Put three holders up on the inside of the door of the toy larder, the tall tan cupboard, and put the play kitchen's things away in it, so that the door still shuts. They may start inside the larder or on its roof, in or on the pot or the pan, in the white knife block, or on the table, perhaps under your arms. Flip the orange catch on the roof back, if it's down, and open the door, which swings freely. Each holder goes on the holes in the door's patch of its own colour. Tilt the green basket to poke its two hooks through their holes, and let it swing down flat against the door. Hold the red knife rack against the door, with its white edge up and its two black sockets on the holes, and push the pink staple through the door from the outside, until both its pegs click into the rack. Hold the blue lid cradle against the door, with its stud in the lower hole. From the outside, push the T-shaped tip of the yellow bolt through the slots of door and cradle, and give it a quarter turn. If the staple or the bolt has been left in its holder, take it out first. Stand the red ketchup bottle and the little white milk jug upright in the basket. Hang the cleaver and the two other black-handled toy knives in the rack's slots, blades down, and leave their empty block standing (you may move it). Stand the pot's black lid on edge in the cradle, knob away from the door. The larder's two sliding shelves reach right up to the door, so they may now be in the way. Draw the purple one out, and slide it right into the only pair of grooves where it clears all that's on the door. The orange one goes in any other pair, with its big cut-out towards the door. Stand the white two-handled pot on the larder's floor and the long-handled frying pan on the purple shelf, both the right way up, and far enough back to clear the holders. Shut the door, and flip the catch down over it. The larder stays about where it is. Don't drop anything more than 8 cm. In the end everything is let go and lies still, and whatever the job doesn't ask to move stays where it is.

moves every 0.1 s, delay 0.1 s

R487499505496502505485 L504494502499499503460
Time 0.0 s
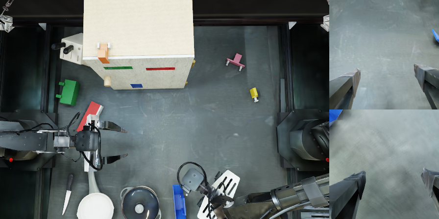C583 R534701214494600508558497581059 L470682250589546499503491400059

R473499510493504510485 L507488505498498507460
R455495517486508518492 L512473511498496510460
R445492519482510522500 L514462518499494513473
R438485519478513527500 L510454522499491516488
R435480519477516529500 L506449523499488517500
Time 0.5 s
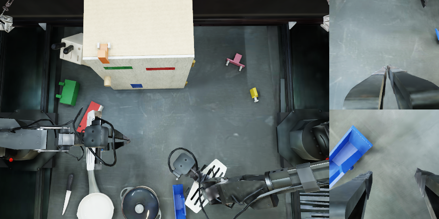C583 R518702219475596492563523575045 L473675253580560500509488401000

R436478530481521530500 L501443532502481516500
R439479540486526529500 L497438541504474515500
R454485538491523522500 L492434545505469513500
R468490531495518515500 L489431543504466511500
R458482538490526522500 L485430540504463507500
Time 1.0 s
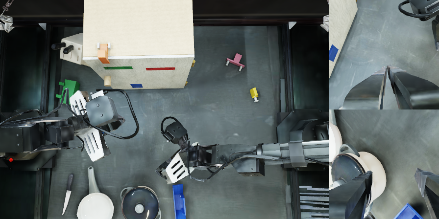C583 R494695232437576485564562544045 L471652267557578524546494411000

R441472551485538532500 L483429537504461504500
R441466555486538535500 L483435532505464501500
R448461550491532534500 L483440529506466498500
R460462550498531529500 L487454523505473497500
R468466554502533525500 L490464517505479496500
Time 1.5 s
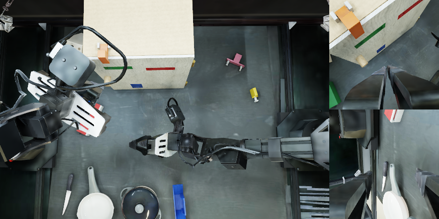C583 R473685252411543514544590502045 L463626280531580552586500449000

R479472557504535520500 L494478509503489497500
R488476558505537517500 L497487505502495498500
R491474552506534517500 L499492502
R492470545508530518500 L500494502
R493471531508522515500 L500494502
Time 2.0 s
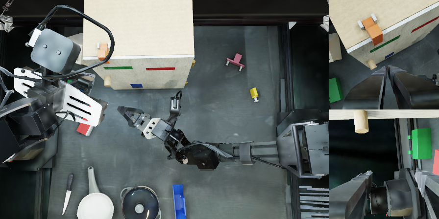C583 R466677277423516562515599493045 L461621283525578557592500461000

R495475523508516512500 L500494502
R496481512505509507500 L500496501
R497486504503503504500 L500497500
R498489501 L500498500
R498489500
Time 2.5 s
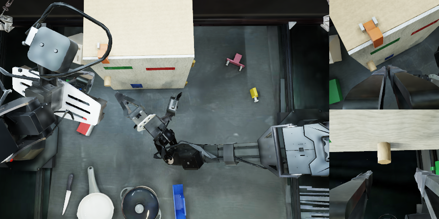C583 R465672284434504575503600498045 L461619284525577558592499462000

R498490500
R498490500
R498490500
R499492500
R499493500
R500495500
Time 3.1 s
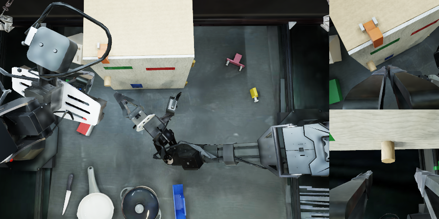C583 R464671284434502575502600499045 L461619284525577558592499462000

R500496500
R500496500
R500496500
R500497500
R500498501
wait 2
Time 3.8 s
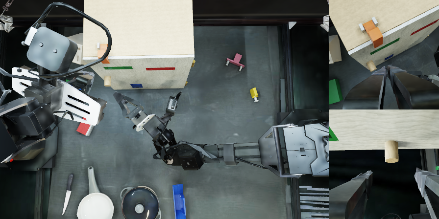C583 R464670284434502575501600499045 L461619284525577558592499462000

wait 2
L503510508
L506520516
L506529523500499502500
L505533526499499503500
L503525522499499503500
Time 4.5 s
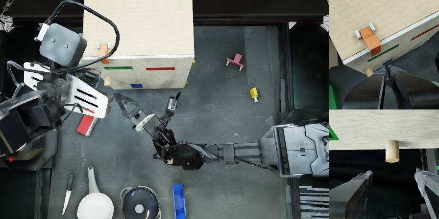C583 R464670284434502575501600499045 L464624288526577559592498461000

L500516518
L498506513
L498500510
L499496510
L499490512
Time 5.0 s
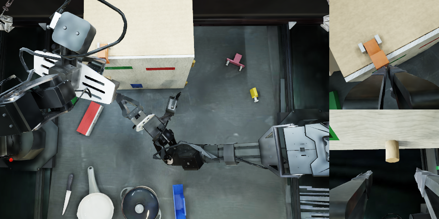C583 R464670284434502575501600499045 L465628294525577558592500461000

L498489517
L498488522
L497491528
L497495532
L498501530
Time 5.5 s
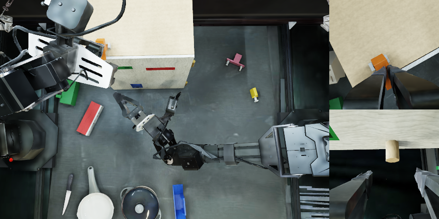C583 R464670284434502575501600499045 L464622301525577559592500461000

L498508527
L498505517
L499501508
L500485494
L500471485
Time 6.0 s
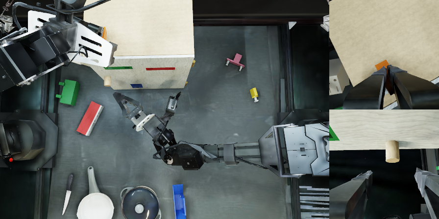C583 R464670284434502575501600499045 L464622308524577559592500462000

L500478487
L501490493
hold
hold
hold
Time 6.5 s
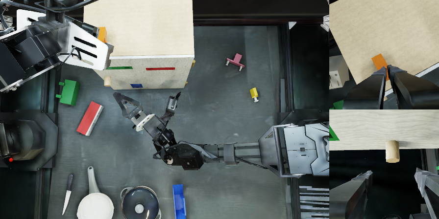C583 R464670284434502575501600499045 L464615305524577559593500462000

hold
hold
hold
hold
R495501507500500500495
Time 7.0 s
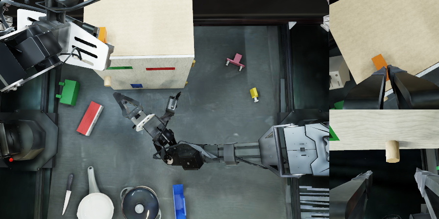C583 R464670284434502575501600499045 L464615305524577559592500462000

R489500515500500501495
R485503522500500500495
R483508524500500499495
R484511521500500498495
R485511517500500498495
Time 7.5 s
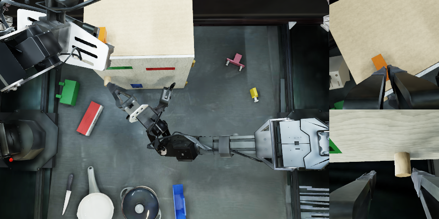C583 R459667291434501575499600498036 L464615305524577558592500462000

R488508514500500499495
R492507511
R496507507501500499495
R498506505501500499495
R499505504501500499495
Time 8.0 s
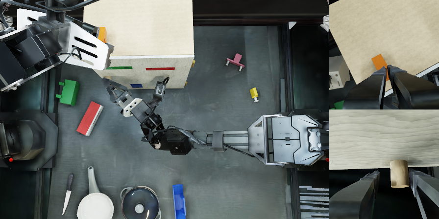C583 R456669294433501575500600498029 L464615305524577558592500462000

R499504504500500499495
R499504504500501499495
R499503504501501500495
R500502504501501500495
R500502503500501500495
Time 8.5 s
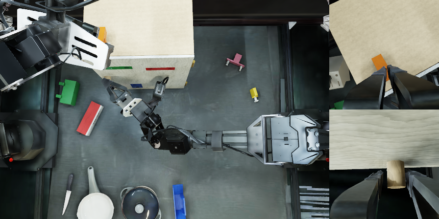C583 R455670294433502574501600498021 L464615305524577558592500462000

R500502502500500500495
R500501502500500500495
R500500502500500500495
R501500502500500500495
R500500502500500500508
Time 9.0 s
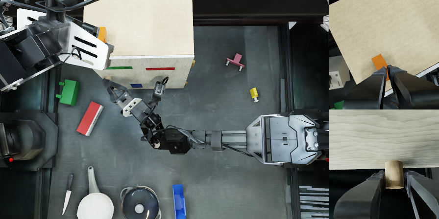C583 R455670294433502575501600498018 L464615305524577558592500462000

R501500502
R501500502
R501500502
R501500502
R501500502
R501500502
R501500502
R501500502
R501500502
R501500502
R501500502
R501500502
R501500502
R501500494500496500500 L494506496499507504540
R502500485500492500500 L489513492497513509540
R506500468500485500500 L481522487496521514540
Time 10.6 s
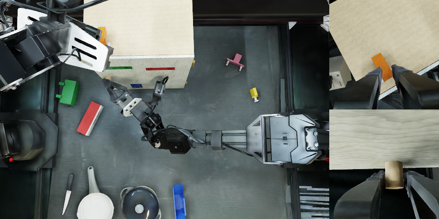C583 R455670294432501573500600499018 L464616304525579557590503457020

R509501452500479499500 L476528484496526517528
R516500440500474499500 L472534484496529519515
R522500434500470498500 L471537484496531520506
R530500434500468498500 L472538486497530519500
R536499436501468499500 L474538488497529517500
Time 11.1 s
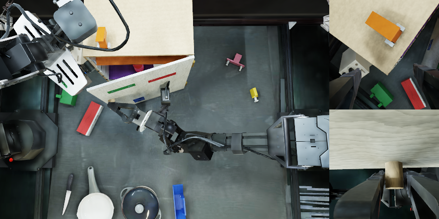C583 R460670275411500545500600499018 L453628298523587543559523423057

R543500441501468499500 L474541490498531517500
R547499445501468499500 L473543491498533518500
R553499452501468499500 L474545492499534517500
R556499457502468500500 L474546492499535517500
R561499464501469500500 L475547492499536516500
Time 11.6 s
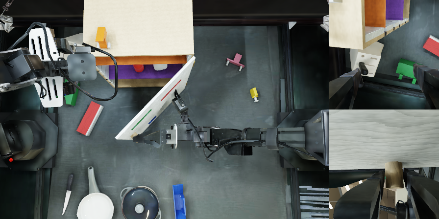C583 R478670251400501496501600499018 L442645295517593532504532405057

R563499469501469500500 L474547493499536516500
R566499477501469500500 L475547493500536515500
R567499483500470501500 L475547493500536514500
R561498491499473501500 L475546492500537514500
R555498496499477500500 L474546493500537513500
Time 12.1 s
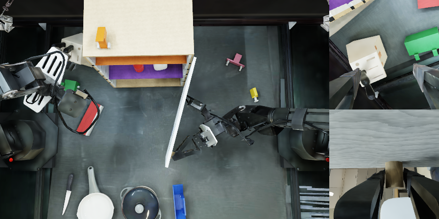C583 R502670240412502452501600501018 L433661294512595527448530420057

R542499500499483500500 L474546492500537513500
R531498503499489500500 L474546492500536513500
R516498504498495501500 L474546492501536513500
R507498503 L474545492501537512500
R501498503497502500500 L475542492502535511500
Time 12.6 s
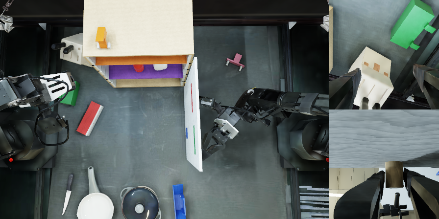C583 R520670239429503429501600503018 L422680292508596526405515474057

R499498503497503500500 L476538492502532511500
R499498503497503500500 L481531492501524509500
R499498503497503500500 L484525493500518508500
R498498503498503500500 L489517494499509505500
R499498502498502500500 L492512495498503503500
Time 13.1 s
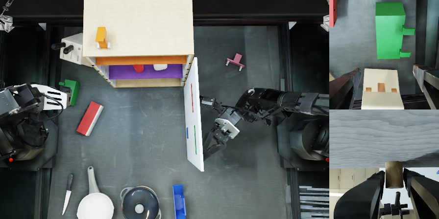C583 R520670239429502429501600502018 L416692290508596528401503516057

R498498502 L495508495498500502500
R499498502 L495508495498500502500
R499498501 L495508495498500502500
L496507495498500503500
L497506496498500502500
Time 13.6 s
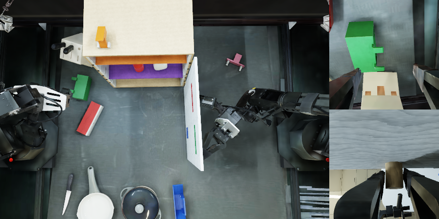C583 R520670239428501430501600501018 L415693290507596528402503517057

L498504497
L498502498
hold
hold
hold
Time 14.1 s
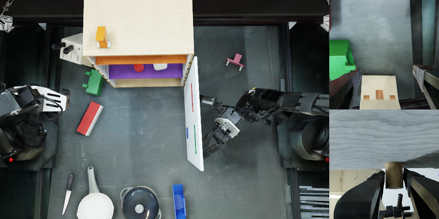C583 R520670239428501431501600501018 L414694289506596526401502517057

hold
L508502499502499500500
L515505499503498500500
L527508497507499499500
L534508498511499498500
L538507497515503497500
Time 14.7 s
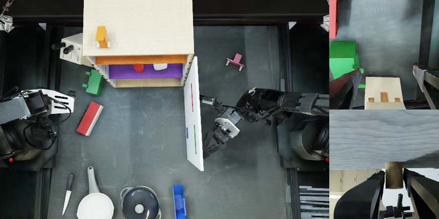C583 R520670239428501431501600501018 L419697288504595531401501512057

L539506498516506497500
L532503499514508497500
L526501499512508497500
L516498500507505497500
L509497500504503498500
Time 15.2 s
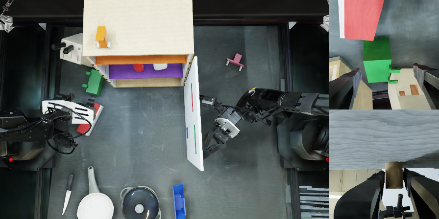C583 R520670239428501431501600501018 L432700286509588547402500519057

L504497502
L503498502
L503498501
L502498501
L502498500
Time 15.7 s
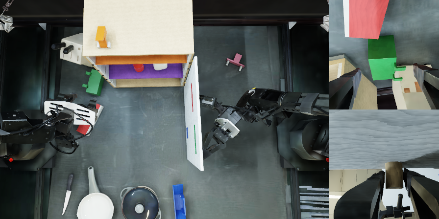C583 R520670239428501431501600501018 L433700287510587549402500520057

L502498500
L502498500
L502499500
L502499500
L501498500
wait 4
L502510505
L504519510500500499500
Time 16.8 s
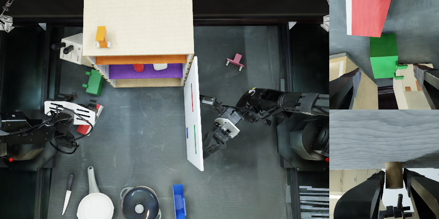C583 R520670239428501431501600501018 L434700287511586549402501521057

L503527515
L500531518
L497529516
L495527513
L494519509
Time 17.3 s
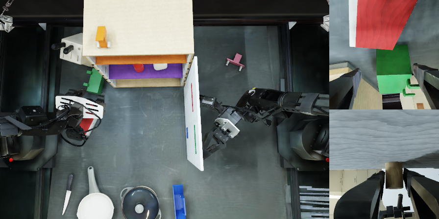C583 R520670239428501431501600500018 L437708292513586550402503520058

L493514506
L493508503
L492505501
L492504501499499501460
L491504501499499501460
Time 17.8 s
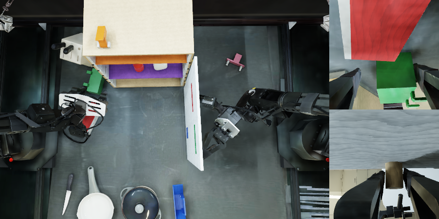C583 R520670239428501431501600500018 L438713295514586550402503522051

L491504501500499501460
L491503501500499501464
L492503500499499501464
L493503500499499501464
L495503500
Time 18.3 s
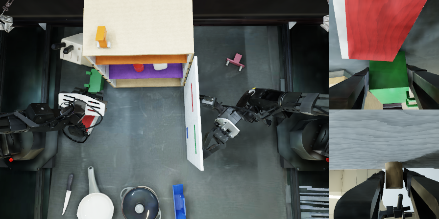C583 R520670239428501431501600500018 L438713295514585550402504522036

L496503500
L496503500
L496503500
L495502500
L496502499
L496502499
L496502500
L496502499
L496502499
L496503499
L497502500
L496502500
L497492499
L497481499
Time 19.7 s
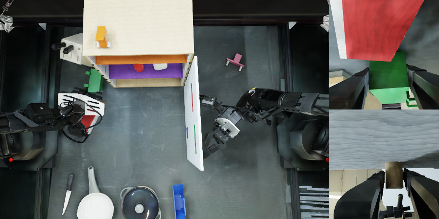C583 R520670239428501431501600500018 L437713295514586549402503521036

L501471498499498499490
L507464498498496497490
L516464489489490492490
L522466479481484489490
L528471467472482487490
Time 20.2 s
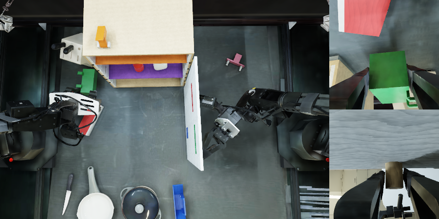C583 R520670239428501431501600500018 L435703292510590542401504514036

L531474460467482486490
L533477457465485487490
L534477458466489487490
L532480463470492489490
L528483468474493491490
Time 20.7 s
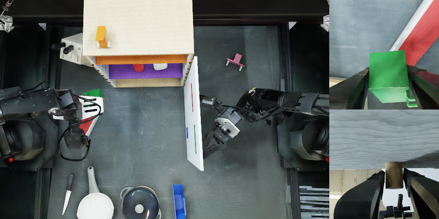C583 R520670239428501431501600500018 L444696275519598497403518486036

L529484465471492491490
L531483461466492491490
L531484458462490491490
L531484458460489491490
L529489462461489492490
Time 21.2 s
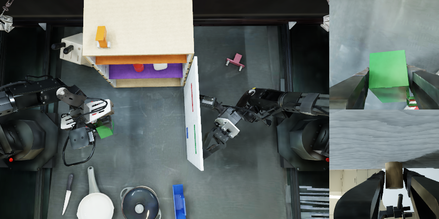C583 R520670239428501431501600500018 L453693258532583453408516465036

L524495465462489494490
L517505475472491496490
L512512484481493497490
L508517492490496498490
L505519496496498499490
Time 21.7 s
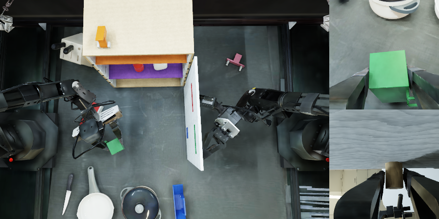C583 R520670239428501431501600500018 L460696246544553428414502449035

L503511499
L503503500
L502502500
L501502500
L501502500
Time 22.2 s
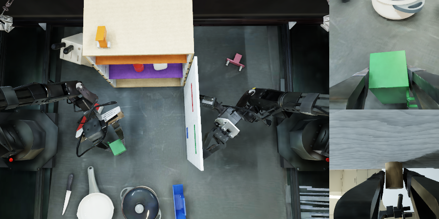C583 R520670239428501431501600500018 L461699246546550427415501447035

L501502500
L501502500
L501502500
L501502500
L501502500
L501502500
L501502500
L501502500
L501502500501502499516
L501502500501502499516
L501502500502501499514
L502498500
L501497499
L501497499
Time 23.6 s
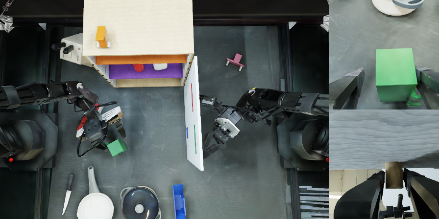C583 R520670239428501431501600500018 L461701246546551428415501447050

L501497499
L498494504
L494491509
L491488517
L490486523
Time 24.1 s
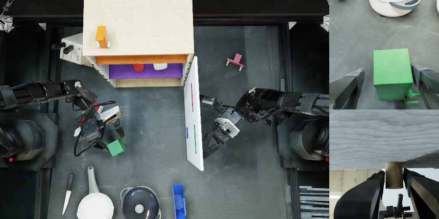C583 R520670239428501431501600500018 L459699247545551427414503449050

L487486523499497511508
L485486521499495521508
L486489513500492530505
L487493506501490535500
L491496500503490535500
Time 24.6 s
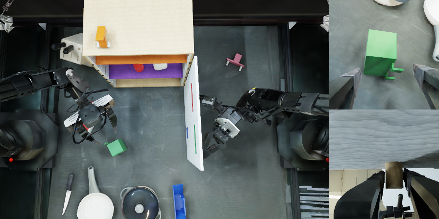C583 R520670239428501431501600500018 L452694254536560429423476441057

L494497496504491533500
L497498496505492528500
L499498497505492525500
L500498497506492523500
L501498498507492522500
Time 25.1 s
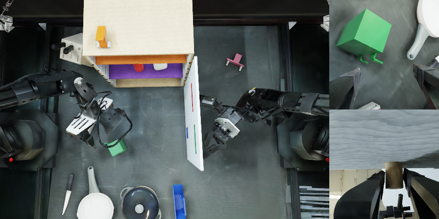C583 R520670239428501431501600500018 L448693251513574434454446430057

L502498497508490525500
L502498496510488529500
L503499494512486531500
L504499493515485532500
L506500493518485531500
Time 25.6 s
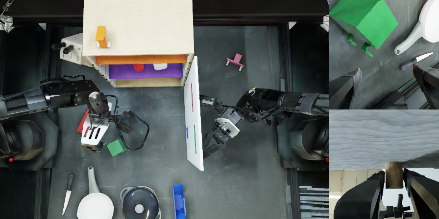C583 R520669239428501431501600500018 L447692248489582444497443418057

L507500493520485530500
L508501491523486528500
L510502490525486526500
L512503489528486523500
L513504489530487520500
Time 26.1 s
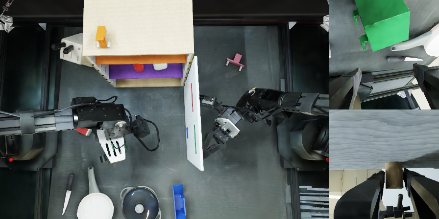C583 R520669239428501431501600500018 L448692243461584463541480411057

L514505491531487516500
L514505492531488512500
L514505494533487509500
L515504495535486506500
L516505496537485503500
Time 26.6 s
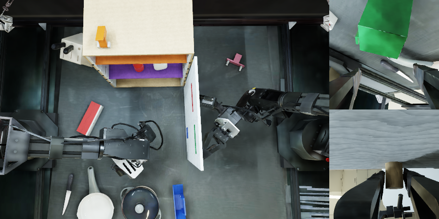C583 R520669239428501431501600500018 L452695238444582491559532426057

L516505496539485500500
L517504497539485497500
L516504497540485495500
L516503498539485491500
L516503498539486489500
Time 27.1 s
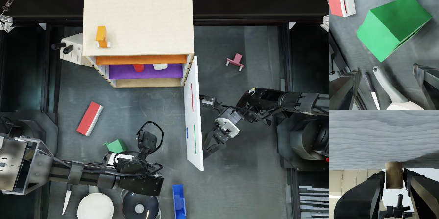C583 R520669239428501431501600500018 L457697235440577523572564474057

L517502498538487486500
L517502498538487485500
L517501498537488482500
L516501497537489480500
L515500497533491479500
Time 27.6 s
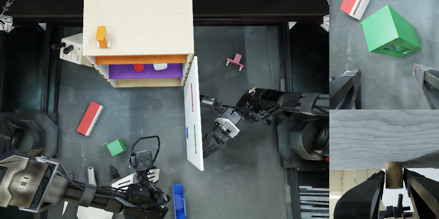C583 R520669239428501431501600500018 L461699234443567549582553522057

L514500497529493480500
L513499498524495482500
L511498498520496484500
L510497498516497486500
L509497498514497487500
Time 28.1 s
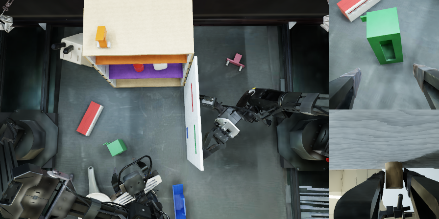C583 R520669239428501431501600500018 L465701233452554569586514550057

L508497499509499491500
L506498499504500495500
L505497499502500497500
L505497499501500497500
L505497500501500497500
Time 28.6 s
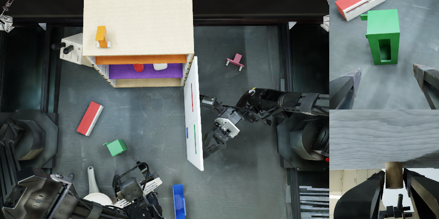C583 R520669239428501431501600500018 L466701233453550573585504552057

L505497500501500497500
L504498500
L502498500
L501499500
hold
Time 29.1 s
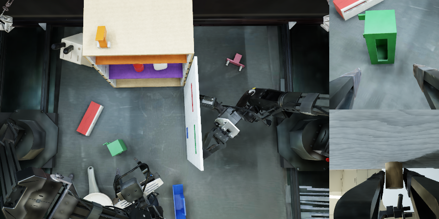C583 R520669239428501431501600500018 L467700233455551573585501552057

hold
L494505507500501499500
L488510515500502499500
L483513521
L481512525500502500500
L484511526
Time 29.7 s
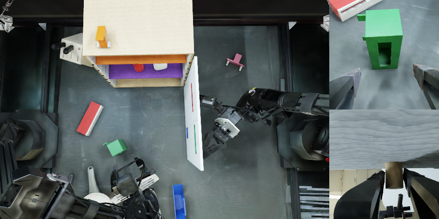C583 R520669239428501431501600500018 L463705237457550575587500550057

L486509525
L491505519
L493502513
L496500507
L497498505
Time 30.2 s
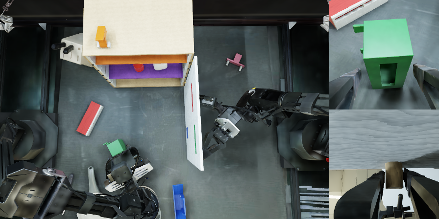C583 R520669239428501431501600500018 L459709243458550575587500549057

L497498504499499500460
L497498504499499500460
L497497504500499500460
L497497504500499500463
L498498503500499500463
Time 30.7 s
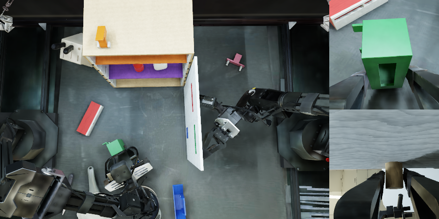C583 R520669239428501431501600500018 L459709244458551575587500549038

L499499502500499500463
hold
hold
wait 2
L500487500
L500474500
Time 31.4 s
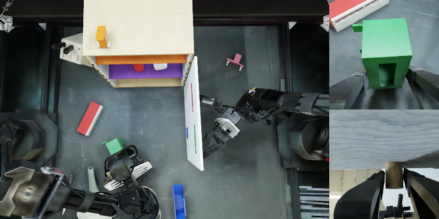C583 R520669239428501431501600500018 L459708244457551575587500550038

L502464500498502502490
L504459501496505504490
L510458502490513510490
L516457502486519514490
L521461503483524517490
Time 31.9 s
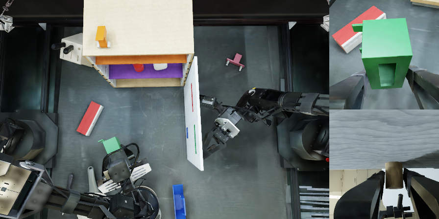C583 R520669239428501431501600500018 L460692245460553575591512540038

L523464503482527518490
L524468503482530519490
L525472504483531519490
L525474504485532518490
L525476503486533518490
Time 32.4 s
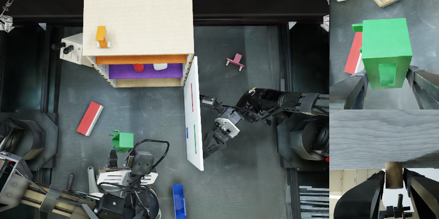C583 R520669239428501431501600500018 L466679247473562573589545495038

L526477503487534517490
L526477503488534517490
L526478504490534517490
L526478504492535516490
L526479503493536516490
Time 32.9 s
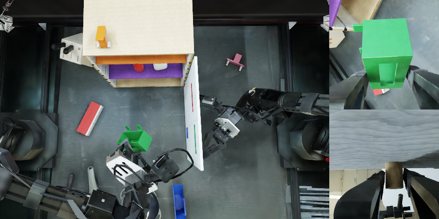C583 R520669239428501431501600500018 L475669249491572569548564440038

L526478502494537515490
L526478503496537515490
L526478503497537514490
L527478502499537513490
L527478503500537513490
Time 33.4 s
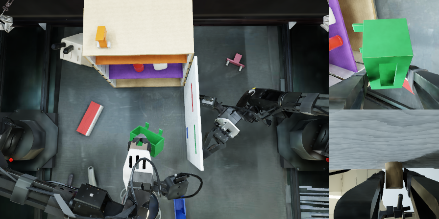C583 R520669239428501431501600500018 L484661252508577563486564424038

L526479502502537513490
L526478502503538512490
L526477502504538512490
L526477501506538512490
L524478501507535510490
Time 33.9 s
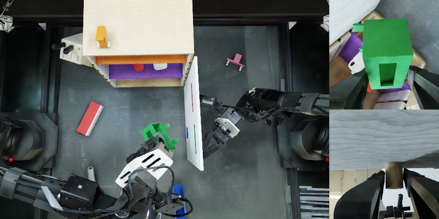C583 R520669239428501431501600500018 L492653254524578557431555454038

L523479501507533508490
L520482500505526505490
L517486499504519503490
L512489499502510500490
L509492497500505498490
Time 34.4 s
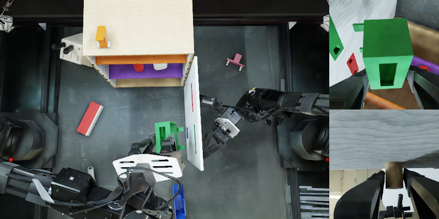C583 R520669239428501431501600500018 L498648255535578552411546492038

L507493498500502498490
L507494498
L506494498
L506495498
L505497498
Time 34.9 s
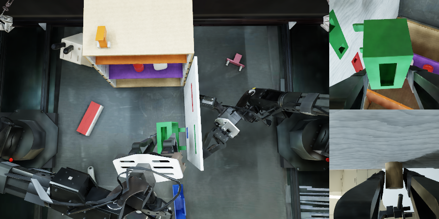C583 R520669239428501431501600500018 L499647255537577552412546494038

L504499499
L503500499
L502502499
L501503499
L500502500
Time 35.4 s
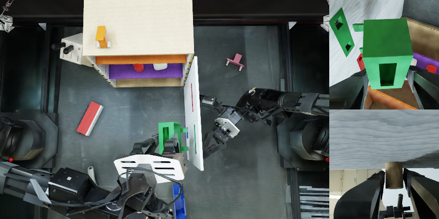C583 R520669239428501431501600500018 L500645255538577552412548494038

hold
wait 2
L503501500
L506501500500500499490
L506500500
L507499501
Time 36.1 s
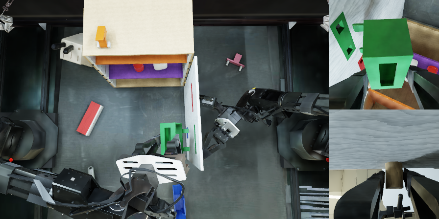C583 R520669239428501431501600500018 L501646254538577552412547495038

L508499502
L507499502499500499490
L504498502
L502499501
hold
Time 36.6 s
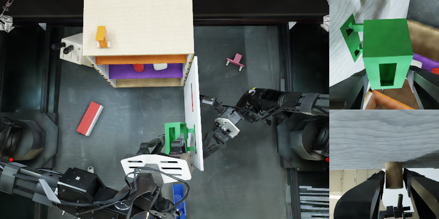C583 R520669239428501431501600500018 L504646255539576551413548495038

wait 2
L501498501
L502496501
L505497501
L506497501
L504498501
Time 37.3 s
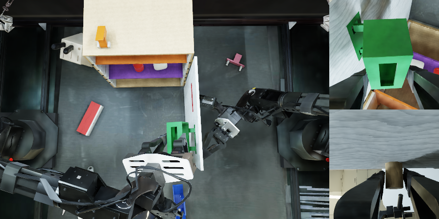C583 R520669239428501431501600500018 L505645255540576551413549495038

hold
hold
hold
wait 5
L503500499501499499490
L507500500
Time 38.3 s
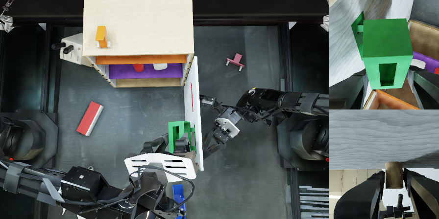C583 R520669239428501431501600500018 L506644255540576551413549495038

L505502499501499492490
L502504500500499485490
L499505499501500480490
L498506500501501478490
L498505499501501477490
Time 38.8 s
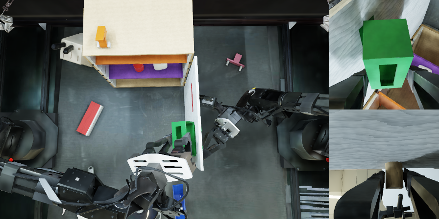C583 R520669239428501431501600500018 L508646255551568553423563493038

L498505500502501477490
L499505500502502477490
L499506500503502477490
L500506500503502478490
L501506500503502478490
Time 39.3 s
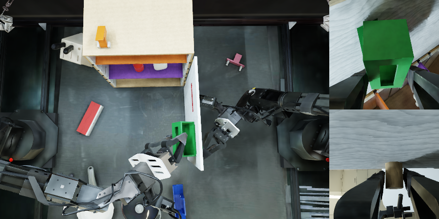C583 R520669239428501431501600500018 L508649255569548554447585492038

L501507501504502478490
L502507500504502479490
L501505500504502487490
L502506500505502488490
L502507501504501485490
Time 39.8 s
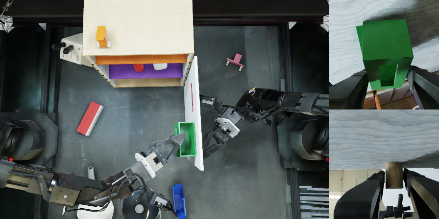C583 R520669239428501431501600500018 L508652255581521554479597494038

L501507501504501487490
L502507501504501487490
L502507501503501486490
L501506501503501491490
L500505501502500496490
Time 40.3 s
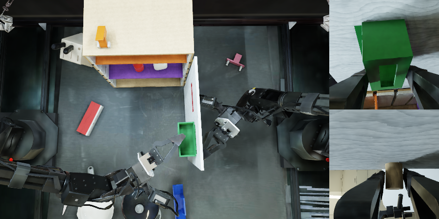C583 R520670239428501431501600501018 L509654255584502555500600497037

L499504502
L499504502
L499503502
L499504502
L499504502
L499504502
L499504502
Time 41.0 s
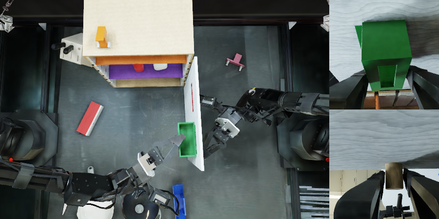C583 R520670239428501431501600501018 L509654255584499555502600498037

L499504502
L499504502
L499504502
L499504502
L499504502500500501515
L499504502500500501515
L499504502500500501513
R501502499 L498503501
L498502499
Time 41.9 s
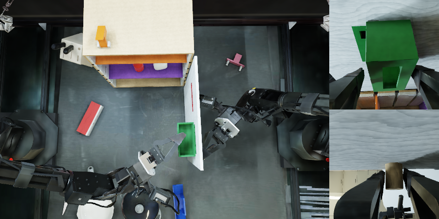C583 R520669239428501431501600500018 L510654256584499555502600498051

L499502499
hold
L491500494
L483500489
L475497482
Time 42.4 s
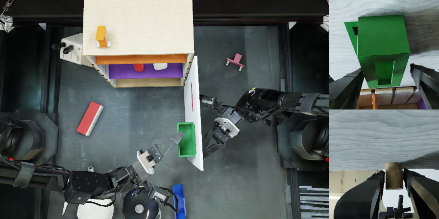C583 R520669239428501431501600500018 L508656256583500555501600498051

L470495477
R508500502500496500500 L468496491504494506507
R515500503500493500500 L467498508509486513507
R527500506500487500500 L473500528512479521505
R534500508500483500500 L479502538512476526500
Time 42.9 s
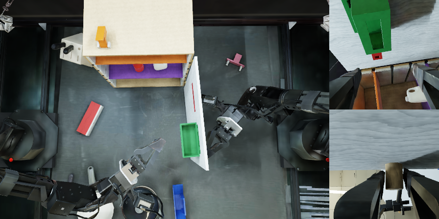C583 R523670240432501427501600501018 L495657254577506564488599506057

R538501511500481500500 L487500543509476530500
R538501513499481500500 L492499548507475532500
R530501512499485500500 L496503549503478534500
R523501511499488500500 L498505549500480536500
R512501507499494499500 L501505543497484533500
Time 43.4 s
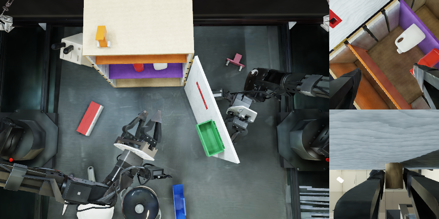C583 R538669244454501411500600501018 L490659273542527587437578506058

R504501504 L503505539496487530500
L506504530495492524500
L507503526495494521500
R499500502 L508503521496497518500
R499500502 L508503518497499517500
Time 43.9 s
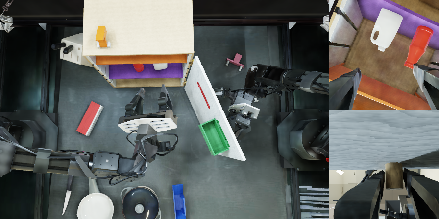C583 R541669245458501409500600501018 L490663288513544589410543491058

R499501502 L509503516497501517500
L509501515497502517500
L509501514498503516500
L508500513499504516500
L507500511499504515500
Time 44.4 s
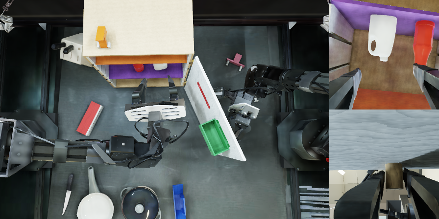C583 R541670245458501409500600501018 L493665295501549587402516492058

L507499510499504514500
L506498506499503508500
L504496504499502503500
L504495501
L503495501
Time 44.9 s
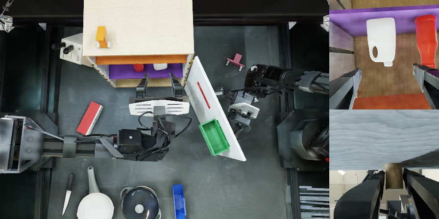C583 R541670245458501409500600500018 L494667298497550587400500496058

L503494501
L503494501
L503495501
L502496500
L501497500
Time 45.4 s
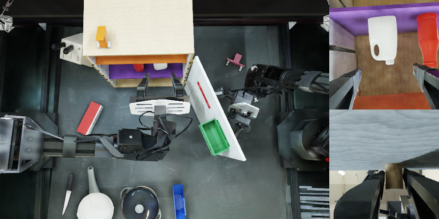C583 R540670245457501410500600500018 L495666298497550586400500497058

hold
hold
L500503510501499499500
L500508519
L500513527500499498500
L499518530
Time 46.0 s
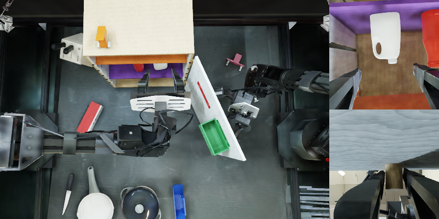C583 R540670245457501410500600500018 L495666302499550587400502497058

L498520526
L498520521
L498516513
L498513507
L498510502
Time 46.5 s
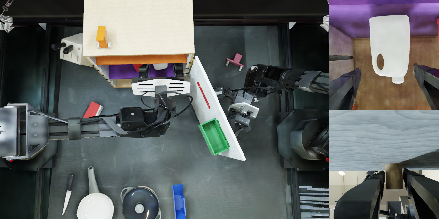C583 R540670246457501410500600500018 L495670312499550586400504496058

L498509500
L497508500501500501460
L497508500501500501460
L498506499500500501460
L499504499500500501467
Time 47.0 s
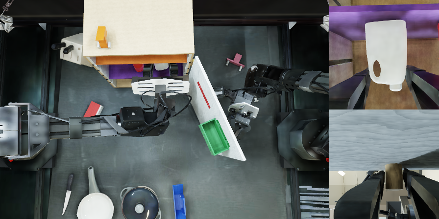C583 R540670246457501410500600500018 L495672312499550587400503497034

L499504499500500501467
L499503499500500501467
L499503499
L499503499
L499503499
L500502499
L500502499
L500502499
L500502499
hold
L499503499
L499502500
L499502500
hold
L500495492
L500489485
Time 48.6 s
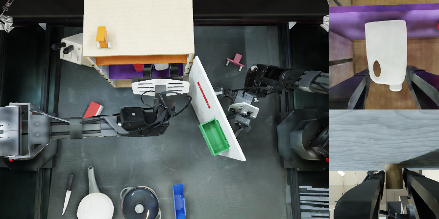C583 R540670246457501410500600501018 L495672312499549587400503497034

L501491473
L503492463
L506491454
L507491451499502498490
L512486447495509498490
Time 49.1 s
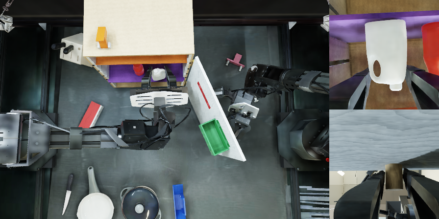C583 R540670245457501410500600501018 L493672302495549587400500494033

L516481445492514498490
L523470442488525498490
L528457442486532497490
L529449447487538495490
L528449451489540495490
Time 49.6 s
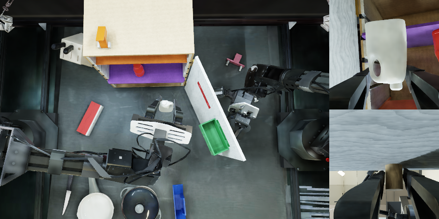C583 R540670246457501410500600501018 L501666278519563575403499525033

L528449455493541494490
L527449457496541492490
L527449459500541490490
L527448460503542488490
L526450465506539486490
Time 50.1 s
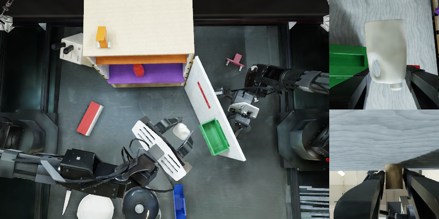C583 R540670246457501410500600501018 L514650259561566544437506578033

L526451471508535484490
L528458482509528484490
L529464489509523485490
L528476500506513489490
L529486508503505493490
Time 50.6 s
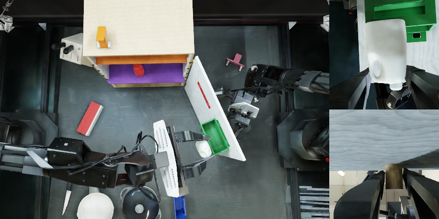C583 R540670246457501410500600501018 L525638248585550516480502598033

L520488508501501496490
L510487505501501497490
L505488503501500497490
L503487504501500497490
L503488503501500497490
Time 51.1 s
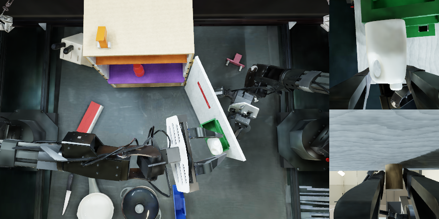C583 R540670246457501410500600501018 L530637249587548514483502599033

L503488503502500497490
L502489503501500497490
L501490501
L500493500
L500495500
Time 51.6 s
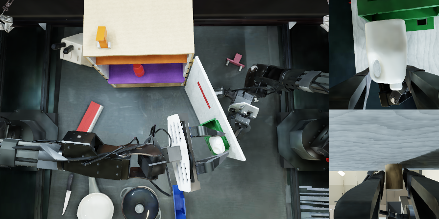C583 R540670246457501410500600501018 L531636250588546515483501599033

L500496500
L500497500
L499498500
L499498500
L499498500
L499498500
L499498500
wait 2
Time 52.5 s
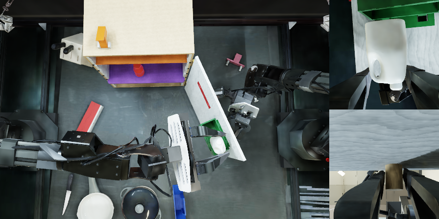C583 R540670246457501410500600501018 L531635250588545515483501599033

hold
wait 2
L501503500500499502490
L503504501500499504490
L504505501500498505490
L506510500501498506490
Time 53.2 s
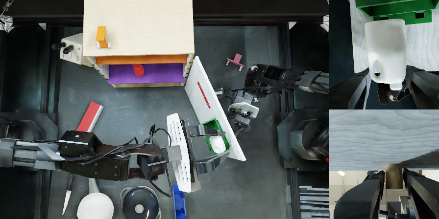C583 R540670246457501410500600501018 L531633251587547516482501598033

L506515501501498506490
L506516499501499505490
L505514498500500504490
L504514497
L503515497
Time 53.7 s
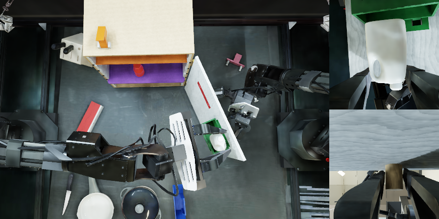C583 R540670246457501410500600501018 L532636252584551518479500598033

L503517498
L502517498
L502518497
L501517498
L501517498
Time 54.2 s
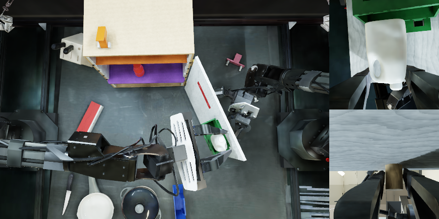C583 R541670246457501410500600501018 L533636251585550518480500598033

L501516498
L501515498
L501513498
L501513498
L501508499
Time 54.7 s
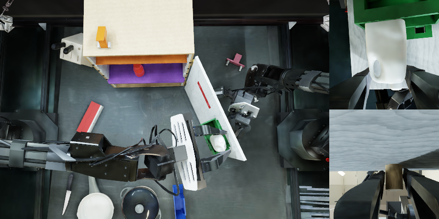C583 R540670246457501410500600501018 L533639251584552517480500598033

L501504499
L500503500
L500502500
L501503500
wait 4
L500506500
L500510500
L500510501
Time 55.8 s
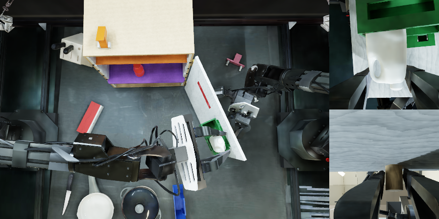C583 R540670246457501410500600500018 L533641250583552517480500598033

L500510501
L500507501
L500507501
L499508502
L499510502
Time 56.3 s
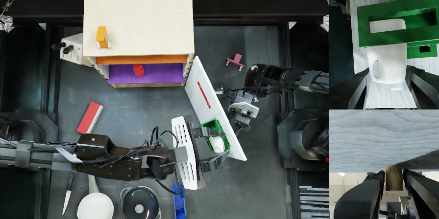C583 R540670246456501410500600501018 L533644250584552517480500598033

L499507502
L500502502
L499500502
L499500502
L499500502
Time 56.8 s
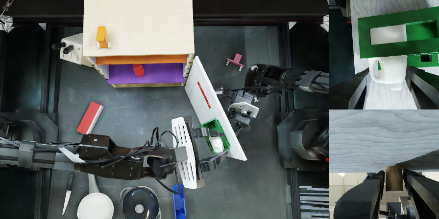C583 R540670246456501410500600501018 L533647250583552517480500598033

L499500503
L499499503
L499500503
L499499503
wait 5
L500499501500499500514
L500499502500500500513
L500500501500500500511
L501496499
L501496499
L502496499
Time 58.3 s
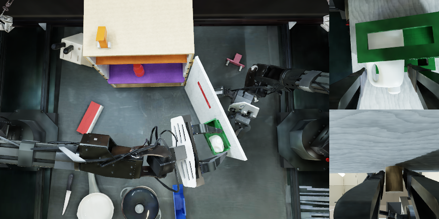C583 R540670246456501410500600500018 L533648251583553518479500598044

L501496499
L493492497
L485487495
L476481493
L471478490
L465488499497492503495
L461496509494484506495
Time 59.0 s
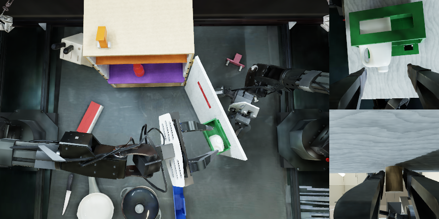C583 R540670246456501410500600500018 L525642252583553520477500597044

L458508525492475509500
L456514534491469509500
L456518539493465509500
L457519541495463508500
L458520542498463506500
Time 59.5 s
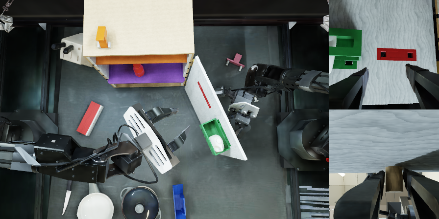C583 R540670246456501410500600500018 L507646266562565544437508578041

L458522545500462505500
L458523545503462504500
L458524544506462504500
L461522539508465504500
L464520535510468504500
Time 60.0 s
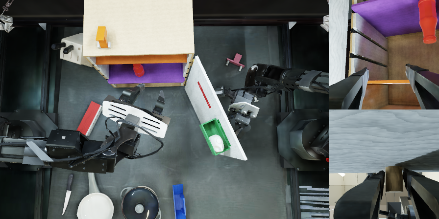C583 R540670246456500410500600500018 L489653286526566570405506529041

L471516527509476503500
L478512520508483503500
L488508510505491503500
L494506502503496502500
L498505499
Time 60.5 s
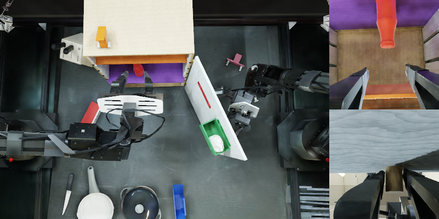C583 R540670246456501410500600500018 L479657296503560580400503501041

L499505497
L500504497
L500504497
L500503497
L500502497
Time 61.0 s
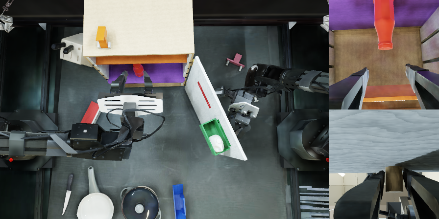C583 R540670246456501410500600500018 L479658296501559581400502499041

L501501498
L501501498
L500500499
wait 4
L500507504500499501500
L501514510
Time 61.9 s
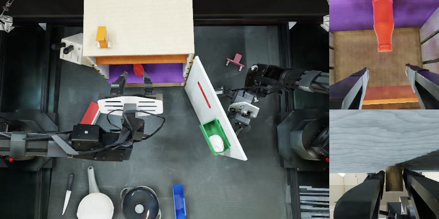C583 R540670246456501410500600500018 L479659296500558581400501499041

L500518516
L499518521
L498516523
L498514521
L498510516
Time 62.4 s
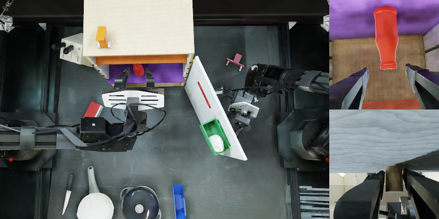C583 R540670246456501410500600500018 L479666301500558581400501500041

L498507512499498501500
L498503508
L498501506
L499500504500499500460
L499499504500499500460
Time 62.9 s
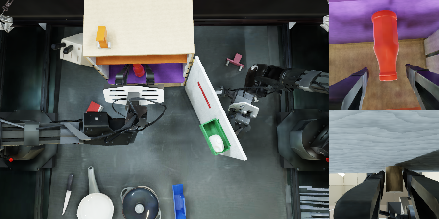C583 R540670246456501410500600500018 L479668304499559581400500499034

L499499504500499500474
L499499504500499500481
L500499504500500500482
L500499503500500499482
hold
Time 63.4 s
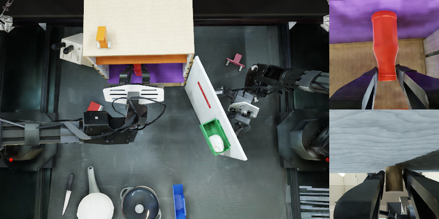C583 R540670246456501410500600500018 L478668305498559581400500498018

hold
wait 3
L500494492
L500488486
L501488472
L504490461
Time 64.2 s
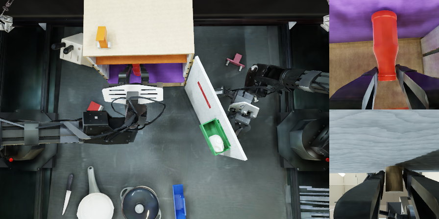C583 R540670246456501410500600500018 L478667304497559581400499497018

L506491455499503499490
L508490455498504498490
L518481453494513498490
L529471450490522498490
L539459448489533498490
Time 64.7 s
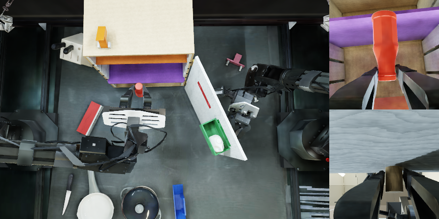C583 R540670246456501410500600500018 L482664286504562578400498507018

L544454447489539498490
L546451450493542496490
L547449453496543494490
L547448456500542493490
L547448458503542492490
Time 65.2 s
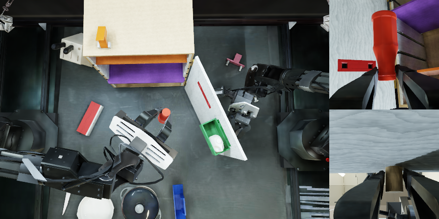C583 R540670246456501410500600500018 L501645267547568556423501564018

L545455466504536491490
L542461475505529490490
L536477492502516493490
L532494502500506496490
L520502504
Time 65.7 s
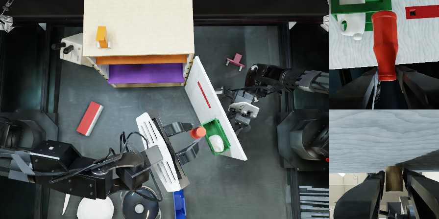C583 R540670246456501410500600500018 L517630256573559534458500591018

L510501501
L505499497
L503498496
L503497496
L503498497
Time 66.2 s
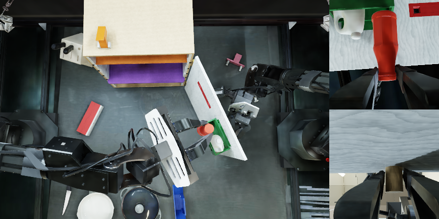C583 R540670246456501410500600500018 L521631258573559534458501591018

L502498498
L501499498
hold
hold
L504501501
L508502502501501499490
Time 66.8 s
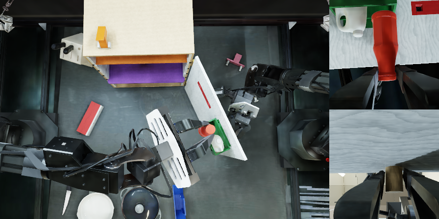C583 R540670246456501410500600500018 L522631258574558533458501591018

L509503502
L507502505501499498490
L507503506
L507503506
L506504506
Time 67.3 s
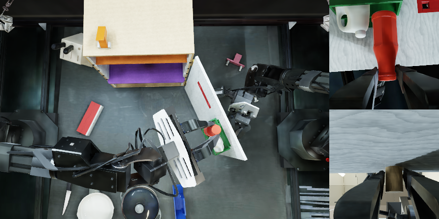C583 R540670246456501410500600500018 L526632258575557533459500591018

L504502505
L502501504
L501500504
L500499504
L500499503
L500499503
L500500503
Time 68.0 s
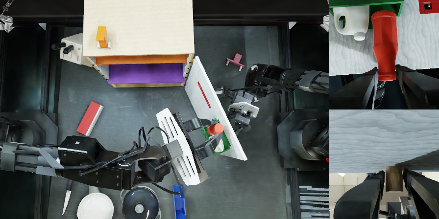C583 R540670246456501410500600500018 L527633258575557533459500591018

hold
hold
hold
hold
L500504500
L499506500
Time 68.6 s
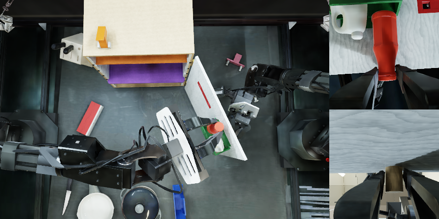C583 R540670246456501410500600500018 L527633259575556534458501591018

L499509501499500501490
L498512501
L498513502
L498513501499499501490
L498510500
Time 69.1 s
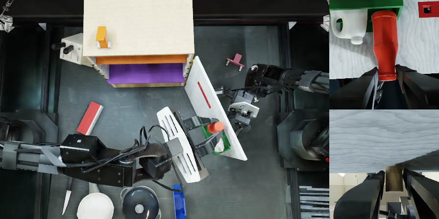C583 R540670246456501410500600501018 L527634260576556534458502591018

L497509500
L497509500
L497509500
L497509500
L498508500
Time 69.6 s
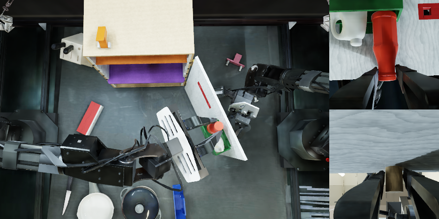C583 R540670246456501410500600501018 L527636260576556534457503590018

hold
hold
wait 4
L500504500
L500508499
L500510500
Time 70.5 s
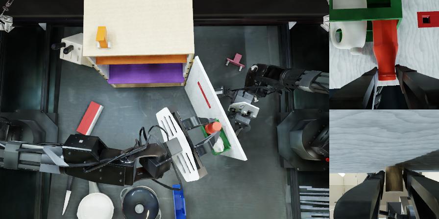C583 R540670246456501410500600501018 L527638260575557534457503590018

L500509499
L500507500
L500506499
L500508499
L500509499
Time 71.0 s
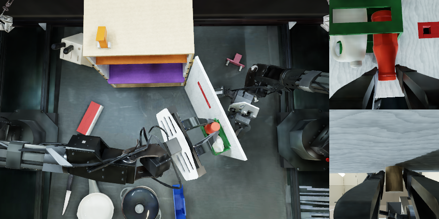C583 R540670246456501410500600501018 L527641260575557534457503590018

L501506499
L501503499
hold
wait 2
L500501499500501500514
L500501499500500500511
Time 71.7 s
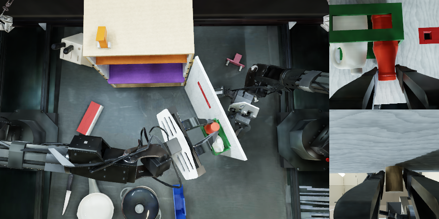C583 R540670246456501410500600501018 L527643260575557534457503590019

L500501500500500501509
hold
hold
L500497500
L493491497
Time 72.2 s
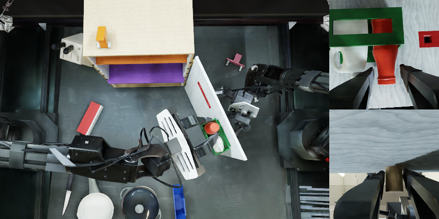C583 R540670246456501410500600501018 L527644260574558534457503590028

L486485493
L478479488
L473475485
L463487492509499504500
L455500503518496510500
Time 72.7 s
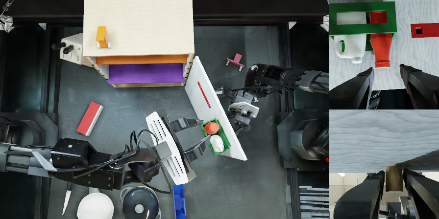C583 R540670246456501410500600501018 L520639258573558536456500590028

L454519516527492516500
L456532525532489519500
L459540532536488521500
L462544534537489522500
L464547534537490523500
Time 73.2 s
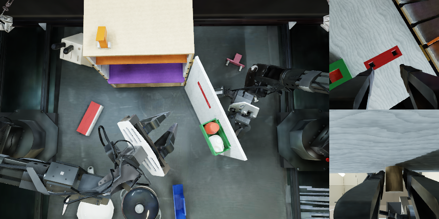C583 R540670246456501410500600501018 L501650266550553568451453573028

L464547533538492524500
L463548532538494525500
L463548531537496527500
L464545529534499527500
L464543529531500527500
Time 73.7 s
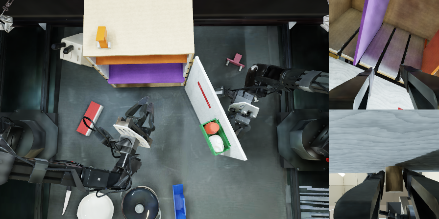C583 R540670246456501410500600500018 L486673280526523594472409530028

L470534524524501522500
L475526519518501518500
L485513510511501510500
L492505506506501505500
L495501503503500503500
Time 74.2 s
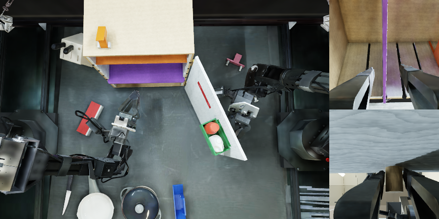C583 R540670246456501410500600500018 L477685288524503597497400504028

L495501503502500502500
L495501503502500502500
L495501503502499502500
L496500502
L498500501
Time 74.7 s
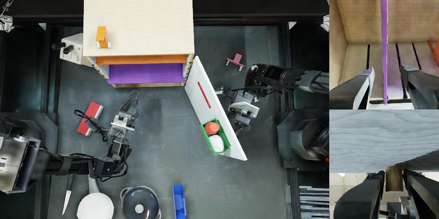C583 R540670246456501410500600500018 L476685288524502597498400502028

hold
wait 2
L502500509
L504501519
L506501526
L508501529
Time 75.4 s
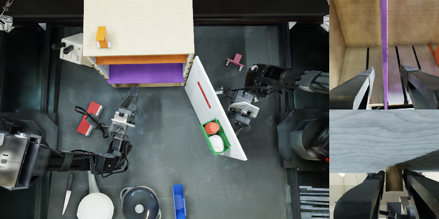C583 R540670246456501410500600500018 L476685293523501597498400501028

L508501525
L509501522
L508499514
L507498508
L507498502
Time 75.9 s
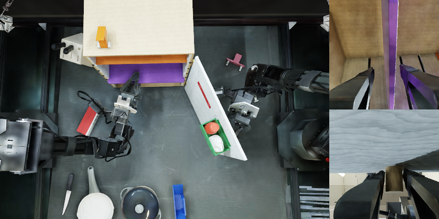C583 R540670246456501410500600500018 L477686303522501597500400501028

L507498500
L506498500499501500472
L505498500500501500472
L505497499500501499484
L504500500499501499495
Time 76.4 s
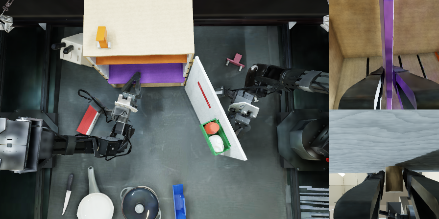C583 R540670246456501410500600501019 L478686303523501597500400501005

L504500500
L504499500
L503500500
L503500499
L503500499
L503500499
L503500499
L503500499
L502500499
L503499499
L503499499
L503500499
L503499499
L503499499
L503500499
L503500486
L503499473
L503499461
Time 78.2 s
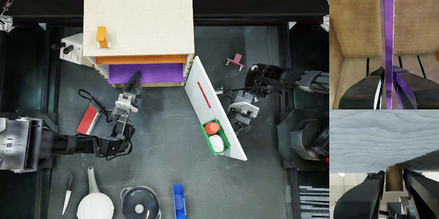C583 R540670246456501410500600501019 L478686303522501597499400501005

L504500452
L503500451
L503500452
L502500451
L503500451
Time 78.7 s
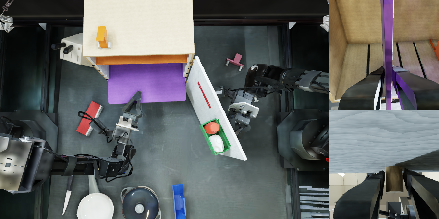C583 R540670246456501410500600501019 L478686286522502598499400502005

L502500451
L502499451
L501499452
L499499455
L498497457
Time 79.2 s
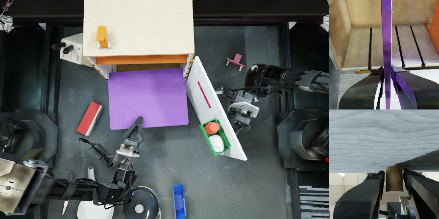C583 R540670246456501410500600500019 L480686267524502597500400503005

L498494458
L498478470501499500496
L497463482
L497464500
L497471510
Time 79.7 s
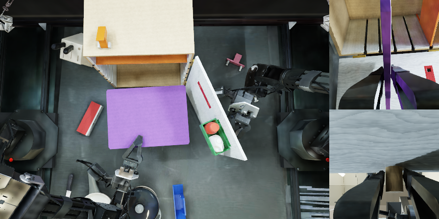C583 R540670246456501410500600500019 L480681255524502597502400502005

L497483510
L497490508
L497493503
L497494501
L496494501
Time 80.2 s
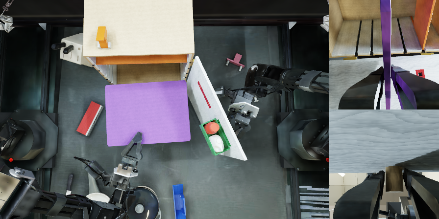C583 R540670246456501410500600500019 L481676257524503597500400503005

L496494501
L497496501
L498497500
hold
hold
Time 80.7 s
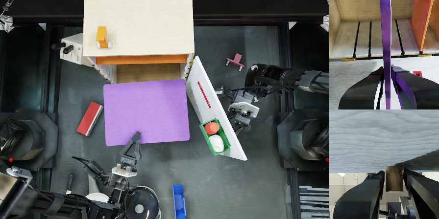C583 R540670246456501410500600500019 L480675258523502597500400502005

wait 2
L499500502500502500496
L498500505499503500496
L499499507498503500496
L499499508498503499496
L499500508
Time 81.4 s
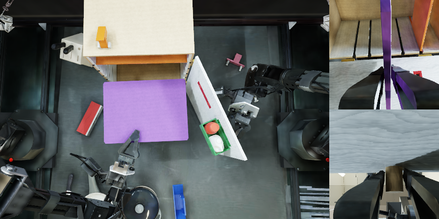C583 R540670246456501410500600500019 L479674259526503596501400503005

L500501509
L500501510
L500501511
L500501509
L501501506
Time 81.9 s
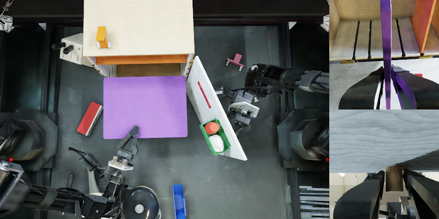C583 R540670246456501410500600500019 L478674262528503596501400503005

L501500504
L501500503
L501501503
L500501503
hold
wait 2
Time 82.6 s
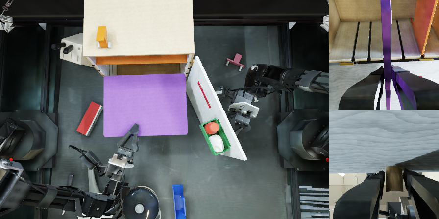C583 R540670246456501410500600500019 L479674263527503596500400503005

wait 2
L500500504
L500500507
L500501509500501501496
L500500509
L500500509
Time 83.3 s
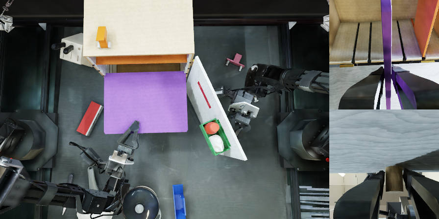C583 R540670246456501410500600500019 L479675265528503596500400503005

L500499508
L500500506
L500500503
hold
hold
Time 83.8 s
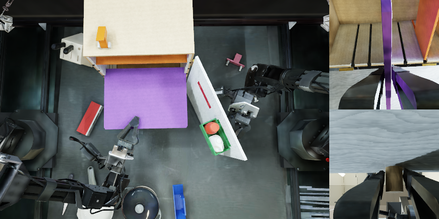C583 R540670246456501410500600500019 L478675268528503596501400503005

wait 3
L500500508
L500500515
L500500521
L500500524
L499500525
L500500526
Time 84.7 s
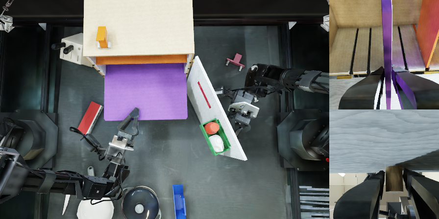C583 R540670246456501410500600500019 L478675275528503596500400503005

L500500531
L500500535
L500501537
L500501538
L500501535
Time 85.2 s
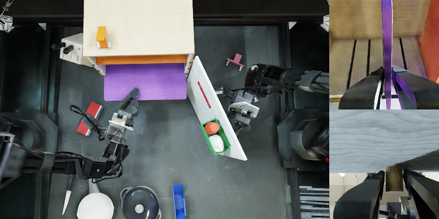C583 R540670246456501410500600500019 L478675290528503596500400503005

L500501530
L500501524
L500501514
L500501511
L501501510
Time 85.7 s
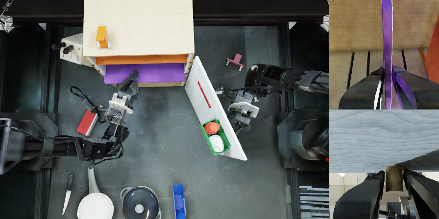C583 R540670246456501410500600500019 L477675301528503596500400503005

L500500512
L500500511
L500501508
L500500507
L500500508
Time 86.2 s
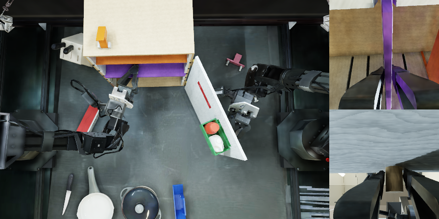C583 R540670246456501410500600500019 L477675305528503596500400503005

L500500508
L500501507
L500501504
hold
hold
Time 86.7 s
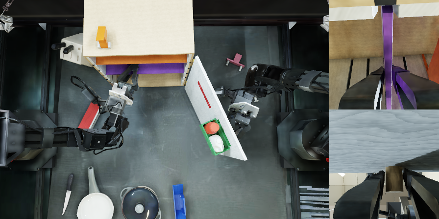C583 R540670246456501410500600500019 L477675308528503596500400503005

hold
L500500501500499500514
L500500501500499500513
L500500501500499500509
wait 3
L499500488
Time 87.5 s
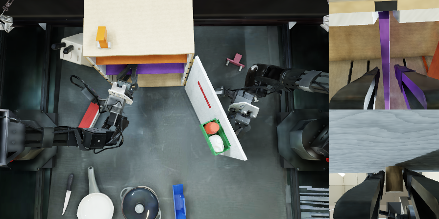C583 R540670246456501410500600500019 L477675308527503596500400503016

L496500478
L493499466
L490500460
L493483465499505500509
L498467472499509500509
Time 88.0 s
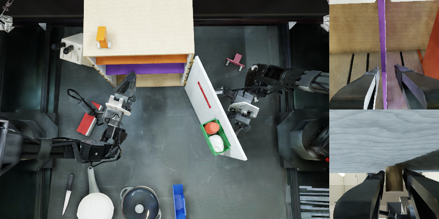C583 R540670246456501410500600500019 L475673298528503596499400503018

L503452486499512500505
L508446494500515500500
L509454499502514500500
L506465502503511501500
L503483502502506501500
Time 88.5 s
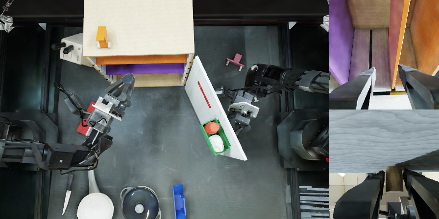C583 R540670246456501410500600500019 L477653293544502590498400503024

L501495501501503501500
L500502500
L500504500
L500503500
L500503500
L499503500
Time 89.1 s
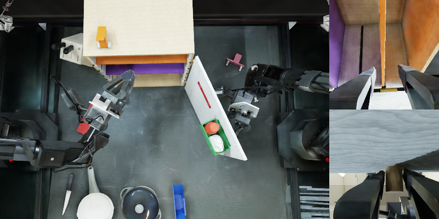C583 R540670246456501410500600500019 L478649293547501588498400502024

L499503500
hold
hold
hold
L505500508
L509501516
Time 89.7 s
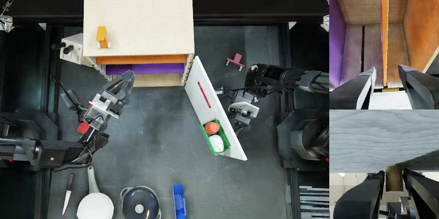C583 R540670246456501410500600500019 L478650293548501588499400502024

L513501522
L515499523
L515497520
L514497518
L512497513
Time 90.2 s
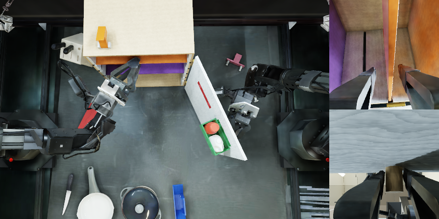C583 R540670246456501410500600500019 L481651302547502588501400501024

L509497508
L506497503
L505496500
L504496500499501498475
L504496500499500498475
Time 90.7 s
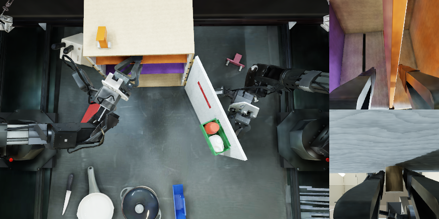C583 R540670246456501410500600500019 L484651305548502588501400501018

L502497500500500499488
hold
hold
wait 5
R500499500500500500521
R499499500501500500521
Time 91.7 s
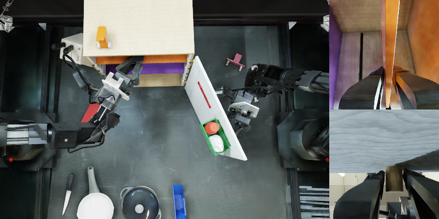C583 R540670246456501410500600500019 L484650305548501588500400501005

R500502500501499500512
R501504499
R501505499
R501504499
R500503499
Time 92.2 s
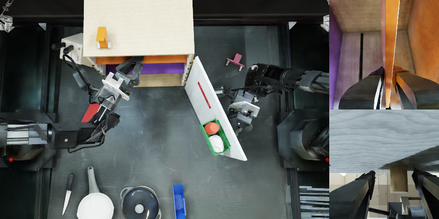C583 R540669246457500410500600500039 L484650305548501588500400501005

R504502508
R508501516
R511501524
R513500529
R509500520 L501499487
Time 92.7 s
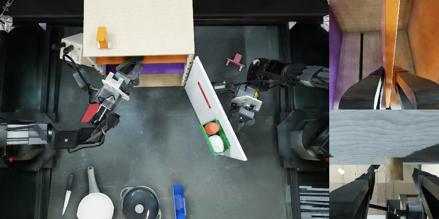C583 R543669251458501409500600501039 L484650305548501588500400501005

R505500510 L501499474
R502500502 L501500460
L501501453
L501501451
L501500451
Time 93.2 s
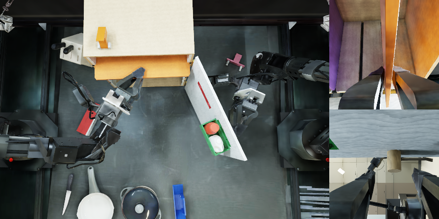C583 R544669255457501410500600501039 L484650294547501588500400501005

L501500451
L500501451
L500501450
L499500451
L499501453
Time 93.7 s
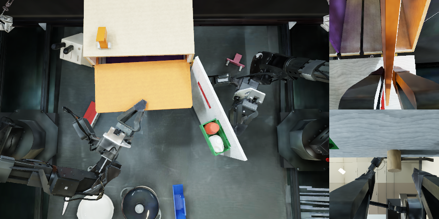C583 R545669255457500410500600500039 L486650273548501588500400502005

L498500454
L494504456500501500496
L491509457500503500496
L482519461500508500496
L474528465499513499496
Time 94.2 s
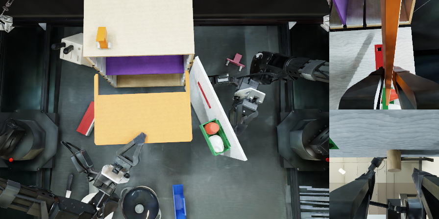C583 R545669255457500410500600500039 L486651256549501587501400501005

L473529475500513500496
L476525483500512501496
R496493508506506508486 L484514494500507501496
R494486515512511515485 L491506499500503501496
R491476519517515524492 L494501502
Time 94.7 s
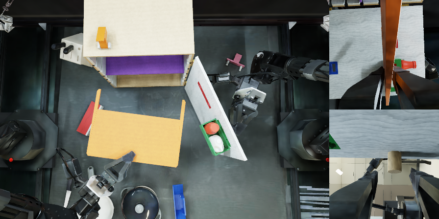C583 R544669255456500410497600502033 L478661244563502577500400502005

R489469518519516529500 L494499502
R489465514519516532500 L494499502
R489463512519515533500 L494500502
R490462509518515532500 L496500502
R491463508517514531500 L497500501
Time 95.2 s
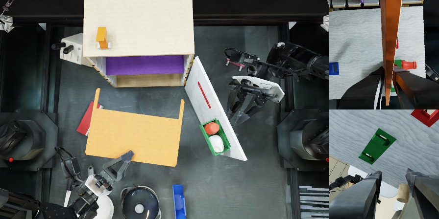C583 R539654264435497424454580537025 L477662244564502577501400502005

R493464506515514529500
R494466505513513527500
R494467505512513525500
R495468504511512524500
R495470503510512522500
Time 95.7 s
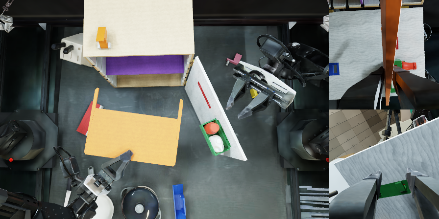C583 R536639267425482437436541564025 L477662244564502577501400502005

R495473501509511520500
R494473499508512519500
R493472499507512519500
R489464499507517522500
R485458499506521525500
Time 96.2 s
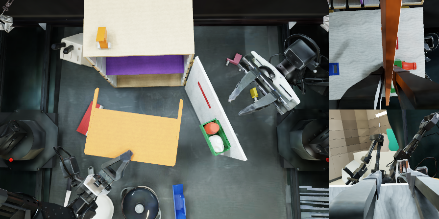C583 R534625268422465448442508581025 L477662244564502577501400502005

R480452496502525525500
R476450495497527524500
R475456493491526518500
R475466492487524512500
R477477492487524506500
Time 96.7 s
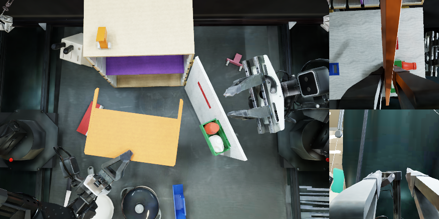C583 R525606266425439475477489597025 L477662244564502577501400502005

R478484491489524501500
R479490489493525496500
R479494487495526492500
R482502485497524488500
R484507484499521485500
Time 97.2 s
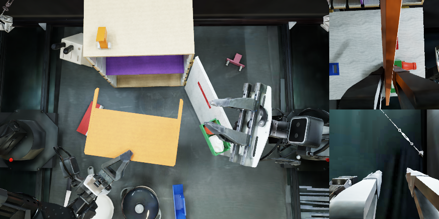C583 R515599261423438516525495597025 L477662244564502577501400502005

R486512484501519483500
R487515484503517482500
R488519483505515482500
R489521483507513482500
R491522483509513482500
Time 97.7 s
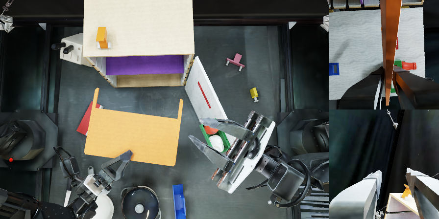C583 R510606255417458538550475583025 L477662244564502577501400502005

R492523484511512481500
R493526483514512480500
R493528483515512479500
R495530483517511479500
R496531483518510479500
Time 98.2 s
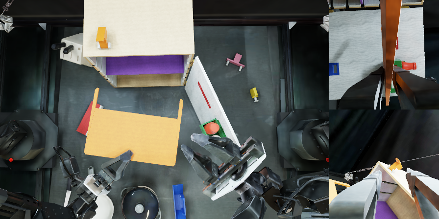C583 R507618250416476549552439560025 L477662244564502577501400502005

R497535483518510478500
R498538483518510478500
R501547482520509477500
R503555482521509475500
R504560482520508476500
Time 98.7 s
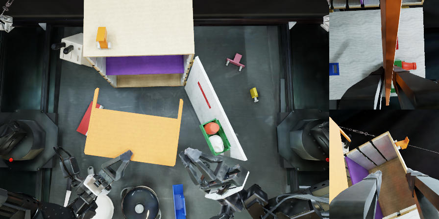C583 R507638245419490558530408526025 L477662244564502577501400502005

R505561483518506477500
R505550486514504483500
R505537488510502488500
R503520493505500494500
R501508495
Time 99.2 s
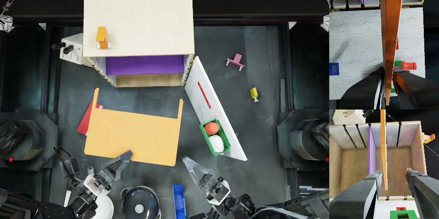C583 R509660240423499564502400501025 L477662244564502577501400502005

R500502496
R501500496
R500500496
R500500496
R500499496
R500500497
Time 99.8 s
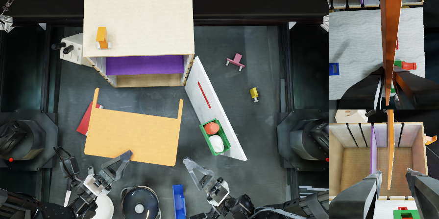C583 R510661240423499564500400499025 L477662244564502577501400502005

hold
hold
hold
R494501507500499500500
R488500514500498501500
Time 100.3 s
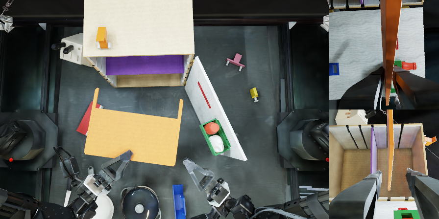C583 R509661239422499563501400500025 L477662244564502577501400502005

R483501521
R481501524500499501500
R481501521
R482500518
R487499512
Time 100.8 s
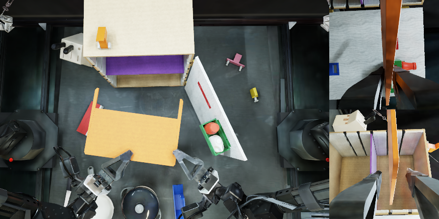C583 R502662246420498560502400500025 L477662244564502577501400502005

R490497508
R494497504
R496497503
R497497503499501501475
R497497503499501501475
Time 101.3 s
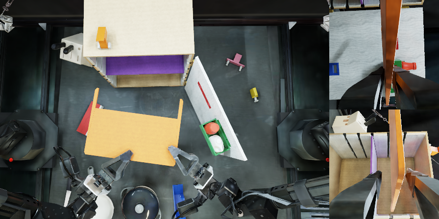C583 R500663247420499560501400499025 L477662244564502577501400502005

R497496503499502501488
R498498503
R499498502 L501499499
R499499502 L502500499
R499499501 L501499499
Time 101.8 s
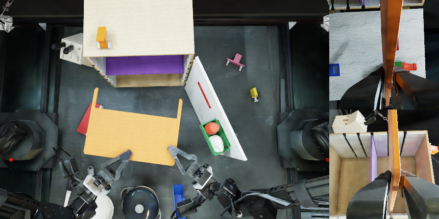C583 R500662248420499560502400500005 L476662245563502577501400502005

R499498501
hold
L502499499
L502500499
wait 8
L501500499500501500517
L501500499500500500517
L501500499500500500512
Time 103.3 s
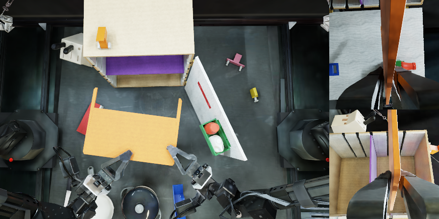C583 R499661248421498561502400500005 L477662244564502577501400502013

R502502498
R502502496
R501502497
R501501497
R501501498 L491500491
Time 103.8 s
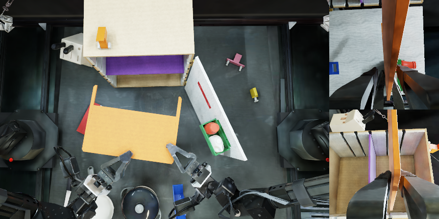C583 R499661249421498562502400500005 L477662244564502577501400502020

R501501499 L484500482
R501502500 L477499471
L474500467
R503493494500494504496 L482500478
R505483488499489507496 L492501491
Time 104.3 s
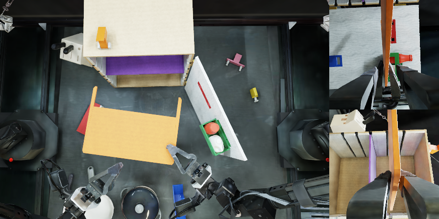C583 R499661248421498561502400500005 L470661236564502577500400502020

R508472480499482510496 L498501500
R509468475500477511496
R509472475501477510496
R509478477500479509496
R508485478502480506496
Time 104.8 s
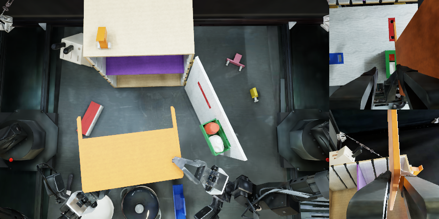C583 R502652239408487536516401504005 L468662234564502577501400502020

R508488478504480505496
R510491476505478504496
R512494476506476503496
R513498476506476501496
R514502476506476500496
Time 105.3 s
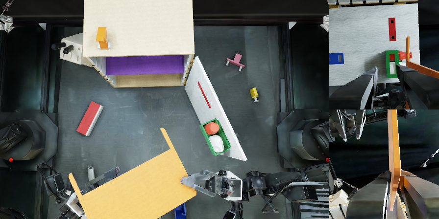C583 R507649227402480501520402505005 L468662233564502577501400502020

R515506479505477499496
R515508481504478498496
R518512481504477497496
R521514480504476496496
R524517482505474495496
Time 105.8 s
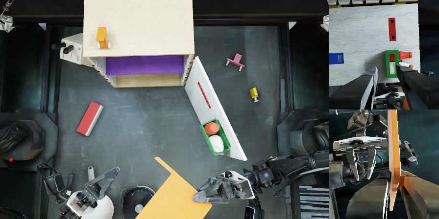C583 R515652216409483463516401506005 L468662233564502577501400502020

R526518484505474494496
R526518489506475494496
R527517491506475494496
R522515496505480495496
R517511499504485496496
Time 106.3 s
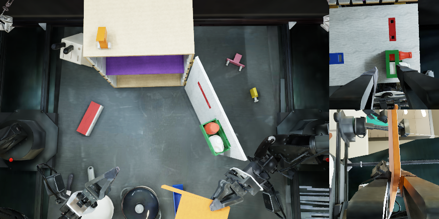C583 R526658209428493431506400504005 L468662233564502577501400502020

R508506500502492498496 L510500481499511497505
R501502502 L518500463497521495505
R497499503 L533501446496533494500
R495499504 L542501436495541494500
R494499504 L548502436497544497500
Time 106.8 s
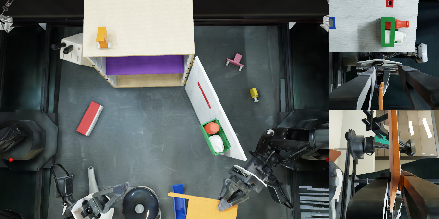C583 R531661208438499421502400500005 L477661221582500557495400508024

R494499504 L549503439500544500500
R496498504 L544503446504541502500
R497499503 L537503450508539503500
R498500501 L525503461509530502500
L517501471509522501500
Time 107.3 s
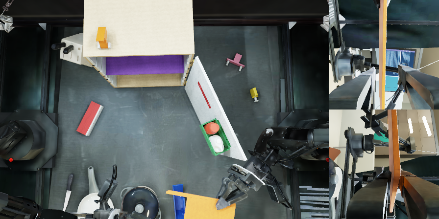C583 R530661209437498422502400501005 L496661197600500498500400507024

L508499483506512500500
L503498492502506500500
L501497497
L501497498
L501496499
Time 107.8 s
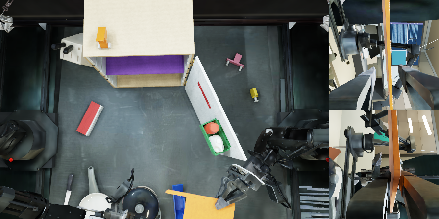C583 R530661209437498422502400501005 L499662191599502483502400500024

L501497500
L500497500
L500497500
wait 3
L509498499
L517497497499500501500
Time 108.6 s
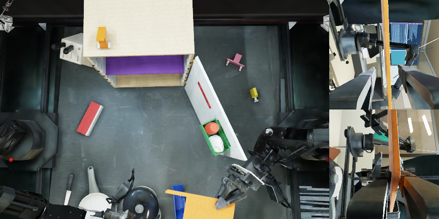C583 R530661209437498422502400501005 L500661191599501483501400501024

L522500496
L524502495
L522503494
L520503494
L515503496
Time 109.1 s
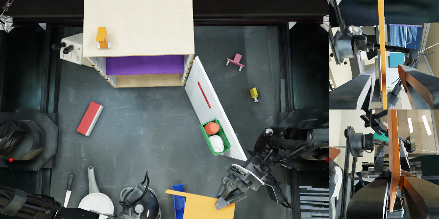C583 R530661209437498422502400501005 L509660190599502483502400503024

L510503498
L505502498
L502502499
L500502499501500500476
L500503499501500500476
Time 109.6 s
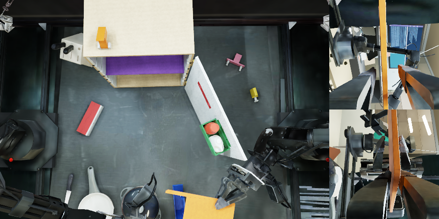C583 R530661209437498422502400501005 L513660189599502483502400503018

L500503499501500500488
hold
hold
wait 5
R500500501500500499517
R500499501500500500517
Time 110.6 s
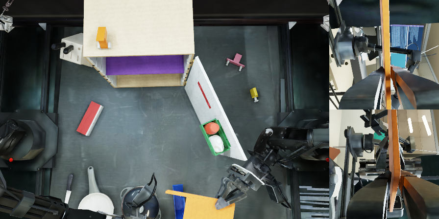C583 R530661209437498422502400501007 L513661189599502483502400502005

R500500500500500500512
hold
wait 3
R509499509
R517499518
R525501528
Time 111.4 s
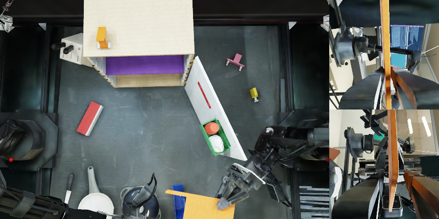C583 R531661211437498422503400501020 L513661189599502483502400502005

R529502531
R529517530507504496509 L499495507503494498496
R527532527513507493509 L498489515506488496496
R524548526524509493505 L495483525503480495496
R520557530533510495500 L492479531499475495496
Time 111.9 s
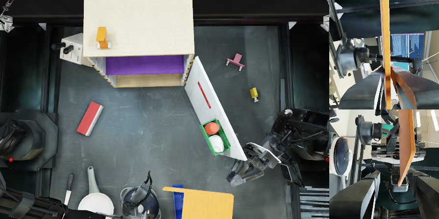C583 R540664224433504426501400494028 L513660192600501490500400497005

R515555531536509497500 L489476539496470496496
R512550531535508497500 L486474545495467497496
R509543531532507496500 L482474549495464498496
R507539532530507495500 L478474552496463499496
R502531538527510496500 L475476553496463499496
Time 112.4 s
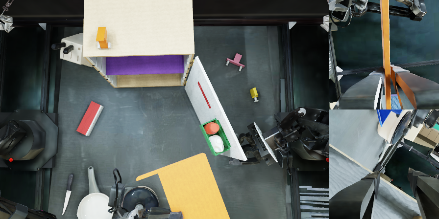C583 R544685238424539447496417445029 L509652209593497535498400497005

R499526543524513497500 L473477552497463498496
R497522554525518496500 L471480552498463496496
R498522563525522494500 L472486553498463495496
R507530565523524484500 L475492551497465493496
R515537562519524476500 L477496549497468491496
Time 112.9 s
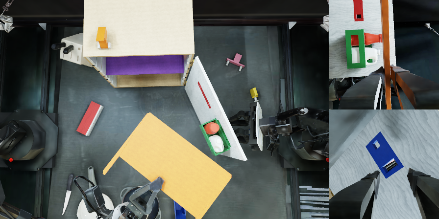C583 R542694260418555486478447418029 L497643231560496580494400499005

R522538562510528467500 L481502542498473495496
R526536563502534462500 L485506537498477499496
R524523555499531467500 L488510536497479503496
R520510548501525474500 L489513536497480505496
R522506537494521474500 L491513537497482505496
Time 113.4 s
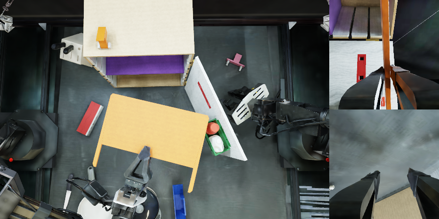C583 R550709290458586528425485436029 L488644250520497598491400499005

R526507531487520471500 L492513536498485505496
R523507512475517473500 L494511536498488505496
R517506497467514477500 L495509535498490504496
R517502496464512479500 L496507533499493503496
R520498501464511479500 L497505530500496503496
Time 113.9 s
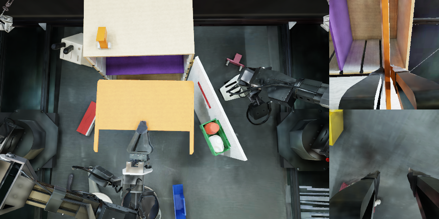C583 R558711299501600506409504458029 L485649264500502600497400502005

R523495504463510481500 L498504520500499503496
R523493503461509484500 L498501510
R522490501461508488500 L498499504
R522489500460508491500 L498498503
R519488500462507494500 L498498503
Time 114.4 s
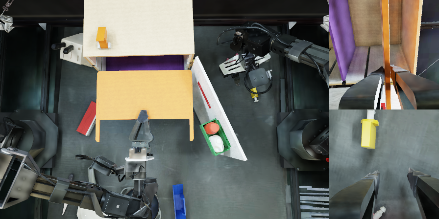C583 R566710301523584451405507469029 L485650270498502600499400502005

R517487500463507497500 L498498503
R513487499471506499500 L498497503
R510489499478504500500 L498498503
R506491499488502501500 L499499502
R503493499494500501500
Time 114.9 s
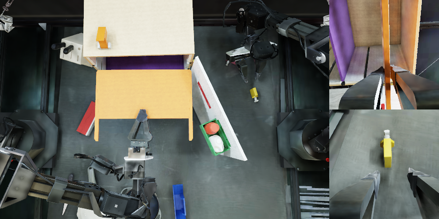C583 R572707302519553418403500478029 L485650270498502600500400502005

R501494499
R501495499
R501495499
R502495498
R501496499
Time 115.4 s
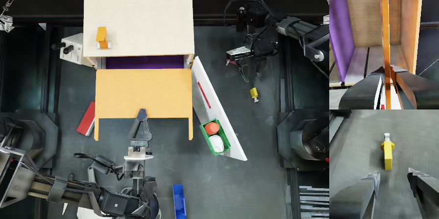C583 R572706302518551416402499478029 L485650271498502600500400502005

R501497500
R501498500
R500498500
hold
hold
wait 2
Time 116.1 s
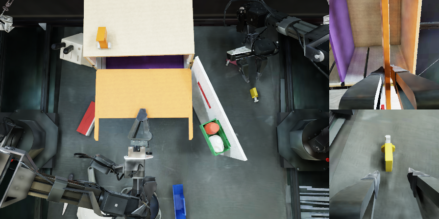C583 R573705301519550416403499477029 L485650271498502600500400502005

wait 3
L498500503500498500496
L497499505
L497499505
L497500506
L498500507500499499496
L499500507
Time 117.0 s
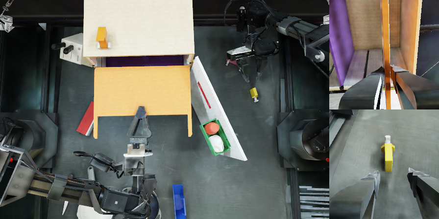C583 R573705302519551416403498477029 L484650272497502600500400502005

L499500505
hold
hold
hold
L500501503
L500501506
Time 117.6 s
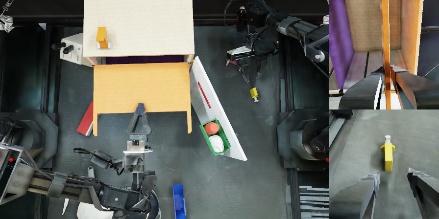C583 R573705302519551416403498477029 L484650274496502600500400502005

L500501509
L500500510
L500500509
L499500509
L500500506
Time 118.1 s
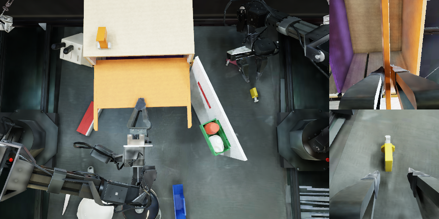C583 R573705302519551416403498477029 L484650277496502600499400502005

L500499504
hold
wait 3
L499500508
L499501514
L499500521
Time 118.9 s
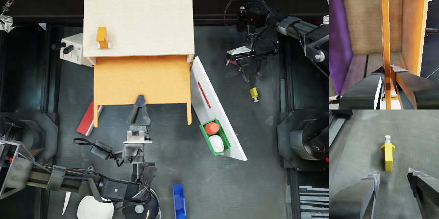C583 R573705302519551416403498477029 L483650280496502600499400502005

L500500523
L500500525
L500500527
L500501531
L500501534
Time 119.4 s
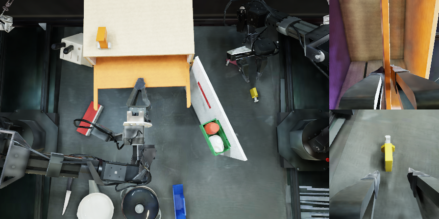C583 R573705302519551416403498477029 L483650291496502600499400502005

L499501537
L499500537
L500500535
L500501531
L500501525
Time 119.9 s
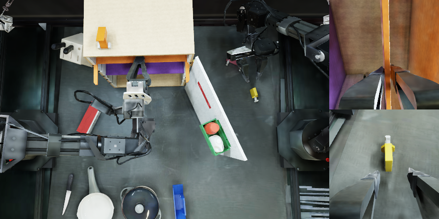C583 R573705302519551416403498477029 L482650307496502600499400502005

L500500514
L500499511
L501500511
L500500512
L500500511
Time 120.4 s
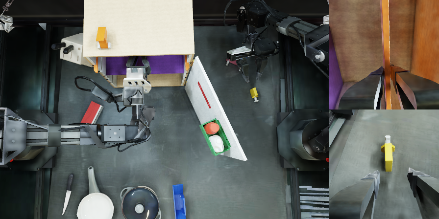C583 R573705302519551416403498477029 L482650314496502600499400501005

L500500508
L500500508
L501500508
L501500508
L500500507
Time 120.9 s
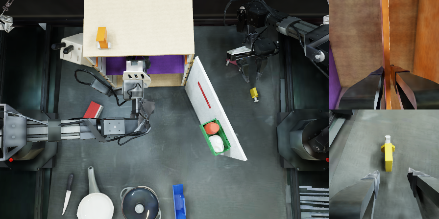C583 R573705302519551416403498477029 L482650317496501600499400501005

L500500504
hold
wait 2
L500500501500500500514
L500500501500500500513
L501500500500500500509
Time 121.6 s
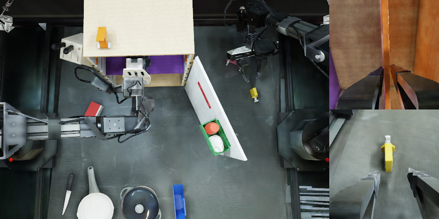C583 R573705302519551416403498477029 L482650319496501600499400501011

hold
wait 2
L502500488
L502500477
L503500465
L504501458
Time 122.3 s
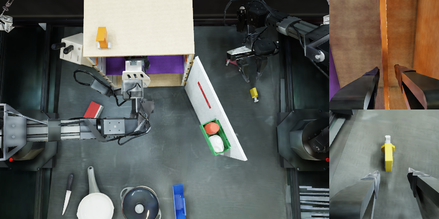C583 R573705302519551416403498477029 L481650315495501600499400501016

L507507450494503497540
L509513445488504495540
L514520435480507492529
L516524428474509490510
L518528424470511489500
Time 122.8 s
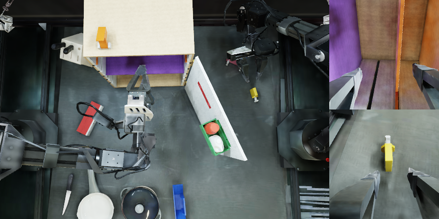C583 R573705302519551416403498477029 L485655293501517598494402517057

L518530423468511489500
L518530423468511490500
L518530423467510491500
L517529421467510491500
L517528420467510491500
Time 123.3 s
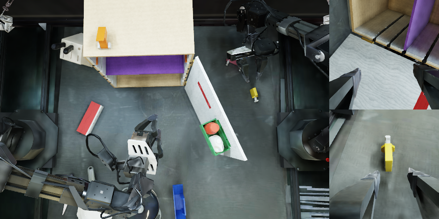C583 R573705302519551416403498477029 L494669260521558579486422561058

L516528419467509492500
L516527418466508492500
L515526417466506493500
L514528416466505494500
L512528419468504495500
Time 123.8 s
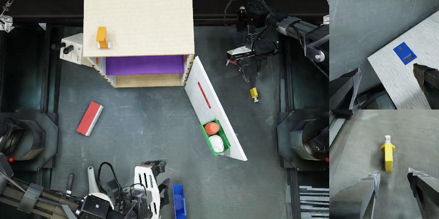C583 R573705302519551416403498477029 L501680228538584540488462592058

L510525422469503495500
L508520437475501496500
L506515451480500498500
L503508470488500499500
L502504484494500499500
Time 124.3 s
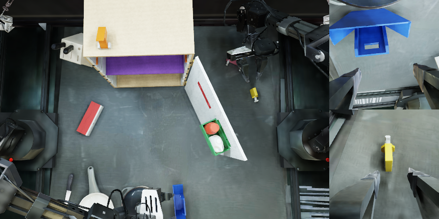C583 R573705302519551416403498477029 L505688203544589507491497600058

L500501490497500500500
L500502492
L500502493
L499502492
L500501494
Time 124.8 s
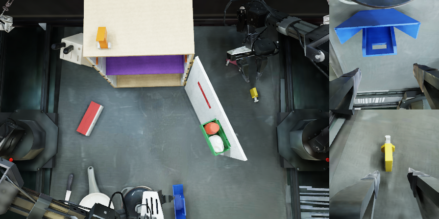C583 R573705302519551416403498477029 L505689201545589504491500600058

L500499495
L500500497
hold
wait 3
L504508500
L507515500500499501500
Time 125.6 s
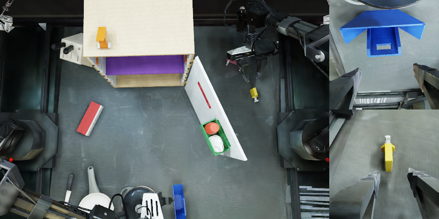C583 R573705302519551416403498477029 L505689200545590503490501600058

L507519501
L506515502
L506512503
L507510504
L507509506
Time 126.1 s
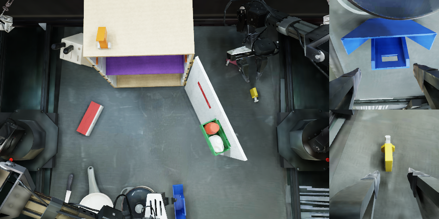C583 R573705302519551416403498477029 L507695198543590503490502600058

L506508507
L506507507
L507508508
L506506507
L505503508
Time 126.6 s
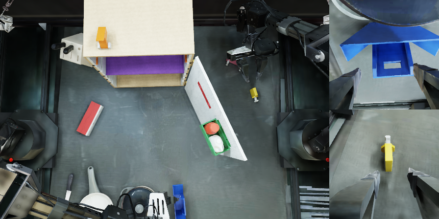C583 R573705302519551416403498477029 L509699198543590503491502600058

L504500507
L503500507
L503500507
L503500507
L502500506
L501500504
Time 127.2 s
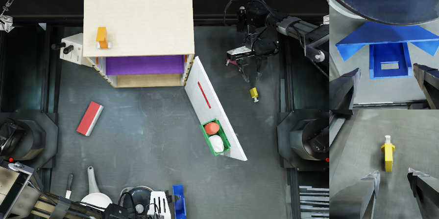C583 R573705302519551416403498477029 L510700199544590503490502599058

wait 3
L501504501
L503507503
L505511502
L506514502
L505510501
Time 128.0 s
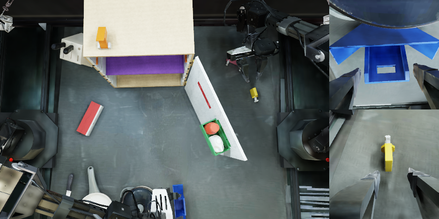C583 R573705302519551416403498477029 L511702200543590503490501599058

L504504500
L502500499
L502499499
L502499499500500500460
L501499500500500500460
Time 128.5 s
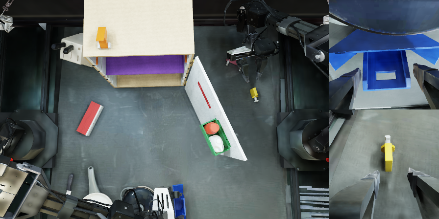C583 R573705302519551416403498477029 L512704200543590503490501599058

L500499500500500500460
L500499499500501500460
L500499500500500500460
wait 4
R503507494
R506514487
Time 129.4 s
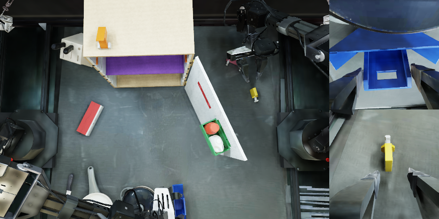C583 R573705301519551416403499477029 L512704200543590504489501599052

R507519481499500499500
R507520479
R505517479
R504514478
R502509484
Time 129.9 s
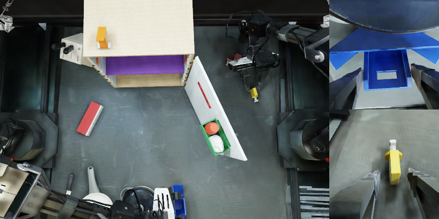C583 R576713294519550415402499478029 L512704200543590504489501599052

R501506489
R500502495
R499501497
R499500499500499501471
R499500498500498501471
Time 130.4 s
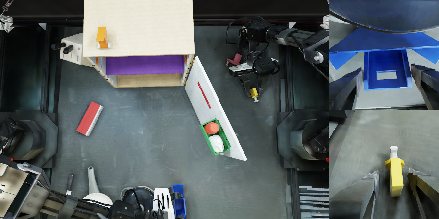C583 R577715291519550415402500478022 L512704200543590504489501599052

R500500498500499500485
R499500498500499500491
R499500499500499500491
R500500499500499500491
hold
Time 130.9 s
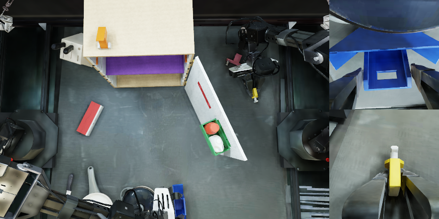C583 R576715290519550415403499477010 L512704200543590504489501599052

hold
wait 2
R500487501 L500488500
R500474501 L500475500
R499466499499503499491 L501463503
R497464497499505497491 L503457506
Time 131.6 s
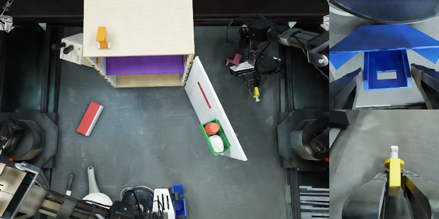C583 R576709290520550416403498476010 L512700201543590504489501599052

R490470491497513492491 L508464528500495500490
R484475485495520488491 L513472549500491501490
R479483481492525484491 L517487568500488501490
R476487480490527482491 L517497576500487501490
R474492480487528479491 L515506577500487500490
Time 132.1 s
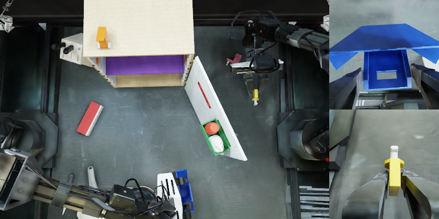C583 R570698284506543410401515500010 L516690218541591508479500598052

R473494479485529477491 L513512576500488500490
R472498479482528475491 L510517571500490499490
R473501480480527474491 L507521567500491499490
R473502481479526473491 L503523552500493500490
R474503481478524472491 L501522539501495501490
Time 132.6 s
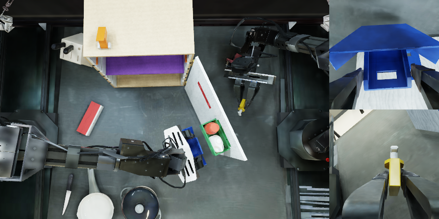C583 R559695275479524405423555531010 L523692250543589515462502593052

R476503483478521474491 L498517519
R478504485478519476491 L496514506
R482504488481515480491 L496512501
R485504491484512483491 L495512500
R487504492486510485491 L495511500
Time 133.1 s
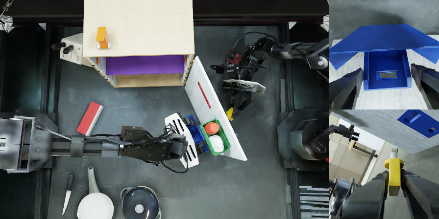C583 R550695269460510409457586528010 L524694257543588517459503591052

R489503493487509486491 L496509500
R490503493487509487491 L498505500
R491504493487508488491 L499502500
R491505494487508488491
R491504494487507488491
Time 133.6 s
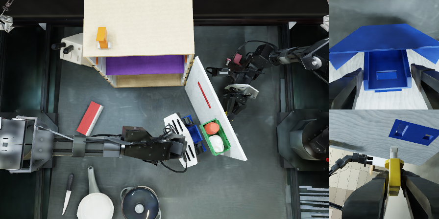C583 R545696266448503414481597514010 L523697257541589517460501591052

R492504495488507489491
R493505495489506490491
R496505497493504493491
R498504498496502496491
R500503499498501498491
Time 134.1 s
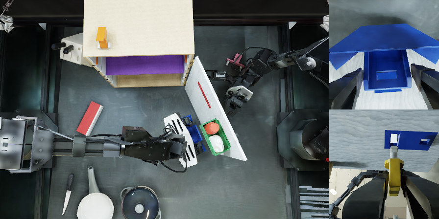C583 R542696264442499418495600503010 L523697257541589517460501591052

R500503499
R501503499
R501503499
R500502499
R500502500
hold
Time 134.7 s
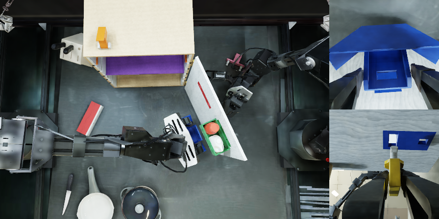C583 R542697264441499419496600501010 L523697257541589517460501591052

hold
R501502499
R501502499
R501502499
R497502497 L503501501
R495502495 L507502503
R493501494 L509500504
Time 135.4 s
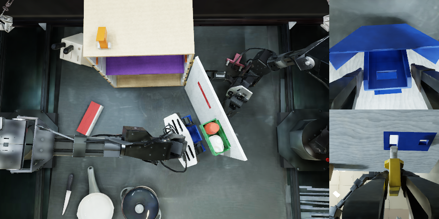C583 R541697264441498419496600501010 L522697257541590517460501592052

R493501493500499499491 L510498505
R495501494 L509496504
R498501496 L509495504
R499501498 L509495504
R500501498 L510495504
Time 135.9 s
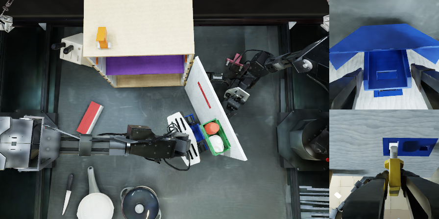C583 R539697263441498419497600500009 L525699258540590517460500592052

R500501498 L509496504
R500501498 L507495503
R500501498 L506494502
R500501498 L505494501
R500501498 L505494501
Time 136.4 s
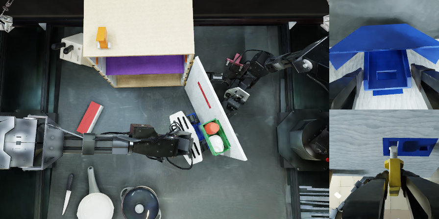C583 R539697263441498419497600500009 L526699259540590517460500592052

R500501498 L504495501
R500501498 L504495501
R500501498 L503496501
R500501498 L502497501
R500501498 L502498501
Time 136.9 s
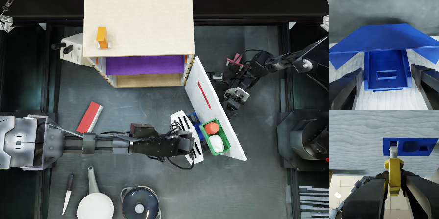C583 R539697263441498419497600500009 L527698259541590517460501592052

R500501498 L501498501
R500501498
R500501498
R500501498
R498501497 L500501500500499499490
R497500497502498500491 L501501500
R495500496 L502501500
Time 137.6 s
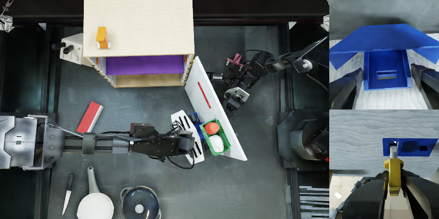C583 R539697263441498419497600500009 L528697260542589517460501591052

R493500495 L503501501499499500490
R492500496 L504501501
R492500497 L505500502
R492500498 L505500502
R491500497 L504499501
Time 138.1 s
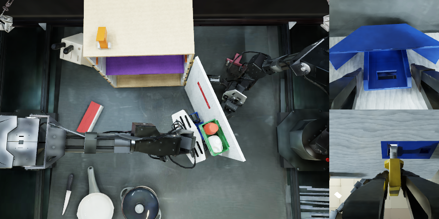C583 R538697261441499419499600500009 L528698260541589517459502591052

R490500496 L504500501
R489499496 L504500501
R490500496 L504500501
R495500498 L503499500
R497500500 L502500501
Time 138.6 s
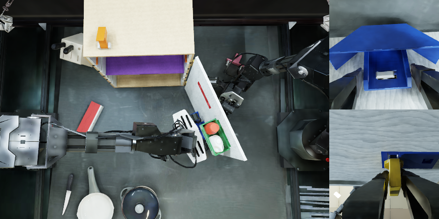C583 R535697260442499419498600500010 L529698260541589517459502591052

R498500501
R498500501
R498500501
R498500501
R498500501
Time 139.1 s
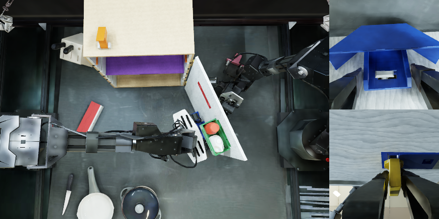C583 R535697259442499418498600501010 L529698260542589517459502591052

R498500501
R498500501
R498500501
R498500501
R498500502
R501500503 L498500499
R505500504 L495500497
R507500505 L494500497
R506500504 L493500497
R507500505 L492500497
R509500506 L492500497
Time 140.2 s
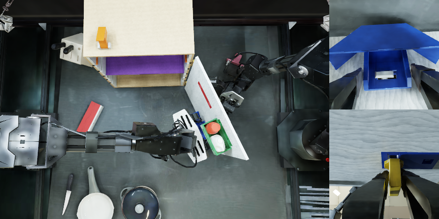C583 R536697260443499418498600501010 L530698260543589517458503591052

R510500506 L492500497
R512500507 L492500496
R511500507 L492500496
R511500507 L492499496
R510500507 L492499496
R510500507 L493498496
R510500507 L492499496
R511500507 L492499496
R510500507 L492499496
R510500507 L492499496
R510500507 L492499496
R510500506 L492499496
R510500507 L492499496
R510500507 L492499496
R510500506 L492499496
R513500509 L490498496501500503490
R515499511 L488496495501500504490
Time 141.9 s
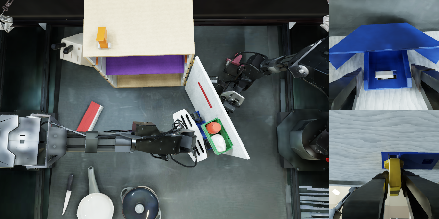C583 R536697260443499418497600501010 L530698261544588517458504590052

R515500510 L488496495501500504490
R517499511 L487495494501500504490
R519499513 L485496494501500505490
R519500513 L484495493501500505490
R521499515 L484495494501500505490
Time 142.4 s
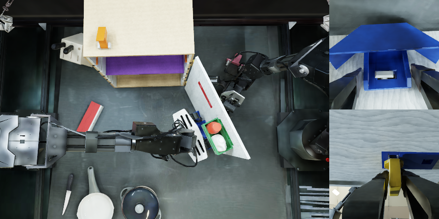C583 R536697260443499418497600501010 L530697261544588518457504590052

R523499516 L485495494501501505490
R524499517 L485495494501501505490
R524499517 L484495493501501505490
R521500515 L484496492501501505490
R520500514 L484497492501501505490
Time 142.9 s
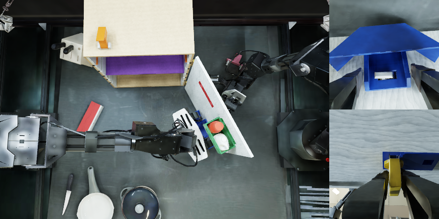C583 R538697261444499417497600501010 L529697261543588519456503590049

R514499512 L488496492500501504460
R506499503 L495495494500501501474
R504499502 L498496497500501500491
R500500500 L500500500
R500500500 L500500500
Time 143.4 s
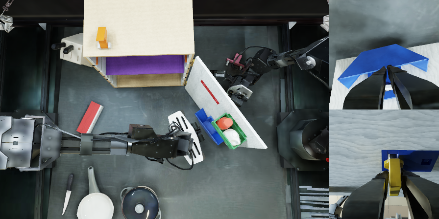C583 R542697265443499418497600501010 L526697260539590519457500590000

hold
hold
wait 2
L500501500500499500540
L501499499500500500540
L501499500500500500540
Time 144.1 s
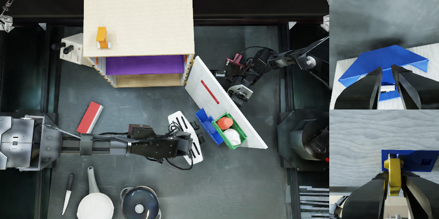C583 R542697265443499418497600501010 L525697259539590518457500590019

L500500500500499500529
L500500500500499500516
L500500500500500500506
hold
hold
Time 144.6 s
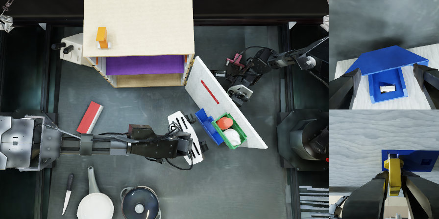C583 R542697265442499418497600501010 L525697259539590518457500590058

hold
L504496501499497499500
L507493503498495499500
L511490504498493499500
L512492504497492499500
L512496505497492499500
L512498506497492499500
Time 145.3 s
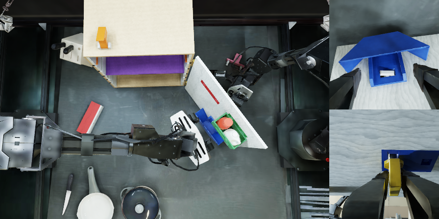C583 R542697265442499418497600501010 L528692260540590519450504587058

L512500509497492500500
L513501510497491500500
L512506511498492500500
L511511511498494500500
L507510510499497500500
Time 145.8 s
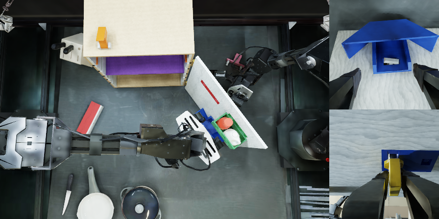C583 R542697265442499418497600501010 L533690261540590520443508581058

L504508509
L502507508
L502506507
L502506507
L501506507
L501504506
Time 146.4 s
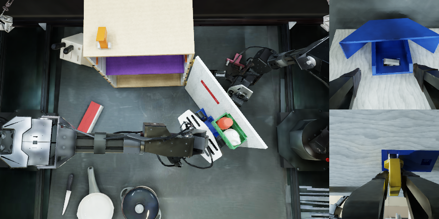C583 R542697265442499418497600501010 L535691262540590520441508581058

L501503504
hold
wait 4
L500503501
L500505502
L502506503
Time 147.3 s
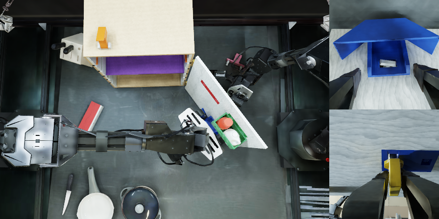C583 R542697265442499418497600501010 L535693263539590520441508580058

L502509504500500499500
L504510504
L503513504
L501512503
L500511503
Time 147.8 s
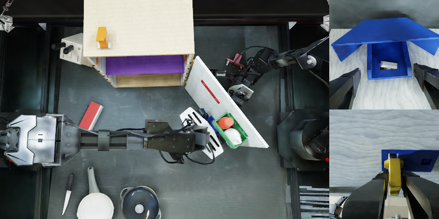C583 R543697265442499418497600501010 L536694264541589520441510580058

L500511503500501502460
L500511503500501502460
R498500499 L501508498500501501460
R497500500 L502505491499502499471
R497500499 L503504488499503498481
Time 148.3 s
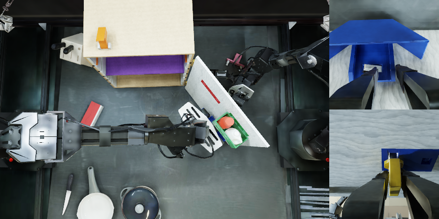C583 R543697265442499418498600501010 L534696269537590521438507578013

R496500499 L506502484499503497494
R496500499 L506502480499504497495
R496500499 L505501483499504497495
R496500499 L505502483499504497495
R496500499 L505501482499504497495
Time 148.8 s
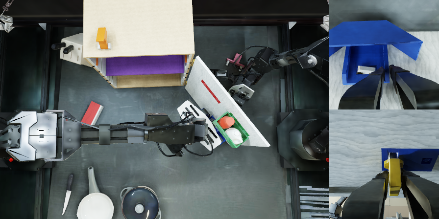C583 R543697265442499418498600501010 L534696270537590521438507578005

R496500499 L505501482499504498495
R496500499 L505501483499504498495
R496500499 L505501483499504498495
R496500499 L505501483499503498495
R496500499 L505501483499503498495
R496500499 L505501483499504498495
R496500499 L505501483499504498495
R496500499 L505501483499504498495
R496500499 L505501483499503498495
R496500499 L505501483499503498495
R496500499 L505501482499504498495
R496500499 L505501482499504498495
R497500499 L503500488499502499495
R498500499 L501499492
R499500500 L499499495500501499495
L498499496500500500495
L498497498
R499500500500499500491 L499497498
L499498498
L500497499
R500500500500498500491 L501497499
L500498498
L500498498
R500500500500498499491 L500498498
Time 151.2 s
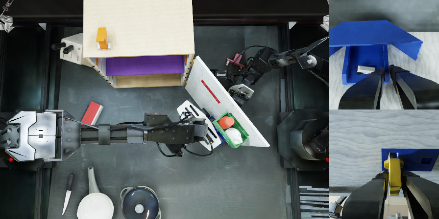C583 R543697265443500418497600501010 L534696270537590521438507578005

R500500500500497499491 L500498498
L501498499
L500498499
R500500500499498500491 L501498499
hold
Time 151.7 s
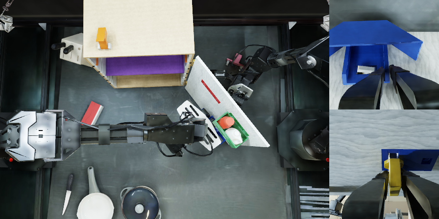C583 R543697265445500416498600501010 L534696270537590521438507578005

R500500500499498500491 L500498499
R500500501499498500491
hold
R500500500500498500491
hold
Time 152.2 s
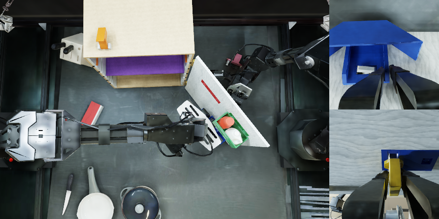C583 R543697265448499415498600501010 L534696270537590521438507578005

R500500501500498500491
hold
R500500500500498500491
hold
R500500500500498500491
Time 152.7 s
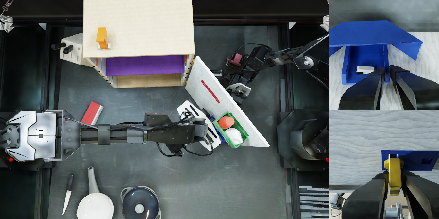C583 R543697265450500414498600501010 L534696270537590521438507578005

hold
R500500501500497500491
hold
hold
R500500501500498500491
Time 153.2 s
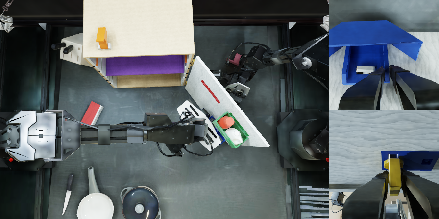C583 R543697265452499412498600500010 L534696270537590521438507578005

hold
hold
R500500500500498500491
R500499501
R500500501500498500491
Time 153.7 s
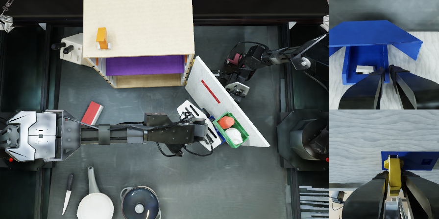C583 R543697265454500411498600500010 L534696270537590521438507578005

hold
R500500500500498500491
hold
R500499500500498500491
R500499500499498500491
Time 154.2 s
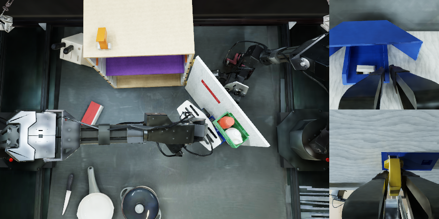C583 R543697266456500410498600501010 L534696270538590521438507578005

R500499500499497500491
hold
hold
R500500500500498500491
hold
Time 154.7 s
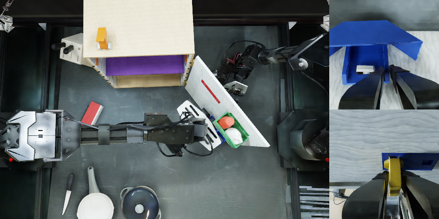C583 R543697266458499409498600500010 L534696270538590521438507578005

R500500500500498500491
R500500500500498500491
R499500500
R499500499500498500491
hold
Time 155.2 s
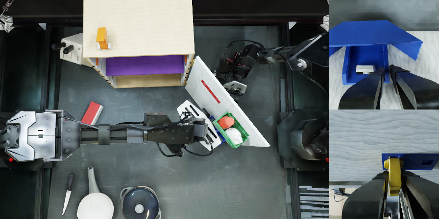C583 R543697266460499408498600500010 L534696270538590521438507578005

hold
hold
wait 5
R499500500504500503491
R499501500508500506491
R499501500513500510491
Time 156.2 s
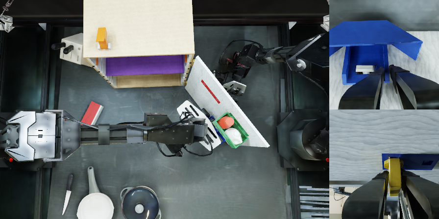C583 R543697266461499408498600500010 L534696270537590521438507578005

R499500500516500511491
R499500501517501512491
R499500500517501512491
R499500501517501512491
R499500501517501512491
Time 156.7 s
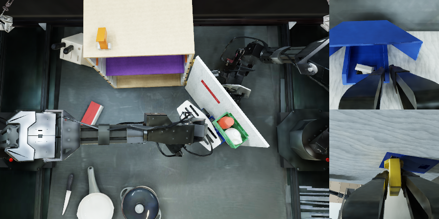C583 R543697266461513409480595522010 L534696270537590521438507578005

R499500501516501512491
R499500501516501511491
R499499501516501511491
R499499501517501512491
R499500501517501512491
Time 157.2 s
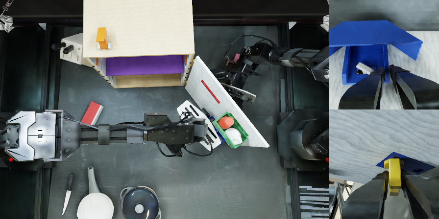C583 R543698266458527413463582544010 L534696270537590521438507578005

R499499501516501512491
R499499501516501512491
R499499501515501511491
R499499501515501511491
R499499501515502512491
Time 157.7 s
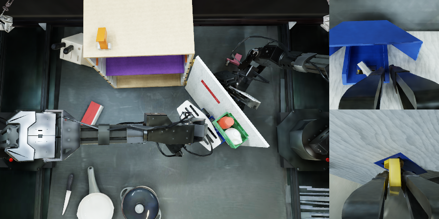C583 R542698266452539421450562561010 L534696270537590521438507578005

R499498501515501512491
R499498501515502511491
R499498501515502511491
R499499501515502511491
R500499501515501512491
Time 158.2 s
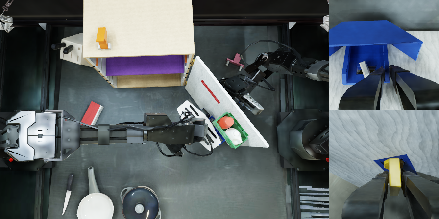C583 R542699267444547432441535572010 L534696270537590521438507578005

R500499500515501511491
R500498501515501511491
R500498500514501511491
R500498499512501510491
R500498500510502508491
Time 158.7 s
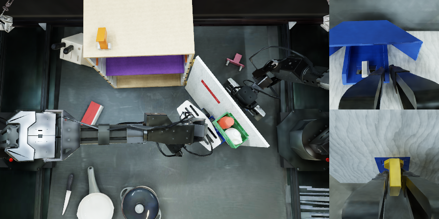C583 R542699267436551443437506577010 L534696270537590521438507578005

R501498499505501505491
R501498499
R502498498
R501498498
R502499498
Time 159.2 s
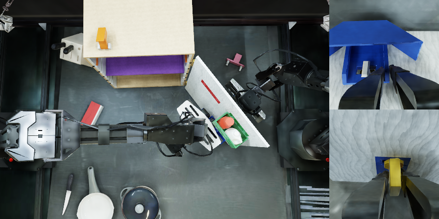C583 R541699268432551447437497577010 L534696270538590521438507578005

R501498499
R501498499
R501498499
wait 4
R500500500 L499499500
R500500500500500500491 L497498499
R500500499500500499515 L497499499500500500514
R500501500500500499515 L497499499500500500506
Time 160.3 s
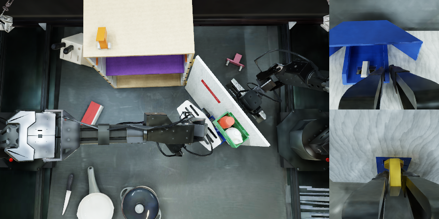C583 R542699268432551447437497578010 L534696270538590521438507578005

R500502500501500499511 L498499500
R500507503 L496505501
R500506503 L495507502
R501505502 L495507502
R501504501 L497505502
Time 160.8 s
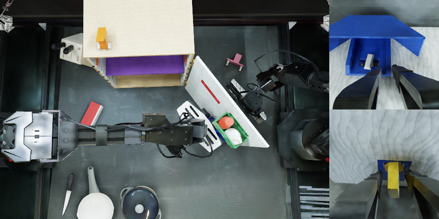C583 R542698267432551447437496577023 L534694269539589521439509579011

R501503501 L498504502
L498504501
R507496506 L495495499
R513490511 L492485497
R520484517 L490473494
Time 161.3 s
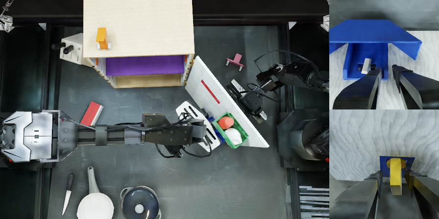C583 R542699267433552446436497577023 L533695269538590521438508578011

R522480521 L488467492
R522485532508497497518 L483470483497498501533
R521492541514494492519 L479475476494496503533
R519499553522491486510 L469481461489494506521
R518503561527489482500 L461485451486492509500
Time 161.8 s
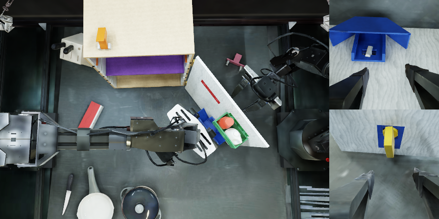C583 R553694279439561448433496574041 L525682263535592519435510575041

R516505566529488480500 L455490442483490512500
R514506566530487479500 L452495437482490514500
R512506566530487478500 L450500435482490515500
R510505565530486478500 L450502435482490516500
R508503560527487480500 L449504435483490518500
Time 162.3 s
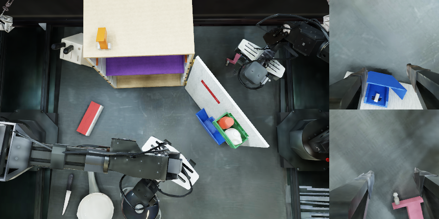C583 R560698305472592473419493558041 L506679238516599498421514560043

R506500555524488482500 L449504436483490519500
R504498544519490486500 L451505439484492519500
R502497534515492490500 L454504443486492518500
R499496522510495495500 L463504455489494515500
R498495513505497499500 L472502465491496511500
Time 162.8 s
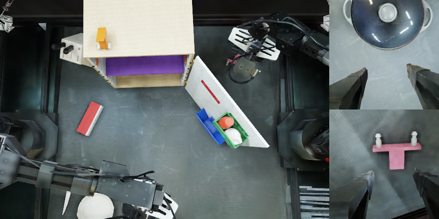C583 R563701322498600497410499544041 L486681211493597475411505545043

R497495508503499501500 L484502481494498507500
R496494507 L493501492497499504500
R496494507 L497501496
R497494507 L498502498
R498496505 L499502497
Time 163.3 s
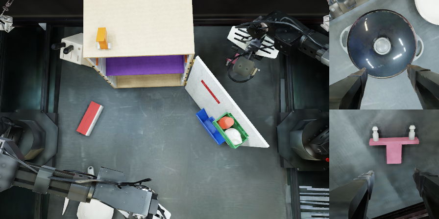C583 R563700324498600499410499543041 L481681205486594469410501543043

R499497503 L499501497
R499498502 L499502498
L499502499
L499502499
hold
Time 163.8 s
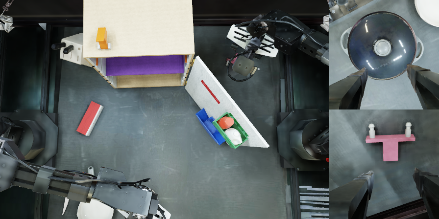C583 R562700325498600500409498542041 L481681205486594468410501543043

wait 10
L500508498501500499500
L500516495502501498500
L499514495
L498514495502501499500
L499513496502501499500
L499514496
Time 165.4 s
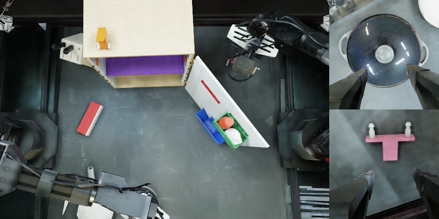C583 R562700325498600501409498542041 L480686203487595470410501544043

L499512497502500499500
L500508498
L499507498
L498508499
L499509499
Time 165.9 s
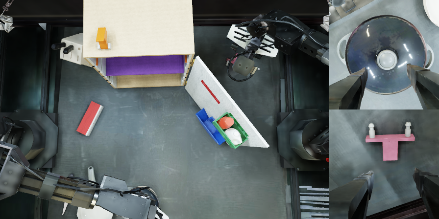C583 R562700325498600501409498542041 L480690201488595472410501544043

L499509498
L499506499
L499504499
hold
hold
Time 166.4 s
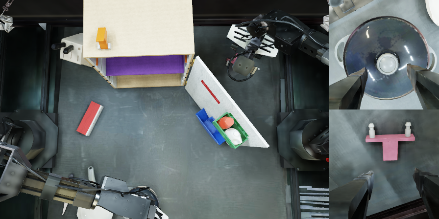C583 R562700325498600501409498542041 L480693201488595472410501543043

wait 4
L499503499
L498507498
L497511497
L497514496
L498510497
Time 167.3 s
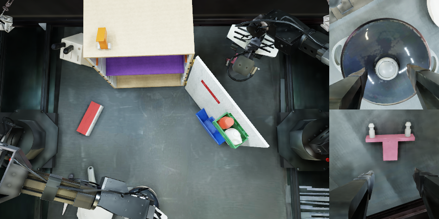C583 R562700325498600501409498542041 L479696200488595472410501543043

L499505498
hold
hold
L501501500500501500460
L501501500500501500460
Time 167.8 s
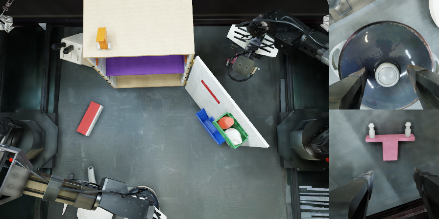C583 R562700325498600501409498542041 L479698199488595472410501543037

L501500500500500500470
L501500500500501500476
L501499500500501500476
L501499500500501500476
hold
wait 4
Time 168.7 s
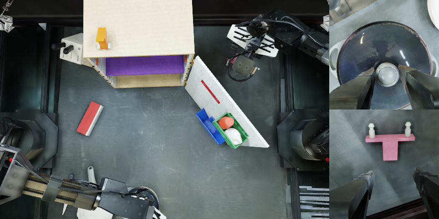C583 R562700325498600501409498542041 L479697199487595472410501544024

hold
hold
hold
R501511501
R502521501500499499500
R503532501
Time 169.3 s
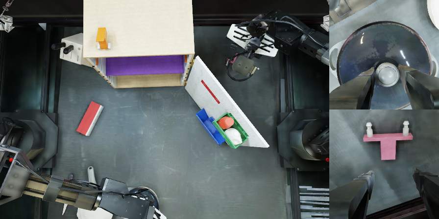C583 R562701325497600502409496542041 L479697199487595472410501544024

R505537499
R505536498
R504532497
R504524496
R504517495
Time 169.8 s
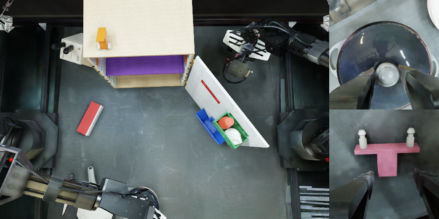C583 R562712327497600502409496542041 L479697199487595472410501544024

R505511495
R505508495
R505506495499499498460
R504506495499499498460
R504506495498500499473
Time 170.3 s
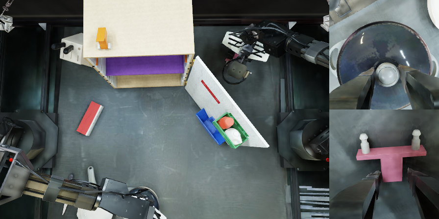C583 R562714327497600502409496541024 L479697199487595472410501544024

R503505496498500499478
R503505496498500499478
R503505496499500499478
R503505496
R502505496
R503504497
R503504497
R503504497
R502504496
R502504496
R503504497
R503504497
R503504497
R502504496
R502504496
R503504497
R503504497
R503492497 L500487500
R503480496 L500475501
R499469488499507499490 L509467510507499494490
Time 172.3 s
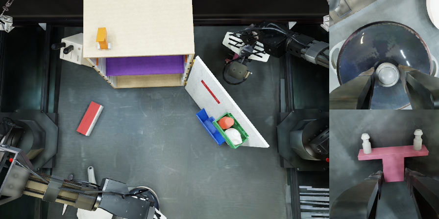C583 R563714326498600501409498541022 L479696199486595473411500545024

R494462483502515500490 L520464520513498487490
R488470470503525501490 L533468534521497479490
R485480458503532501490 L540473544526497473490
R486496453502533502490 L546479551530498471490
R487506455502532503490 L549482555532500470490
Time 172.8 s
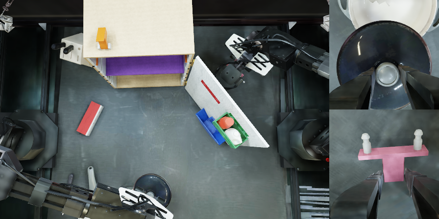C583 R561705314500600502430499571022 L490686214509600501409508542024

R491516468502523503490 L548485557533503472490
R493520478501514502490 L547488557535506474490
R496522490501507502490 L546492555536510477490
R498523496 L545497552537514481490
R498515499 L544500549537517485490
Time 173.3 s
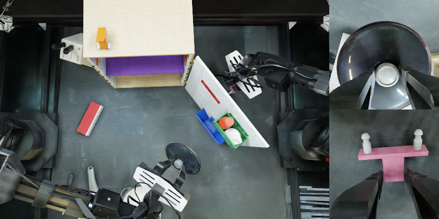C583 R558712303498600504453496588022 L510681237547575546418518555024

R498507499 L543501548537519488490
R498502499 L538501544532517492490
R499502498 L533501539528515494490
R499502498 L527504531517509497490
R498501499 L523507524508504499490
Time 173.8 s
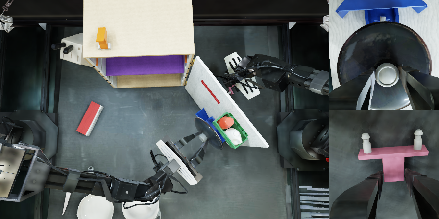C583 R558715303498600504453496588022 L526681254568542560434499575024

R498501499 L515503513
R499502498 L508498506
R499502498 L503496502
R499501499 L502494502
R499501499 L502495502
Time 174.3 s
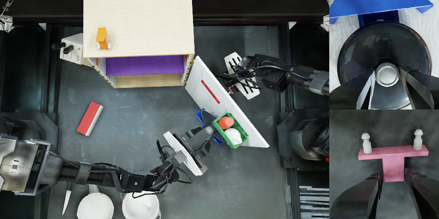C583 R558715303498600504453495588022 L531684260570538560437493577024

R499501499 L502495502
R499501499 L501496502
R499501499 L501497502
R499501499 L501497502
R499502498 L500498502
R499501499
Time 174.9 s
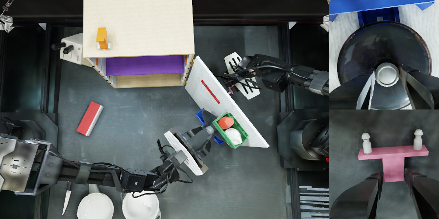C583 R558715303498600504453495588022 L532683260570538560437493577024

R499501499
R499501499
R499501499 L500506500
R499501499 L500513500499501500490
R499501499 L499513500
R499501499 L498518502
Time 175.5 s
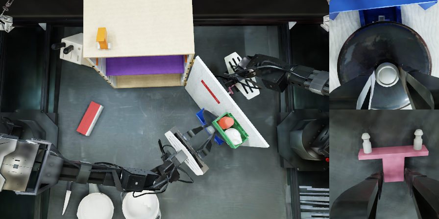C583 R558715303498600504453495588022 L533684260571537560437495578024

R499501499 L498520503
R499501499 L497522503
R499501499 L497520503
R499501499 L497516502
R499501499 L497516502
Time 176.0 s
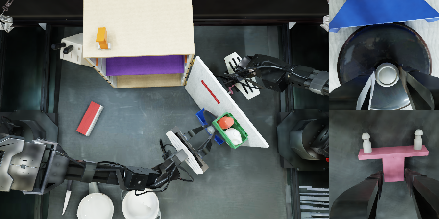C583 R558715303498600504453495588022 L533688260572537559438495578024

R499501499 L497516503
R499501499 L497517503
R499501499 L497515503
R499501499 L497511503
R499501499 L496511503
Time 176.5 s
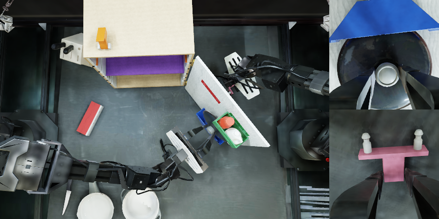C583 R558715303498600504453495588022 L533690260572537559438495578024

R499501498 L496510503
R499501499 L496511503
R499501498 L496511503
R499501499 L497508503
R499501499 L498505502
R499501499 L499502501
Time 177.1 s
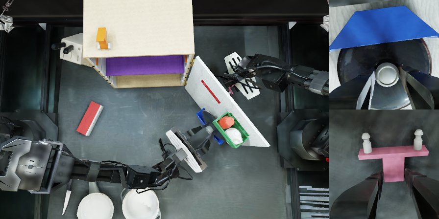C583 R558715303498600504453495588022 L533693261571538559438494578024

R499501499
R499501499
R499501499
R499501499
R499501499
R499501499
R499501499
R499501499500499500514 L500500499500500500514
R499501499500499500513 L500500499500500500510
R499501499500499500510 L500499499500500500508
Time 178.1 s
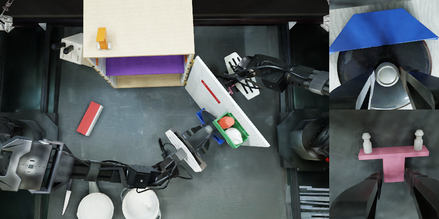C583 R558715302498600504453495588028 L533693261571538560438494578029

hold
hold
hold
R500492500 L493495493
R500486500 L487491487
R499478501 L480485480
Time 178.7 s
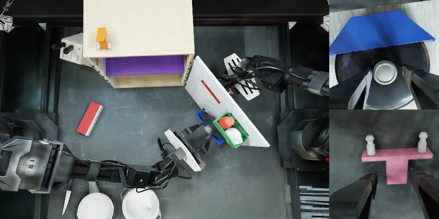C583 R559715302499600503453497588033 L531694261569539561437493577034

R497473503 L477478473
R499466504494500505508 L467478474492497497525
R502460504488500508508 L458479478484492496525
R507471508479501515505 L455485486474485494515
R509484509473500520500 L456490494468480493500
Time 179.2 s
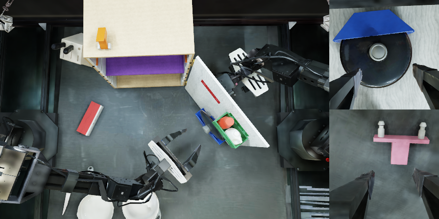C583 R560704300495599491450505586041 L518689253566545560431504573057

R510497510473501526500 L459497500466476493500
R509504510475502530500 L461500503466474492500
R508508511480504534500 L464502505467472492500
R508508512484506536500 L465503508468471492500
R509508511489508535500 L465503510469469492500
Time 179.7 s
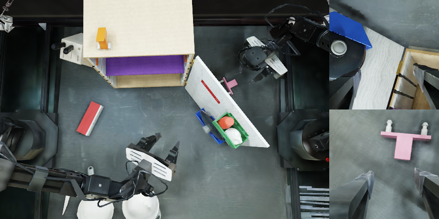C583 R565704304457579457443514581041 L500689254550567555414540531058

R509507509492510532500 L466504509470468492500
R507505507495509525500 L466504508471467492500
R505503505496508519500 L466505508472466493500
R502501502498505511500 L466505508474465494500
R501499500498503505500 L466505507475464494500
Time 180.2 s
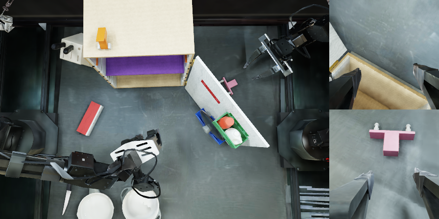C583 R569708309426552457449499586041 L485691258534584543420550466058

R500498499 L465505507477463494500
R500498498 L465504507478463495500
R500498499 L464505507479462496500
R500498499 L464505507480461497500
R501499499 L463505507482460498500
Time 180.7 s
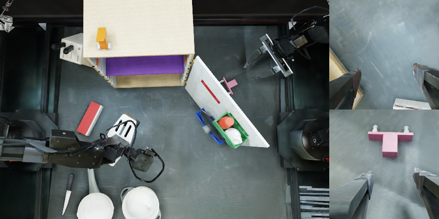C583 R569707309425550457450499587041 L469693262521594528460534415058

L463505507483460499500
L462506507484459500500
L463505507486459500500
L463506507488459501500
L463506507489459501500
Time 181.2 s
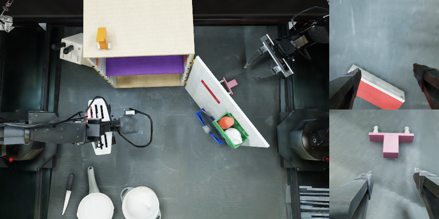C583 R569707308424549457451499587041 L453695265509599513521511403058

L465506508490459502500
L466505508492459502500
L472505507494465502500
L478505505495471502500
L483505504496476503500
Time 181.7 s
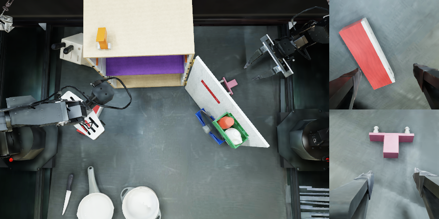C583 R569707308424549457451499587041 L438696269503600504573501432058

L487504504497479502500
L489504504498482502500
L489503504498484502500
L493503502499490502500
L496503501499496501500
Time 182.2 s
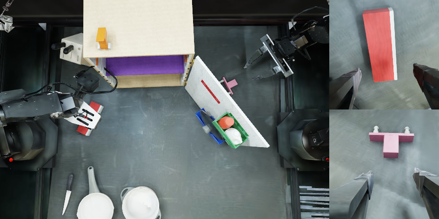C583 R569707308424549457451499587041 L433697270500600500589500454058

L498503500
L499503499
L499503500
L499503500
L500502500
L500502499
L500502499
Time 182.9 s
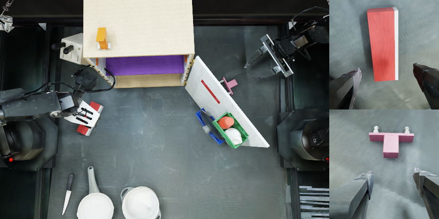C583 R569707308424549457451499587041 L433697271500600500591500458058

hold
hold
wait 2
R492505495501502500500 L499512499
R484510490500504500500 L499523498
R476514486500505500500 L499532498500499500500
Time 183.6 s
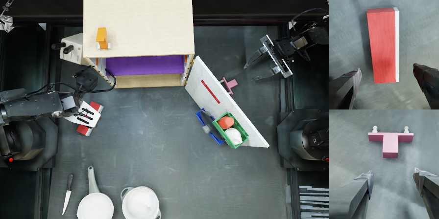C583 R568708308423549459453499588041 L432700270499600499591501458058

R473516484500504500500 L500535498
R475515486 L499532498
R478514488 L500528498
R484509492 L500519499
R490506493 L500511499
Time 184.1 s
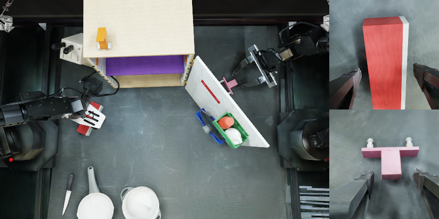C583 R558714303421549463457499590041 L432714270499600499591500458058

R495503496 L500504499
R497502497 L500502499
R498502497500499500460 L500501499501500500460
R498501497500499500460 L499500499501500500460
R498501497500499500473 L499500498500500500460
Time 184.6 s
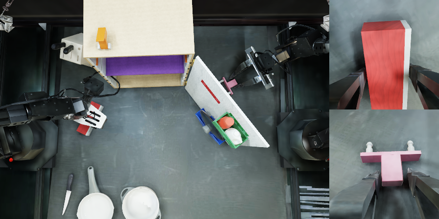C583 R557715302421549463457499590025 L433716270499600500591501459042

R498501498500499500478 L499500498500500500461
R499501497500499500478 L499500498500500500460
R499501498500499499479 L500500498500500500460
R499501498
R499501498
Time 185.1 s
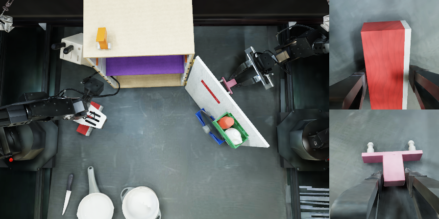C583 R557715302421549463457499590022 L433716270499600500591501459040

hold
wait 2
R500489499 L500486500
R500477499 L501473500
R499465499 L504466502501503499490
R498458500500499501490 L511463505502508497490
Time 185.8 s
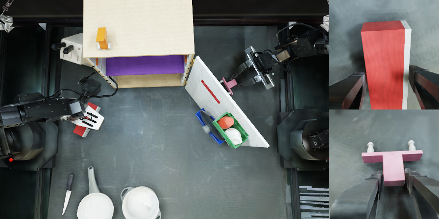C583 R556711301422550462456500590022 L431711269498600499591502458040

R491447498499496501490 L515469506504514496490
R486439496499494501490 L517476506505517496490
R480432495501492501490 L518481506505519496490
R477429494501492501490 L518483506505519496490
R475428493502493500490 L520484508506521495490
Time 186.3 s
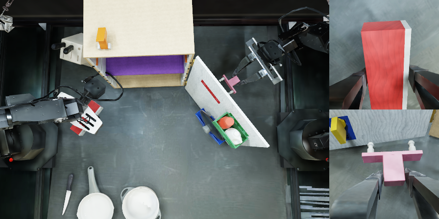C583 R551688297425548454450504587022 L435701270501600504580501440040

R474428492503493500490 L522484508507523495490
R476432492505495501490 L527481509510530495490
R477436492506497501490 L531479510512536495490
R482449494506499501490 L535478510514539496490
R486460496505500502490 L536479510514540497490
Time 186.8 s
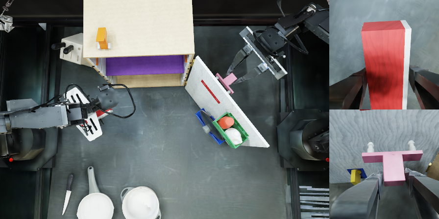C583 R541662292430551449443504582022 L443696272509599514546508412040

R492474500504500502490 L536480509516540498490
R496483504503501502490 L536481510517540499490
R498489505502501502490 L536482509518540501490
R498490505502501502490 L535482509519539502490
R498491504 L535481508520538503490
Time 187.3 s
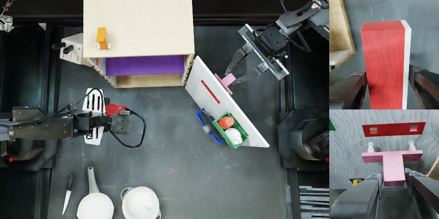C583 R539656290431552449442502581022 L455689276521594528486532406040

R498491505502501502490 L535481508520538504490
R499493504 L535481508521537505490
R499495503 L535481507522536505490
R500497502 L534482506523535506490
L534481505524535507490
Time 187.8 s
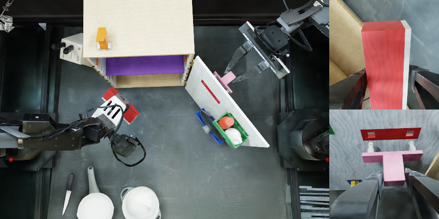C583 R538654291430551450442499581022 L467684278531585542435551444040

L534480505525534508490
L533481505525533509490
L533481505526532510490
L532481505527531511490
L532480504528530511490
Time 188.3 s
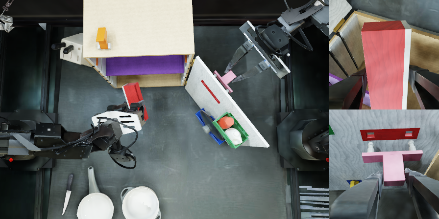C583 R538653291430551451442499582022 L479678280542574553412546505040

L532480503529530512490
L531480502530528512490
L531480502531527513490
L531479502532526513490
L530479502533525513490
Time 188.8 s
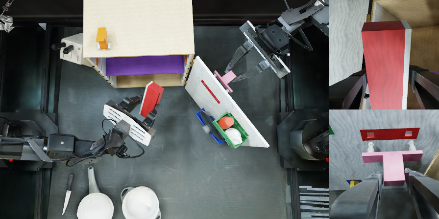C583 R538653291430551451442499582022 L490673280553559561420511559040

L529479502533523513490
L529478501534522514490
L529478500535521514490
L529477500536520514490
L529477500537519514490
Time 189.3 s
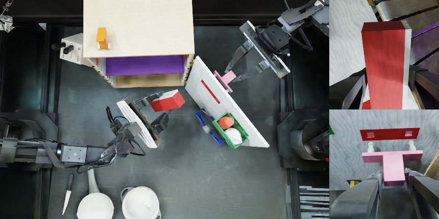C583 R538653291430551451442499582022 L500668279562542566449458575040

L528477500538518513490
L528476500539516513490
L528476499540515513490
L527476498539514511490
L525475499538512510490
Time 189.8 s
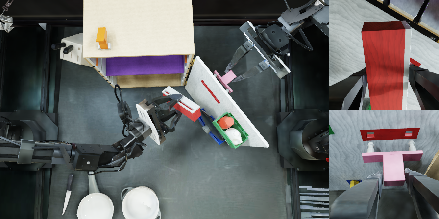C583 R538653291430551451442499582022 L510664278572524565481417552040

L521477502533509508490
L518479504528506506490
L513481506522504503490
L511482506518502502490
L507484508512500500490
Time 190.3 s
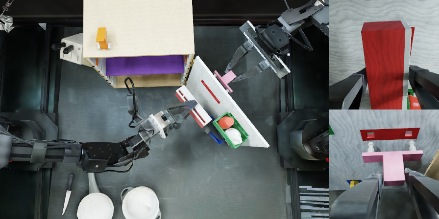C583 R538653291430551451442499582022 L517660275580508560501401512040

L505486508507499498490
L503487509504499498490
L502488509503498498490
L502488509503498498490
L502488508503498498490
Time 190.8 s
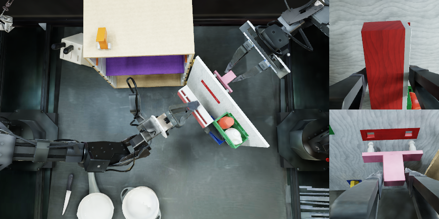C583 R538653291430551451442499582022 L519659275581505559503400504040

L502490507
L501493504
L501496502
L501497500
hold
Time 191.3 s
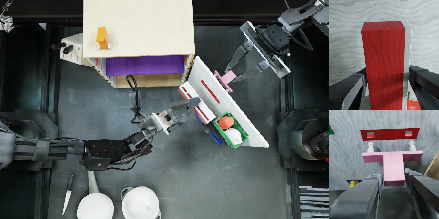C583 R538653291430551451442499582022 L519657277580502561501400502040

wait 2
R497501497 L504499503
R495501496 L508499506
R494501495500501500490 L510500507
R495501493 L509502506
R497501494 L506502503
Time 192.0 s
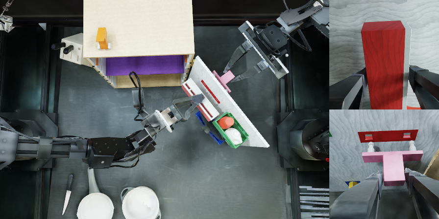C583 R537653291429551452443499582022 L522655279579501561500400501040

R498502495 L505503502499501500490
R499502496 L505503503
R500502496 L506503503
R500502496 L506503504
R500502496 L506503503
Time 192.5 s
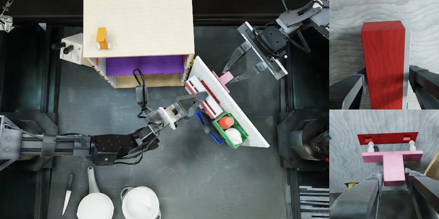C583 R537653290429551452443499582022 L524655281580501560500400501040

R499501497 L504503501
R500500498 L502503500
L501503500
L501502500
L501502500
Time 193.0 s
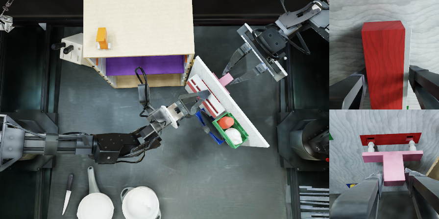C583 R537654289429551451443499582022 L525655281580501560500400501040

L500503500
hold
hold
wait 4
R499500499 L501502502500499501490
R498500498501499501490 L502503504500498501490
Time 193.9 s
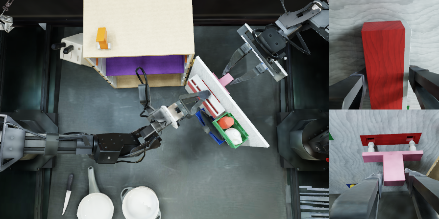C583 R537654289429551451443499582022 L525656281580502560500400502040

R496501497 L502502503
R495501496 L501500502
R495500496 L501498501
R495500496 L500498502
R495500497 L500498501
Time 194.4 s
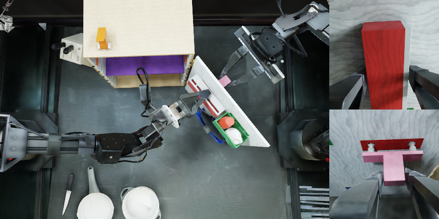C583 R535654288429551451442498582022 L525657282579503561501400503040

R495500496 L500498501
R497500498 L501498500
R497500498
R498499498 L500498501
R498499498
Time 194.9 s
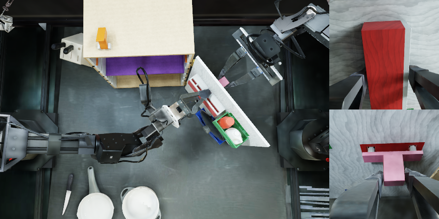C583 R534654287429551451442498582022 L525657282579503561501400502040

R498500499
R498500499
R498500498
R498500499
R498500499
R498500499
R498500499
R498500499
R498500499
R496500497 L501499501
R494500496 L502499501
R493499495 L502499502
R491500494 L503500502
R489500493 L503500503
R488500492 L504500503
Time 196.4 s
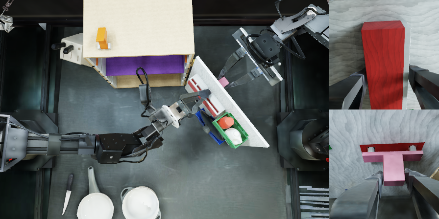C583 R534654287429552452443498582022 L525657282579503562501400502040

R488500492 L504500503
R494500496 L503501502
R495500497 L503501503
R495500496 L503501503
R495500496 L503501503
R495500496 L503501503
R495500496 L503501503
R495500496 L503501503
R495500496 L503501503
R495500496 L503500502
R495500496 L503501502
R495500496 L503501503
R495500496 L503501503
R495500496 L503500503
R495500496 L503501502
R495500496 L503500503
R497500498500500500490 L501500501
R500500501 L500501500
R500500500500500500514 L500502500500500500514
R500500501500500499513 L500502500500500500512
R500500501500500499510 L500502500500500500511
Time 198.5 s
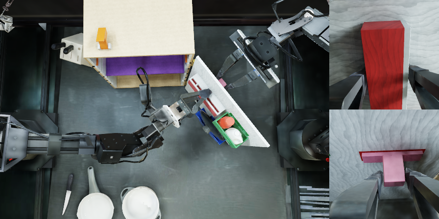C583 R532654285429552452443498582028 L526656282578502562501400503045

R502500503 L500503499
R502500505 L500504498
R502500505 L500504499
R502500505 L500503499
R502500504 L500503499
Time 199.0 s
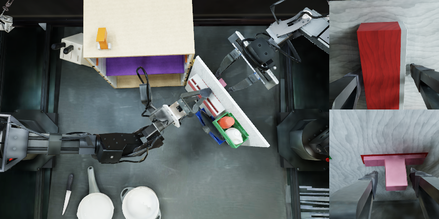C583 R531654285430552452443499582033 L526656283578502562500400502051

R508495508 L492502493
R515490512 L485502487
R521485515 L476500479
R524482516 L472495473
R517486510 L474498475489500496474
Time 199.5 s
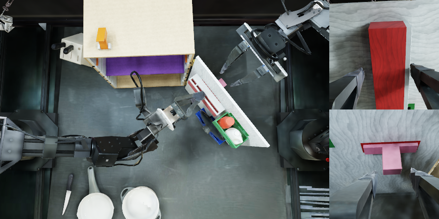C583 R536651289430552452443499582033 L522658281578503563501400502051

R508492504 L477501478479498493474
R502497499 L481505481470495490484
R500498498 L483508482465493488500
R500498498 L486510482462492487500
L488510482462492487500
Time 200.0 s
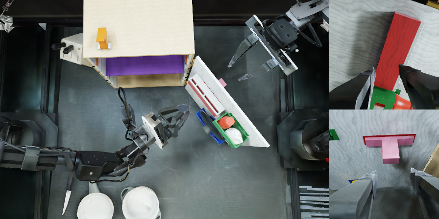C583 R540648292429552452443498582033 L513660272575516565485409539025

L490509483462490486500
L492507483462489485500
L493506482462488485500
L493505482462487485500
L494505482463486486500
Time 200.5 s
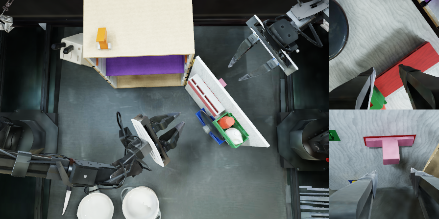C583 R540648292429552453443498582033 L509665267570535563461445574025

L495504481463485485500
L495505481464483485500
L495504481464483486500
L495504480464482486500
L496504480464481486500
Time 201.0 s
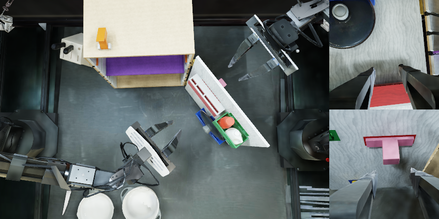C583 R540648292429552453443498582033 L506670261563554556432504573025

L496504479464479487500
L496503479465478488500
L495503479465477488500
L496503478466477488500
L496503478466475489500
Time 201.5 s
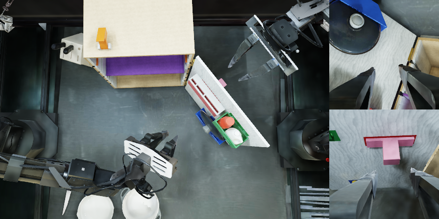C583 R540648291429552452443498582033 L503675255556569545417547532025

L497502478466474490500
L497503479467473491500
L497503479467473492500
L496503481468472494500
L497504482469470495500
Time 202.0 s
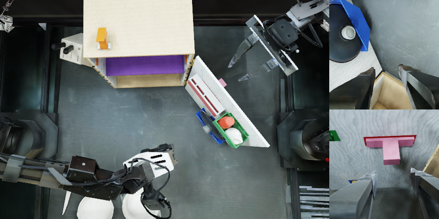C583 R540648291429552452443498582033 L501678247550581530424558472025

L498503482469469495500
L497505482470468497500
L498507482471468499500
L498507482471468500500
L498506482472467501500
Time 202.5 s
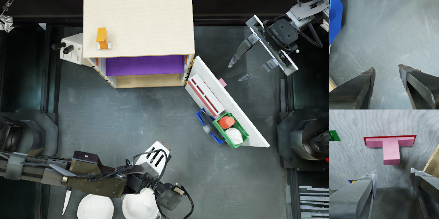C583 R540648291429552452443498582033 L498681240543589515453536419025

L498506482472467502500
L497506481473467504500
L498505481474466505500
L498505481475466507500
L498505481475467507500
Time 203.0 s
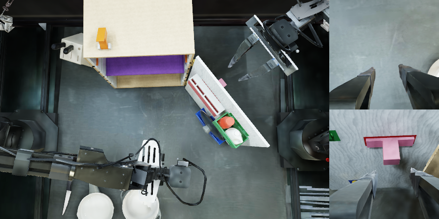C583 R540648291429552452443498582033 L496685233534594498501497400025

L498504481476467508500
L498505482476466510500
L498504481477466512500
L499504481478467513500
L499503481478467514500
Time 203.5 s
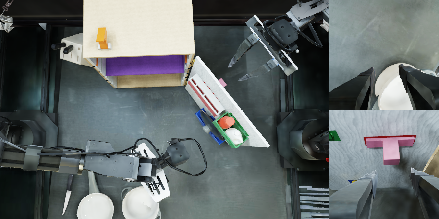C583 R540648291429552452443498582033 L493689225525595479553469421025

L499503481479467515500
L498503482479468517500
L498502482480468518500
L499502482480468519500
L499502482481468520500
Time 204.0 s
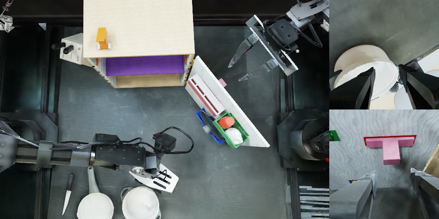C583 R540648291429552452443498582033 L491691218515590460590471468025

L498503483482471521500
L497503484483474521500
L497503488487480517500
L498502490490484513500
L499501494494490508500
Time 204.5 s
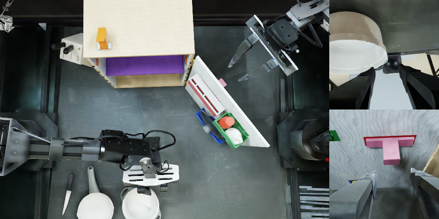C583 R540648291429552452443498582033 L491692211509582444599495509025

L499501497497495504500
L499501499498497502500
L499501499498498501500
hold
hold
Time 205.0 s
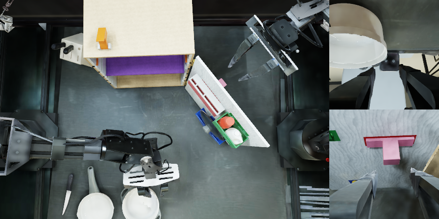C583 R540648291429552452443498582033 L491692210509581442599500514025

hold
hold
hold
hold
hold
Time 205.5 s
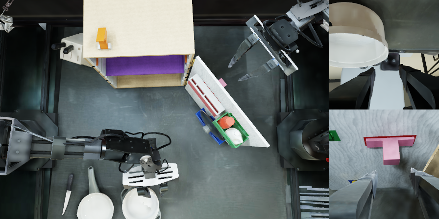C583 R540648291429552452443498582033 L491693210509580441599501515025

hold
L501500496501508500500
L503500493502516501500
L506498486502526500500
L508496480502534500500
L507495475501537499500
L506496475500538500500
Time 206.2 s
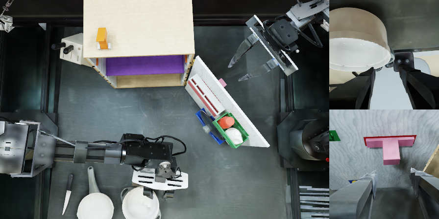C583 R540648291429552452443498582033 L493694207489581443599503485025

L506496478499534499500
L506494480498530499500
L505493484498523498500
L503493486498517498500
L502493491498510497500
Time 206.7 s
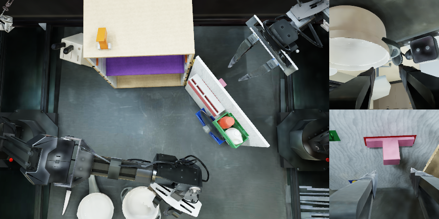C583 R540648291429552452443498582033 L495694200464580452583504444025

L501494494499505497500
L502493496500503497500
L502493496500502497500
L501494496500502498500
L501493496500502498500
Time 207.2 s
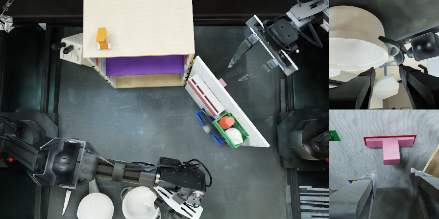C583 R540648291429552452443498582033 L495694199462580453580503440025

L501494496
L500496497
L500498499
L501498500
hold
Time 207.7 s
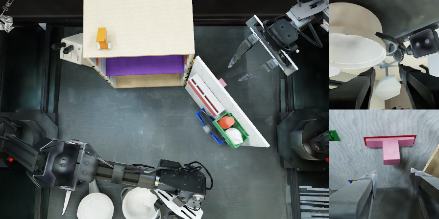C583 R540648291429552452443498582033 L495693198463580454579502439025

hold
hold
hold
L495508495500501499500
L490517490
L486523485500502500500
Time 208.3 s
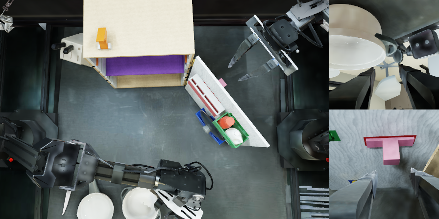C583 R540648291429552452443498582033 L495695197463581454579501438025

L484523483
L485521484
L487519488
L491512492
L493507496
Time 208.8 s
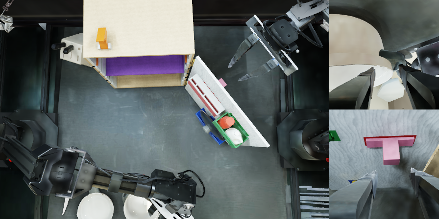C583 R540648291429552452443498582033 L490704191462581455577501437025

L495503499
L496501501
L497501502500501500474
L496501502500501501474
L496501502501500501487
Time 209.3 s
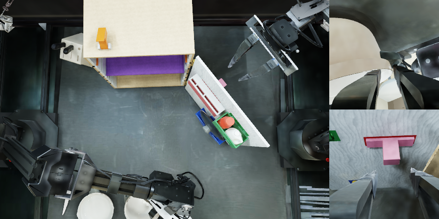C583 R540648291429552452443498582033 L489706189463581454577499437010

L496502502501500501493
L497502502501500501493
L498502501500500501494
L499501501
L499501501
L499502501
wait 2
L498499504
L496498507
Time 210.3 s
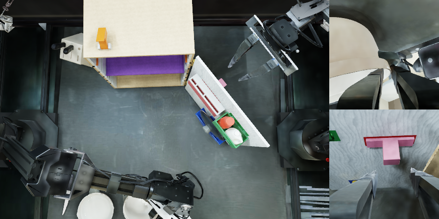C583 R540648291429552452443498582033 L489705189462580454577500437007

L495497510500500500514
L495496511500500499506
L498496509500499499516
L502496506500499499510
L504496504500499499507
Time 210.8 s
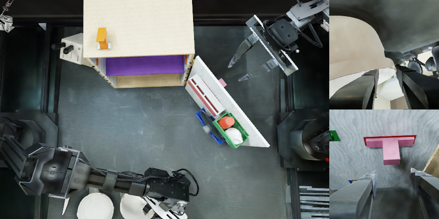C583 R540648291429552452443498582033 L485706192460580455577502436021

L505496503
L505496502
L505496502
L509487507
L512479512
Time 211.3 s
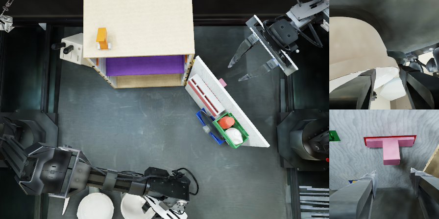C583 R540648291429552452443498582033 L485705193460580455577502436024

L517469515
L518464515
L516462522500494498500
L512461528500489497500
L510472529501477497500
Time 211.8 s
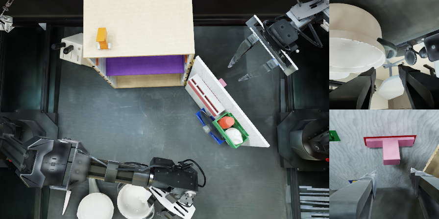C583 R540648291429552452443498582033 L490696200461580455578503437024

L505486525501468498500
L502501515500466499500
L499508507498467500500
L498510501498474500500
L498508500498480500500
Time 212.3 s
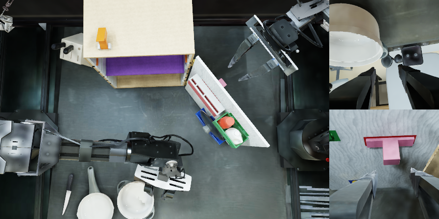C583 R540648291429552452443498582033 L492691210487581443598501479024

L499504498499489500500
L500501498499495501500
L500501498
hold
L500500498
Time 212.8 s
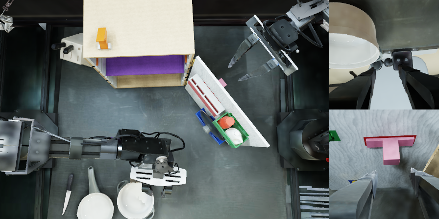C583 R540648291429552452443498582033 L492693211495581441600500492024

hold
hold
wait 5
L496510495500498500500
L493519491500496500500
L491524485500496499500
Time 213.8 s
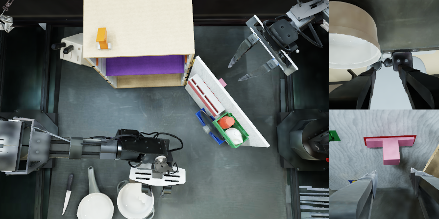C583 R540648291429552452443498582033 L491695210496580441600502495024

L490525481500497499500
L493522479
L495521480
L497517485
L496514490
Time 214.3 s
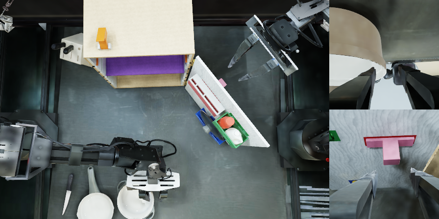C583 R540648291429552452443498582033 L489703204500580440600501501024

L497510494
L497507495
L497506496500502500475
L496506496500503500475
L497506496501502500487
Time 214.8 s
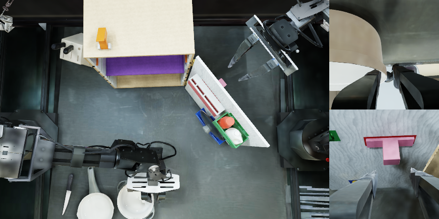C583 R540648291429552452443498582033 L489704203500580440600501501008

L496506495
L497506497
L498505496
L497505497
L497505497
L498505497
L498505497
L497505497
L497505497
L497505497
L498505497
L498505497
L497505497
L497505497
L498505497
L498505497
L497492497
L497480497
L494471506503510498497
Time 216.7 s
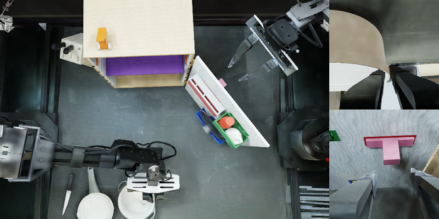C583 R540648291429552452443498582033 L489704203499580440600502501004

L494461516505517494497
L493465531508526489497
L492472542510532486497
L493481548511535486497
L494486548511536486497
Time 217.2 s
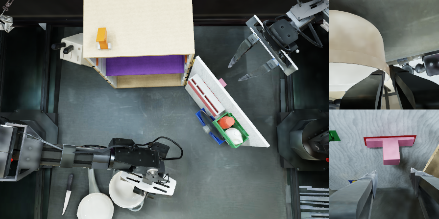C583 R540648291429552452443498582033 L482696212486587453593495464004

L495490545510537487497
L495491544510538488497
L497492544510538490497
L498492544510538491497
L499492543509538493497
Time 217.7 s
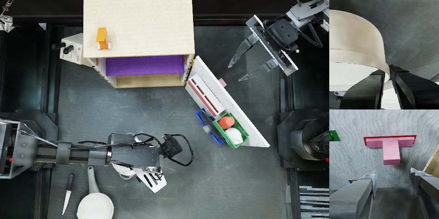C583 R540648291429552452443498582033 L476697229477595478553494416004

L499492543508539495497
L499493542508539497497
L499493542509539499497
L498494542509539501497
L497494542509539503497
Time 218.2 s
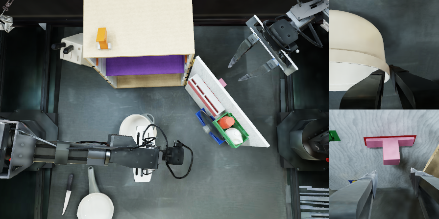C583 R540648291429552452443498582033 L474698246474596506492504400004

L497494541509539506497
L498494540509539508497
L499494539510538510497
L499494538510537511497
L499495535510534513497
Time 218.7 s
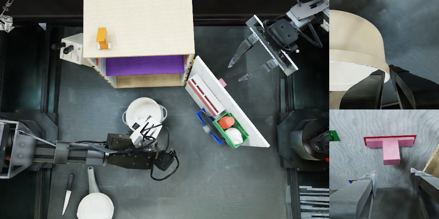C583 R540648291429552452443498582033 L472698261474591531439509421004

L500495532509532514497
L501495526507524511497
L500497521506518509497
L500498513504510505497
L501499507503505502497
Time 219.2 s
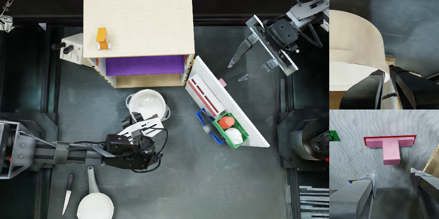C583 R540648291429552452443498582033 L471697273476581553410500457004

L501499503
L501499503
L501498502
L500498502
hold
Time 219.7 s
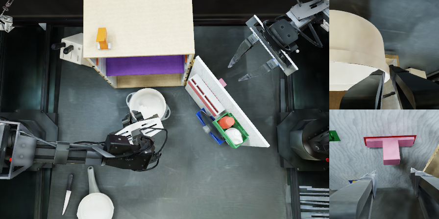C583 R540648291429552452443498582033 L471697274476580555408500460004

hold
hold
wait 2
L501500510
L500500520
L499500532
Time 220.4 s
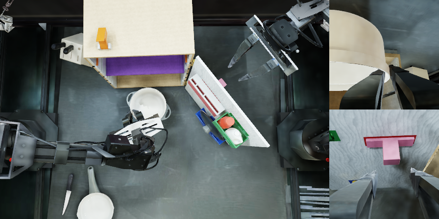C583 R540648291429552452443498582033 L471697275477580555408500461004

L498500539
L498499531500497498497
L498499526
L499498523
L499497524
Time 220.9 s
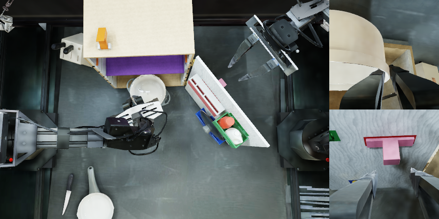C583 R540648291429552452443498582033 L471698287477580555408500461004

L498497520
L499498516
L499498514
L499499513
L499500513
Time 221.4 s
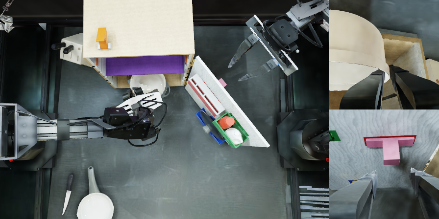C583 R540648291429552452443498582033 L471698294477580555408501461004

L499502511
L499503511
L499505509
L498505507
L497504505
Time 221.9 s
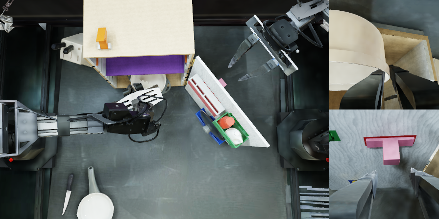C583 R540648291429552452443498582033 L471699297478580556408502461004

L497502504
L497502504
L498501504
L498501504
L498501503
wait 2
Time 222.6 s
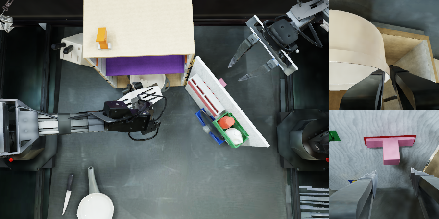C583 R540648291429552452443498582033 L470700298477580555408501460004

hold
hold
L500500500499500500514
L500500500499500500512
L500500500500500500509
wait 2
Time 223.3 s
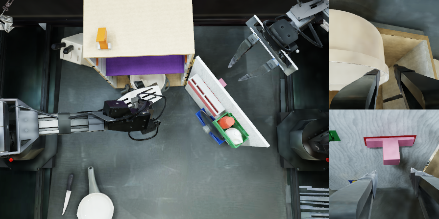C583 R540648291429552452443498582033 L470700298477580555408501460014

hold
L503491493
L506482488
L510473481
L514465476
L521475471505509499529
L526487467511516500529
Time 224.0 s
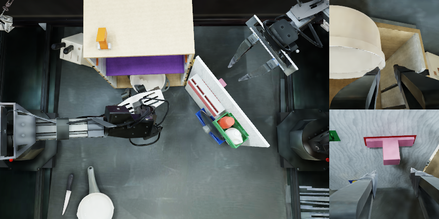C583 R540648291429552452443498582033 L472693293475579556408499460020

L529507468515523501517
L529522472518526502500
L521525481515523502500
L514521487512518502500
L507512494507510502500
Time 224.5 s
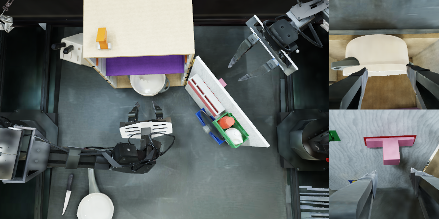C583 R540648291429552452443498582033 L483698282494565576400502491042

L503506497503504501500
L500502498
hold
hold
hold
hold
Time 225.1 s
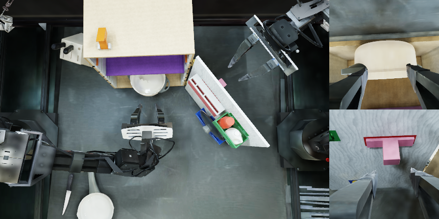C583 R540648291429552452443498582033 L485700281498562579400501496042

hold
hold
hold
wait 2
L499507510
L500513519
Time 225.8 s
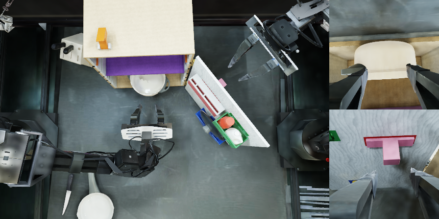C583 R540648291429552452443498582033 L485700280498562579400501497042

L499516525
L498516530
L498510528
L498505525
L499501526
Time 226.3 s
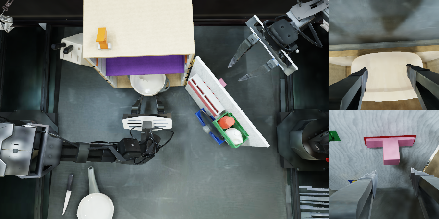C583 R540648291429552452443498582033 L484706289499562579400502497042

L498501528
L498500531
L498500532
L498500531
L498499531
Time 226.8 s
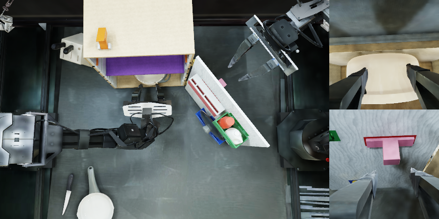C583 R540648291429552452443498582033 L484706300499561579400502497042

L498499531
L498500530
L498500529
L498499527
L500493512
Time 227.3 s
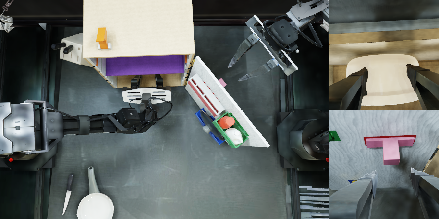C583 R540648291429552452443498582033 L483706311499561579400502497042

L501486497
L503479483
L505471474
L506476480
L505485491
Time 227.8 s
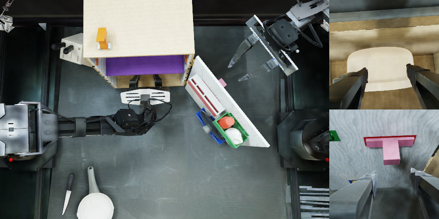C583 R540648291429552452443498582033 L482702307497561579400500496042

L503490500
L503491502
L503491502
L503491502
L503493502
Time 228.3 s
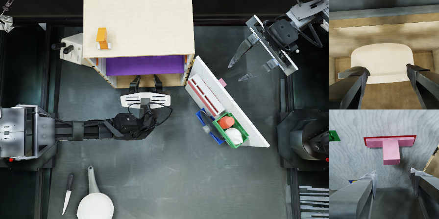C583 R540648291429552452443498582033 L483701305498561579400500497042

L502495502
L501497502
L501498502
hold
hold
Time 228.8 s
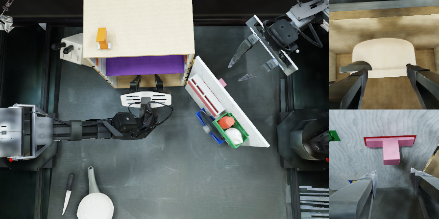C583 R540648291429552452443498582033 L484699306498561579400501497042

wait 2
L495502494496495495500
L491502489492489490500
L486503480487482483500
L481505474484477479500
L478506469482473478500
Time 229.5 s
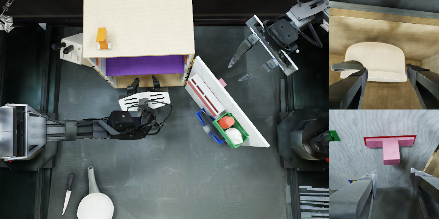C583 R540648291429552452443498582033 L481699302497570572403515480042

L476507467482471479500
L476507465482469480500
L476507465482468481500
L476507464482467482500
L475507464482466484500
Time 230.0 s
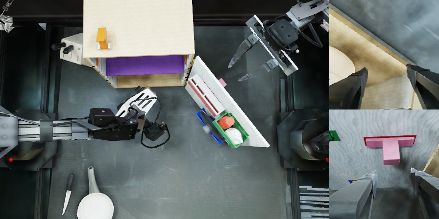C583 R540648291429552452443498582033 L472700288496588548432533434042

L475506464482465486500
L475506464482464488500
L475506464483463490500
L475506464483462492500
L476506463483462494500
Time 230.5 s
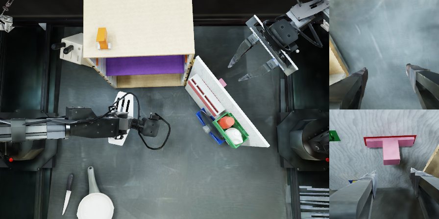C583 R540648291429552452443498582033 L463700273498598521486521403042

L476506463482462496500
L476505463482462498500
L475505464482461500500
L476504464483461502500
L476504464483462504500
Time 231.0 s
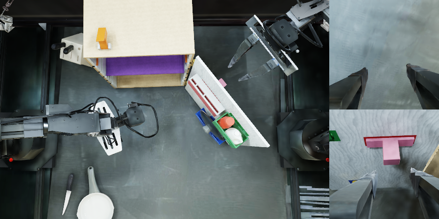C583 R540648291429552452443498582033 L454700257501600494544494410042

L475504463482462506500
L476504464482462508500
L477504465482462510500
L476504466482463512500
L477503467482464514500
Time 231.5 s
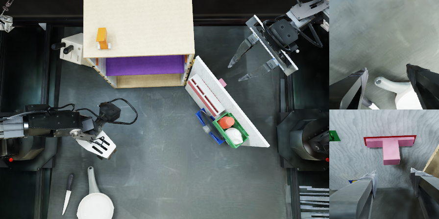C583 R540648291429552452443498582033 L446699242505595468586479454042

L477502467481464516500
L477503469482467517500
L479502471483469517500
L482503478486476514500
L485504483489482512500
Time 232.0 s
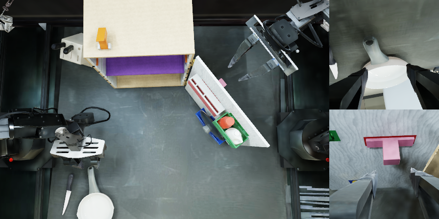C583 R540648291429552452443498582033 L439697230510585449599489502042

L489505490493490509500
L492506494496495507500
L493506497498497505500
L493507498499498505500
L493507498499498505500
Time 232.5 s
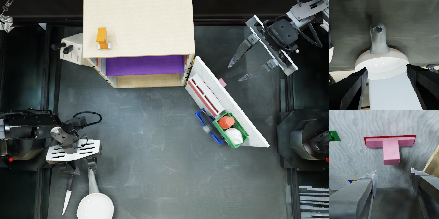C583 R540648291429552452443498582033 L437697226513581443599496517042

L493508498499498505500
L495507498499499504500
L497504499
L498502499
hold
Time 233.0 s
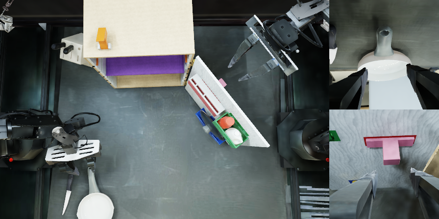C583 R540648291429552452443498582033 L436698226510581442598500518042

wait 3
L502508493
L503516486501501501500
L502523481502502501500
L502525479502503501500
L502524482
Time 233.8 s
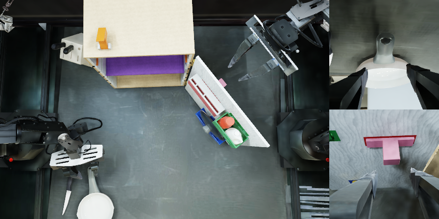C583 R540648291429552452443498582033 L437704221509582443598502519042

L501521485
L501514490
L500509493
L499504496
L499501498
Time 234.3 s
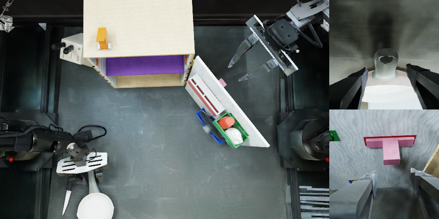C583 R540648291429552452443498582033 L438711216508582443598503518042

L498500499500501499460
L498500499500501499460
L499500499500501499471
L499499499500502499477
L499500499500502499477
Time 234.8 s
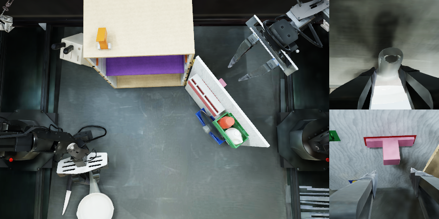C583 R540648291429552452443498582033 L438711216509582443598503519023

L499500499500501499477
hold
hold
hold
hold
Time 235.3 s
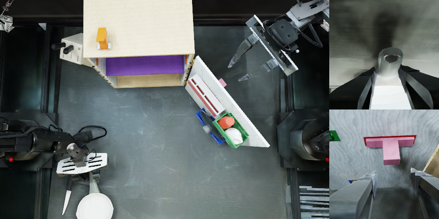C583 R540648291429552452443498582033 L438712216509582443598502518023

R499505504501506495510 L499487500
R499510507502512490510 L500475500
R499515511503521484506 L503467501501503498490
R499518513503527482500 L508465503502506495490
R500521516504531482500 L514468506506516488490
R501522518505534484500 L518473510509524483490
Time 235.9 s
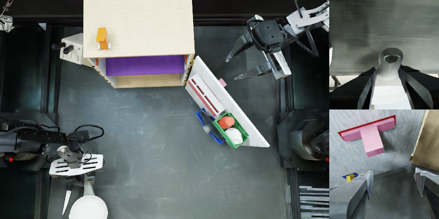C583 R539653296431567473469506595043 L437702216507583445599499511023

R502521521507536488500 L521477512512530480490
R503521523508538491500 L523479514513532479490
R509522528512537493500 L524481515514534479490
R515521532515535494500 L525482516514534480490
R517516534518531498500 L526483516515535481490
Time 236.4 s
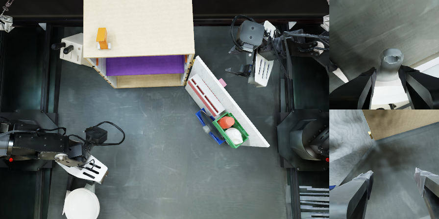C583 R540663305440579513524501597043 L442695221507590457592477467023

R516510533521526501500 L526484516515535482490
R504506522521516508500 L526485516515535484490
R491506510520507515500 L526485516516535485490
R484508495518494520500 L526485517516536486490
R482511485517484522500 L526486517517536487490
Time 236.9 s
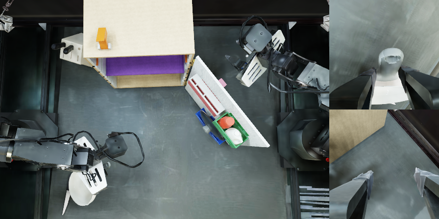C583 R543669316445563555561485578043 L450689229510597476546474415023

R487506486512485524500 L527486517517536489490
R493499491506488525500 L527485517517536490490
R494503478494484522500 L527485517518536492490
R492509463484479518500 L528484518519536493490
R496517450476475512500 L528484517519536494490
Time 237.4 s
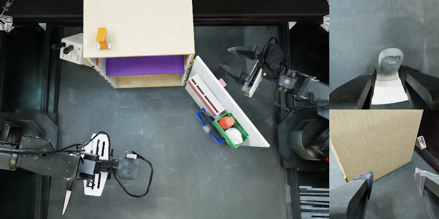C583 R539670309417532545548502588043 L458685236514599496488498401023

R500520444472473508500 L528484517519536495490
R507516447468475507500 L528484518520535497490
R512510451465478508500 L528484518520535499490
R517504455463481506500 L528483518521534501490
R520501457462481505500 L528483517522533501490
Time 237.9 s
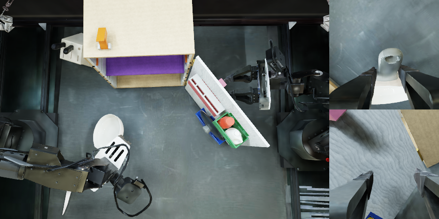C583 R540674288404528499514550585043 L467681244518597517435525428023

R523499458462482502500 L528482516522533503490
R526497460462482500500 L527482516523533504490
R529495462462482498500 L527481517523532506490
R530494464461482497500 L527481517524531507490
R530493468464483495500 L527481517525529509490
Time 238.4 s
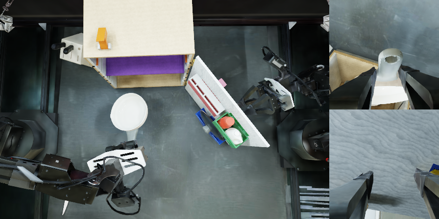C583 R551672272409516461497590543043 L475677251523589539406531483023

R529492471467484495500 L527480516525528510490
R524493478475487495500 L525480515524526511490
R520494483481490496500 L523481515523523510490
R512497489489494498500 L520483512519517508490
R506499494494497500500 L517485509514512505490
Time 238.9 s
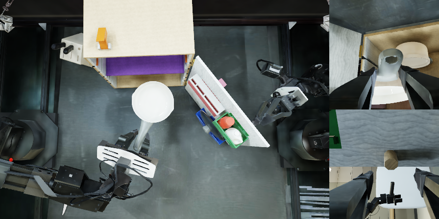C583 R561670263419503441501600504043 L483672257526576559406507533023

R503499496497498500500 L512488505508506502490
R503499497 L508490502503503499490
R502499497 L507491501
R502499497 L507491501500500497490
R502499498 L506491501500499497490
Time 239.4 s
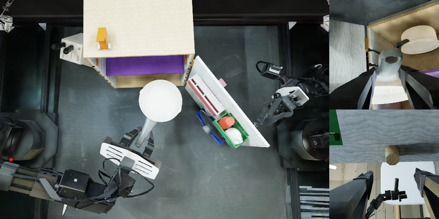C583 R562670262420502439502600501043 L485671259527572564409499541023

R501500498 L506492502500499497490
L504493501
L503495501
L502497501
hold
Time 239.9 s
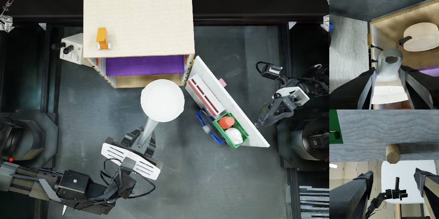C583 R562670262421502439502600501043 L487669259529571564409500541023

hold
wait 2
L499500512
L499500522
L497500535
L494501542501499501490
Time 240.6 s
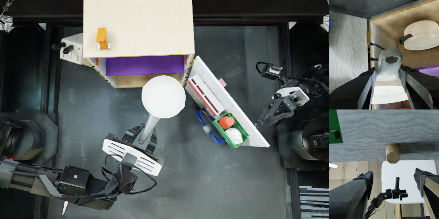C583 R562670262421502439501600501043 L488669262529571564409501541023

L494501544
L494502543501499501490
L494502541
L494502539
L495501536
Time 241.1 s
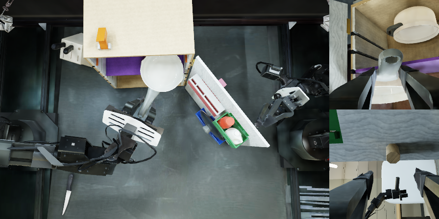C583 R562670262421502439501600501043 L487669281528571565408501539023

L495501535
L495502534
L495501535
L495500532
L495502528
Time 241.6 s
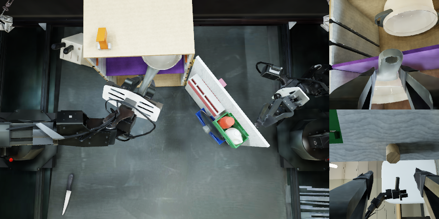C583 R562670262421502439501600501043 L486669294528570565408500539023

L496502522
L496501513
L497502510
L498503509
L497504510
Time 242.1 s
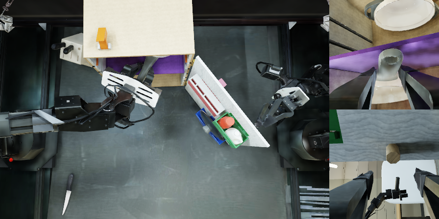C583 R562670262421502439501600501043 L485669304528570565408501539023

L497504510
L497505507
L497507506
L498509505
L498512506
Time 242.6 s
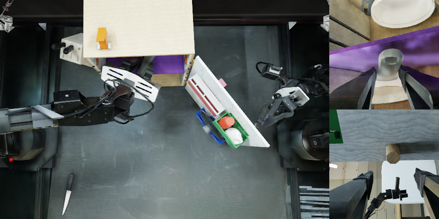C583 R562670262421502439501600501043 L485669307529570566408501539023

L497511504
L496509502
L496507500
L496507501
L496508501
L496507501
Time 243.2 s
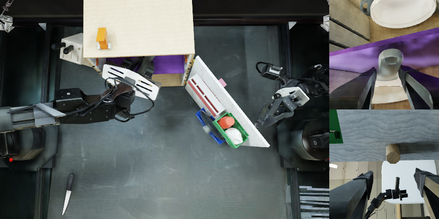C583 R562670262421502439501600501043 L485670308529570566408501540023

L497506500
L498503500
L499502500
hold
hold
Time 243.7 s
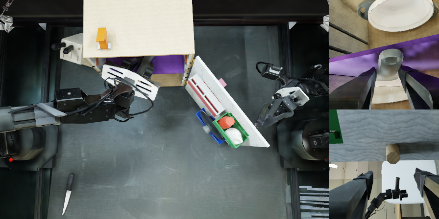C583 R562670262421502439501600501043 L484671308528570565408500540023

hold
hold
L500500500500500500514
L500500500500500500510
L500500500500500500508
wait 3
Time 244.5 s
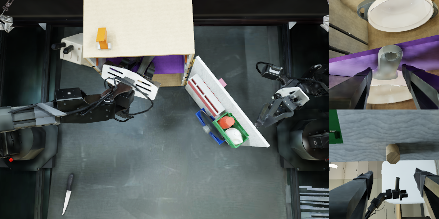C583 R562670262421502439501600501043 L484671308528570565408500539032

L497492493
L494484485
L492475477
L492469470
L507475471502498498526
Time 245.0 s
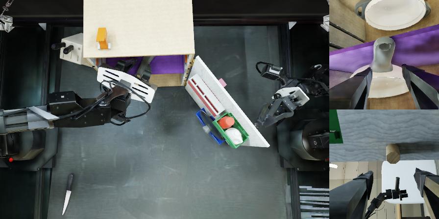C583 R562670262421502439501600501043 L482668306527571566408499538032

L521482475503495497526
L536494484506493496515
L543503491508493495500
L538506496508495495500
L531504498507496495500
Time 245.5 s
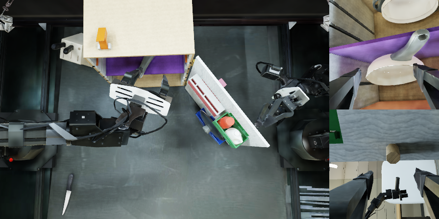C583 R562670262421502439501600501043 L491665298522566572405499530057

L519500498504498497500
L511496497502500498500
L507493496
L506493495
L505494495
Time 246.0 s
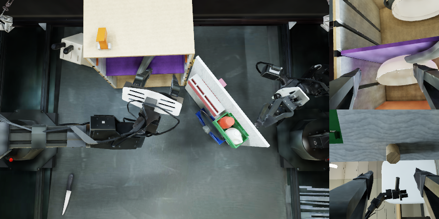C583 R562670262421502439501600501043 L496667298521562575404500527057

L505494495
L504495496
L503496497
L501498499
hold
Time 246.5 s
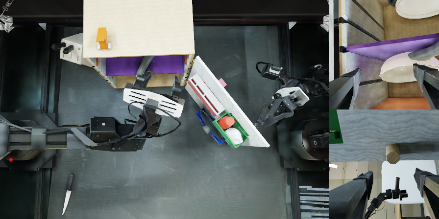C583 R562670262421502439501600501043 L498666297522561576404501528057

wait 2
L503508509
L507516518500499499500
L505518522
L500516525
L489510520
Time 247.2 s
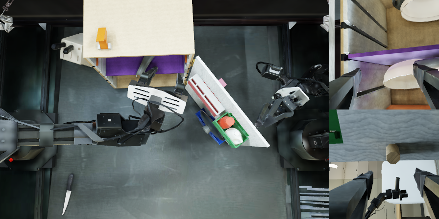C583 R562670262421502439501600501043 L500670301524561576404502528057

L481507515
L474504515
L471499517
L471499521
L472499523
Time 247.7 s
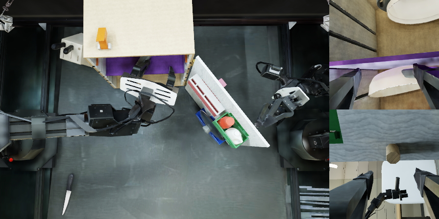C583 R562670262421502439501600501043 L493672307523561576404502528057

L476499523
L479500523
L483494509
L485489495
L487483481
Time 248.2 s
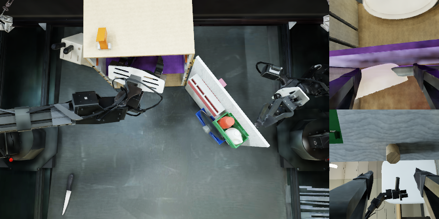C583 R562670262421502439501600501043 L486670314523561576404503527057

L488481473
L492487480
L493496491
L494501499
L495502500
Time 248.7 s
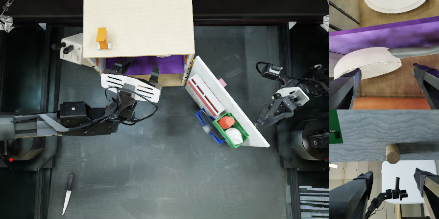C583 R562670262421502439501600501043 L484664307524560576404504527057

L495502500
L495502500
L497501500
hold
hold
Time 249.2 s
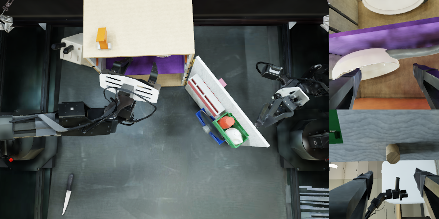C583 R562670262421502439501600501043 L483665306523561576404503527057

hold
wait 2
L492504489497499501476
L484508477494499502476
L477513463490500502486
L475516454488500501500
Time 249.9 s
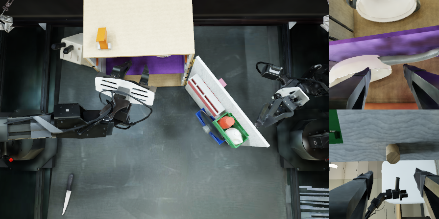C583 R562670262421502439501600501043 L479667302521565573403502525035

L469521448485500502500
L465524445483499502500
L461526441481500502500
L460527440480500502500
L458528439480500503500
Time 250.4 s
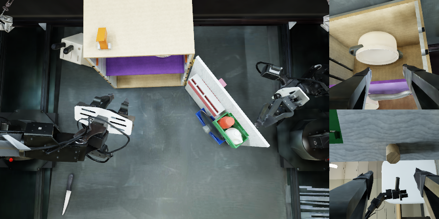C583 R562670262421502439501600501043 L464675279520581555403506525034

L457529440479500504500
L455530440479501505500
L455529440478501505500
L454529440477500505500
L453528440477500505500
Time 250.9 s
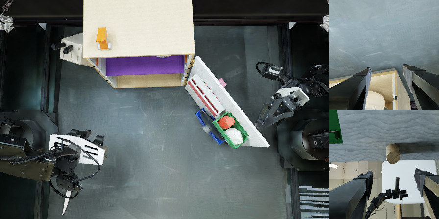C583 R562670262421502439501600501043 L448685256517594530404510525034

L452527441476500506500
L451525441475499507500
L453522445475497508500
L455520449476496508500
L464515460481495507500
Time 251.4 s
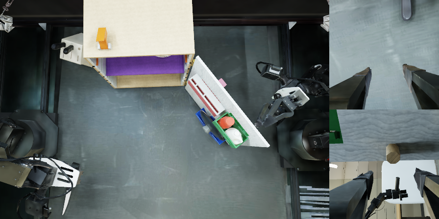C583 R562670262421502439501600501043 L426696228511599489403513521034

L472511469486496507500
L483508482492497505500
L491506492497498504500
L496505497499498503500
L497504498500499503500
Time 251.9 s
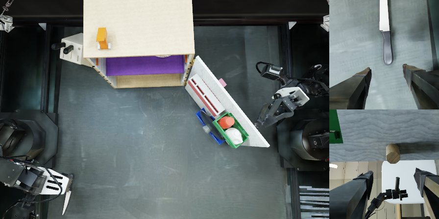C583 R562670262421502439501600501043 L418699219507596473402512516034

L497504499
L498504499
L498504499
L499502499
hold
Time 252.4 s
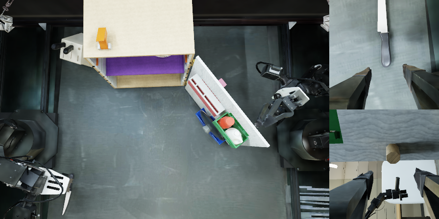C583 R562670262421502439501600501043 L417699219505596473402510515034

hold
hold
L500511497500499500500
L500521493
L500529491500498500500
L500532491
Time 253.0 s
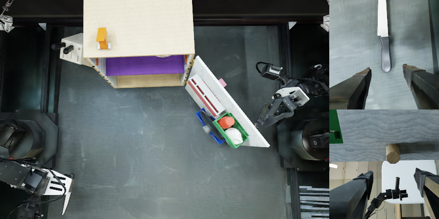C583 R562670262421502439501600501043 L418703217505596473401509514034

L501529492
L500526494
L500517496
L500510498
L499505500
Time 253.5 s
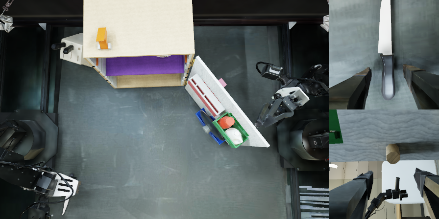C583 R562670262421501439501600501043 L418715214506596473401509512034

L500502500
L500500500500500500500
L500500500
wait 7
L500491503
L499483505
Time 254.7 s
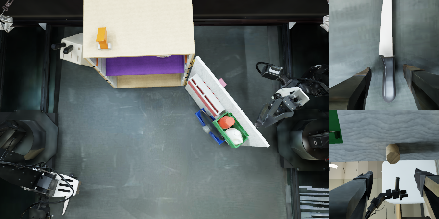C583 R562670262421501439501600501043 L418715213505596473401509511034

L501473507
L504468507
L506470506
L505475505
L505483503
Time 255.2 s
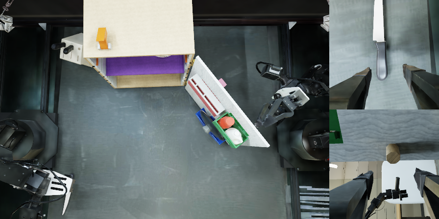C583 R562670262421501439501600501043 L416706217504596473401507512034

L506490501
L506494499
L506496499
L506496499
L506496499
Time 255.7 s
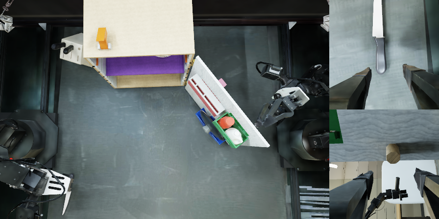C583 R562670262421501439501600501043 L416703217504596473401507512034

L505496499
L503497499
L502499500
L501500500
hold
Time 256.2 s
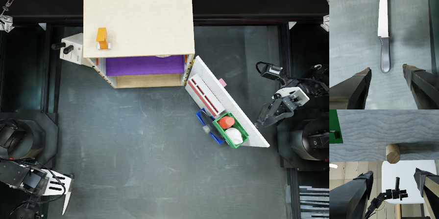C583 R562670262421501439501600501043 L417702217506596473401509511034

hold
hold
L500509498
L500518496500502500500
L498526494
L495530494501503501500
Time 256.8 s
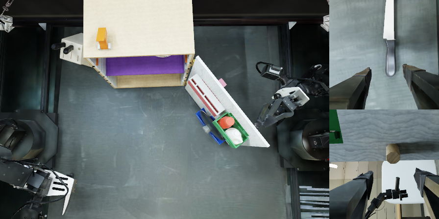C583 R562670262421501439501600501043 L419705216507596472401510511034

L493528495
L493526496
L493519499
L493513500
L493508502
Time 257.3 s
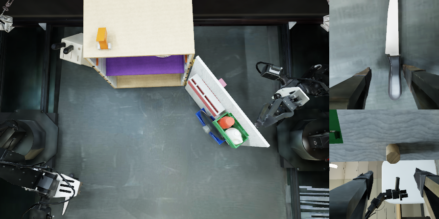C583 R562670262421501439501600501043 L420714213507596472401510512034

L493506502
L492505503501502501466
L492504503501502501466
L492503503501502501480
L492503503501502501487
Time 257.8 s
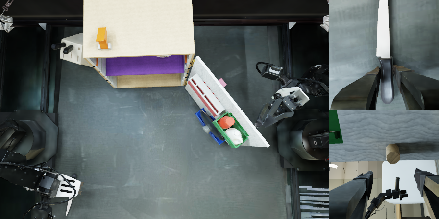C583 R562670262421501439501600501043 L420715213507596472401510511013

L493502502501502501487
L494502502501501501487
L495503503
L496502502
L496502502
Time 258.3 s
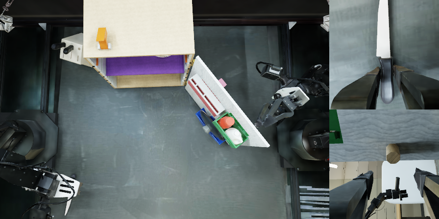C583 R562670262421501439501600501043 L419715213507596472401511513013

L496502502
L497502502
L497502502
L497502502
L497502502
L497502502
L497502502
L497502502
L497502502
L497502502
L498501502
L498490502
L498479502
L504468502501501499490
L514460500501502495490
L533455508505504489490
L549453517510505484490
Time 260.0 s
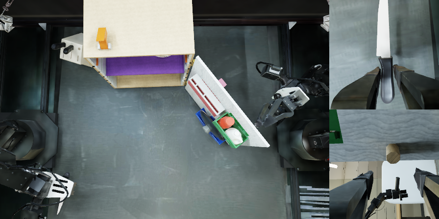C583 R562670262421501439501600501043 L416708215503597476402507516013

L562452527514503480490
L567451532515502478490
L569451536516502478490
L569451538517501478490
L568450539518502479490
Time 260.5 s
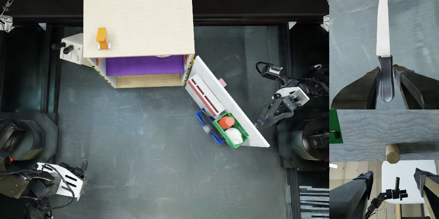C583 R562670262421501439501600501043 L440689229528596499408527529013

L567450540519502479490
L566449542520502480490
L565449542521503481490
L565447543522504481490
L564445544523504482490
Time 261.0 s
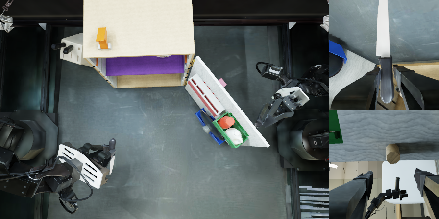C583 R562670262421501439501600501043 L464672247551582526419537545013

L562444544525505483490
L561442545526506484490
L560441545529507486490
L559440547531508487490
L554441544532508489490
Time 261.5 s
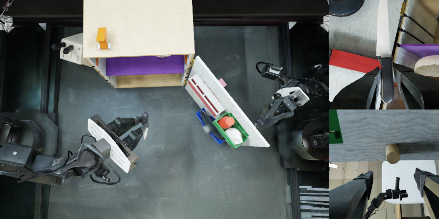C583 R562670262421501439501600501043 L488653265568555548431527567013

L550443542532508491490
L539451534527506493490
L529458527522505495490
L517469517513503496490
L509476511506501496490
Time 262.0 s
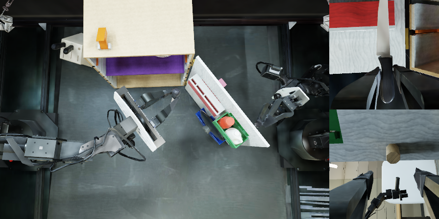C583 R562670262421501439501600501043 L505639278576530557440501580013

L504479507502499495490
L503481506501499496490
L502481507500499496490
L502482506500499496490
L500486506500499496490
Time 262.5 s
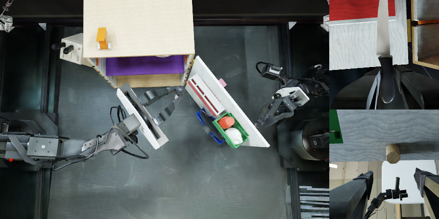C583 R562670262421501439501600501043 L506637279577528557441499581013

L499490504
L499492502
L499493501
L499496500
hold
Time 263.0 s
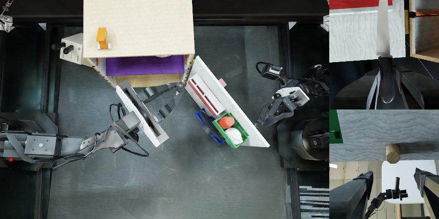C583 R562670262421501439501600501043 L506634281577526558440500580013

hold
hold
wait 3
R492500495500500500495
R485501490500500500495
R480501485500500500495
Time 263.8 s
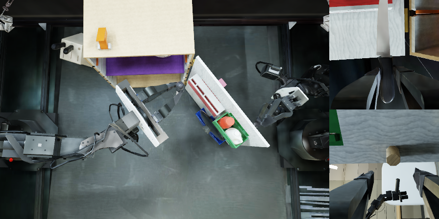C583 R560670261420501440501600500040 L506634281578526558440500580013

R478501483501500500495
R480500484501500500495
R482500486501500500495
R487500490
R491500494
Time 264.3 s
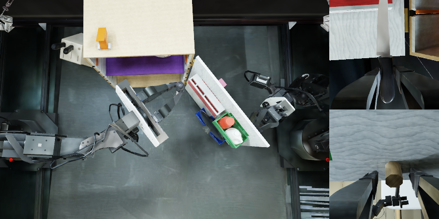C583 R552670255420501440501600501032 L506634281578526558440500580013

R496500497500500500495
R499499498500500500495
R500500498500499500495
R500500498500499500495
R500500498500499500495
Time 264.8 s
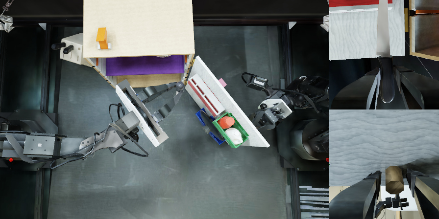C583 R551670254420501440501600501025 L506634281578526558440500580013

R500500498500499500495
R500500499500500500495
R500500500500500500495
R500500500500500500495
R500500500500500500495
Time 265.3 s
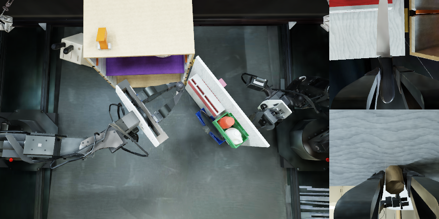C583 R551670254421501439501600501018 L506634281578526558440500580013

R500500500500500500495
R500500500500500500508
hold
hold
hold
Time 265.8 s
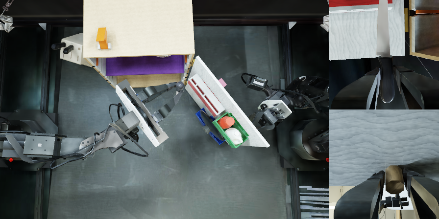C583 R551670254421501439501600501018 L506634281578526558440500580013

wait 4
L507492505
L513482510
L521476516
L525477520500501501490
L520486515
L514496510
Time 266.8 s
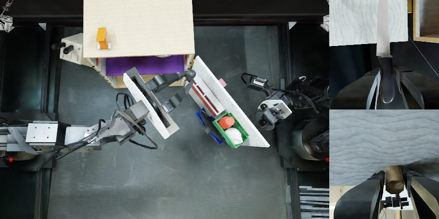C583 R551670254421501439501600501018 L512626286578526557441500581013

L511502506
L510503505
L508503505
L505501504
L504499503
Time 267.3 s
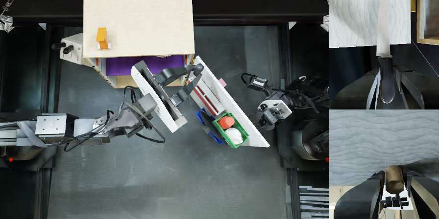C583 R551670254421501439501600501018 L515626288578526557441501581013

L503498501
L503499502
L503499502
L502499502
hold
hold
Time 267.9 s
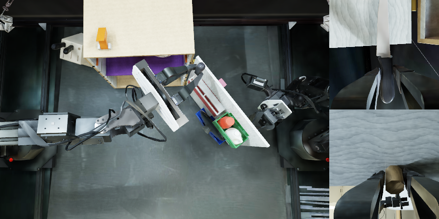C583 R551670254421501439501600501018 L516626288578526557441501581013

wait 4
L500501500
L501503500500499499490
L501506500
L500509500
L499513499
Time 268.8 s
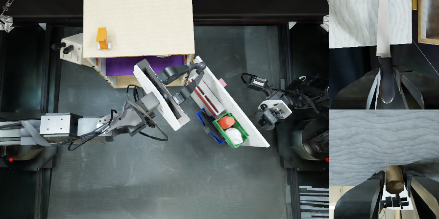C583 R551670254421501439501600501018 L517626289578525557441501580013

L499513499
L499511498
L499510499
L499511498
L499511498
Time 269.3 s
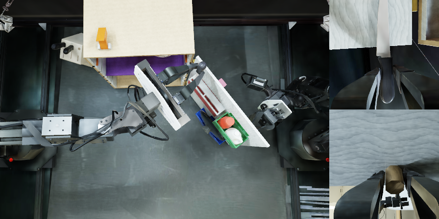C583 R551670254421501439501600501018 L517627289578524558441501580013

L499511498
L499509498
L499508499
L499507499
L499507499
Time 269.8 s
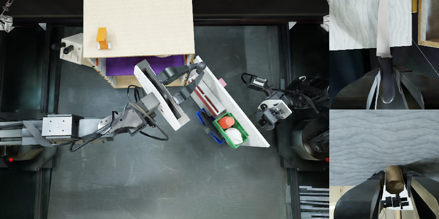C583 R551670254421501439501600501018 L517627289578523558441500580013

L499507499
L500507499
L500507499
L500507499
L500507499
L500507499
L500507499
L500501499
L500495499
L500491499
L500487499
L501488499
L501488499
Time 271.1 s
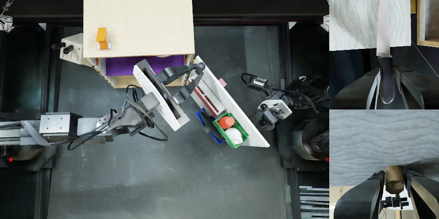C583 R551670254421501439501600501018 L516627289578526557441500580013

L501487499
L501485499502501497490
L501485499502501497490
L501486499
L500488499
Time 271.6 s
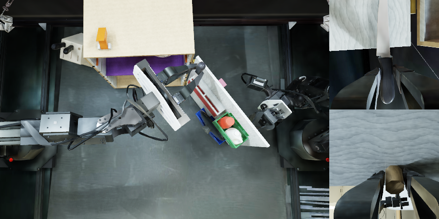C583 R551670254421501439501600501018 L516627289577527557440501580013

L500492499
L499495499
L499496499
L499497499
hold
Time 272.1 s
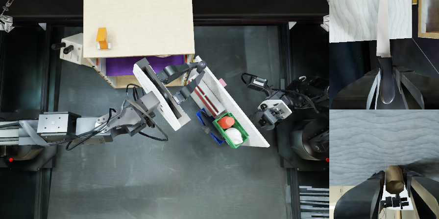C583 R551670254421501439501600501018 L517624289578525557441501581013

hold
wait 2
L499503499500501502490
L498506498499501503490
L498509498
L499512498
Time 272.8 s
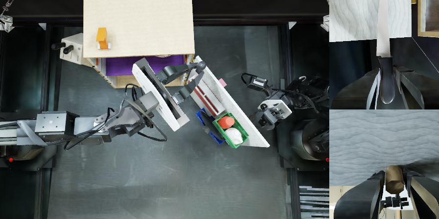C583 R551670254421501439501600501018 L516624288578526557441500581013

L499513499
L498515500
L499516500
L499515499
L499513499
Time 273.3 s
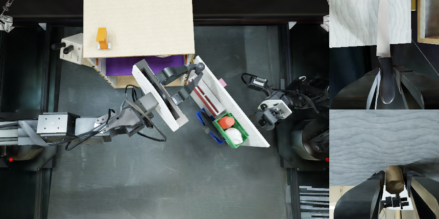C583 R551670254421501439501600501018 L516626288578526557441500581013

L499511500
L500511500
L500510500
L500509500
L500507500
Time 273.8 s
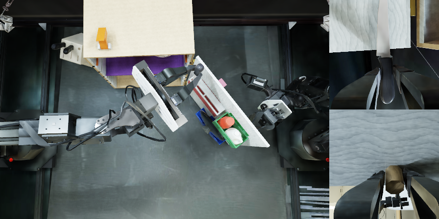C583 R551670254421501439501600501018 L516628288578527557441500581013

L500504500
L501503500
L501502500
L501502500
hold
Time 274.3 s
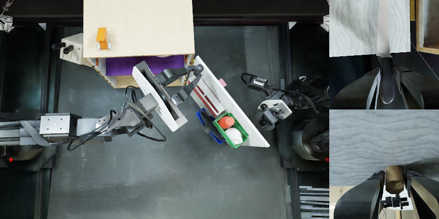C583 R551670254421501439501600501018 L516629288578527557441500581013

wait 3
L499508501
L499518502
L499526502
L498528502
L498522502
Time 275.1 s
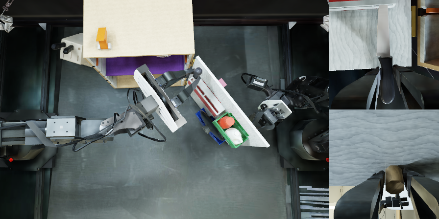C583 R551670254421501439501600501018 L516635288578527556442501581013

L498519503
L499518503
L499517502
L499515502
L498512502
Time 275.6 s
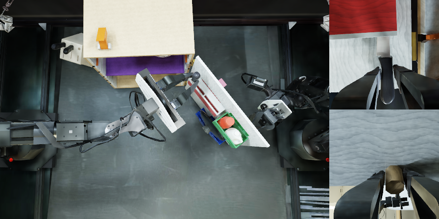C583 R551670254421501439501600501018 L516641288578527556442500581013

L498513502
L498512502
L498513502
L498510502
L499507501
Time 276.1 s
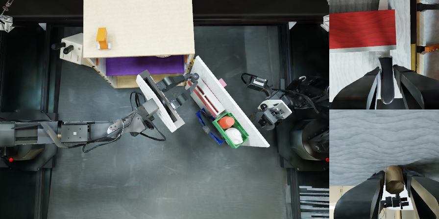C583 R551670254421501439501600501018 L516645288578527556442500581013

L499505501
L499503501
L498502501
L499503501
L498503501
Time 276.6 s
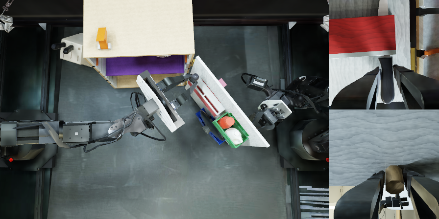C583 R551670254421501439501600501018 L516646289578527556442500581013

L499502501
L499502501
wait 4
L500500501500501500514
L500500500500501500507
hold
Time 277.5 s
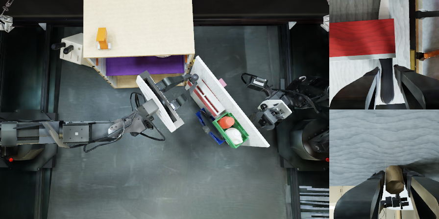C583 R551670254421501439501600501018 L516647288578527556442500581015

L500497502
L500496502
L500496502
L500497501
L492494495
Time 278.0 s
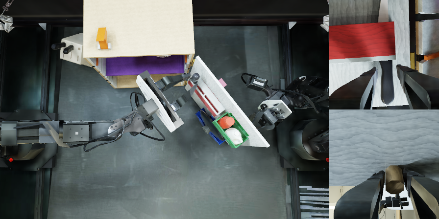C583 R551670254421501439501600501018 L515648289578528555442500582020

L484492490
L477489482
L474487475
L472491479492497497513
L470495486482492494513
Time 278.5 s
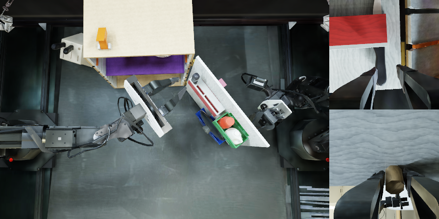C583 R551670254421501439501600501018 L507645285578528556441502581023

L468500493473486492508
L466503496468483490500
L467505498465481490500
L468506498465481490500
L468508498466480490500
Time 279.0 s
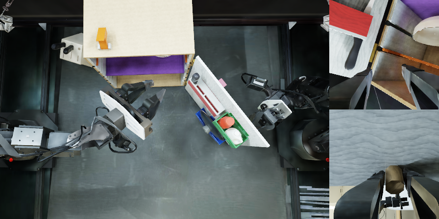C583 R551670254421501439501600501018 L493645284569542559427541555032

L468509498466478490500
L467509500467476491500
L467510501467475492500
L466508502468474492500
L466507501468473492500
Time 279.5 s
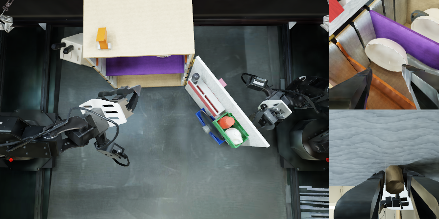C583 R551670254421501439501600501018 L478648284556562555426568499032

L465505501470471492500
L466504501471471493500
L465504501472469494500
L464504502473468495500
L464503502475467497500
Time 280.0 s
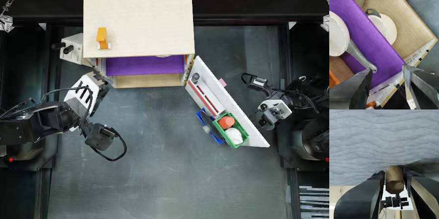C583 R551670254421501439501600501018 L461652285540580545448560439032

L464504502476467497500
L464504504477466498500
L465503505477466498500
L467504508478465499500
L470504510478465498500
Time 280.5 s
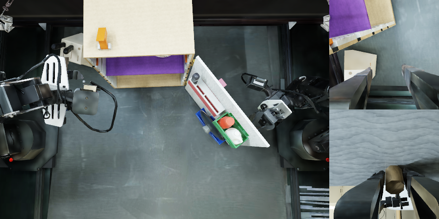C583 R551670254420501439501600501018 L442655287522593530493532406032

L474505512479465498500
L476506514480464498500
L479508516480464497500
L482509517480465497500
L484509519480465496500
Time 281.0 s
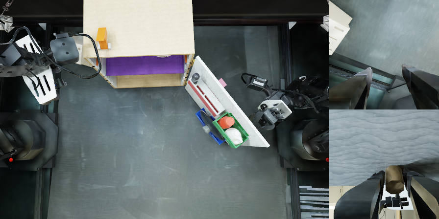C583 R551670254420501439501600501018 L429659293514599510547502412032

L485510519480465495500
L486509520480465493500
L487509521480465492500
L487509521480465491500
L488509521479466490500
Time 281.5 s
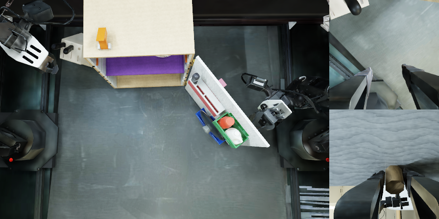C583 R551670254420501439501600501018 L419663301523597489585475454032

L488509522479466488500
L489509522479466486500
L489509522480467485500
L489510521479468484500
L490510520479469482500
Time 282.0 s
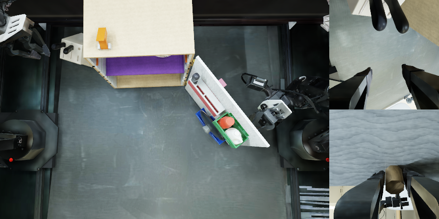C583 R551670254420501439501600501018 L412667310549585480587453513032

L491511519479470481500
L492511518480472480500
L493511518481474480500
L494510517482475479500
L494509516482475479500
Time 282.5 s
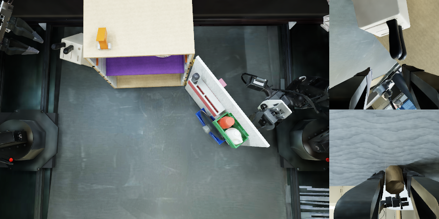C583 R551670254420501439501600501018 L407672319577562487555444562032

L496507513485480483500
L497505510489485486500
L500503506494492491500
L502501503497496495500
L503500501499499497500
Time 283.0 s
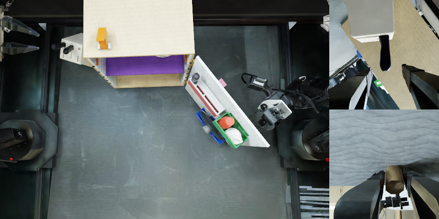C583 R551670254420501439501600501018 L404675323589545498528447580032

L503501500
L503501500
L503500500
hold
hold
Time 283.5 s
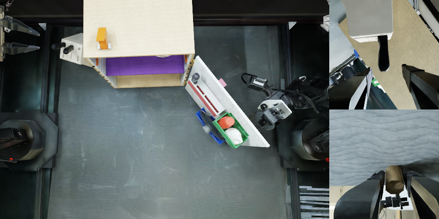C583 R551670254420501439501600501018 L404675323590543499526448581032

hold
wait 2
L510505499500502500500
L519509498
L528512497499503500500
L531514497499503500500
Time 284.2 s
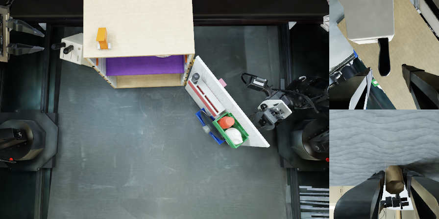C583 R551670254420501439501600501018 L408676323591542498526448581032

L527513498
L524511498
L516508499
L510505499
L504503500
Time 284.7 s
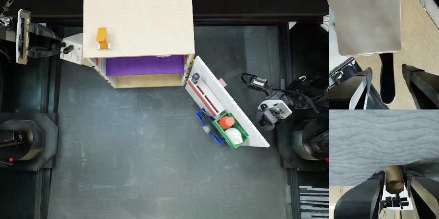C583 R551670254420501439501600501018 L419681322591542495528449581032

hold
L501501500500500500467
L500500500500500500467
L500501500500500500481
L500501500500500500488
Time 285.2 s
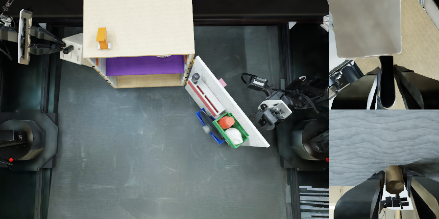C583 R551670254420501439501600501018 L419681322591542496528449581013

L500501499500501500488
L500501499500501500488
hold
hold
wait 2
L497489494
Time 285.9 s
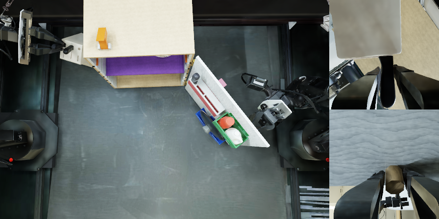C583 R551670254420501439501600501018 L419681322591541495528448581013

L495478488
L493468483
L491463482
L490462482
L490462483
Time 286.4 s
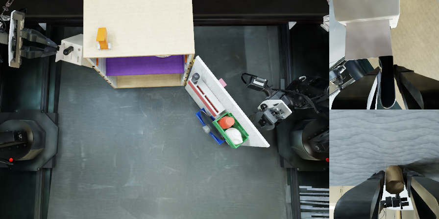C583 R551670254420501439501600501018 L418672316590542493530449581013

L493462478496499504490
L495462472490501508490
L507462462488511513490
L519463455488520517490
L532467452498531514490
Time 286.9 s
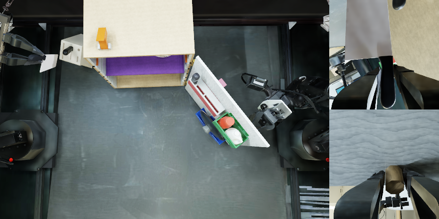C583 R551670254420501439501600501018 L417657303584550481540465585013

L537470454508537509490
L537474461516538501490
L536477467519537495490
L533481474523534490490
L531483479524532487490
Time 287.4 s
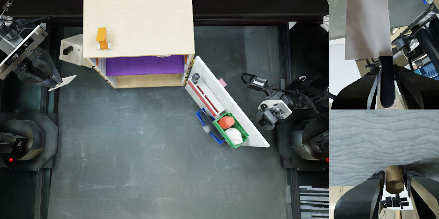C583 R551670254420501439501600501018 L434647284559562448581460544013

L527486487524527486490
L524487491523525485490
L522489495523523484490
L522490496522522484490
L523490497524523483490
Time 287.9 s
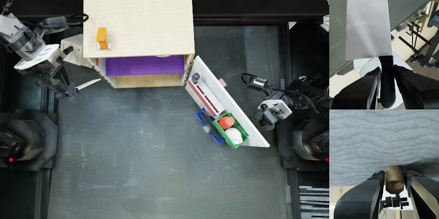C583 R551670254420501439501600501018 L444643277549570448578438490013

L524489498525525482490
L525489498526526482490
L524489498526526482490
L525489499527526482490
L525490499527526483490
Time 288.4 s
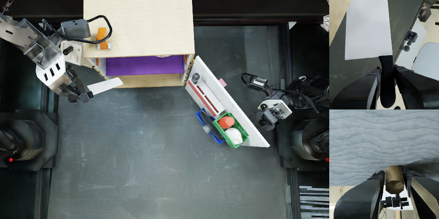C583 R551670254420501439501600501018 L453641275547577457546436438013

L526489499527527483490
L526489499528528483490
L525489500526525485490
L523490501524523486490
L522490501522521488490
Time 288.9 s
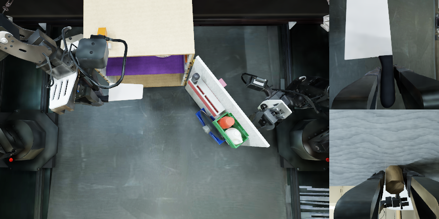C583 R551670254420501439501600501018 L463640274548582469501464407013

L522489501522520488490
L523489501522521489490
L523489500523522489490
L526489500525523489490
L529489500528525489490
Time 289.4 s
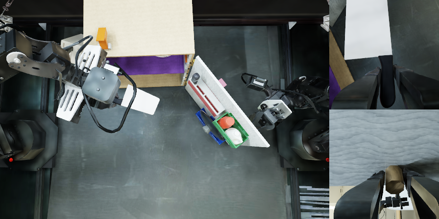C583 R551670254420501439501600501018 L471638274549585480464499407013

L531488500530527489490
L532488500531527490490
L533488501532526491490
L533487501533526492490
L533487501533526493490
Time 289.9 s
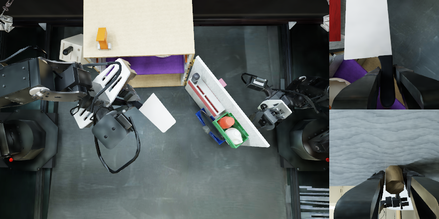C583 R551670254420501439501600501018 L483637274553585499431542441013

L533486501534525494490
L532485500534524495490
L532486499534524496490
L531485500535523497490
L530484500536523498490
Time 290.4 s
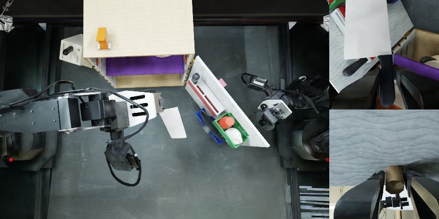C583 R551670254420501439501600501018 L496636274558579520419559501012

L529483500536522499490
L529484499536521500490
L528483499536520501490
L527482498537520502490
L525482498536518503490
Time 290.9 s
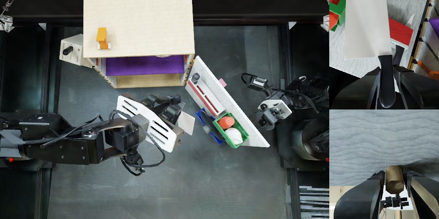C583 R551670254420501439501600501018 L507635273562568538425539553012

L523482498534516503490
L518483499526512501490
L514482500520508500490
L508485500511504498490
L504486500505502497490
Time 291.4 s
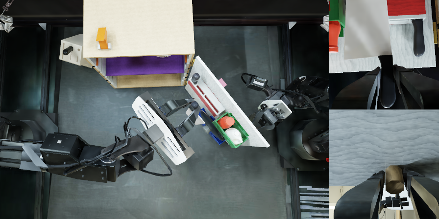C583 R551670254420501439501600501018 L515633272567553552438501579012

L502487501502501497490
L502488500
L501488500500500497490
L501488500500500497490
L501489500
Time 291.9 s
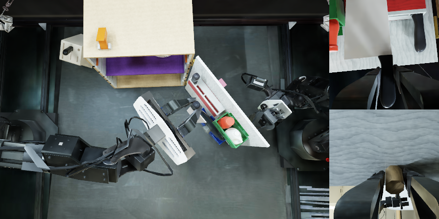C583 R551670254420501439501600501018 L516633272568551553439497579012

L500491500
L499494500
L499496501
L499496501
L499496500
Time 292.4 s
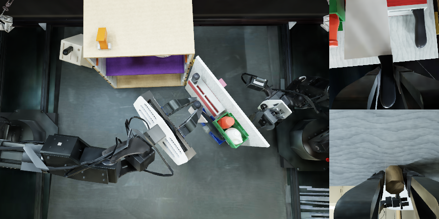C583 R551670254420501439501600501018 L516631272568550553439498579012

L499498501
L500498500
hold
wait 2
L507495505501500498490
L514489511501501497490
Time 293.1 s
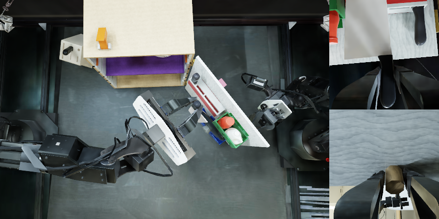C583 R551670254420501439501600501018 L516630272569549553440499580012

L517491514501501498490
L516499517501499499490
L514503516
L512505512501499501490
L510505510
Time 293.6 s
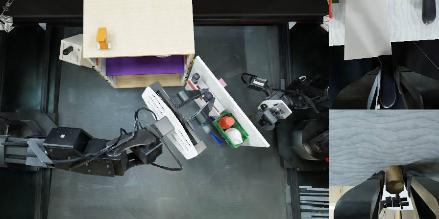C583 R551670254420501439501600501018 L522624275572545553441501580012

L507506509
L507508509
L507510509
L507512509
L507512510
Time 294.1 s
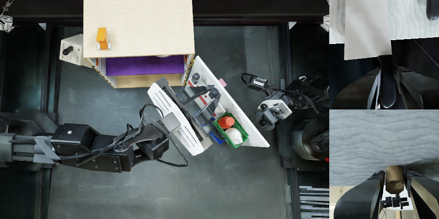C583 R551670254420501439501600501018 L524624277572544553441500580012

L505511508
L503509507
L502507505
L502508505
L502508506
L502508506
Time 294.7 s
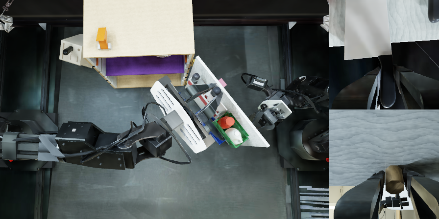C583 R551670254420501439501600501018 L526625278572544553441500580012

L501506504
L500504503
L500502501
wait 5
L500498500500501501490
hold
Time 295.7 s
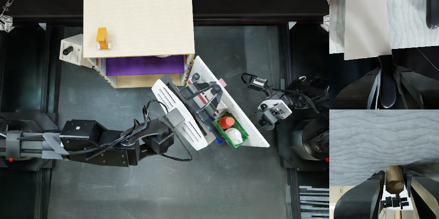C583 R551670254420501439501600501018 L526627279571546553440499580012

L500498500500500502490
L501499499
L501499499500501502490
L501502498
L500506499
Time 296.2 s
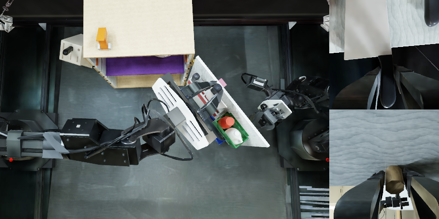C583 R551670254420501439501600501018 L526626279570547553441498580012

L500505500
L499508500
L499511500
L499513501
L499510501
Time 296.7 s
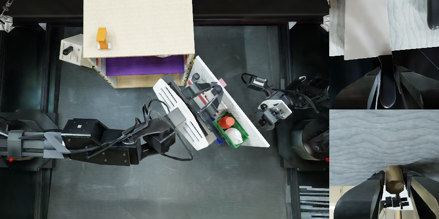C583 R551670254420501439501600501018 L526628279571547553441498581012

L499507500
L498505500
L498506500
L498506500
L499504500
L499502500
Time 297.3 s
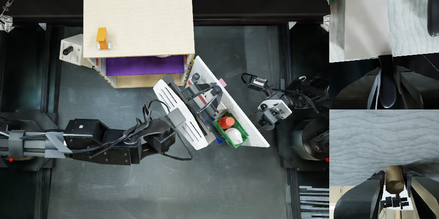C583 R551670254420501439501600501018 L526629279571547553441498581012

hold
hold
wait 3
L500512500
L499523500
L500519500
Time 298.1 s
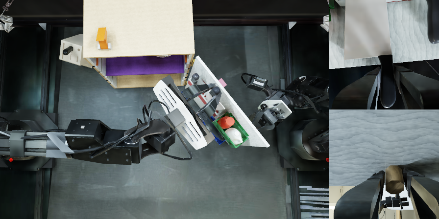C583 R551670254420501439501600501018 L526632279570548553441498581012

L500518500
L500518500
L500519500
L501517500
L501515500
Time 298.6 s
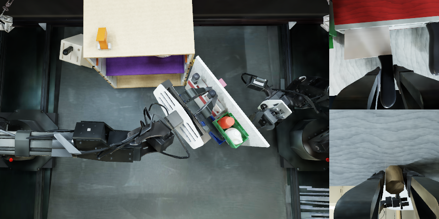C583 R551670254420501439501600501018 L526640279571547553441498581012

L501513500
L501512500
L501511500
L501511501
L501512501
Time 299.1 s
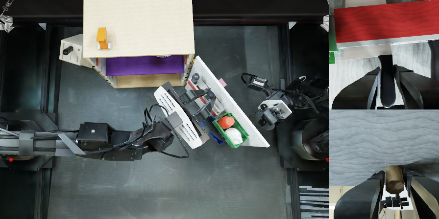C583 R551670254420501439501600501018 L526644279571547553441498581012

L501509501
L500505501
L500503500
L500502501
L501502501
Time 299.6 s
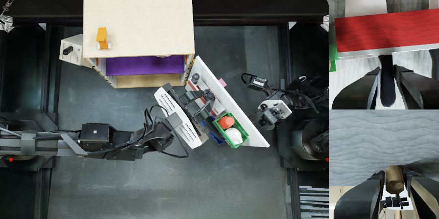C583 R551670254420501439501600501018 L526646279571547553441498581012

L501502501
L501502501
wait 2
L500500500500500501514
L500500500499500501508
L500500500499500500505
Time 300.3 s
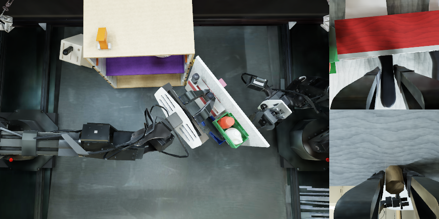C583 R551670254420501439501600501018 L526647279570548553441498581017

L501497501
L501496500
L501497499
L494492494
L487488489
L479483483
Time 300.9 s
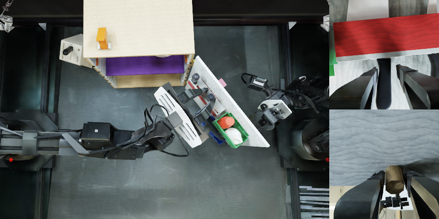C583 R551670254420501439501600501018 L525647280570549553440498580020

L474481476
L469484476490497497516
L465488480480492494516
L463494486471486492510
L464498490466483491500
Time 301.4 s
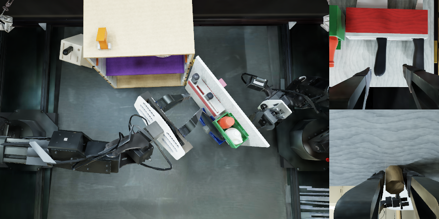C583 R551670254420501439501600501018 L514640273569552550435513575035

L466501492463482490500
L467503496462480491500
L468506500463478492500
L469507500463477492500
L470507499464477493500
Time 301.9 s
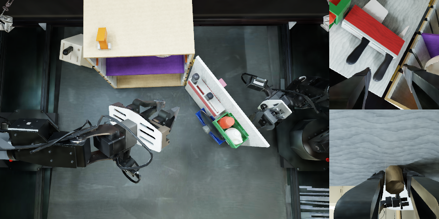C583 R551670254420501439501600501018 L501639271566566537425556534035

L471508499464476494500
L471508499464475495500
L472509499464474495500
L472509498465473496500
L472509499465473496500
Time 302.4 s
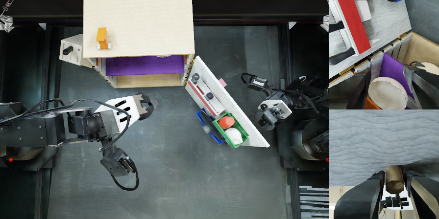C583 R551670254420501439501600501018 L490640272563574524430568477035

L473509499466472497500
L473509499466472498500
L473509500467471499500
L473509501467470499500
L473510502468470500500
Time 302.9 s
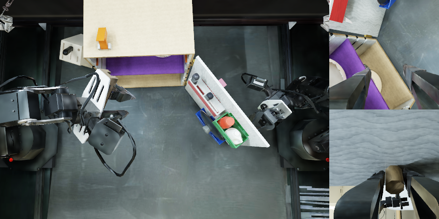C583 R551670254420501439501600501018 L477642273561579511461541417035

L473510503468470501500
L472512506469469502500
L471514508470468504500
L470517510472467505500
L470519511473468506500
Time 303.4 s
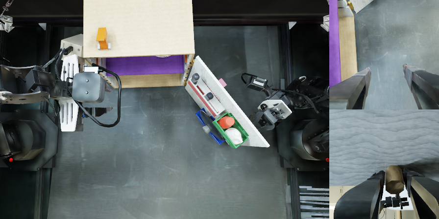C583 R551670254420501439501600501018 L466644276559581503503501400035

L469521512472469507500
L468523514471469508500
L469523517471468507500
L469522518471468506500
L470522519470467505500
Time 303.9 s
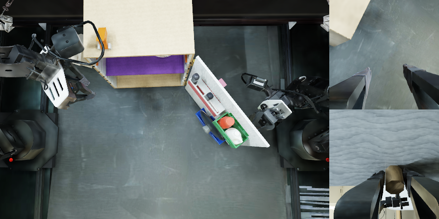C583 R551670254420501439501600501018 L450652284552585495555462426035

L470522521470467504500
L470523523470467503500
L470523523470467501500
L471522524470467498500
L472520524470467496500
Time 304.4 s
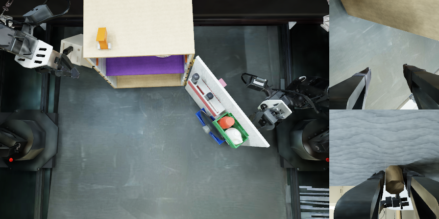C583 R551670254420501439501600501018 L436659295555582488581443483035

L472518523470466493500
L472517523471466490500
L473515523473466488500
L473514523473466486500
L475511521475468485500
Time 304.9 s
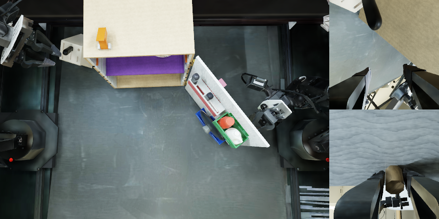C583 R551670254420501439501600501018 L422665307572569491565439547035

L477509519477470484500
L483507514482477485500
L488506510487482488500
L496504504492490492500
L501503499494496495500
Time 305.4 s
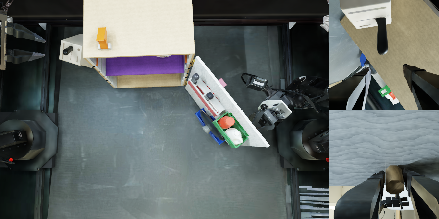C583 R551670254420501439501600501018 L412668315584554506530445578035

L503503498496499497500
L503503497496499497500
L503503497497499497500
L503503497497499498500
L502502497
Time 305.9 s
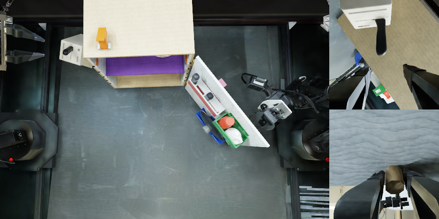C583 R551670254420501439501600501018 L412668316585552506527447580035

L502501498
L501501499
hold
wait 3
L510506500501499500500
L519512499502498501500
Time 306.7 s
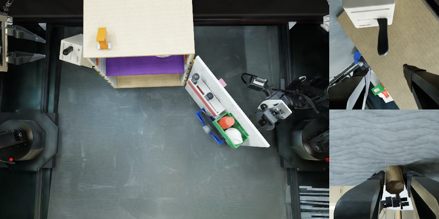C583 R551670254420501439501600501018 L412669315586551506525448581035

L527516498503499502500
L530517498504500502500
L528515499504500501500
L524513500
L516509500
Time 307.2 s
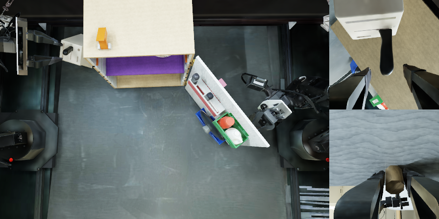C583 R551670254420501439501600501018 L423675315585552510523446581035

L511506500
L505504500
L503502499
L502501499501502501464
L502501499501502501464
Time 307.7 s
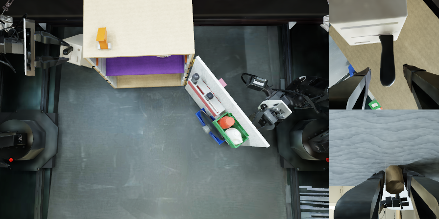C583 R551670254420501439501600501018 L426677316585552511522446581035

L502500499501502501478
L502500499501501501486
L502500499501501500486
L502500499501501501486
hold
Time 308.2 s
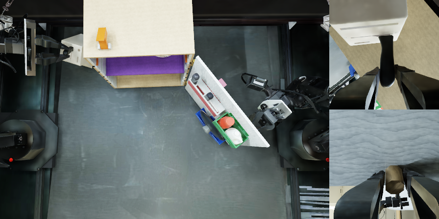C583 R551670254420501439501600501018 L426677316585552511523446581015

hold
hold
hold
hold
L499489493
L499479486
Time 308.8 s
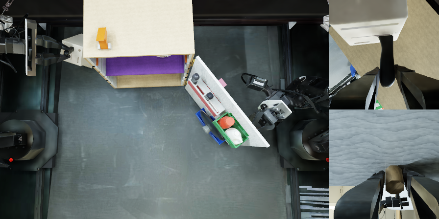C583 R551670254420501439501600501018 L427677316584552511524445580015

L499471481
L499468479
L499468479
L499469479
L500468478499501499490
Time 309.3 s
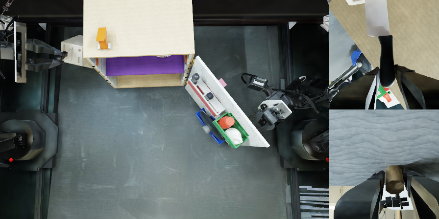C583 R551670254420501439501600501018 L427665307584553510525445580015

L501467477498501500490
L509465467493508503490
L517463456488515507490
L526469450488525509490
L529475450491530510490
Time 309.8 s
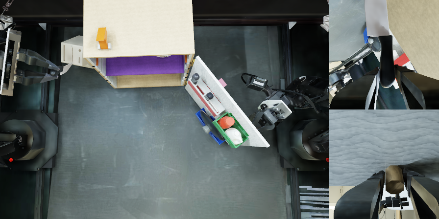C583 R551670254420501439501600501018 L431651291581558493538457582014

L530481459501533506490
L530484467510535501490
L527488479517532494490
L523490487521530490490
L522491493523527487490
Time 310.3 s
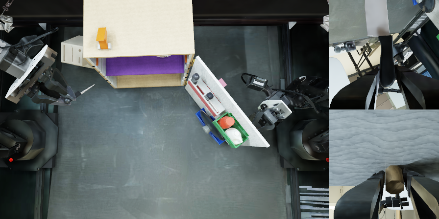C583 R551670254420501439501600501018 L444644273565565461575453546015

L523491496525527486490
L524492498527526486490
L524492500528525486490
L524492501529525486490
L524492502529525486490
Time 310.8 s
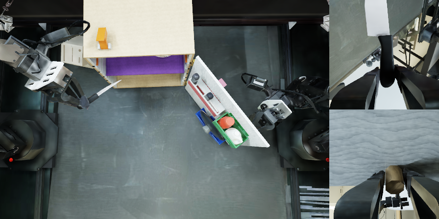C583 R551670254420501439501600501018 L452642271561569461574432494015

L523493503528524487490
L523493504527522488490
L523493505528522488490
L523493504529523488490
L523493505529524489490
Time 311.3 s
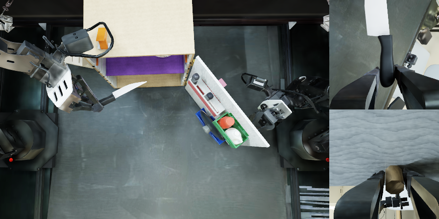C583 R551670254420501439501600501018 L462641271559575471545439434015

L523492505529524490490
L524493506530524490490
L525492505531524490490
L524493505531525491490
L524492505531525492490
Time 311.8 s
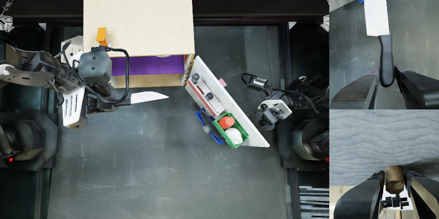C583 R551670254420501439501600501018 L471639272560578484505476403014

L524492506531525493490
L524491505531525493490
L524492505532525494490
L524491506532524495490
L524491505532524496490
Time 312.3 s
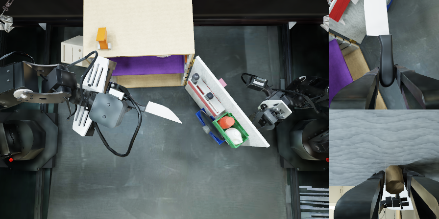C583 R551670254420501439501600501018 L480638273561579498465525410014

L523490506532524497490
L522491505533524498490
L522491505533524499490
L522490504533523500490
L522490504533523501490
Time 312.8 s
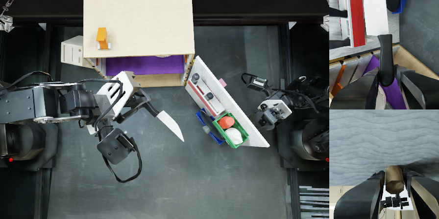C583 R551670254420501439501600501018 L489636274563577514435561454014

L522489504533522501490
L521489504533522502490
L521489504534521503490
L520489504534520504490
L520489503534520505490
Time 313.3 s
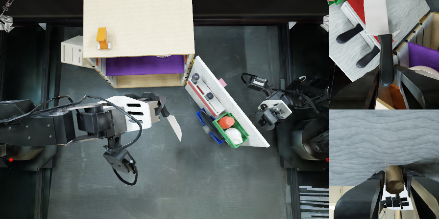C583 R551670254420501439501600501018 L496635274565571528425565509014

L519488503534519506490
L519488503535518506490
L519489503535518507490
L518488502533516507490
L516488503531514507490
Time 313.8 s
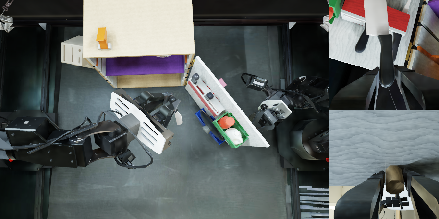C583 R551670254420501439501600501018 L505632274567559545430530565014

L512489503525510505490
L510490503519508503490
L506491503511504501490
L503494503505502500490
L501495503
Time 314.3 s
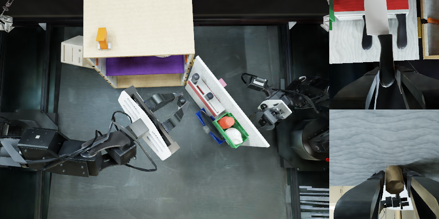C583 R551670254420501439501600501018 L509631274569550552439502579014

L500495503
L500495503
L500495503
L500495503
L500495502
L500496502
L500497502
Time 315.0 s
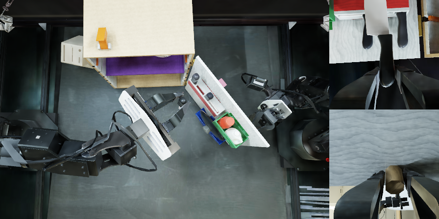C583 R551670254420501439501600501018 L509630274569550552439501580014

L500498502
L500498502
L499499502
L499500502
hold
L505492505
L511485510500499501490
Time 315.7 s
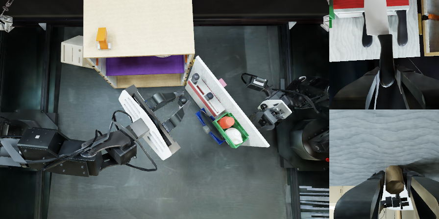C583 R551670254420501439501600501018 L509629274570549552439501580014

L518479515
L523478516501499503490
L521484514
L516492511
L513497507
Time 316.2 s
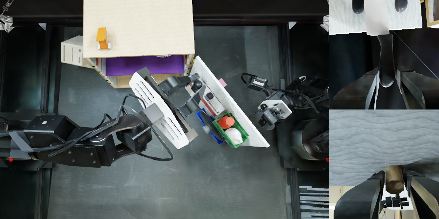C583 R551670254420501439501600501018 L516619280569549554439499579014

L510499506499500502490
L508500505
L507503505
L507506504
L507508504
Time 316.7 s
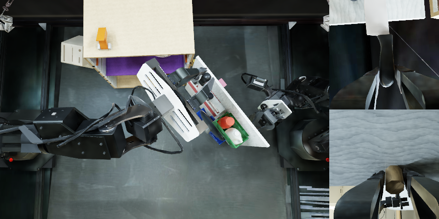C583 R551670254420501439501600501018 L520617284568550554439499579014

L507508503
L505506502
L504505500
L502503500
L502504500
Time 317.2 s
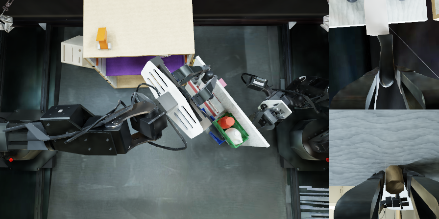C583 R551670254420501439501600501018 L521618285568550554438499579014

L502503499
L502503499
L501502499
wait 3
L501504499
L501507499
L501510499501500501490
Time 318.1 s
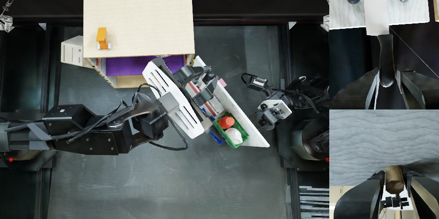C583 R551670254420501439501600501018 L522619285568550553439499579014

L500513499
L499513498
L499513497
L499511497
L499507497
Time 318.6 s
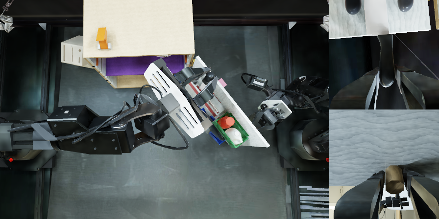C583 R551670254420501439501600501018 L522622285568550554439498579014

L499504497
L499504497
L499504497
L499504497
L499503497
L500501498
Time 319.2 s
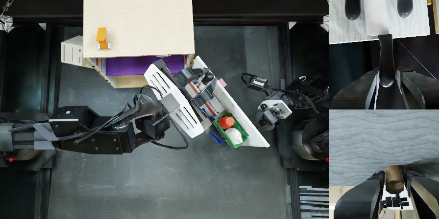C583 R551670254420501439501600501018 L522624285567551554438497579014

L500499497
L500499498
hold
hold
hold
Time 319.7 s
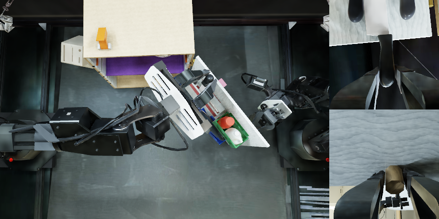C583 R551670254420501439501600501018 L522624284567551554439497579014

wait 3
L499508501
L498516502
L498513502
L498511502
L498512503
L498513503
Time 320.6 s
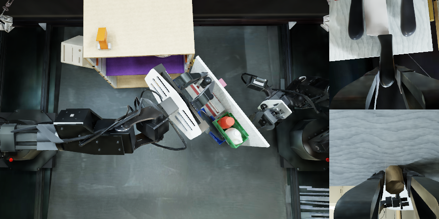C583 R551670254420501439501600501018 L522629284567551554439497579014

L499513502
L499510501
L499509501
L499508501
L500507501
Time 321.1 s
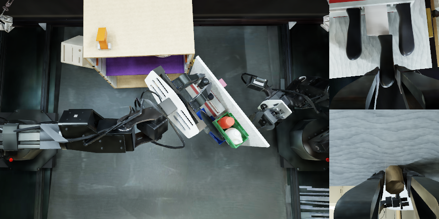C583 R551670254420501439501600501018 L521634285567551554439497579014

L499506502
L499504502
hold
hold
hold
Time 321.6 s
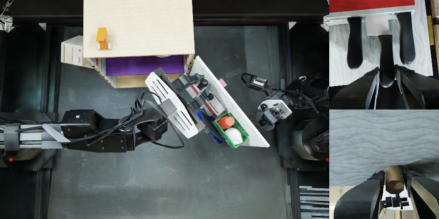C583 R551670254420501439501600501018 L521636285567551554439497579014

hold
hold
hold
L500499501501500500514
L500499501501500500508
L500499501501500500505
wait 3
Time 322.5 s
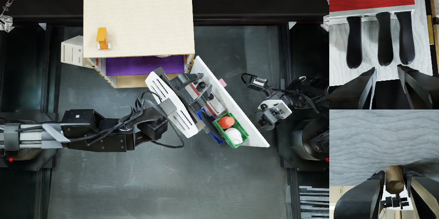C583 R551670254420501439501600501018 L521636285567550554439497579022

L493495495
L486490490
L481485482
L479483477
L486489482
L494496490
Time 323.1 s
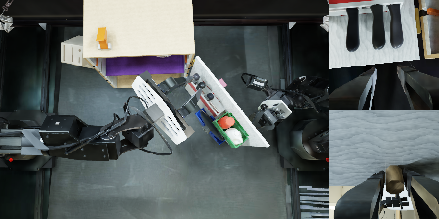C583 R551670254420501439501600501018 L515630281567550555438497579022

L500502496
L501503497
L501503497
L501503497
L501502497
L501501497
L501501498
L501502499
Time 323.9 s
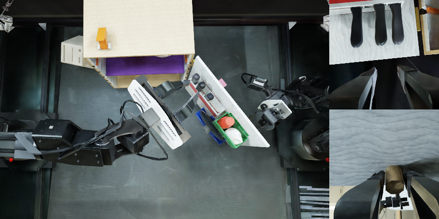C583 R551670254420501439501600501018 L513630280567550554439497579022

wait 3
L501502499
L501502499
hold
R493500495500503500500 L497500503493496498478
R486499490500506500500 L494499507487492495478
R473499483500510500500 L490495512479486492490
R464499479500514501500 L485490519473482489500
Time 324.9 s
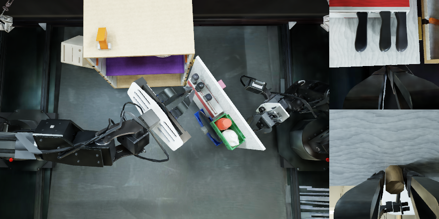C583 R547670251418501443502600500018 L513632279566554552435507576000

R453499478500518501500 L482486522470478487500
R447499480500520501500 L480484523469477486500
R463499487500514500500 L486485516480485490500
R460499491500515500500 L485484516480484490500
R448499491500518500500 L483483517475480489500
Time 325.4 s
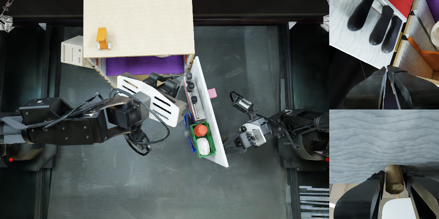C583 R529670243407501464501600500018 L507631286561565546421541545000

R436498495500521500500 L479482521471475487500
R434498500499522500500 L477482523470474487500
R434499508499522500500 L476481522470473487500
R434498512499522501500 L476481521471473487500
R436498519499522501500 L475481521472472487500
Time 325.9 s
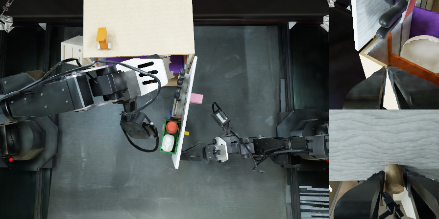C583 R503670242400501495501600500018 L498628294556574538423563492000

R438498525499522500500 L475482521472472488500
R441498531499522500500 L474481521472472488500
R443498536499522500500 L473481521473471488500
R448497541499521501500 L472481522473470489500
R452498545499521501500 L472480521474470489500
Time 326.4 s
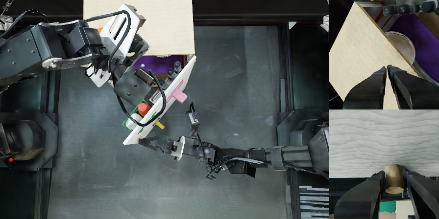C583 R478670254404501529501600500018 L487625302553580529449557435000

R457497551499521501500 L472481521475471489500
R461497554499521501500 L472481521476471490500
R468498558499521500500 L471481521476470490500
R472498560499521500500 L470481521476470490500
R480498555499519501500 L470482521479472491500
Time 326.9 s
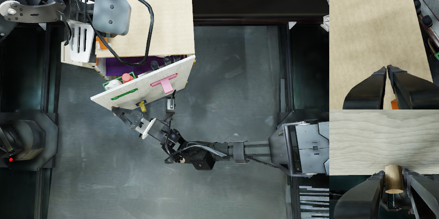C583 R461670277419501559501600500018 L475621311552583521495528404000

R485498549499517501500 L472484519481474492500
R491497537500512501500 L478485514485479493500
R494498528500509500500 L483486511489484494500
R495497514500504500500 L491489505494492496500
R496498505 L495491503498497497500
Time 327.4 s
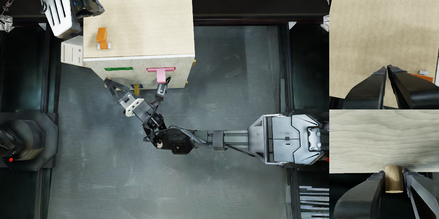C583 R457670295434500575500600500018 L465618317552583518529502404000

R497498503 L498493501
R497498502 L499493502
R497499502 L499493501
R497499502 L499493502
R497499502 L499495502
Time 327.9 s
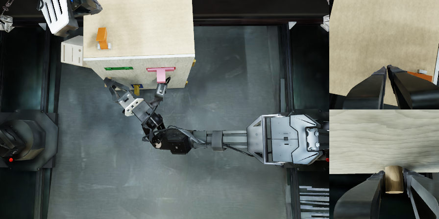C583 R457670295434501575500600499018 L465617318553583517530500405000

R497499502 L499497501
R497499502 L499498500
R497499502 L500498499
R497499502 L499498499
R497499502
R497499502
R497499502
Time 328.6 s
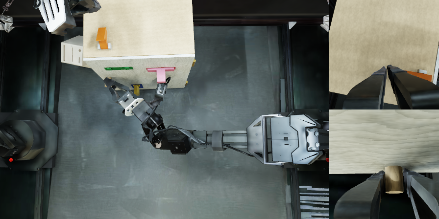C583 R457670295434501575500600499018 L464616318554582518531500405000

R497499502
R497499502
R497499502 L500512500
R497499502 L501524500
R497499502 L501533498
R497499502 L500536496
R497499502 L500524488
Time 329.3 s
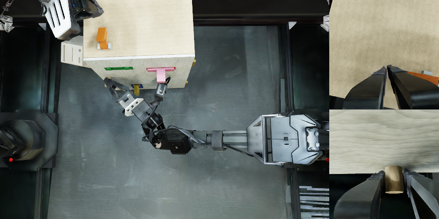C583 R457670295434501575500600499018 L464622318555582519532500405000

R497499502 L501511480
R497499502 L503501474
R497499502 L503498472
R497499502 L502497471
R497499502 L501497471
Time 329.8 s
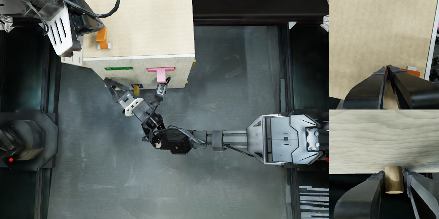C583 R457670295434501575500600499018 L464623311555581519532501405000

R497499502 L501499471
R497499502 L501501474
R497499502 L500502479
R497499502 L500504485
R497499502 L500508488
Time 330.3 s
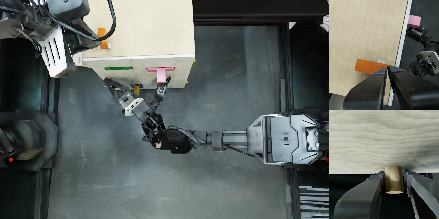C583 R457670295434501575500600499018 L464620300556581519531500405000

R497499502 L500511489
R497499502 L501512490
R497499502 L502513493
R497499502 L502515496
R497499502 L502516497
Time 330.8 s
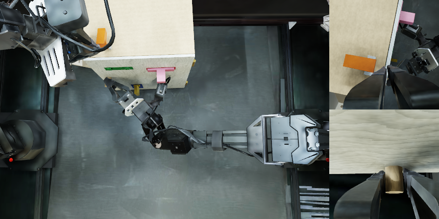C583 R457670295434501575500600499018 L464621297556581518531500405000

R497499502 L502514497
R497499502 L502512498
R497499502 L502509498
R497499502 L502508498
R497499502 L502508498
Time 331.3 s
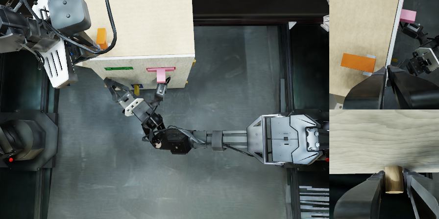C583 R457670295434501575500600499018 L464623297555581519532500405000

R497499502 L501508498
R497499502 L502507498
R497499502 L502505499
R497499502 L501503500
R497499502 L501503500
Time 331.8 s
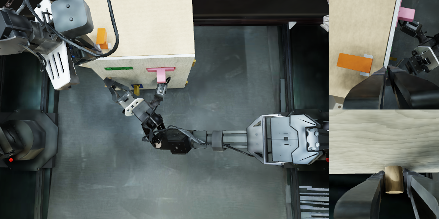C583 R457670295434501575500600499018 L464624297555582518531500405000

R497499502 L501502500
R497499502
R497499502
R497498502
R497499502
R497499502 L500503500
R497499502 L500506500
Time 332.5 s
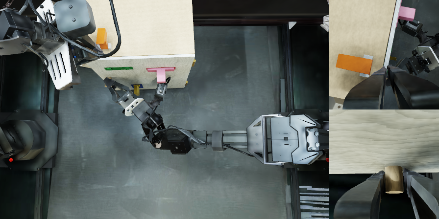C583 R457670295434501575500600499018 L464625297554582518531500405000

R497498502 L500504500
R497499502
R497499502
R497498502
R497499502
R497499502
R497499502
R497499502
R497499502
R497498502
R497499502
R497499502
R497499502
R497499502
R497499502 L500503501
R497499502 L500506501
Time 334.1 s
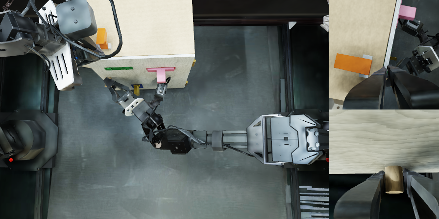C583 R457670295434501575500600499018 L464627297554582518531500405000

R497499502 L500504500
R497499502
R497499502
R497498502
R497498502
R497499502
R497499502
R497499502
R497499502
R497499502
R497499502
R497498502
R497499502
R497498502
R497499502
R497499502 L500504500
R497499502 L500506500
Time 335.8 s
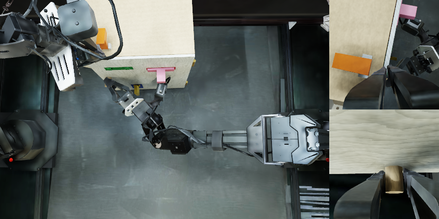C583 R457670295434501575500600499018 L464628297554582518531500405000

R497498502 L500505500
R497498502 L500502500
R497498502
R497498502
R497498502
R497499502
R497499502
R497499502
R497499502
R497498502
R497498502
R497499502
R497499502
R497498502
R497499502
R497498502
R497498502500499500522
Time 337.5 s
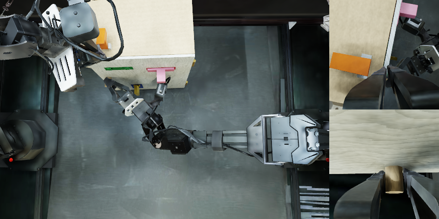C583 R457670295434501575500600499018 L464630297554582518531500405000

R497499502500499500522
R497495501500499501512
R499489502
R499489503
R499490501
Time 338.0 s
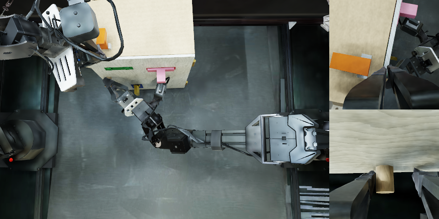C583 R456672295433503575502600498039 L464630297554582518531500405000

R499491500 L500486500
R500492501 L500472500
R508494491 L502460501
R517495481 L502456502
R525498472 L502471502
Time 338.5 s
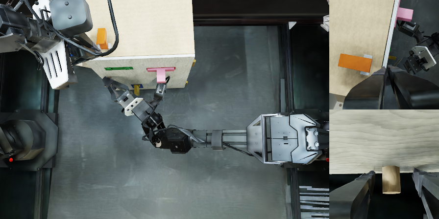C583 R457670295434501575500600499039 L464620296554582517530500405000

R526501463 L502485501
R518503473 L502495501
R509503485 L502497502
R505505495 L502497502
R503504498 L502498502
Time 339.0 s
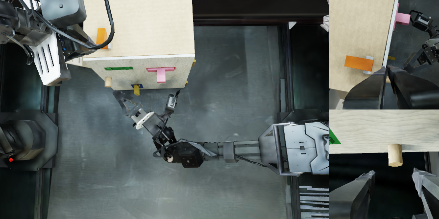C583 R464669285433500574499600499039 L464615296554582517530500405000

R503503499 L502499501
R503503499
R503503499
R502502499
hold
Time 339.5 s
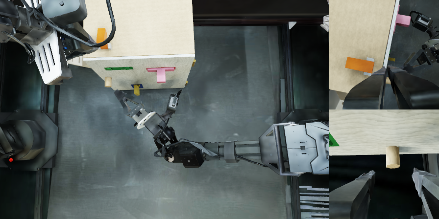C583 R465670286434501575500600499039 L464615297554582517531500405000

hold
hold
R499500498
R499500498
R499500498
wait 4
L500501512
L500501523
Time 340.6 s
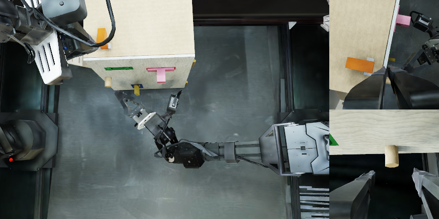C583 R465670285434501575500600499039 L465615297554582517530500405000

L499503536
L498504543
L498503535
L497508532
L497512531
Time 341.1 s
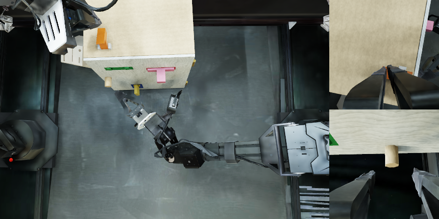C583 R465670285434501575500600499039 L465617311554582518531500405000

L497520524
L497524515
L498527506
L498524502
L496512501
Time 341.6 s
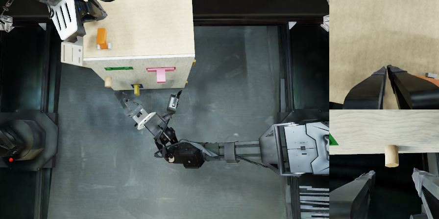C583 R465670285434501575500600499039 L465626318554583517531500405000

L495504499
L495500493
L495498486
L496495482
L498492478
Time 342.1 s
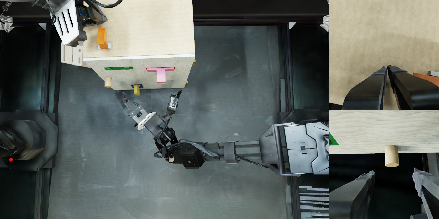C583 R465670285434501575500600499039 L464628317554582518531500405000

L499490479
L499491479
L499490479
L498488480
L498490480
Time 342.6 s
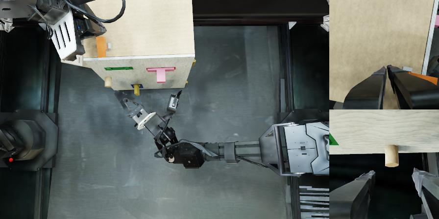C583 R465670285433501575500600499039 L465625309553583517531500405000

L498491479
L498493485
L498499486
L497504488
L497504488
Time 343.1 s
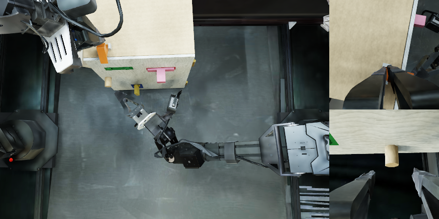C583 R465670285434501575500600499039 L465622303554582518531500405000

L497503490
L498504491
L498506492
L498507491
L497507491
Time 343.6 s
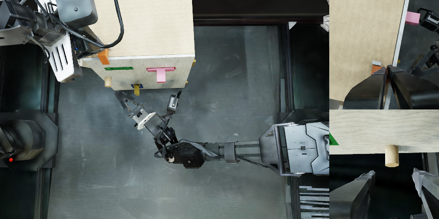C583 R465670285434501575500600499039 L465624299554582518531500405000

L498505494
L498502497
L497502498
L497503498
L498503498
L498503498
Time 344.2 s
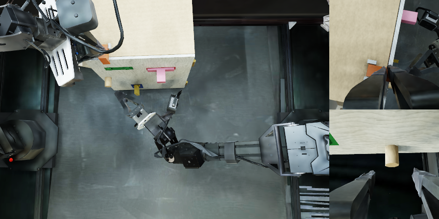C583 R465670285434501575500600499039 L465625298555582518531500405000

L498502498
L499502499
L500502499
L500503499
L500502499
L500502499
L500502499
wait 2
L500502500
L500504500
L501504500
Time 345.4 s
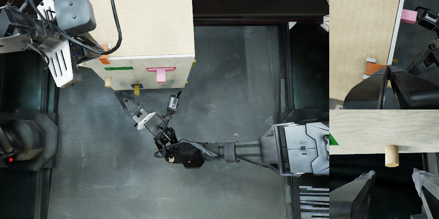C583 R465670285434501575500600499039 L465625298555582518531500405000

L500505500
L500504500
L500504500
L500504500
L500504500
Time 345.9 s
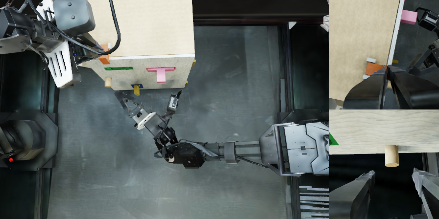C583 R465670285434501575500600499039 L465625298555581519531501405000

L500490500
L500476500
L501463501
L502451503
L502463503502499498500
L501479503502499498500
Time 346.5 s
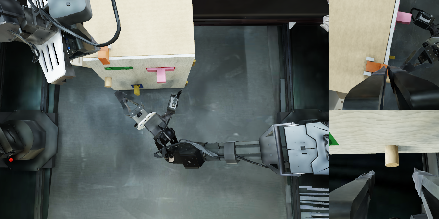C583 R465670285434501575500600499039 L465616297552584516531499405000

L501489502502500498500
L501491503502500497500
L502491503502500497500
L501491503502499497500
L501493502
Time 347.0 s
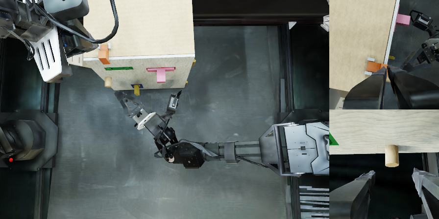C583 R465670285434501575500600499039 L465613297553583517531500405000

L501495501
L500497501
L500498500
hold
hold
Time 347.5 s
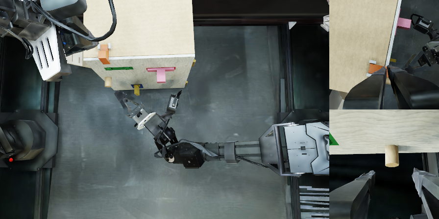C583 R465670285434501575500600499039 L465612298554582518531501405000

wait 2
R500500493 L495493499500500500540
R500501488 L492488498500500500540
R500500484 L491487497500500500530
R500500487 L492492499500500500510
R500500491 L493493500
R500500493 L494494501
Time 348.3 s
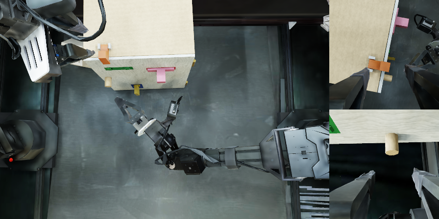C583 R465670281433501574500600499039 L463608296554582518531501405039

R500500494 L494494502
R500501493 L494495501
R500501493 L494495501
R500501493 L494494501
R500502494 L495496502
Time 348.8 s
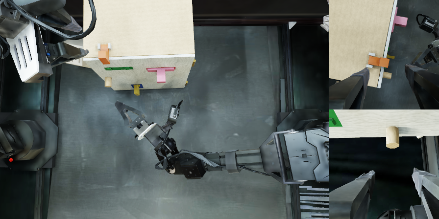C583 R465669278433501575500600499039 L461605295554582518530501405039

R499502497 L496499503
R499502499 L498501503
R500503501 L499501502
R500503501 L499501502
R500503501 L499501502
R500503501 L499501502
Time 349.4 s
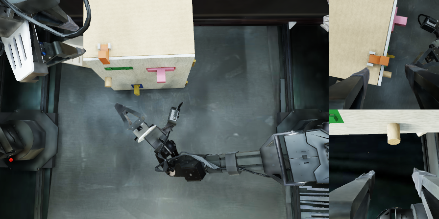C583 R465669277433501575500600499039 L460604295555582518531501405039

R500503501 L499501502
R500503501 L500502502
R500502501
hold
hold
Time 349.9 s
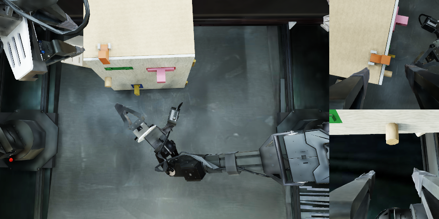C583 R465670277433501575500600499039 L460604296554582518531501405039

hold
hold
hold
hold
hold
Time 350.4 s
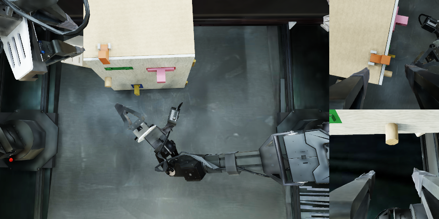C583 R465670277434501575500600499039 L460604296554582518531501405039

hold
hold
hold
hold
hold
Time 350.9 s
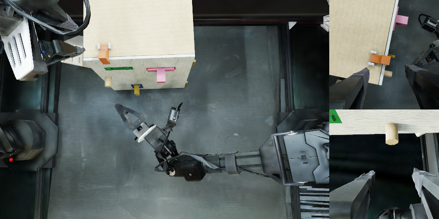C583 R465670277434501575500600499039 L460604296554582518531501405039

done
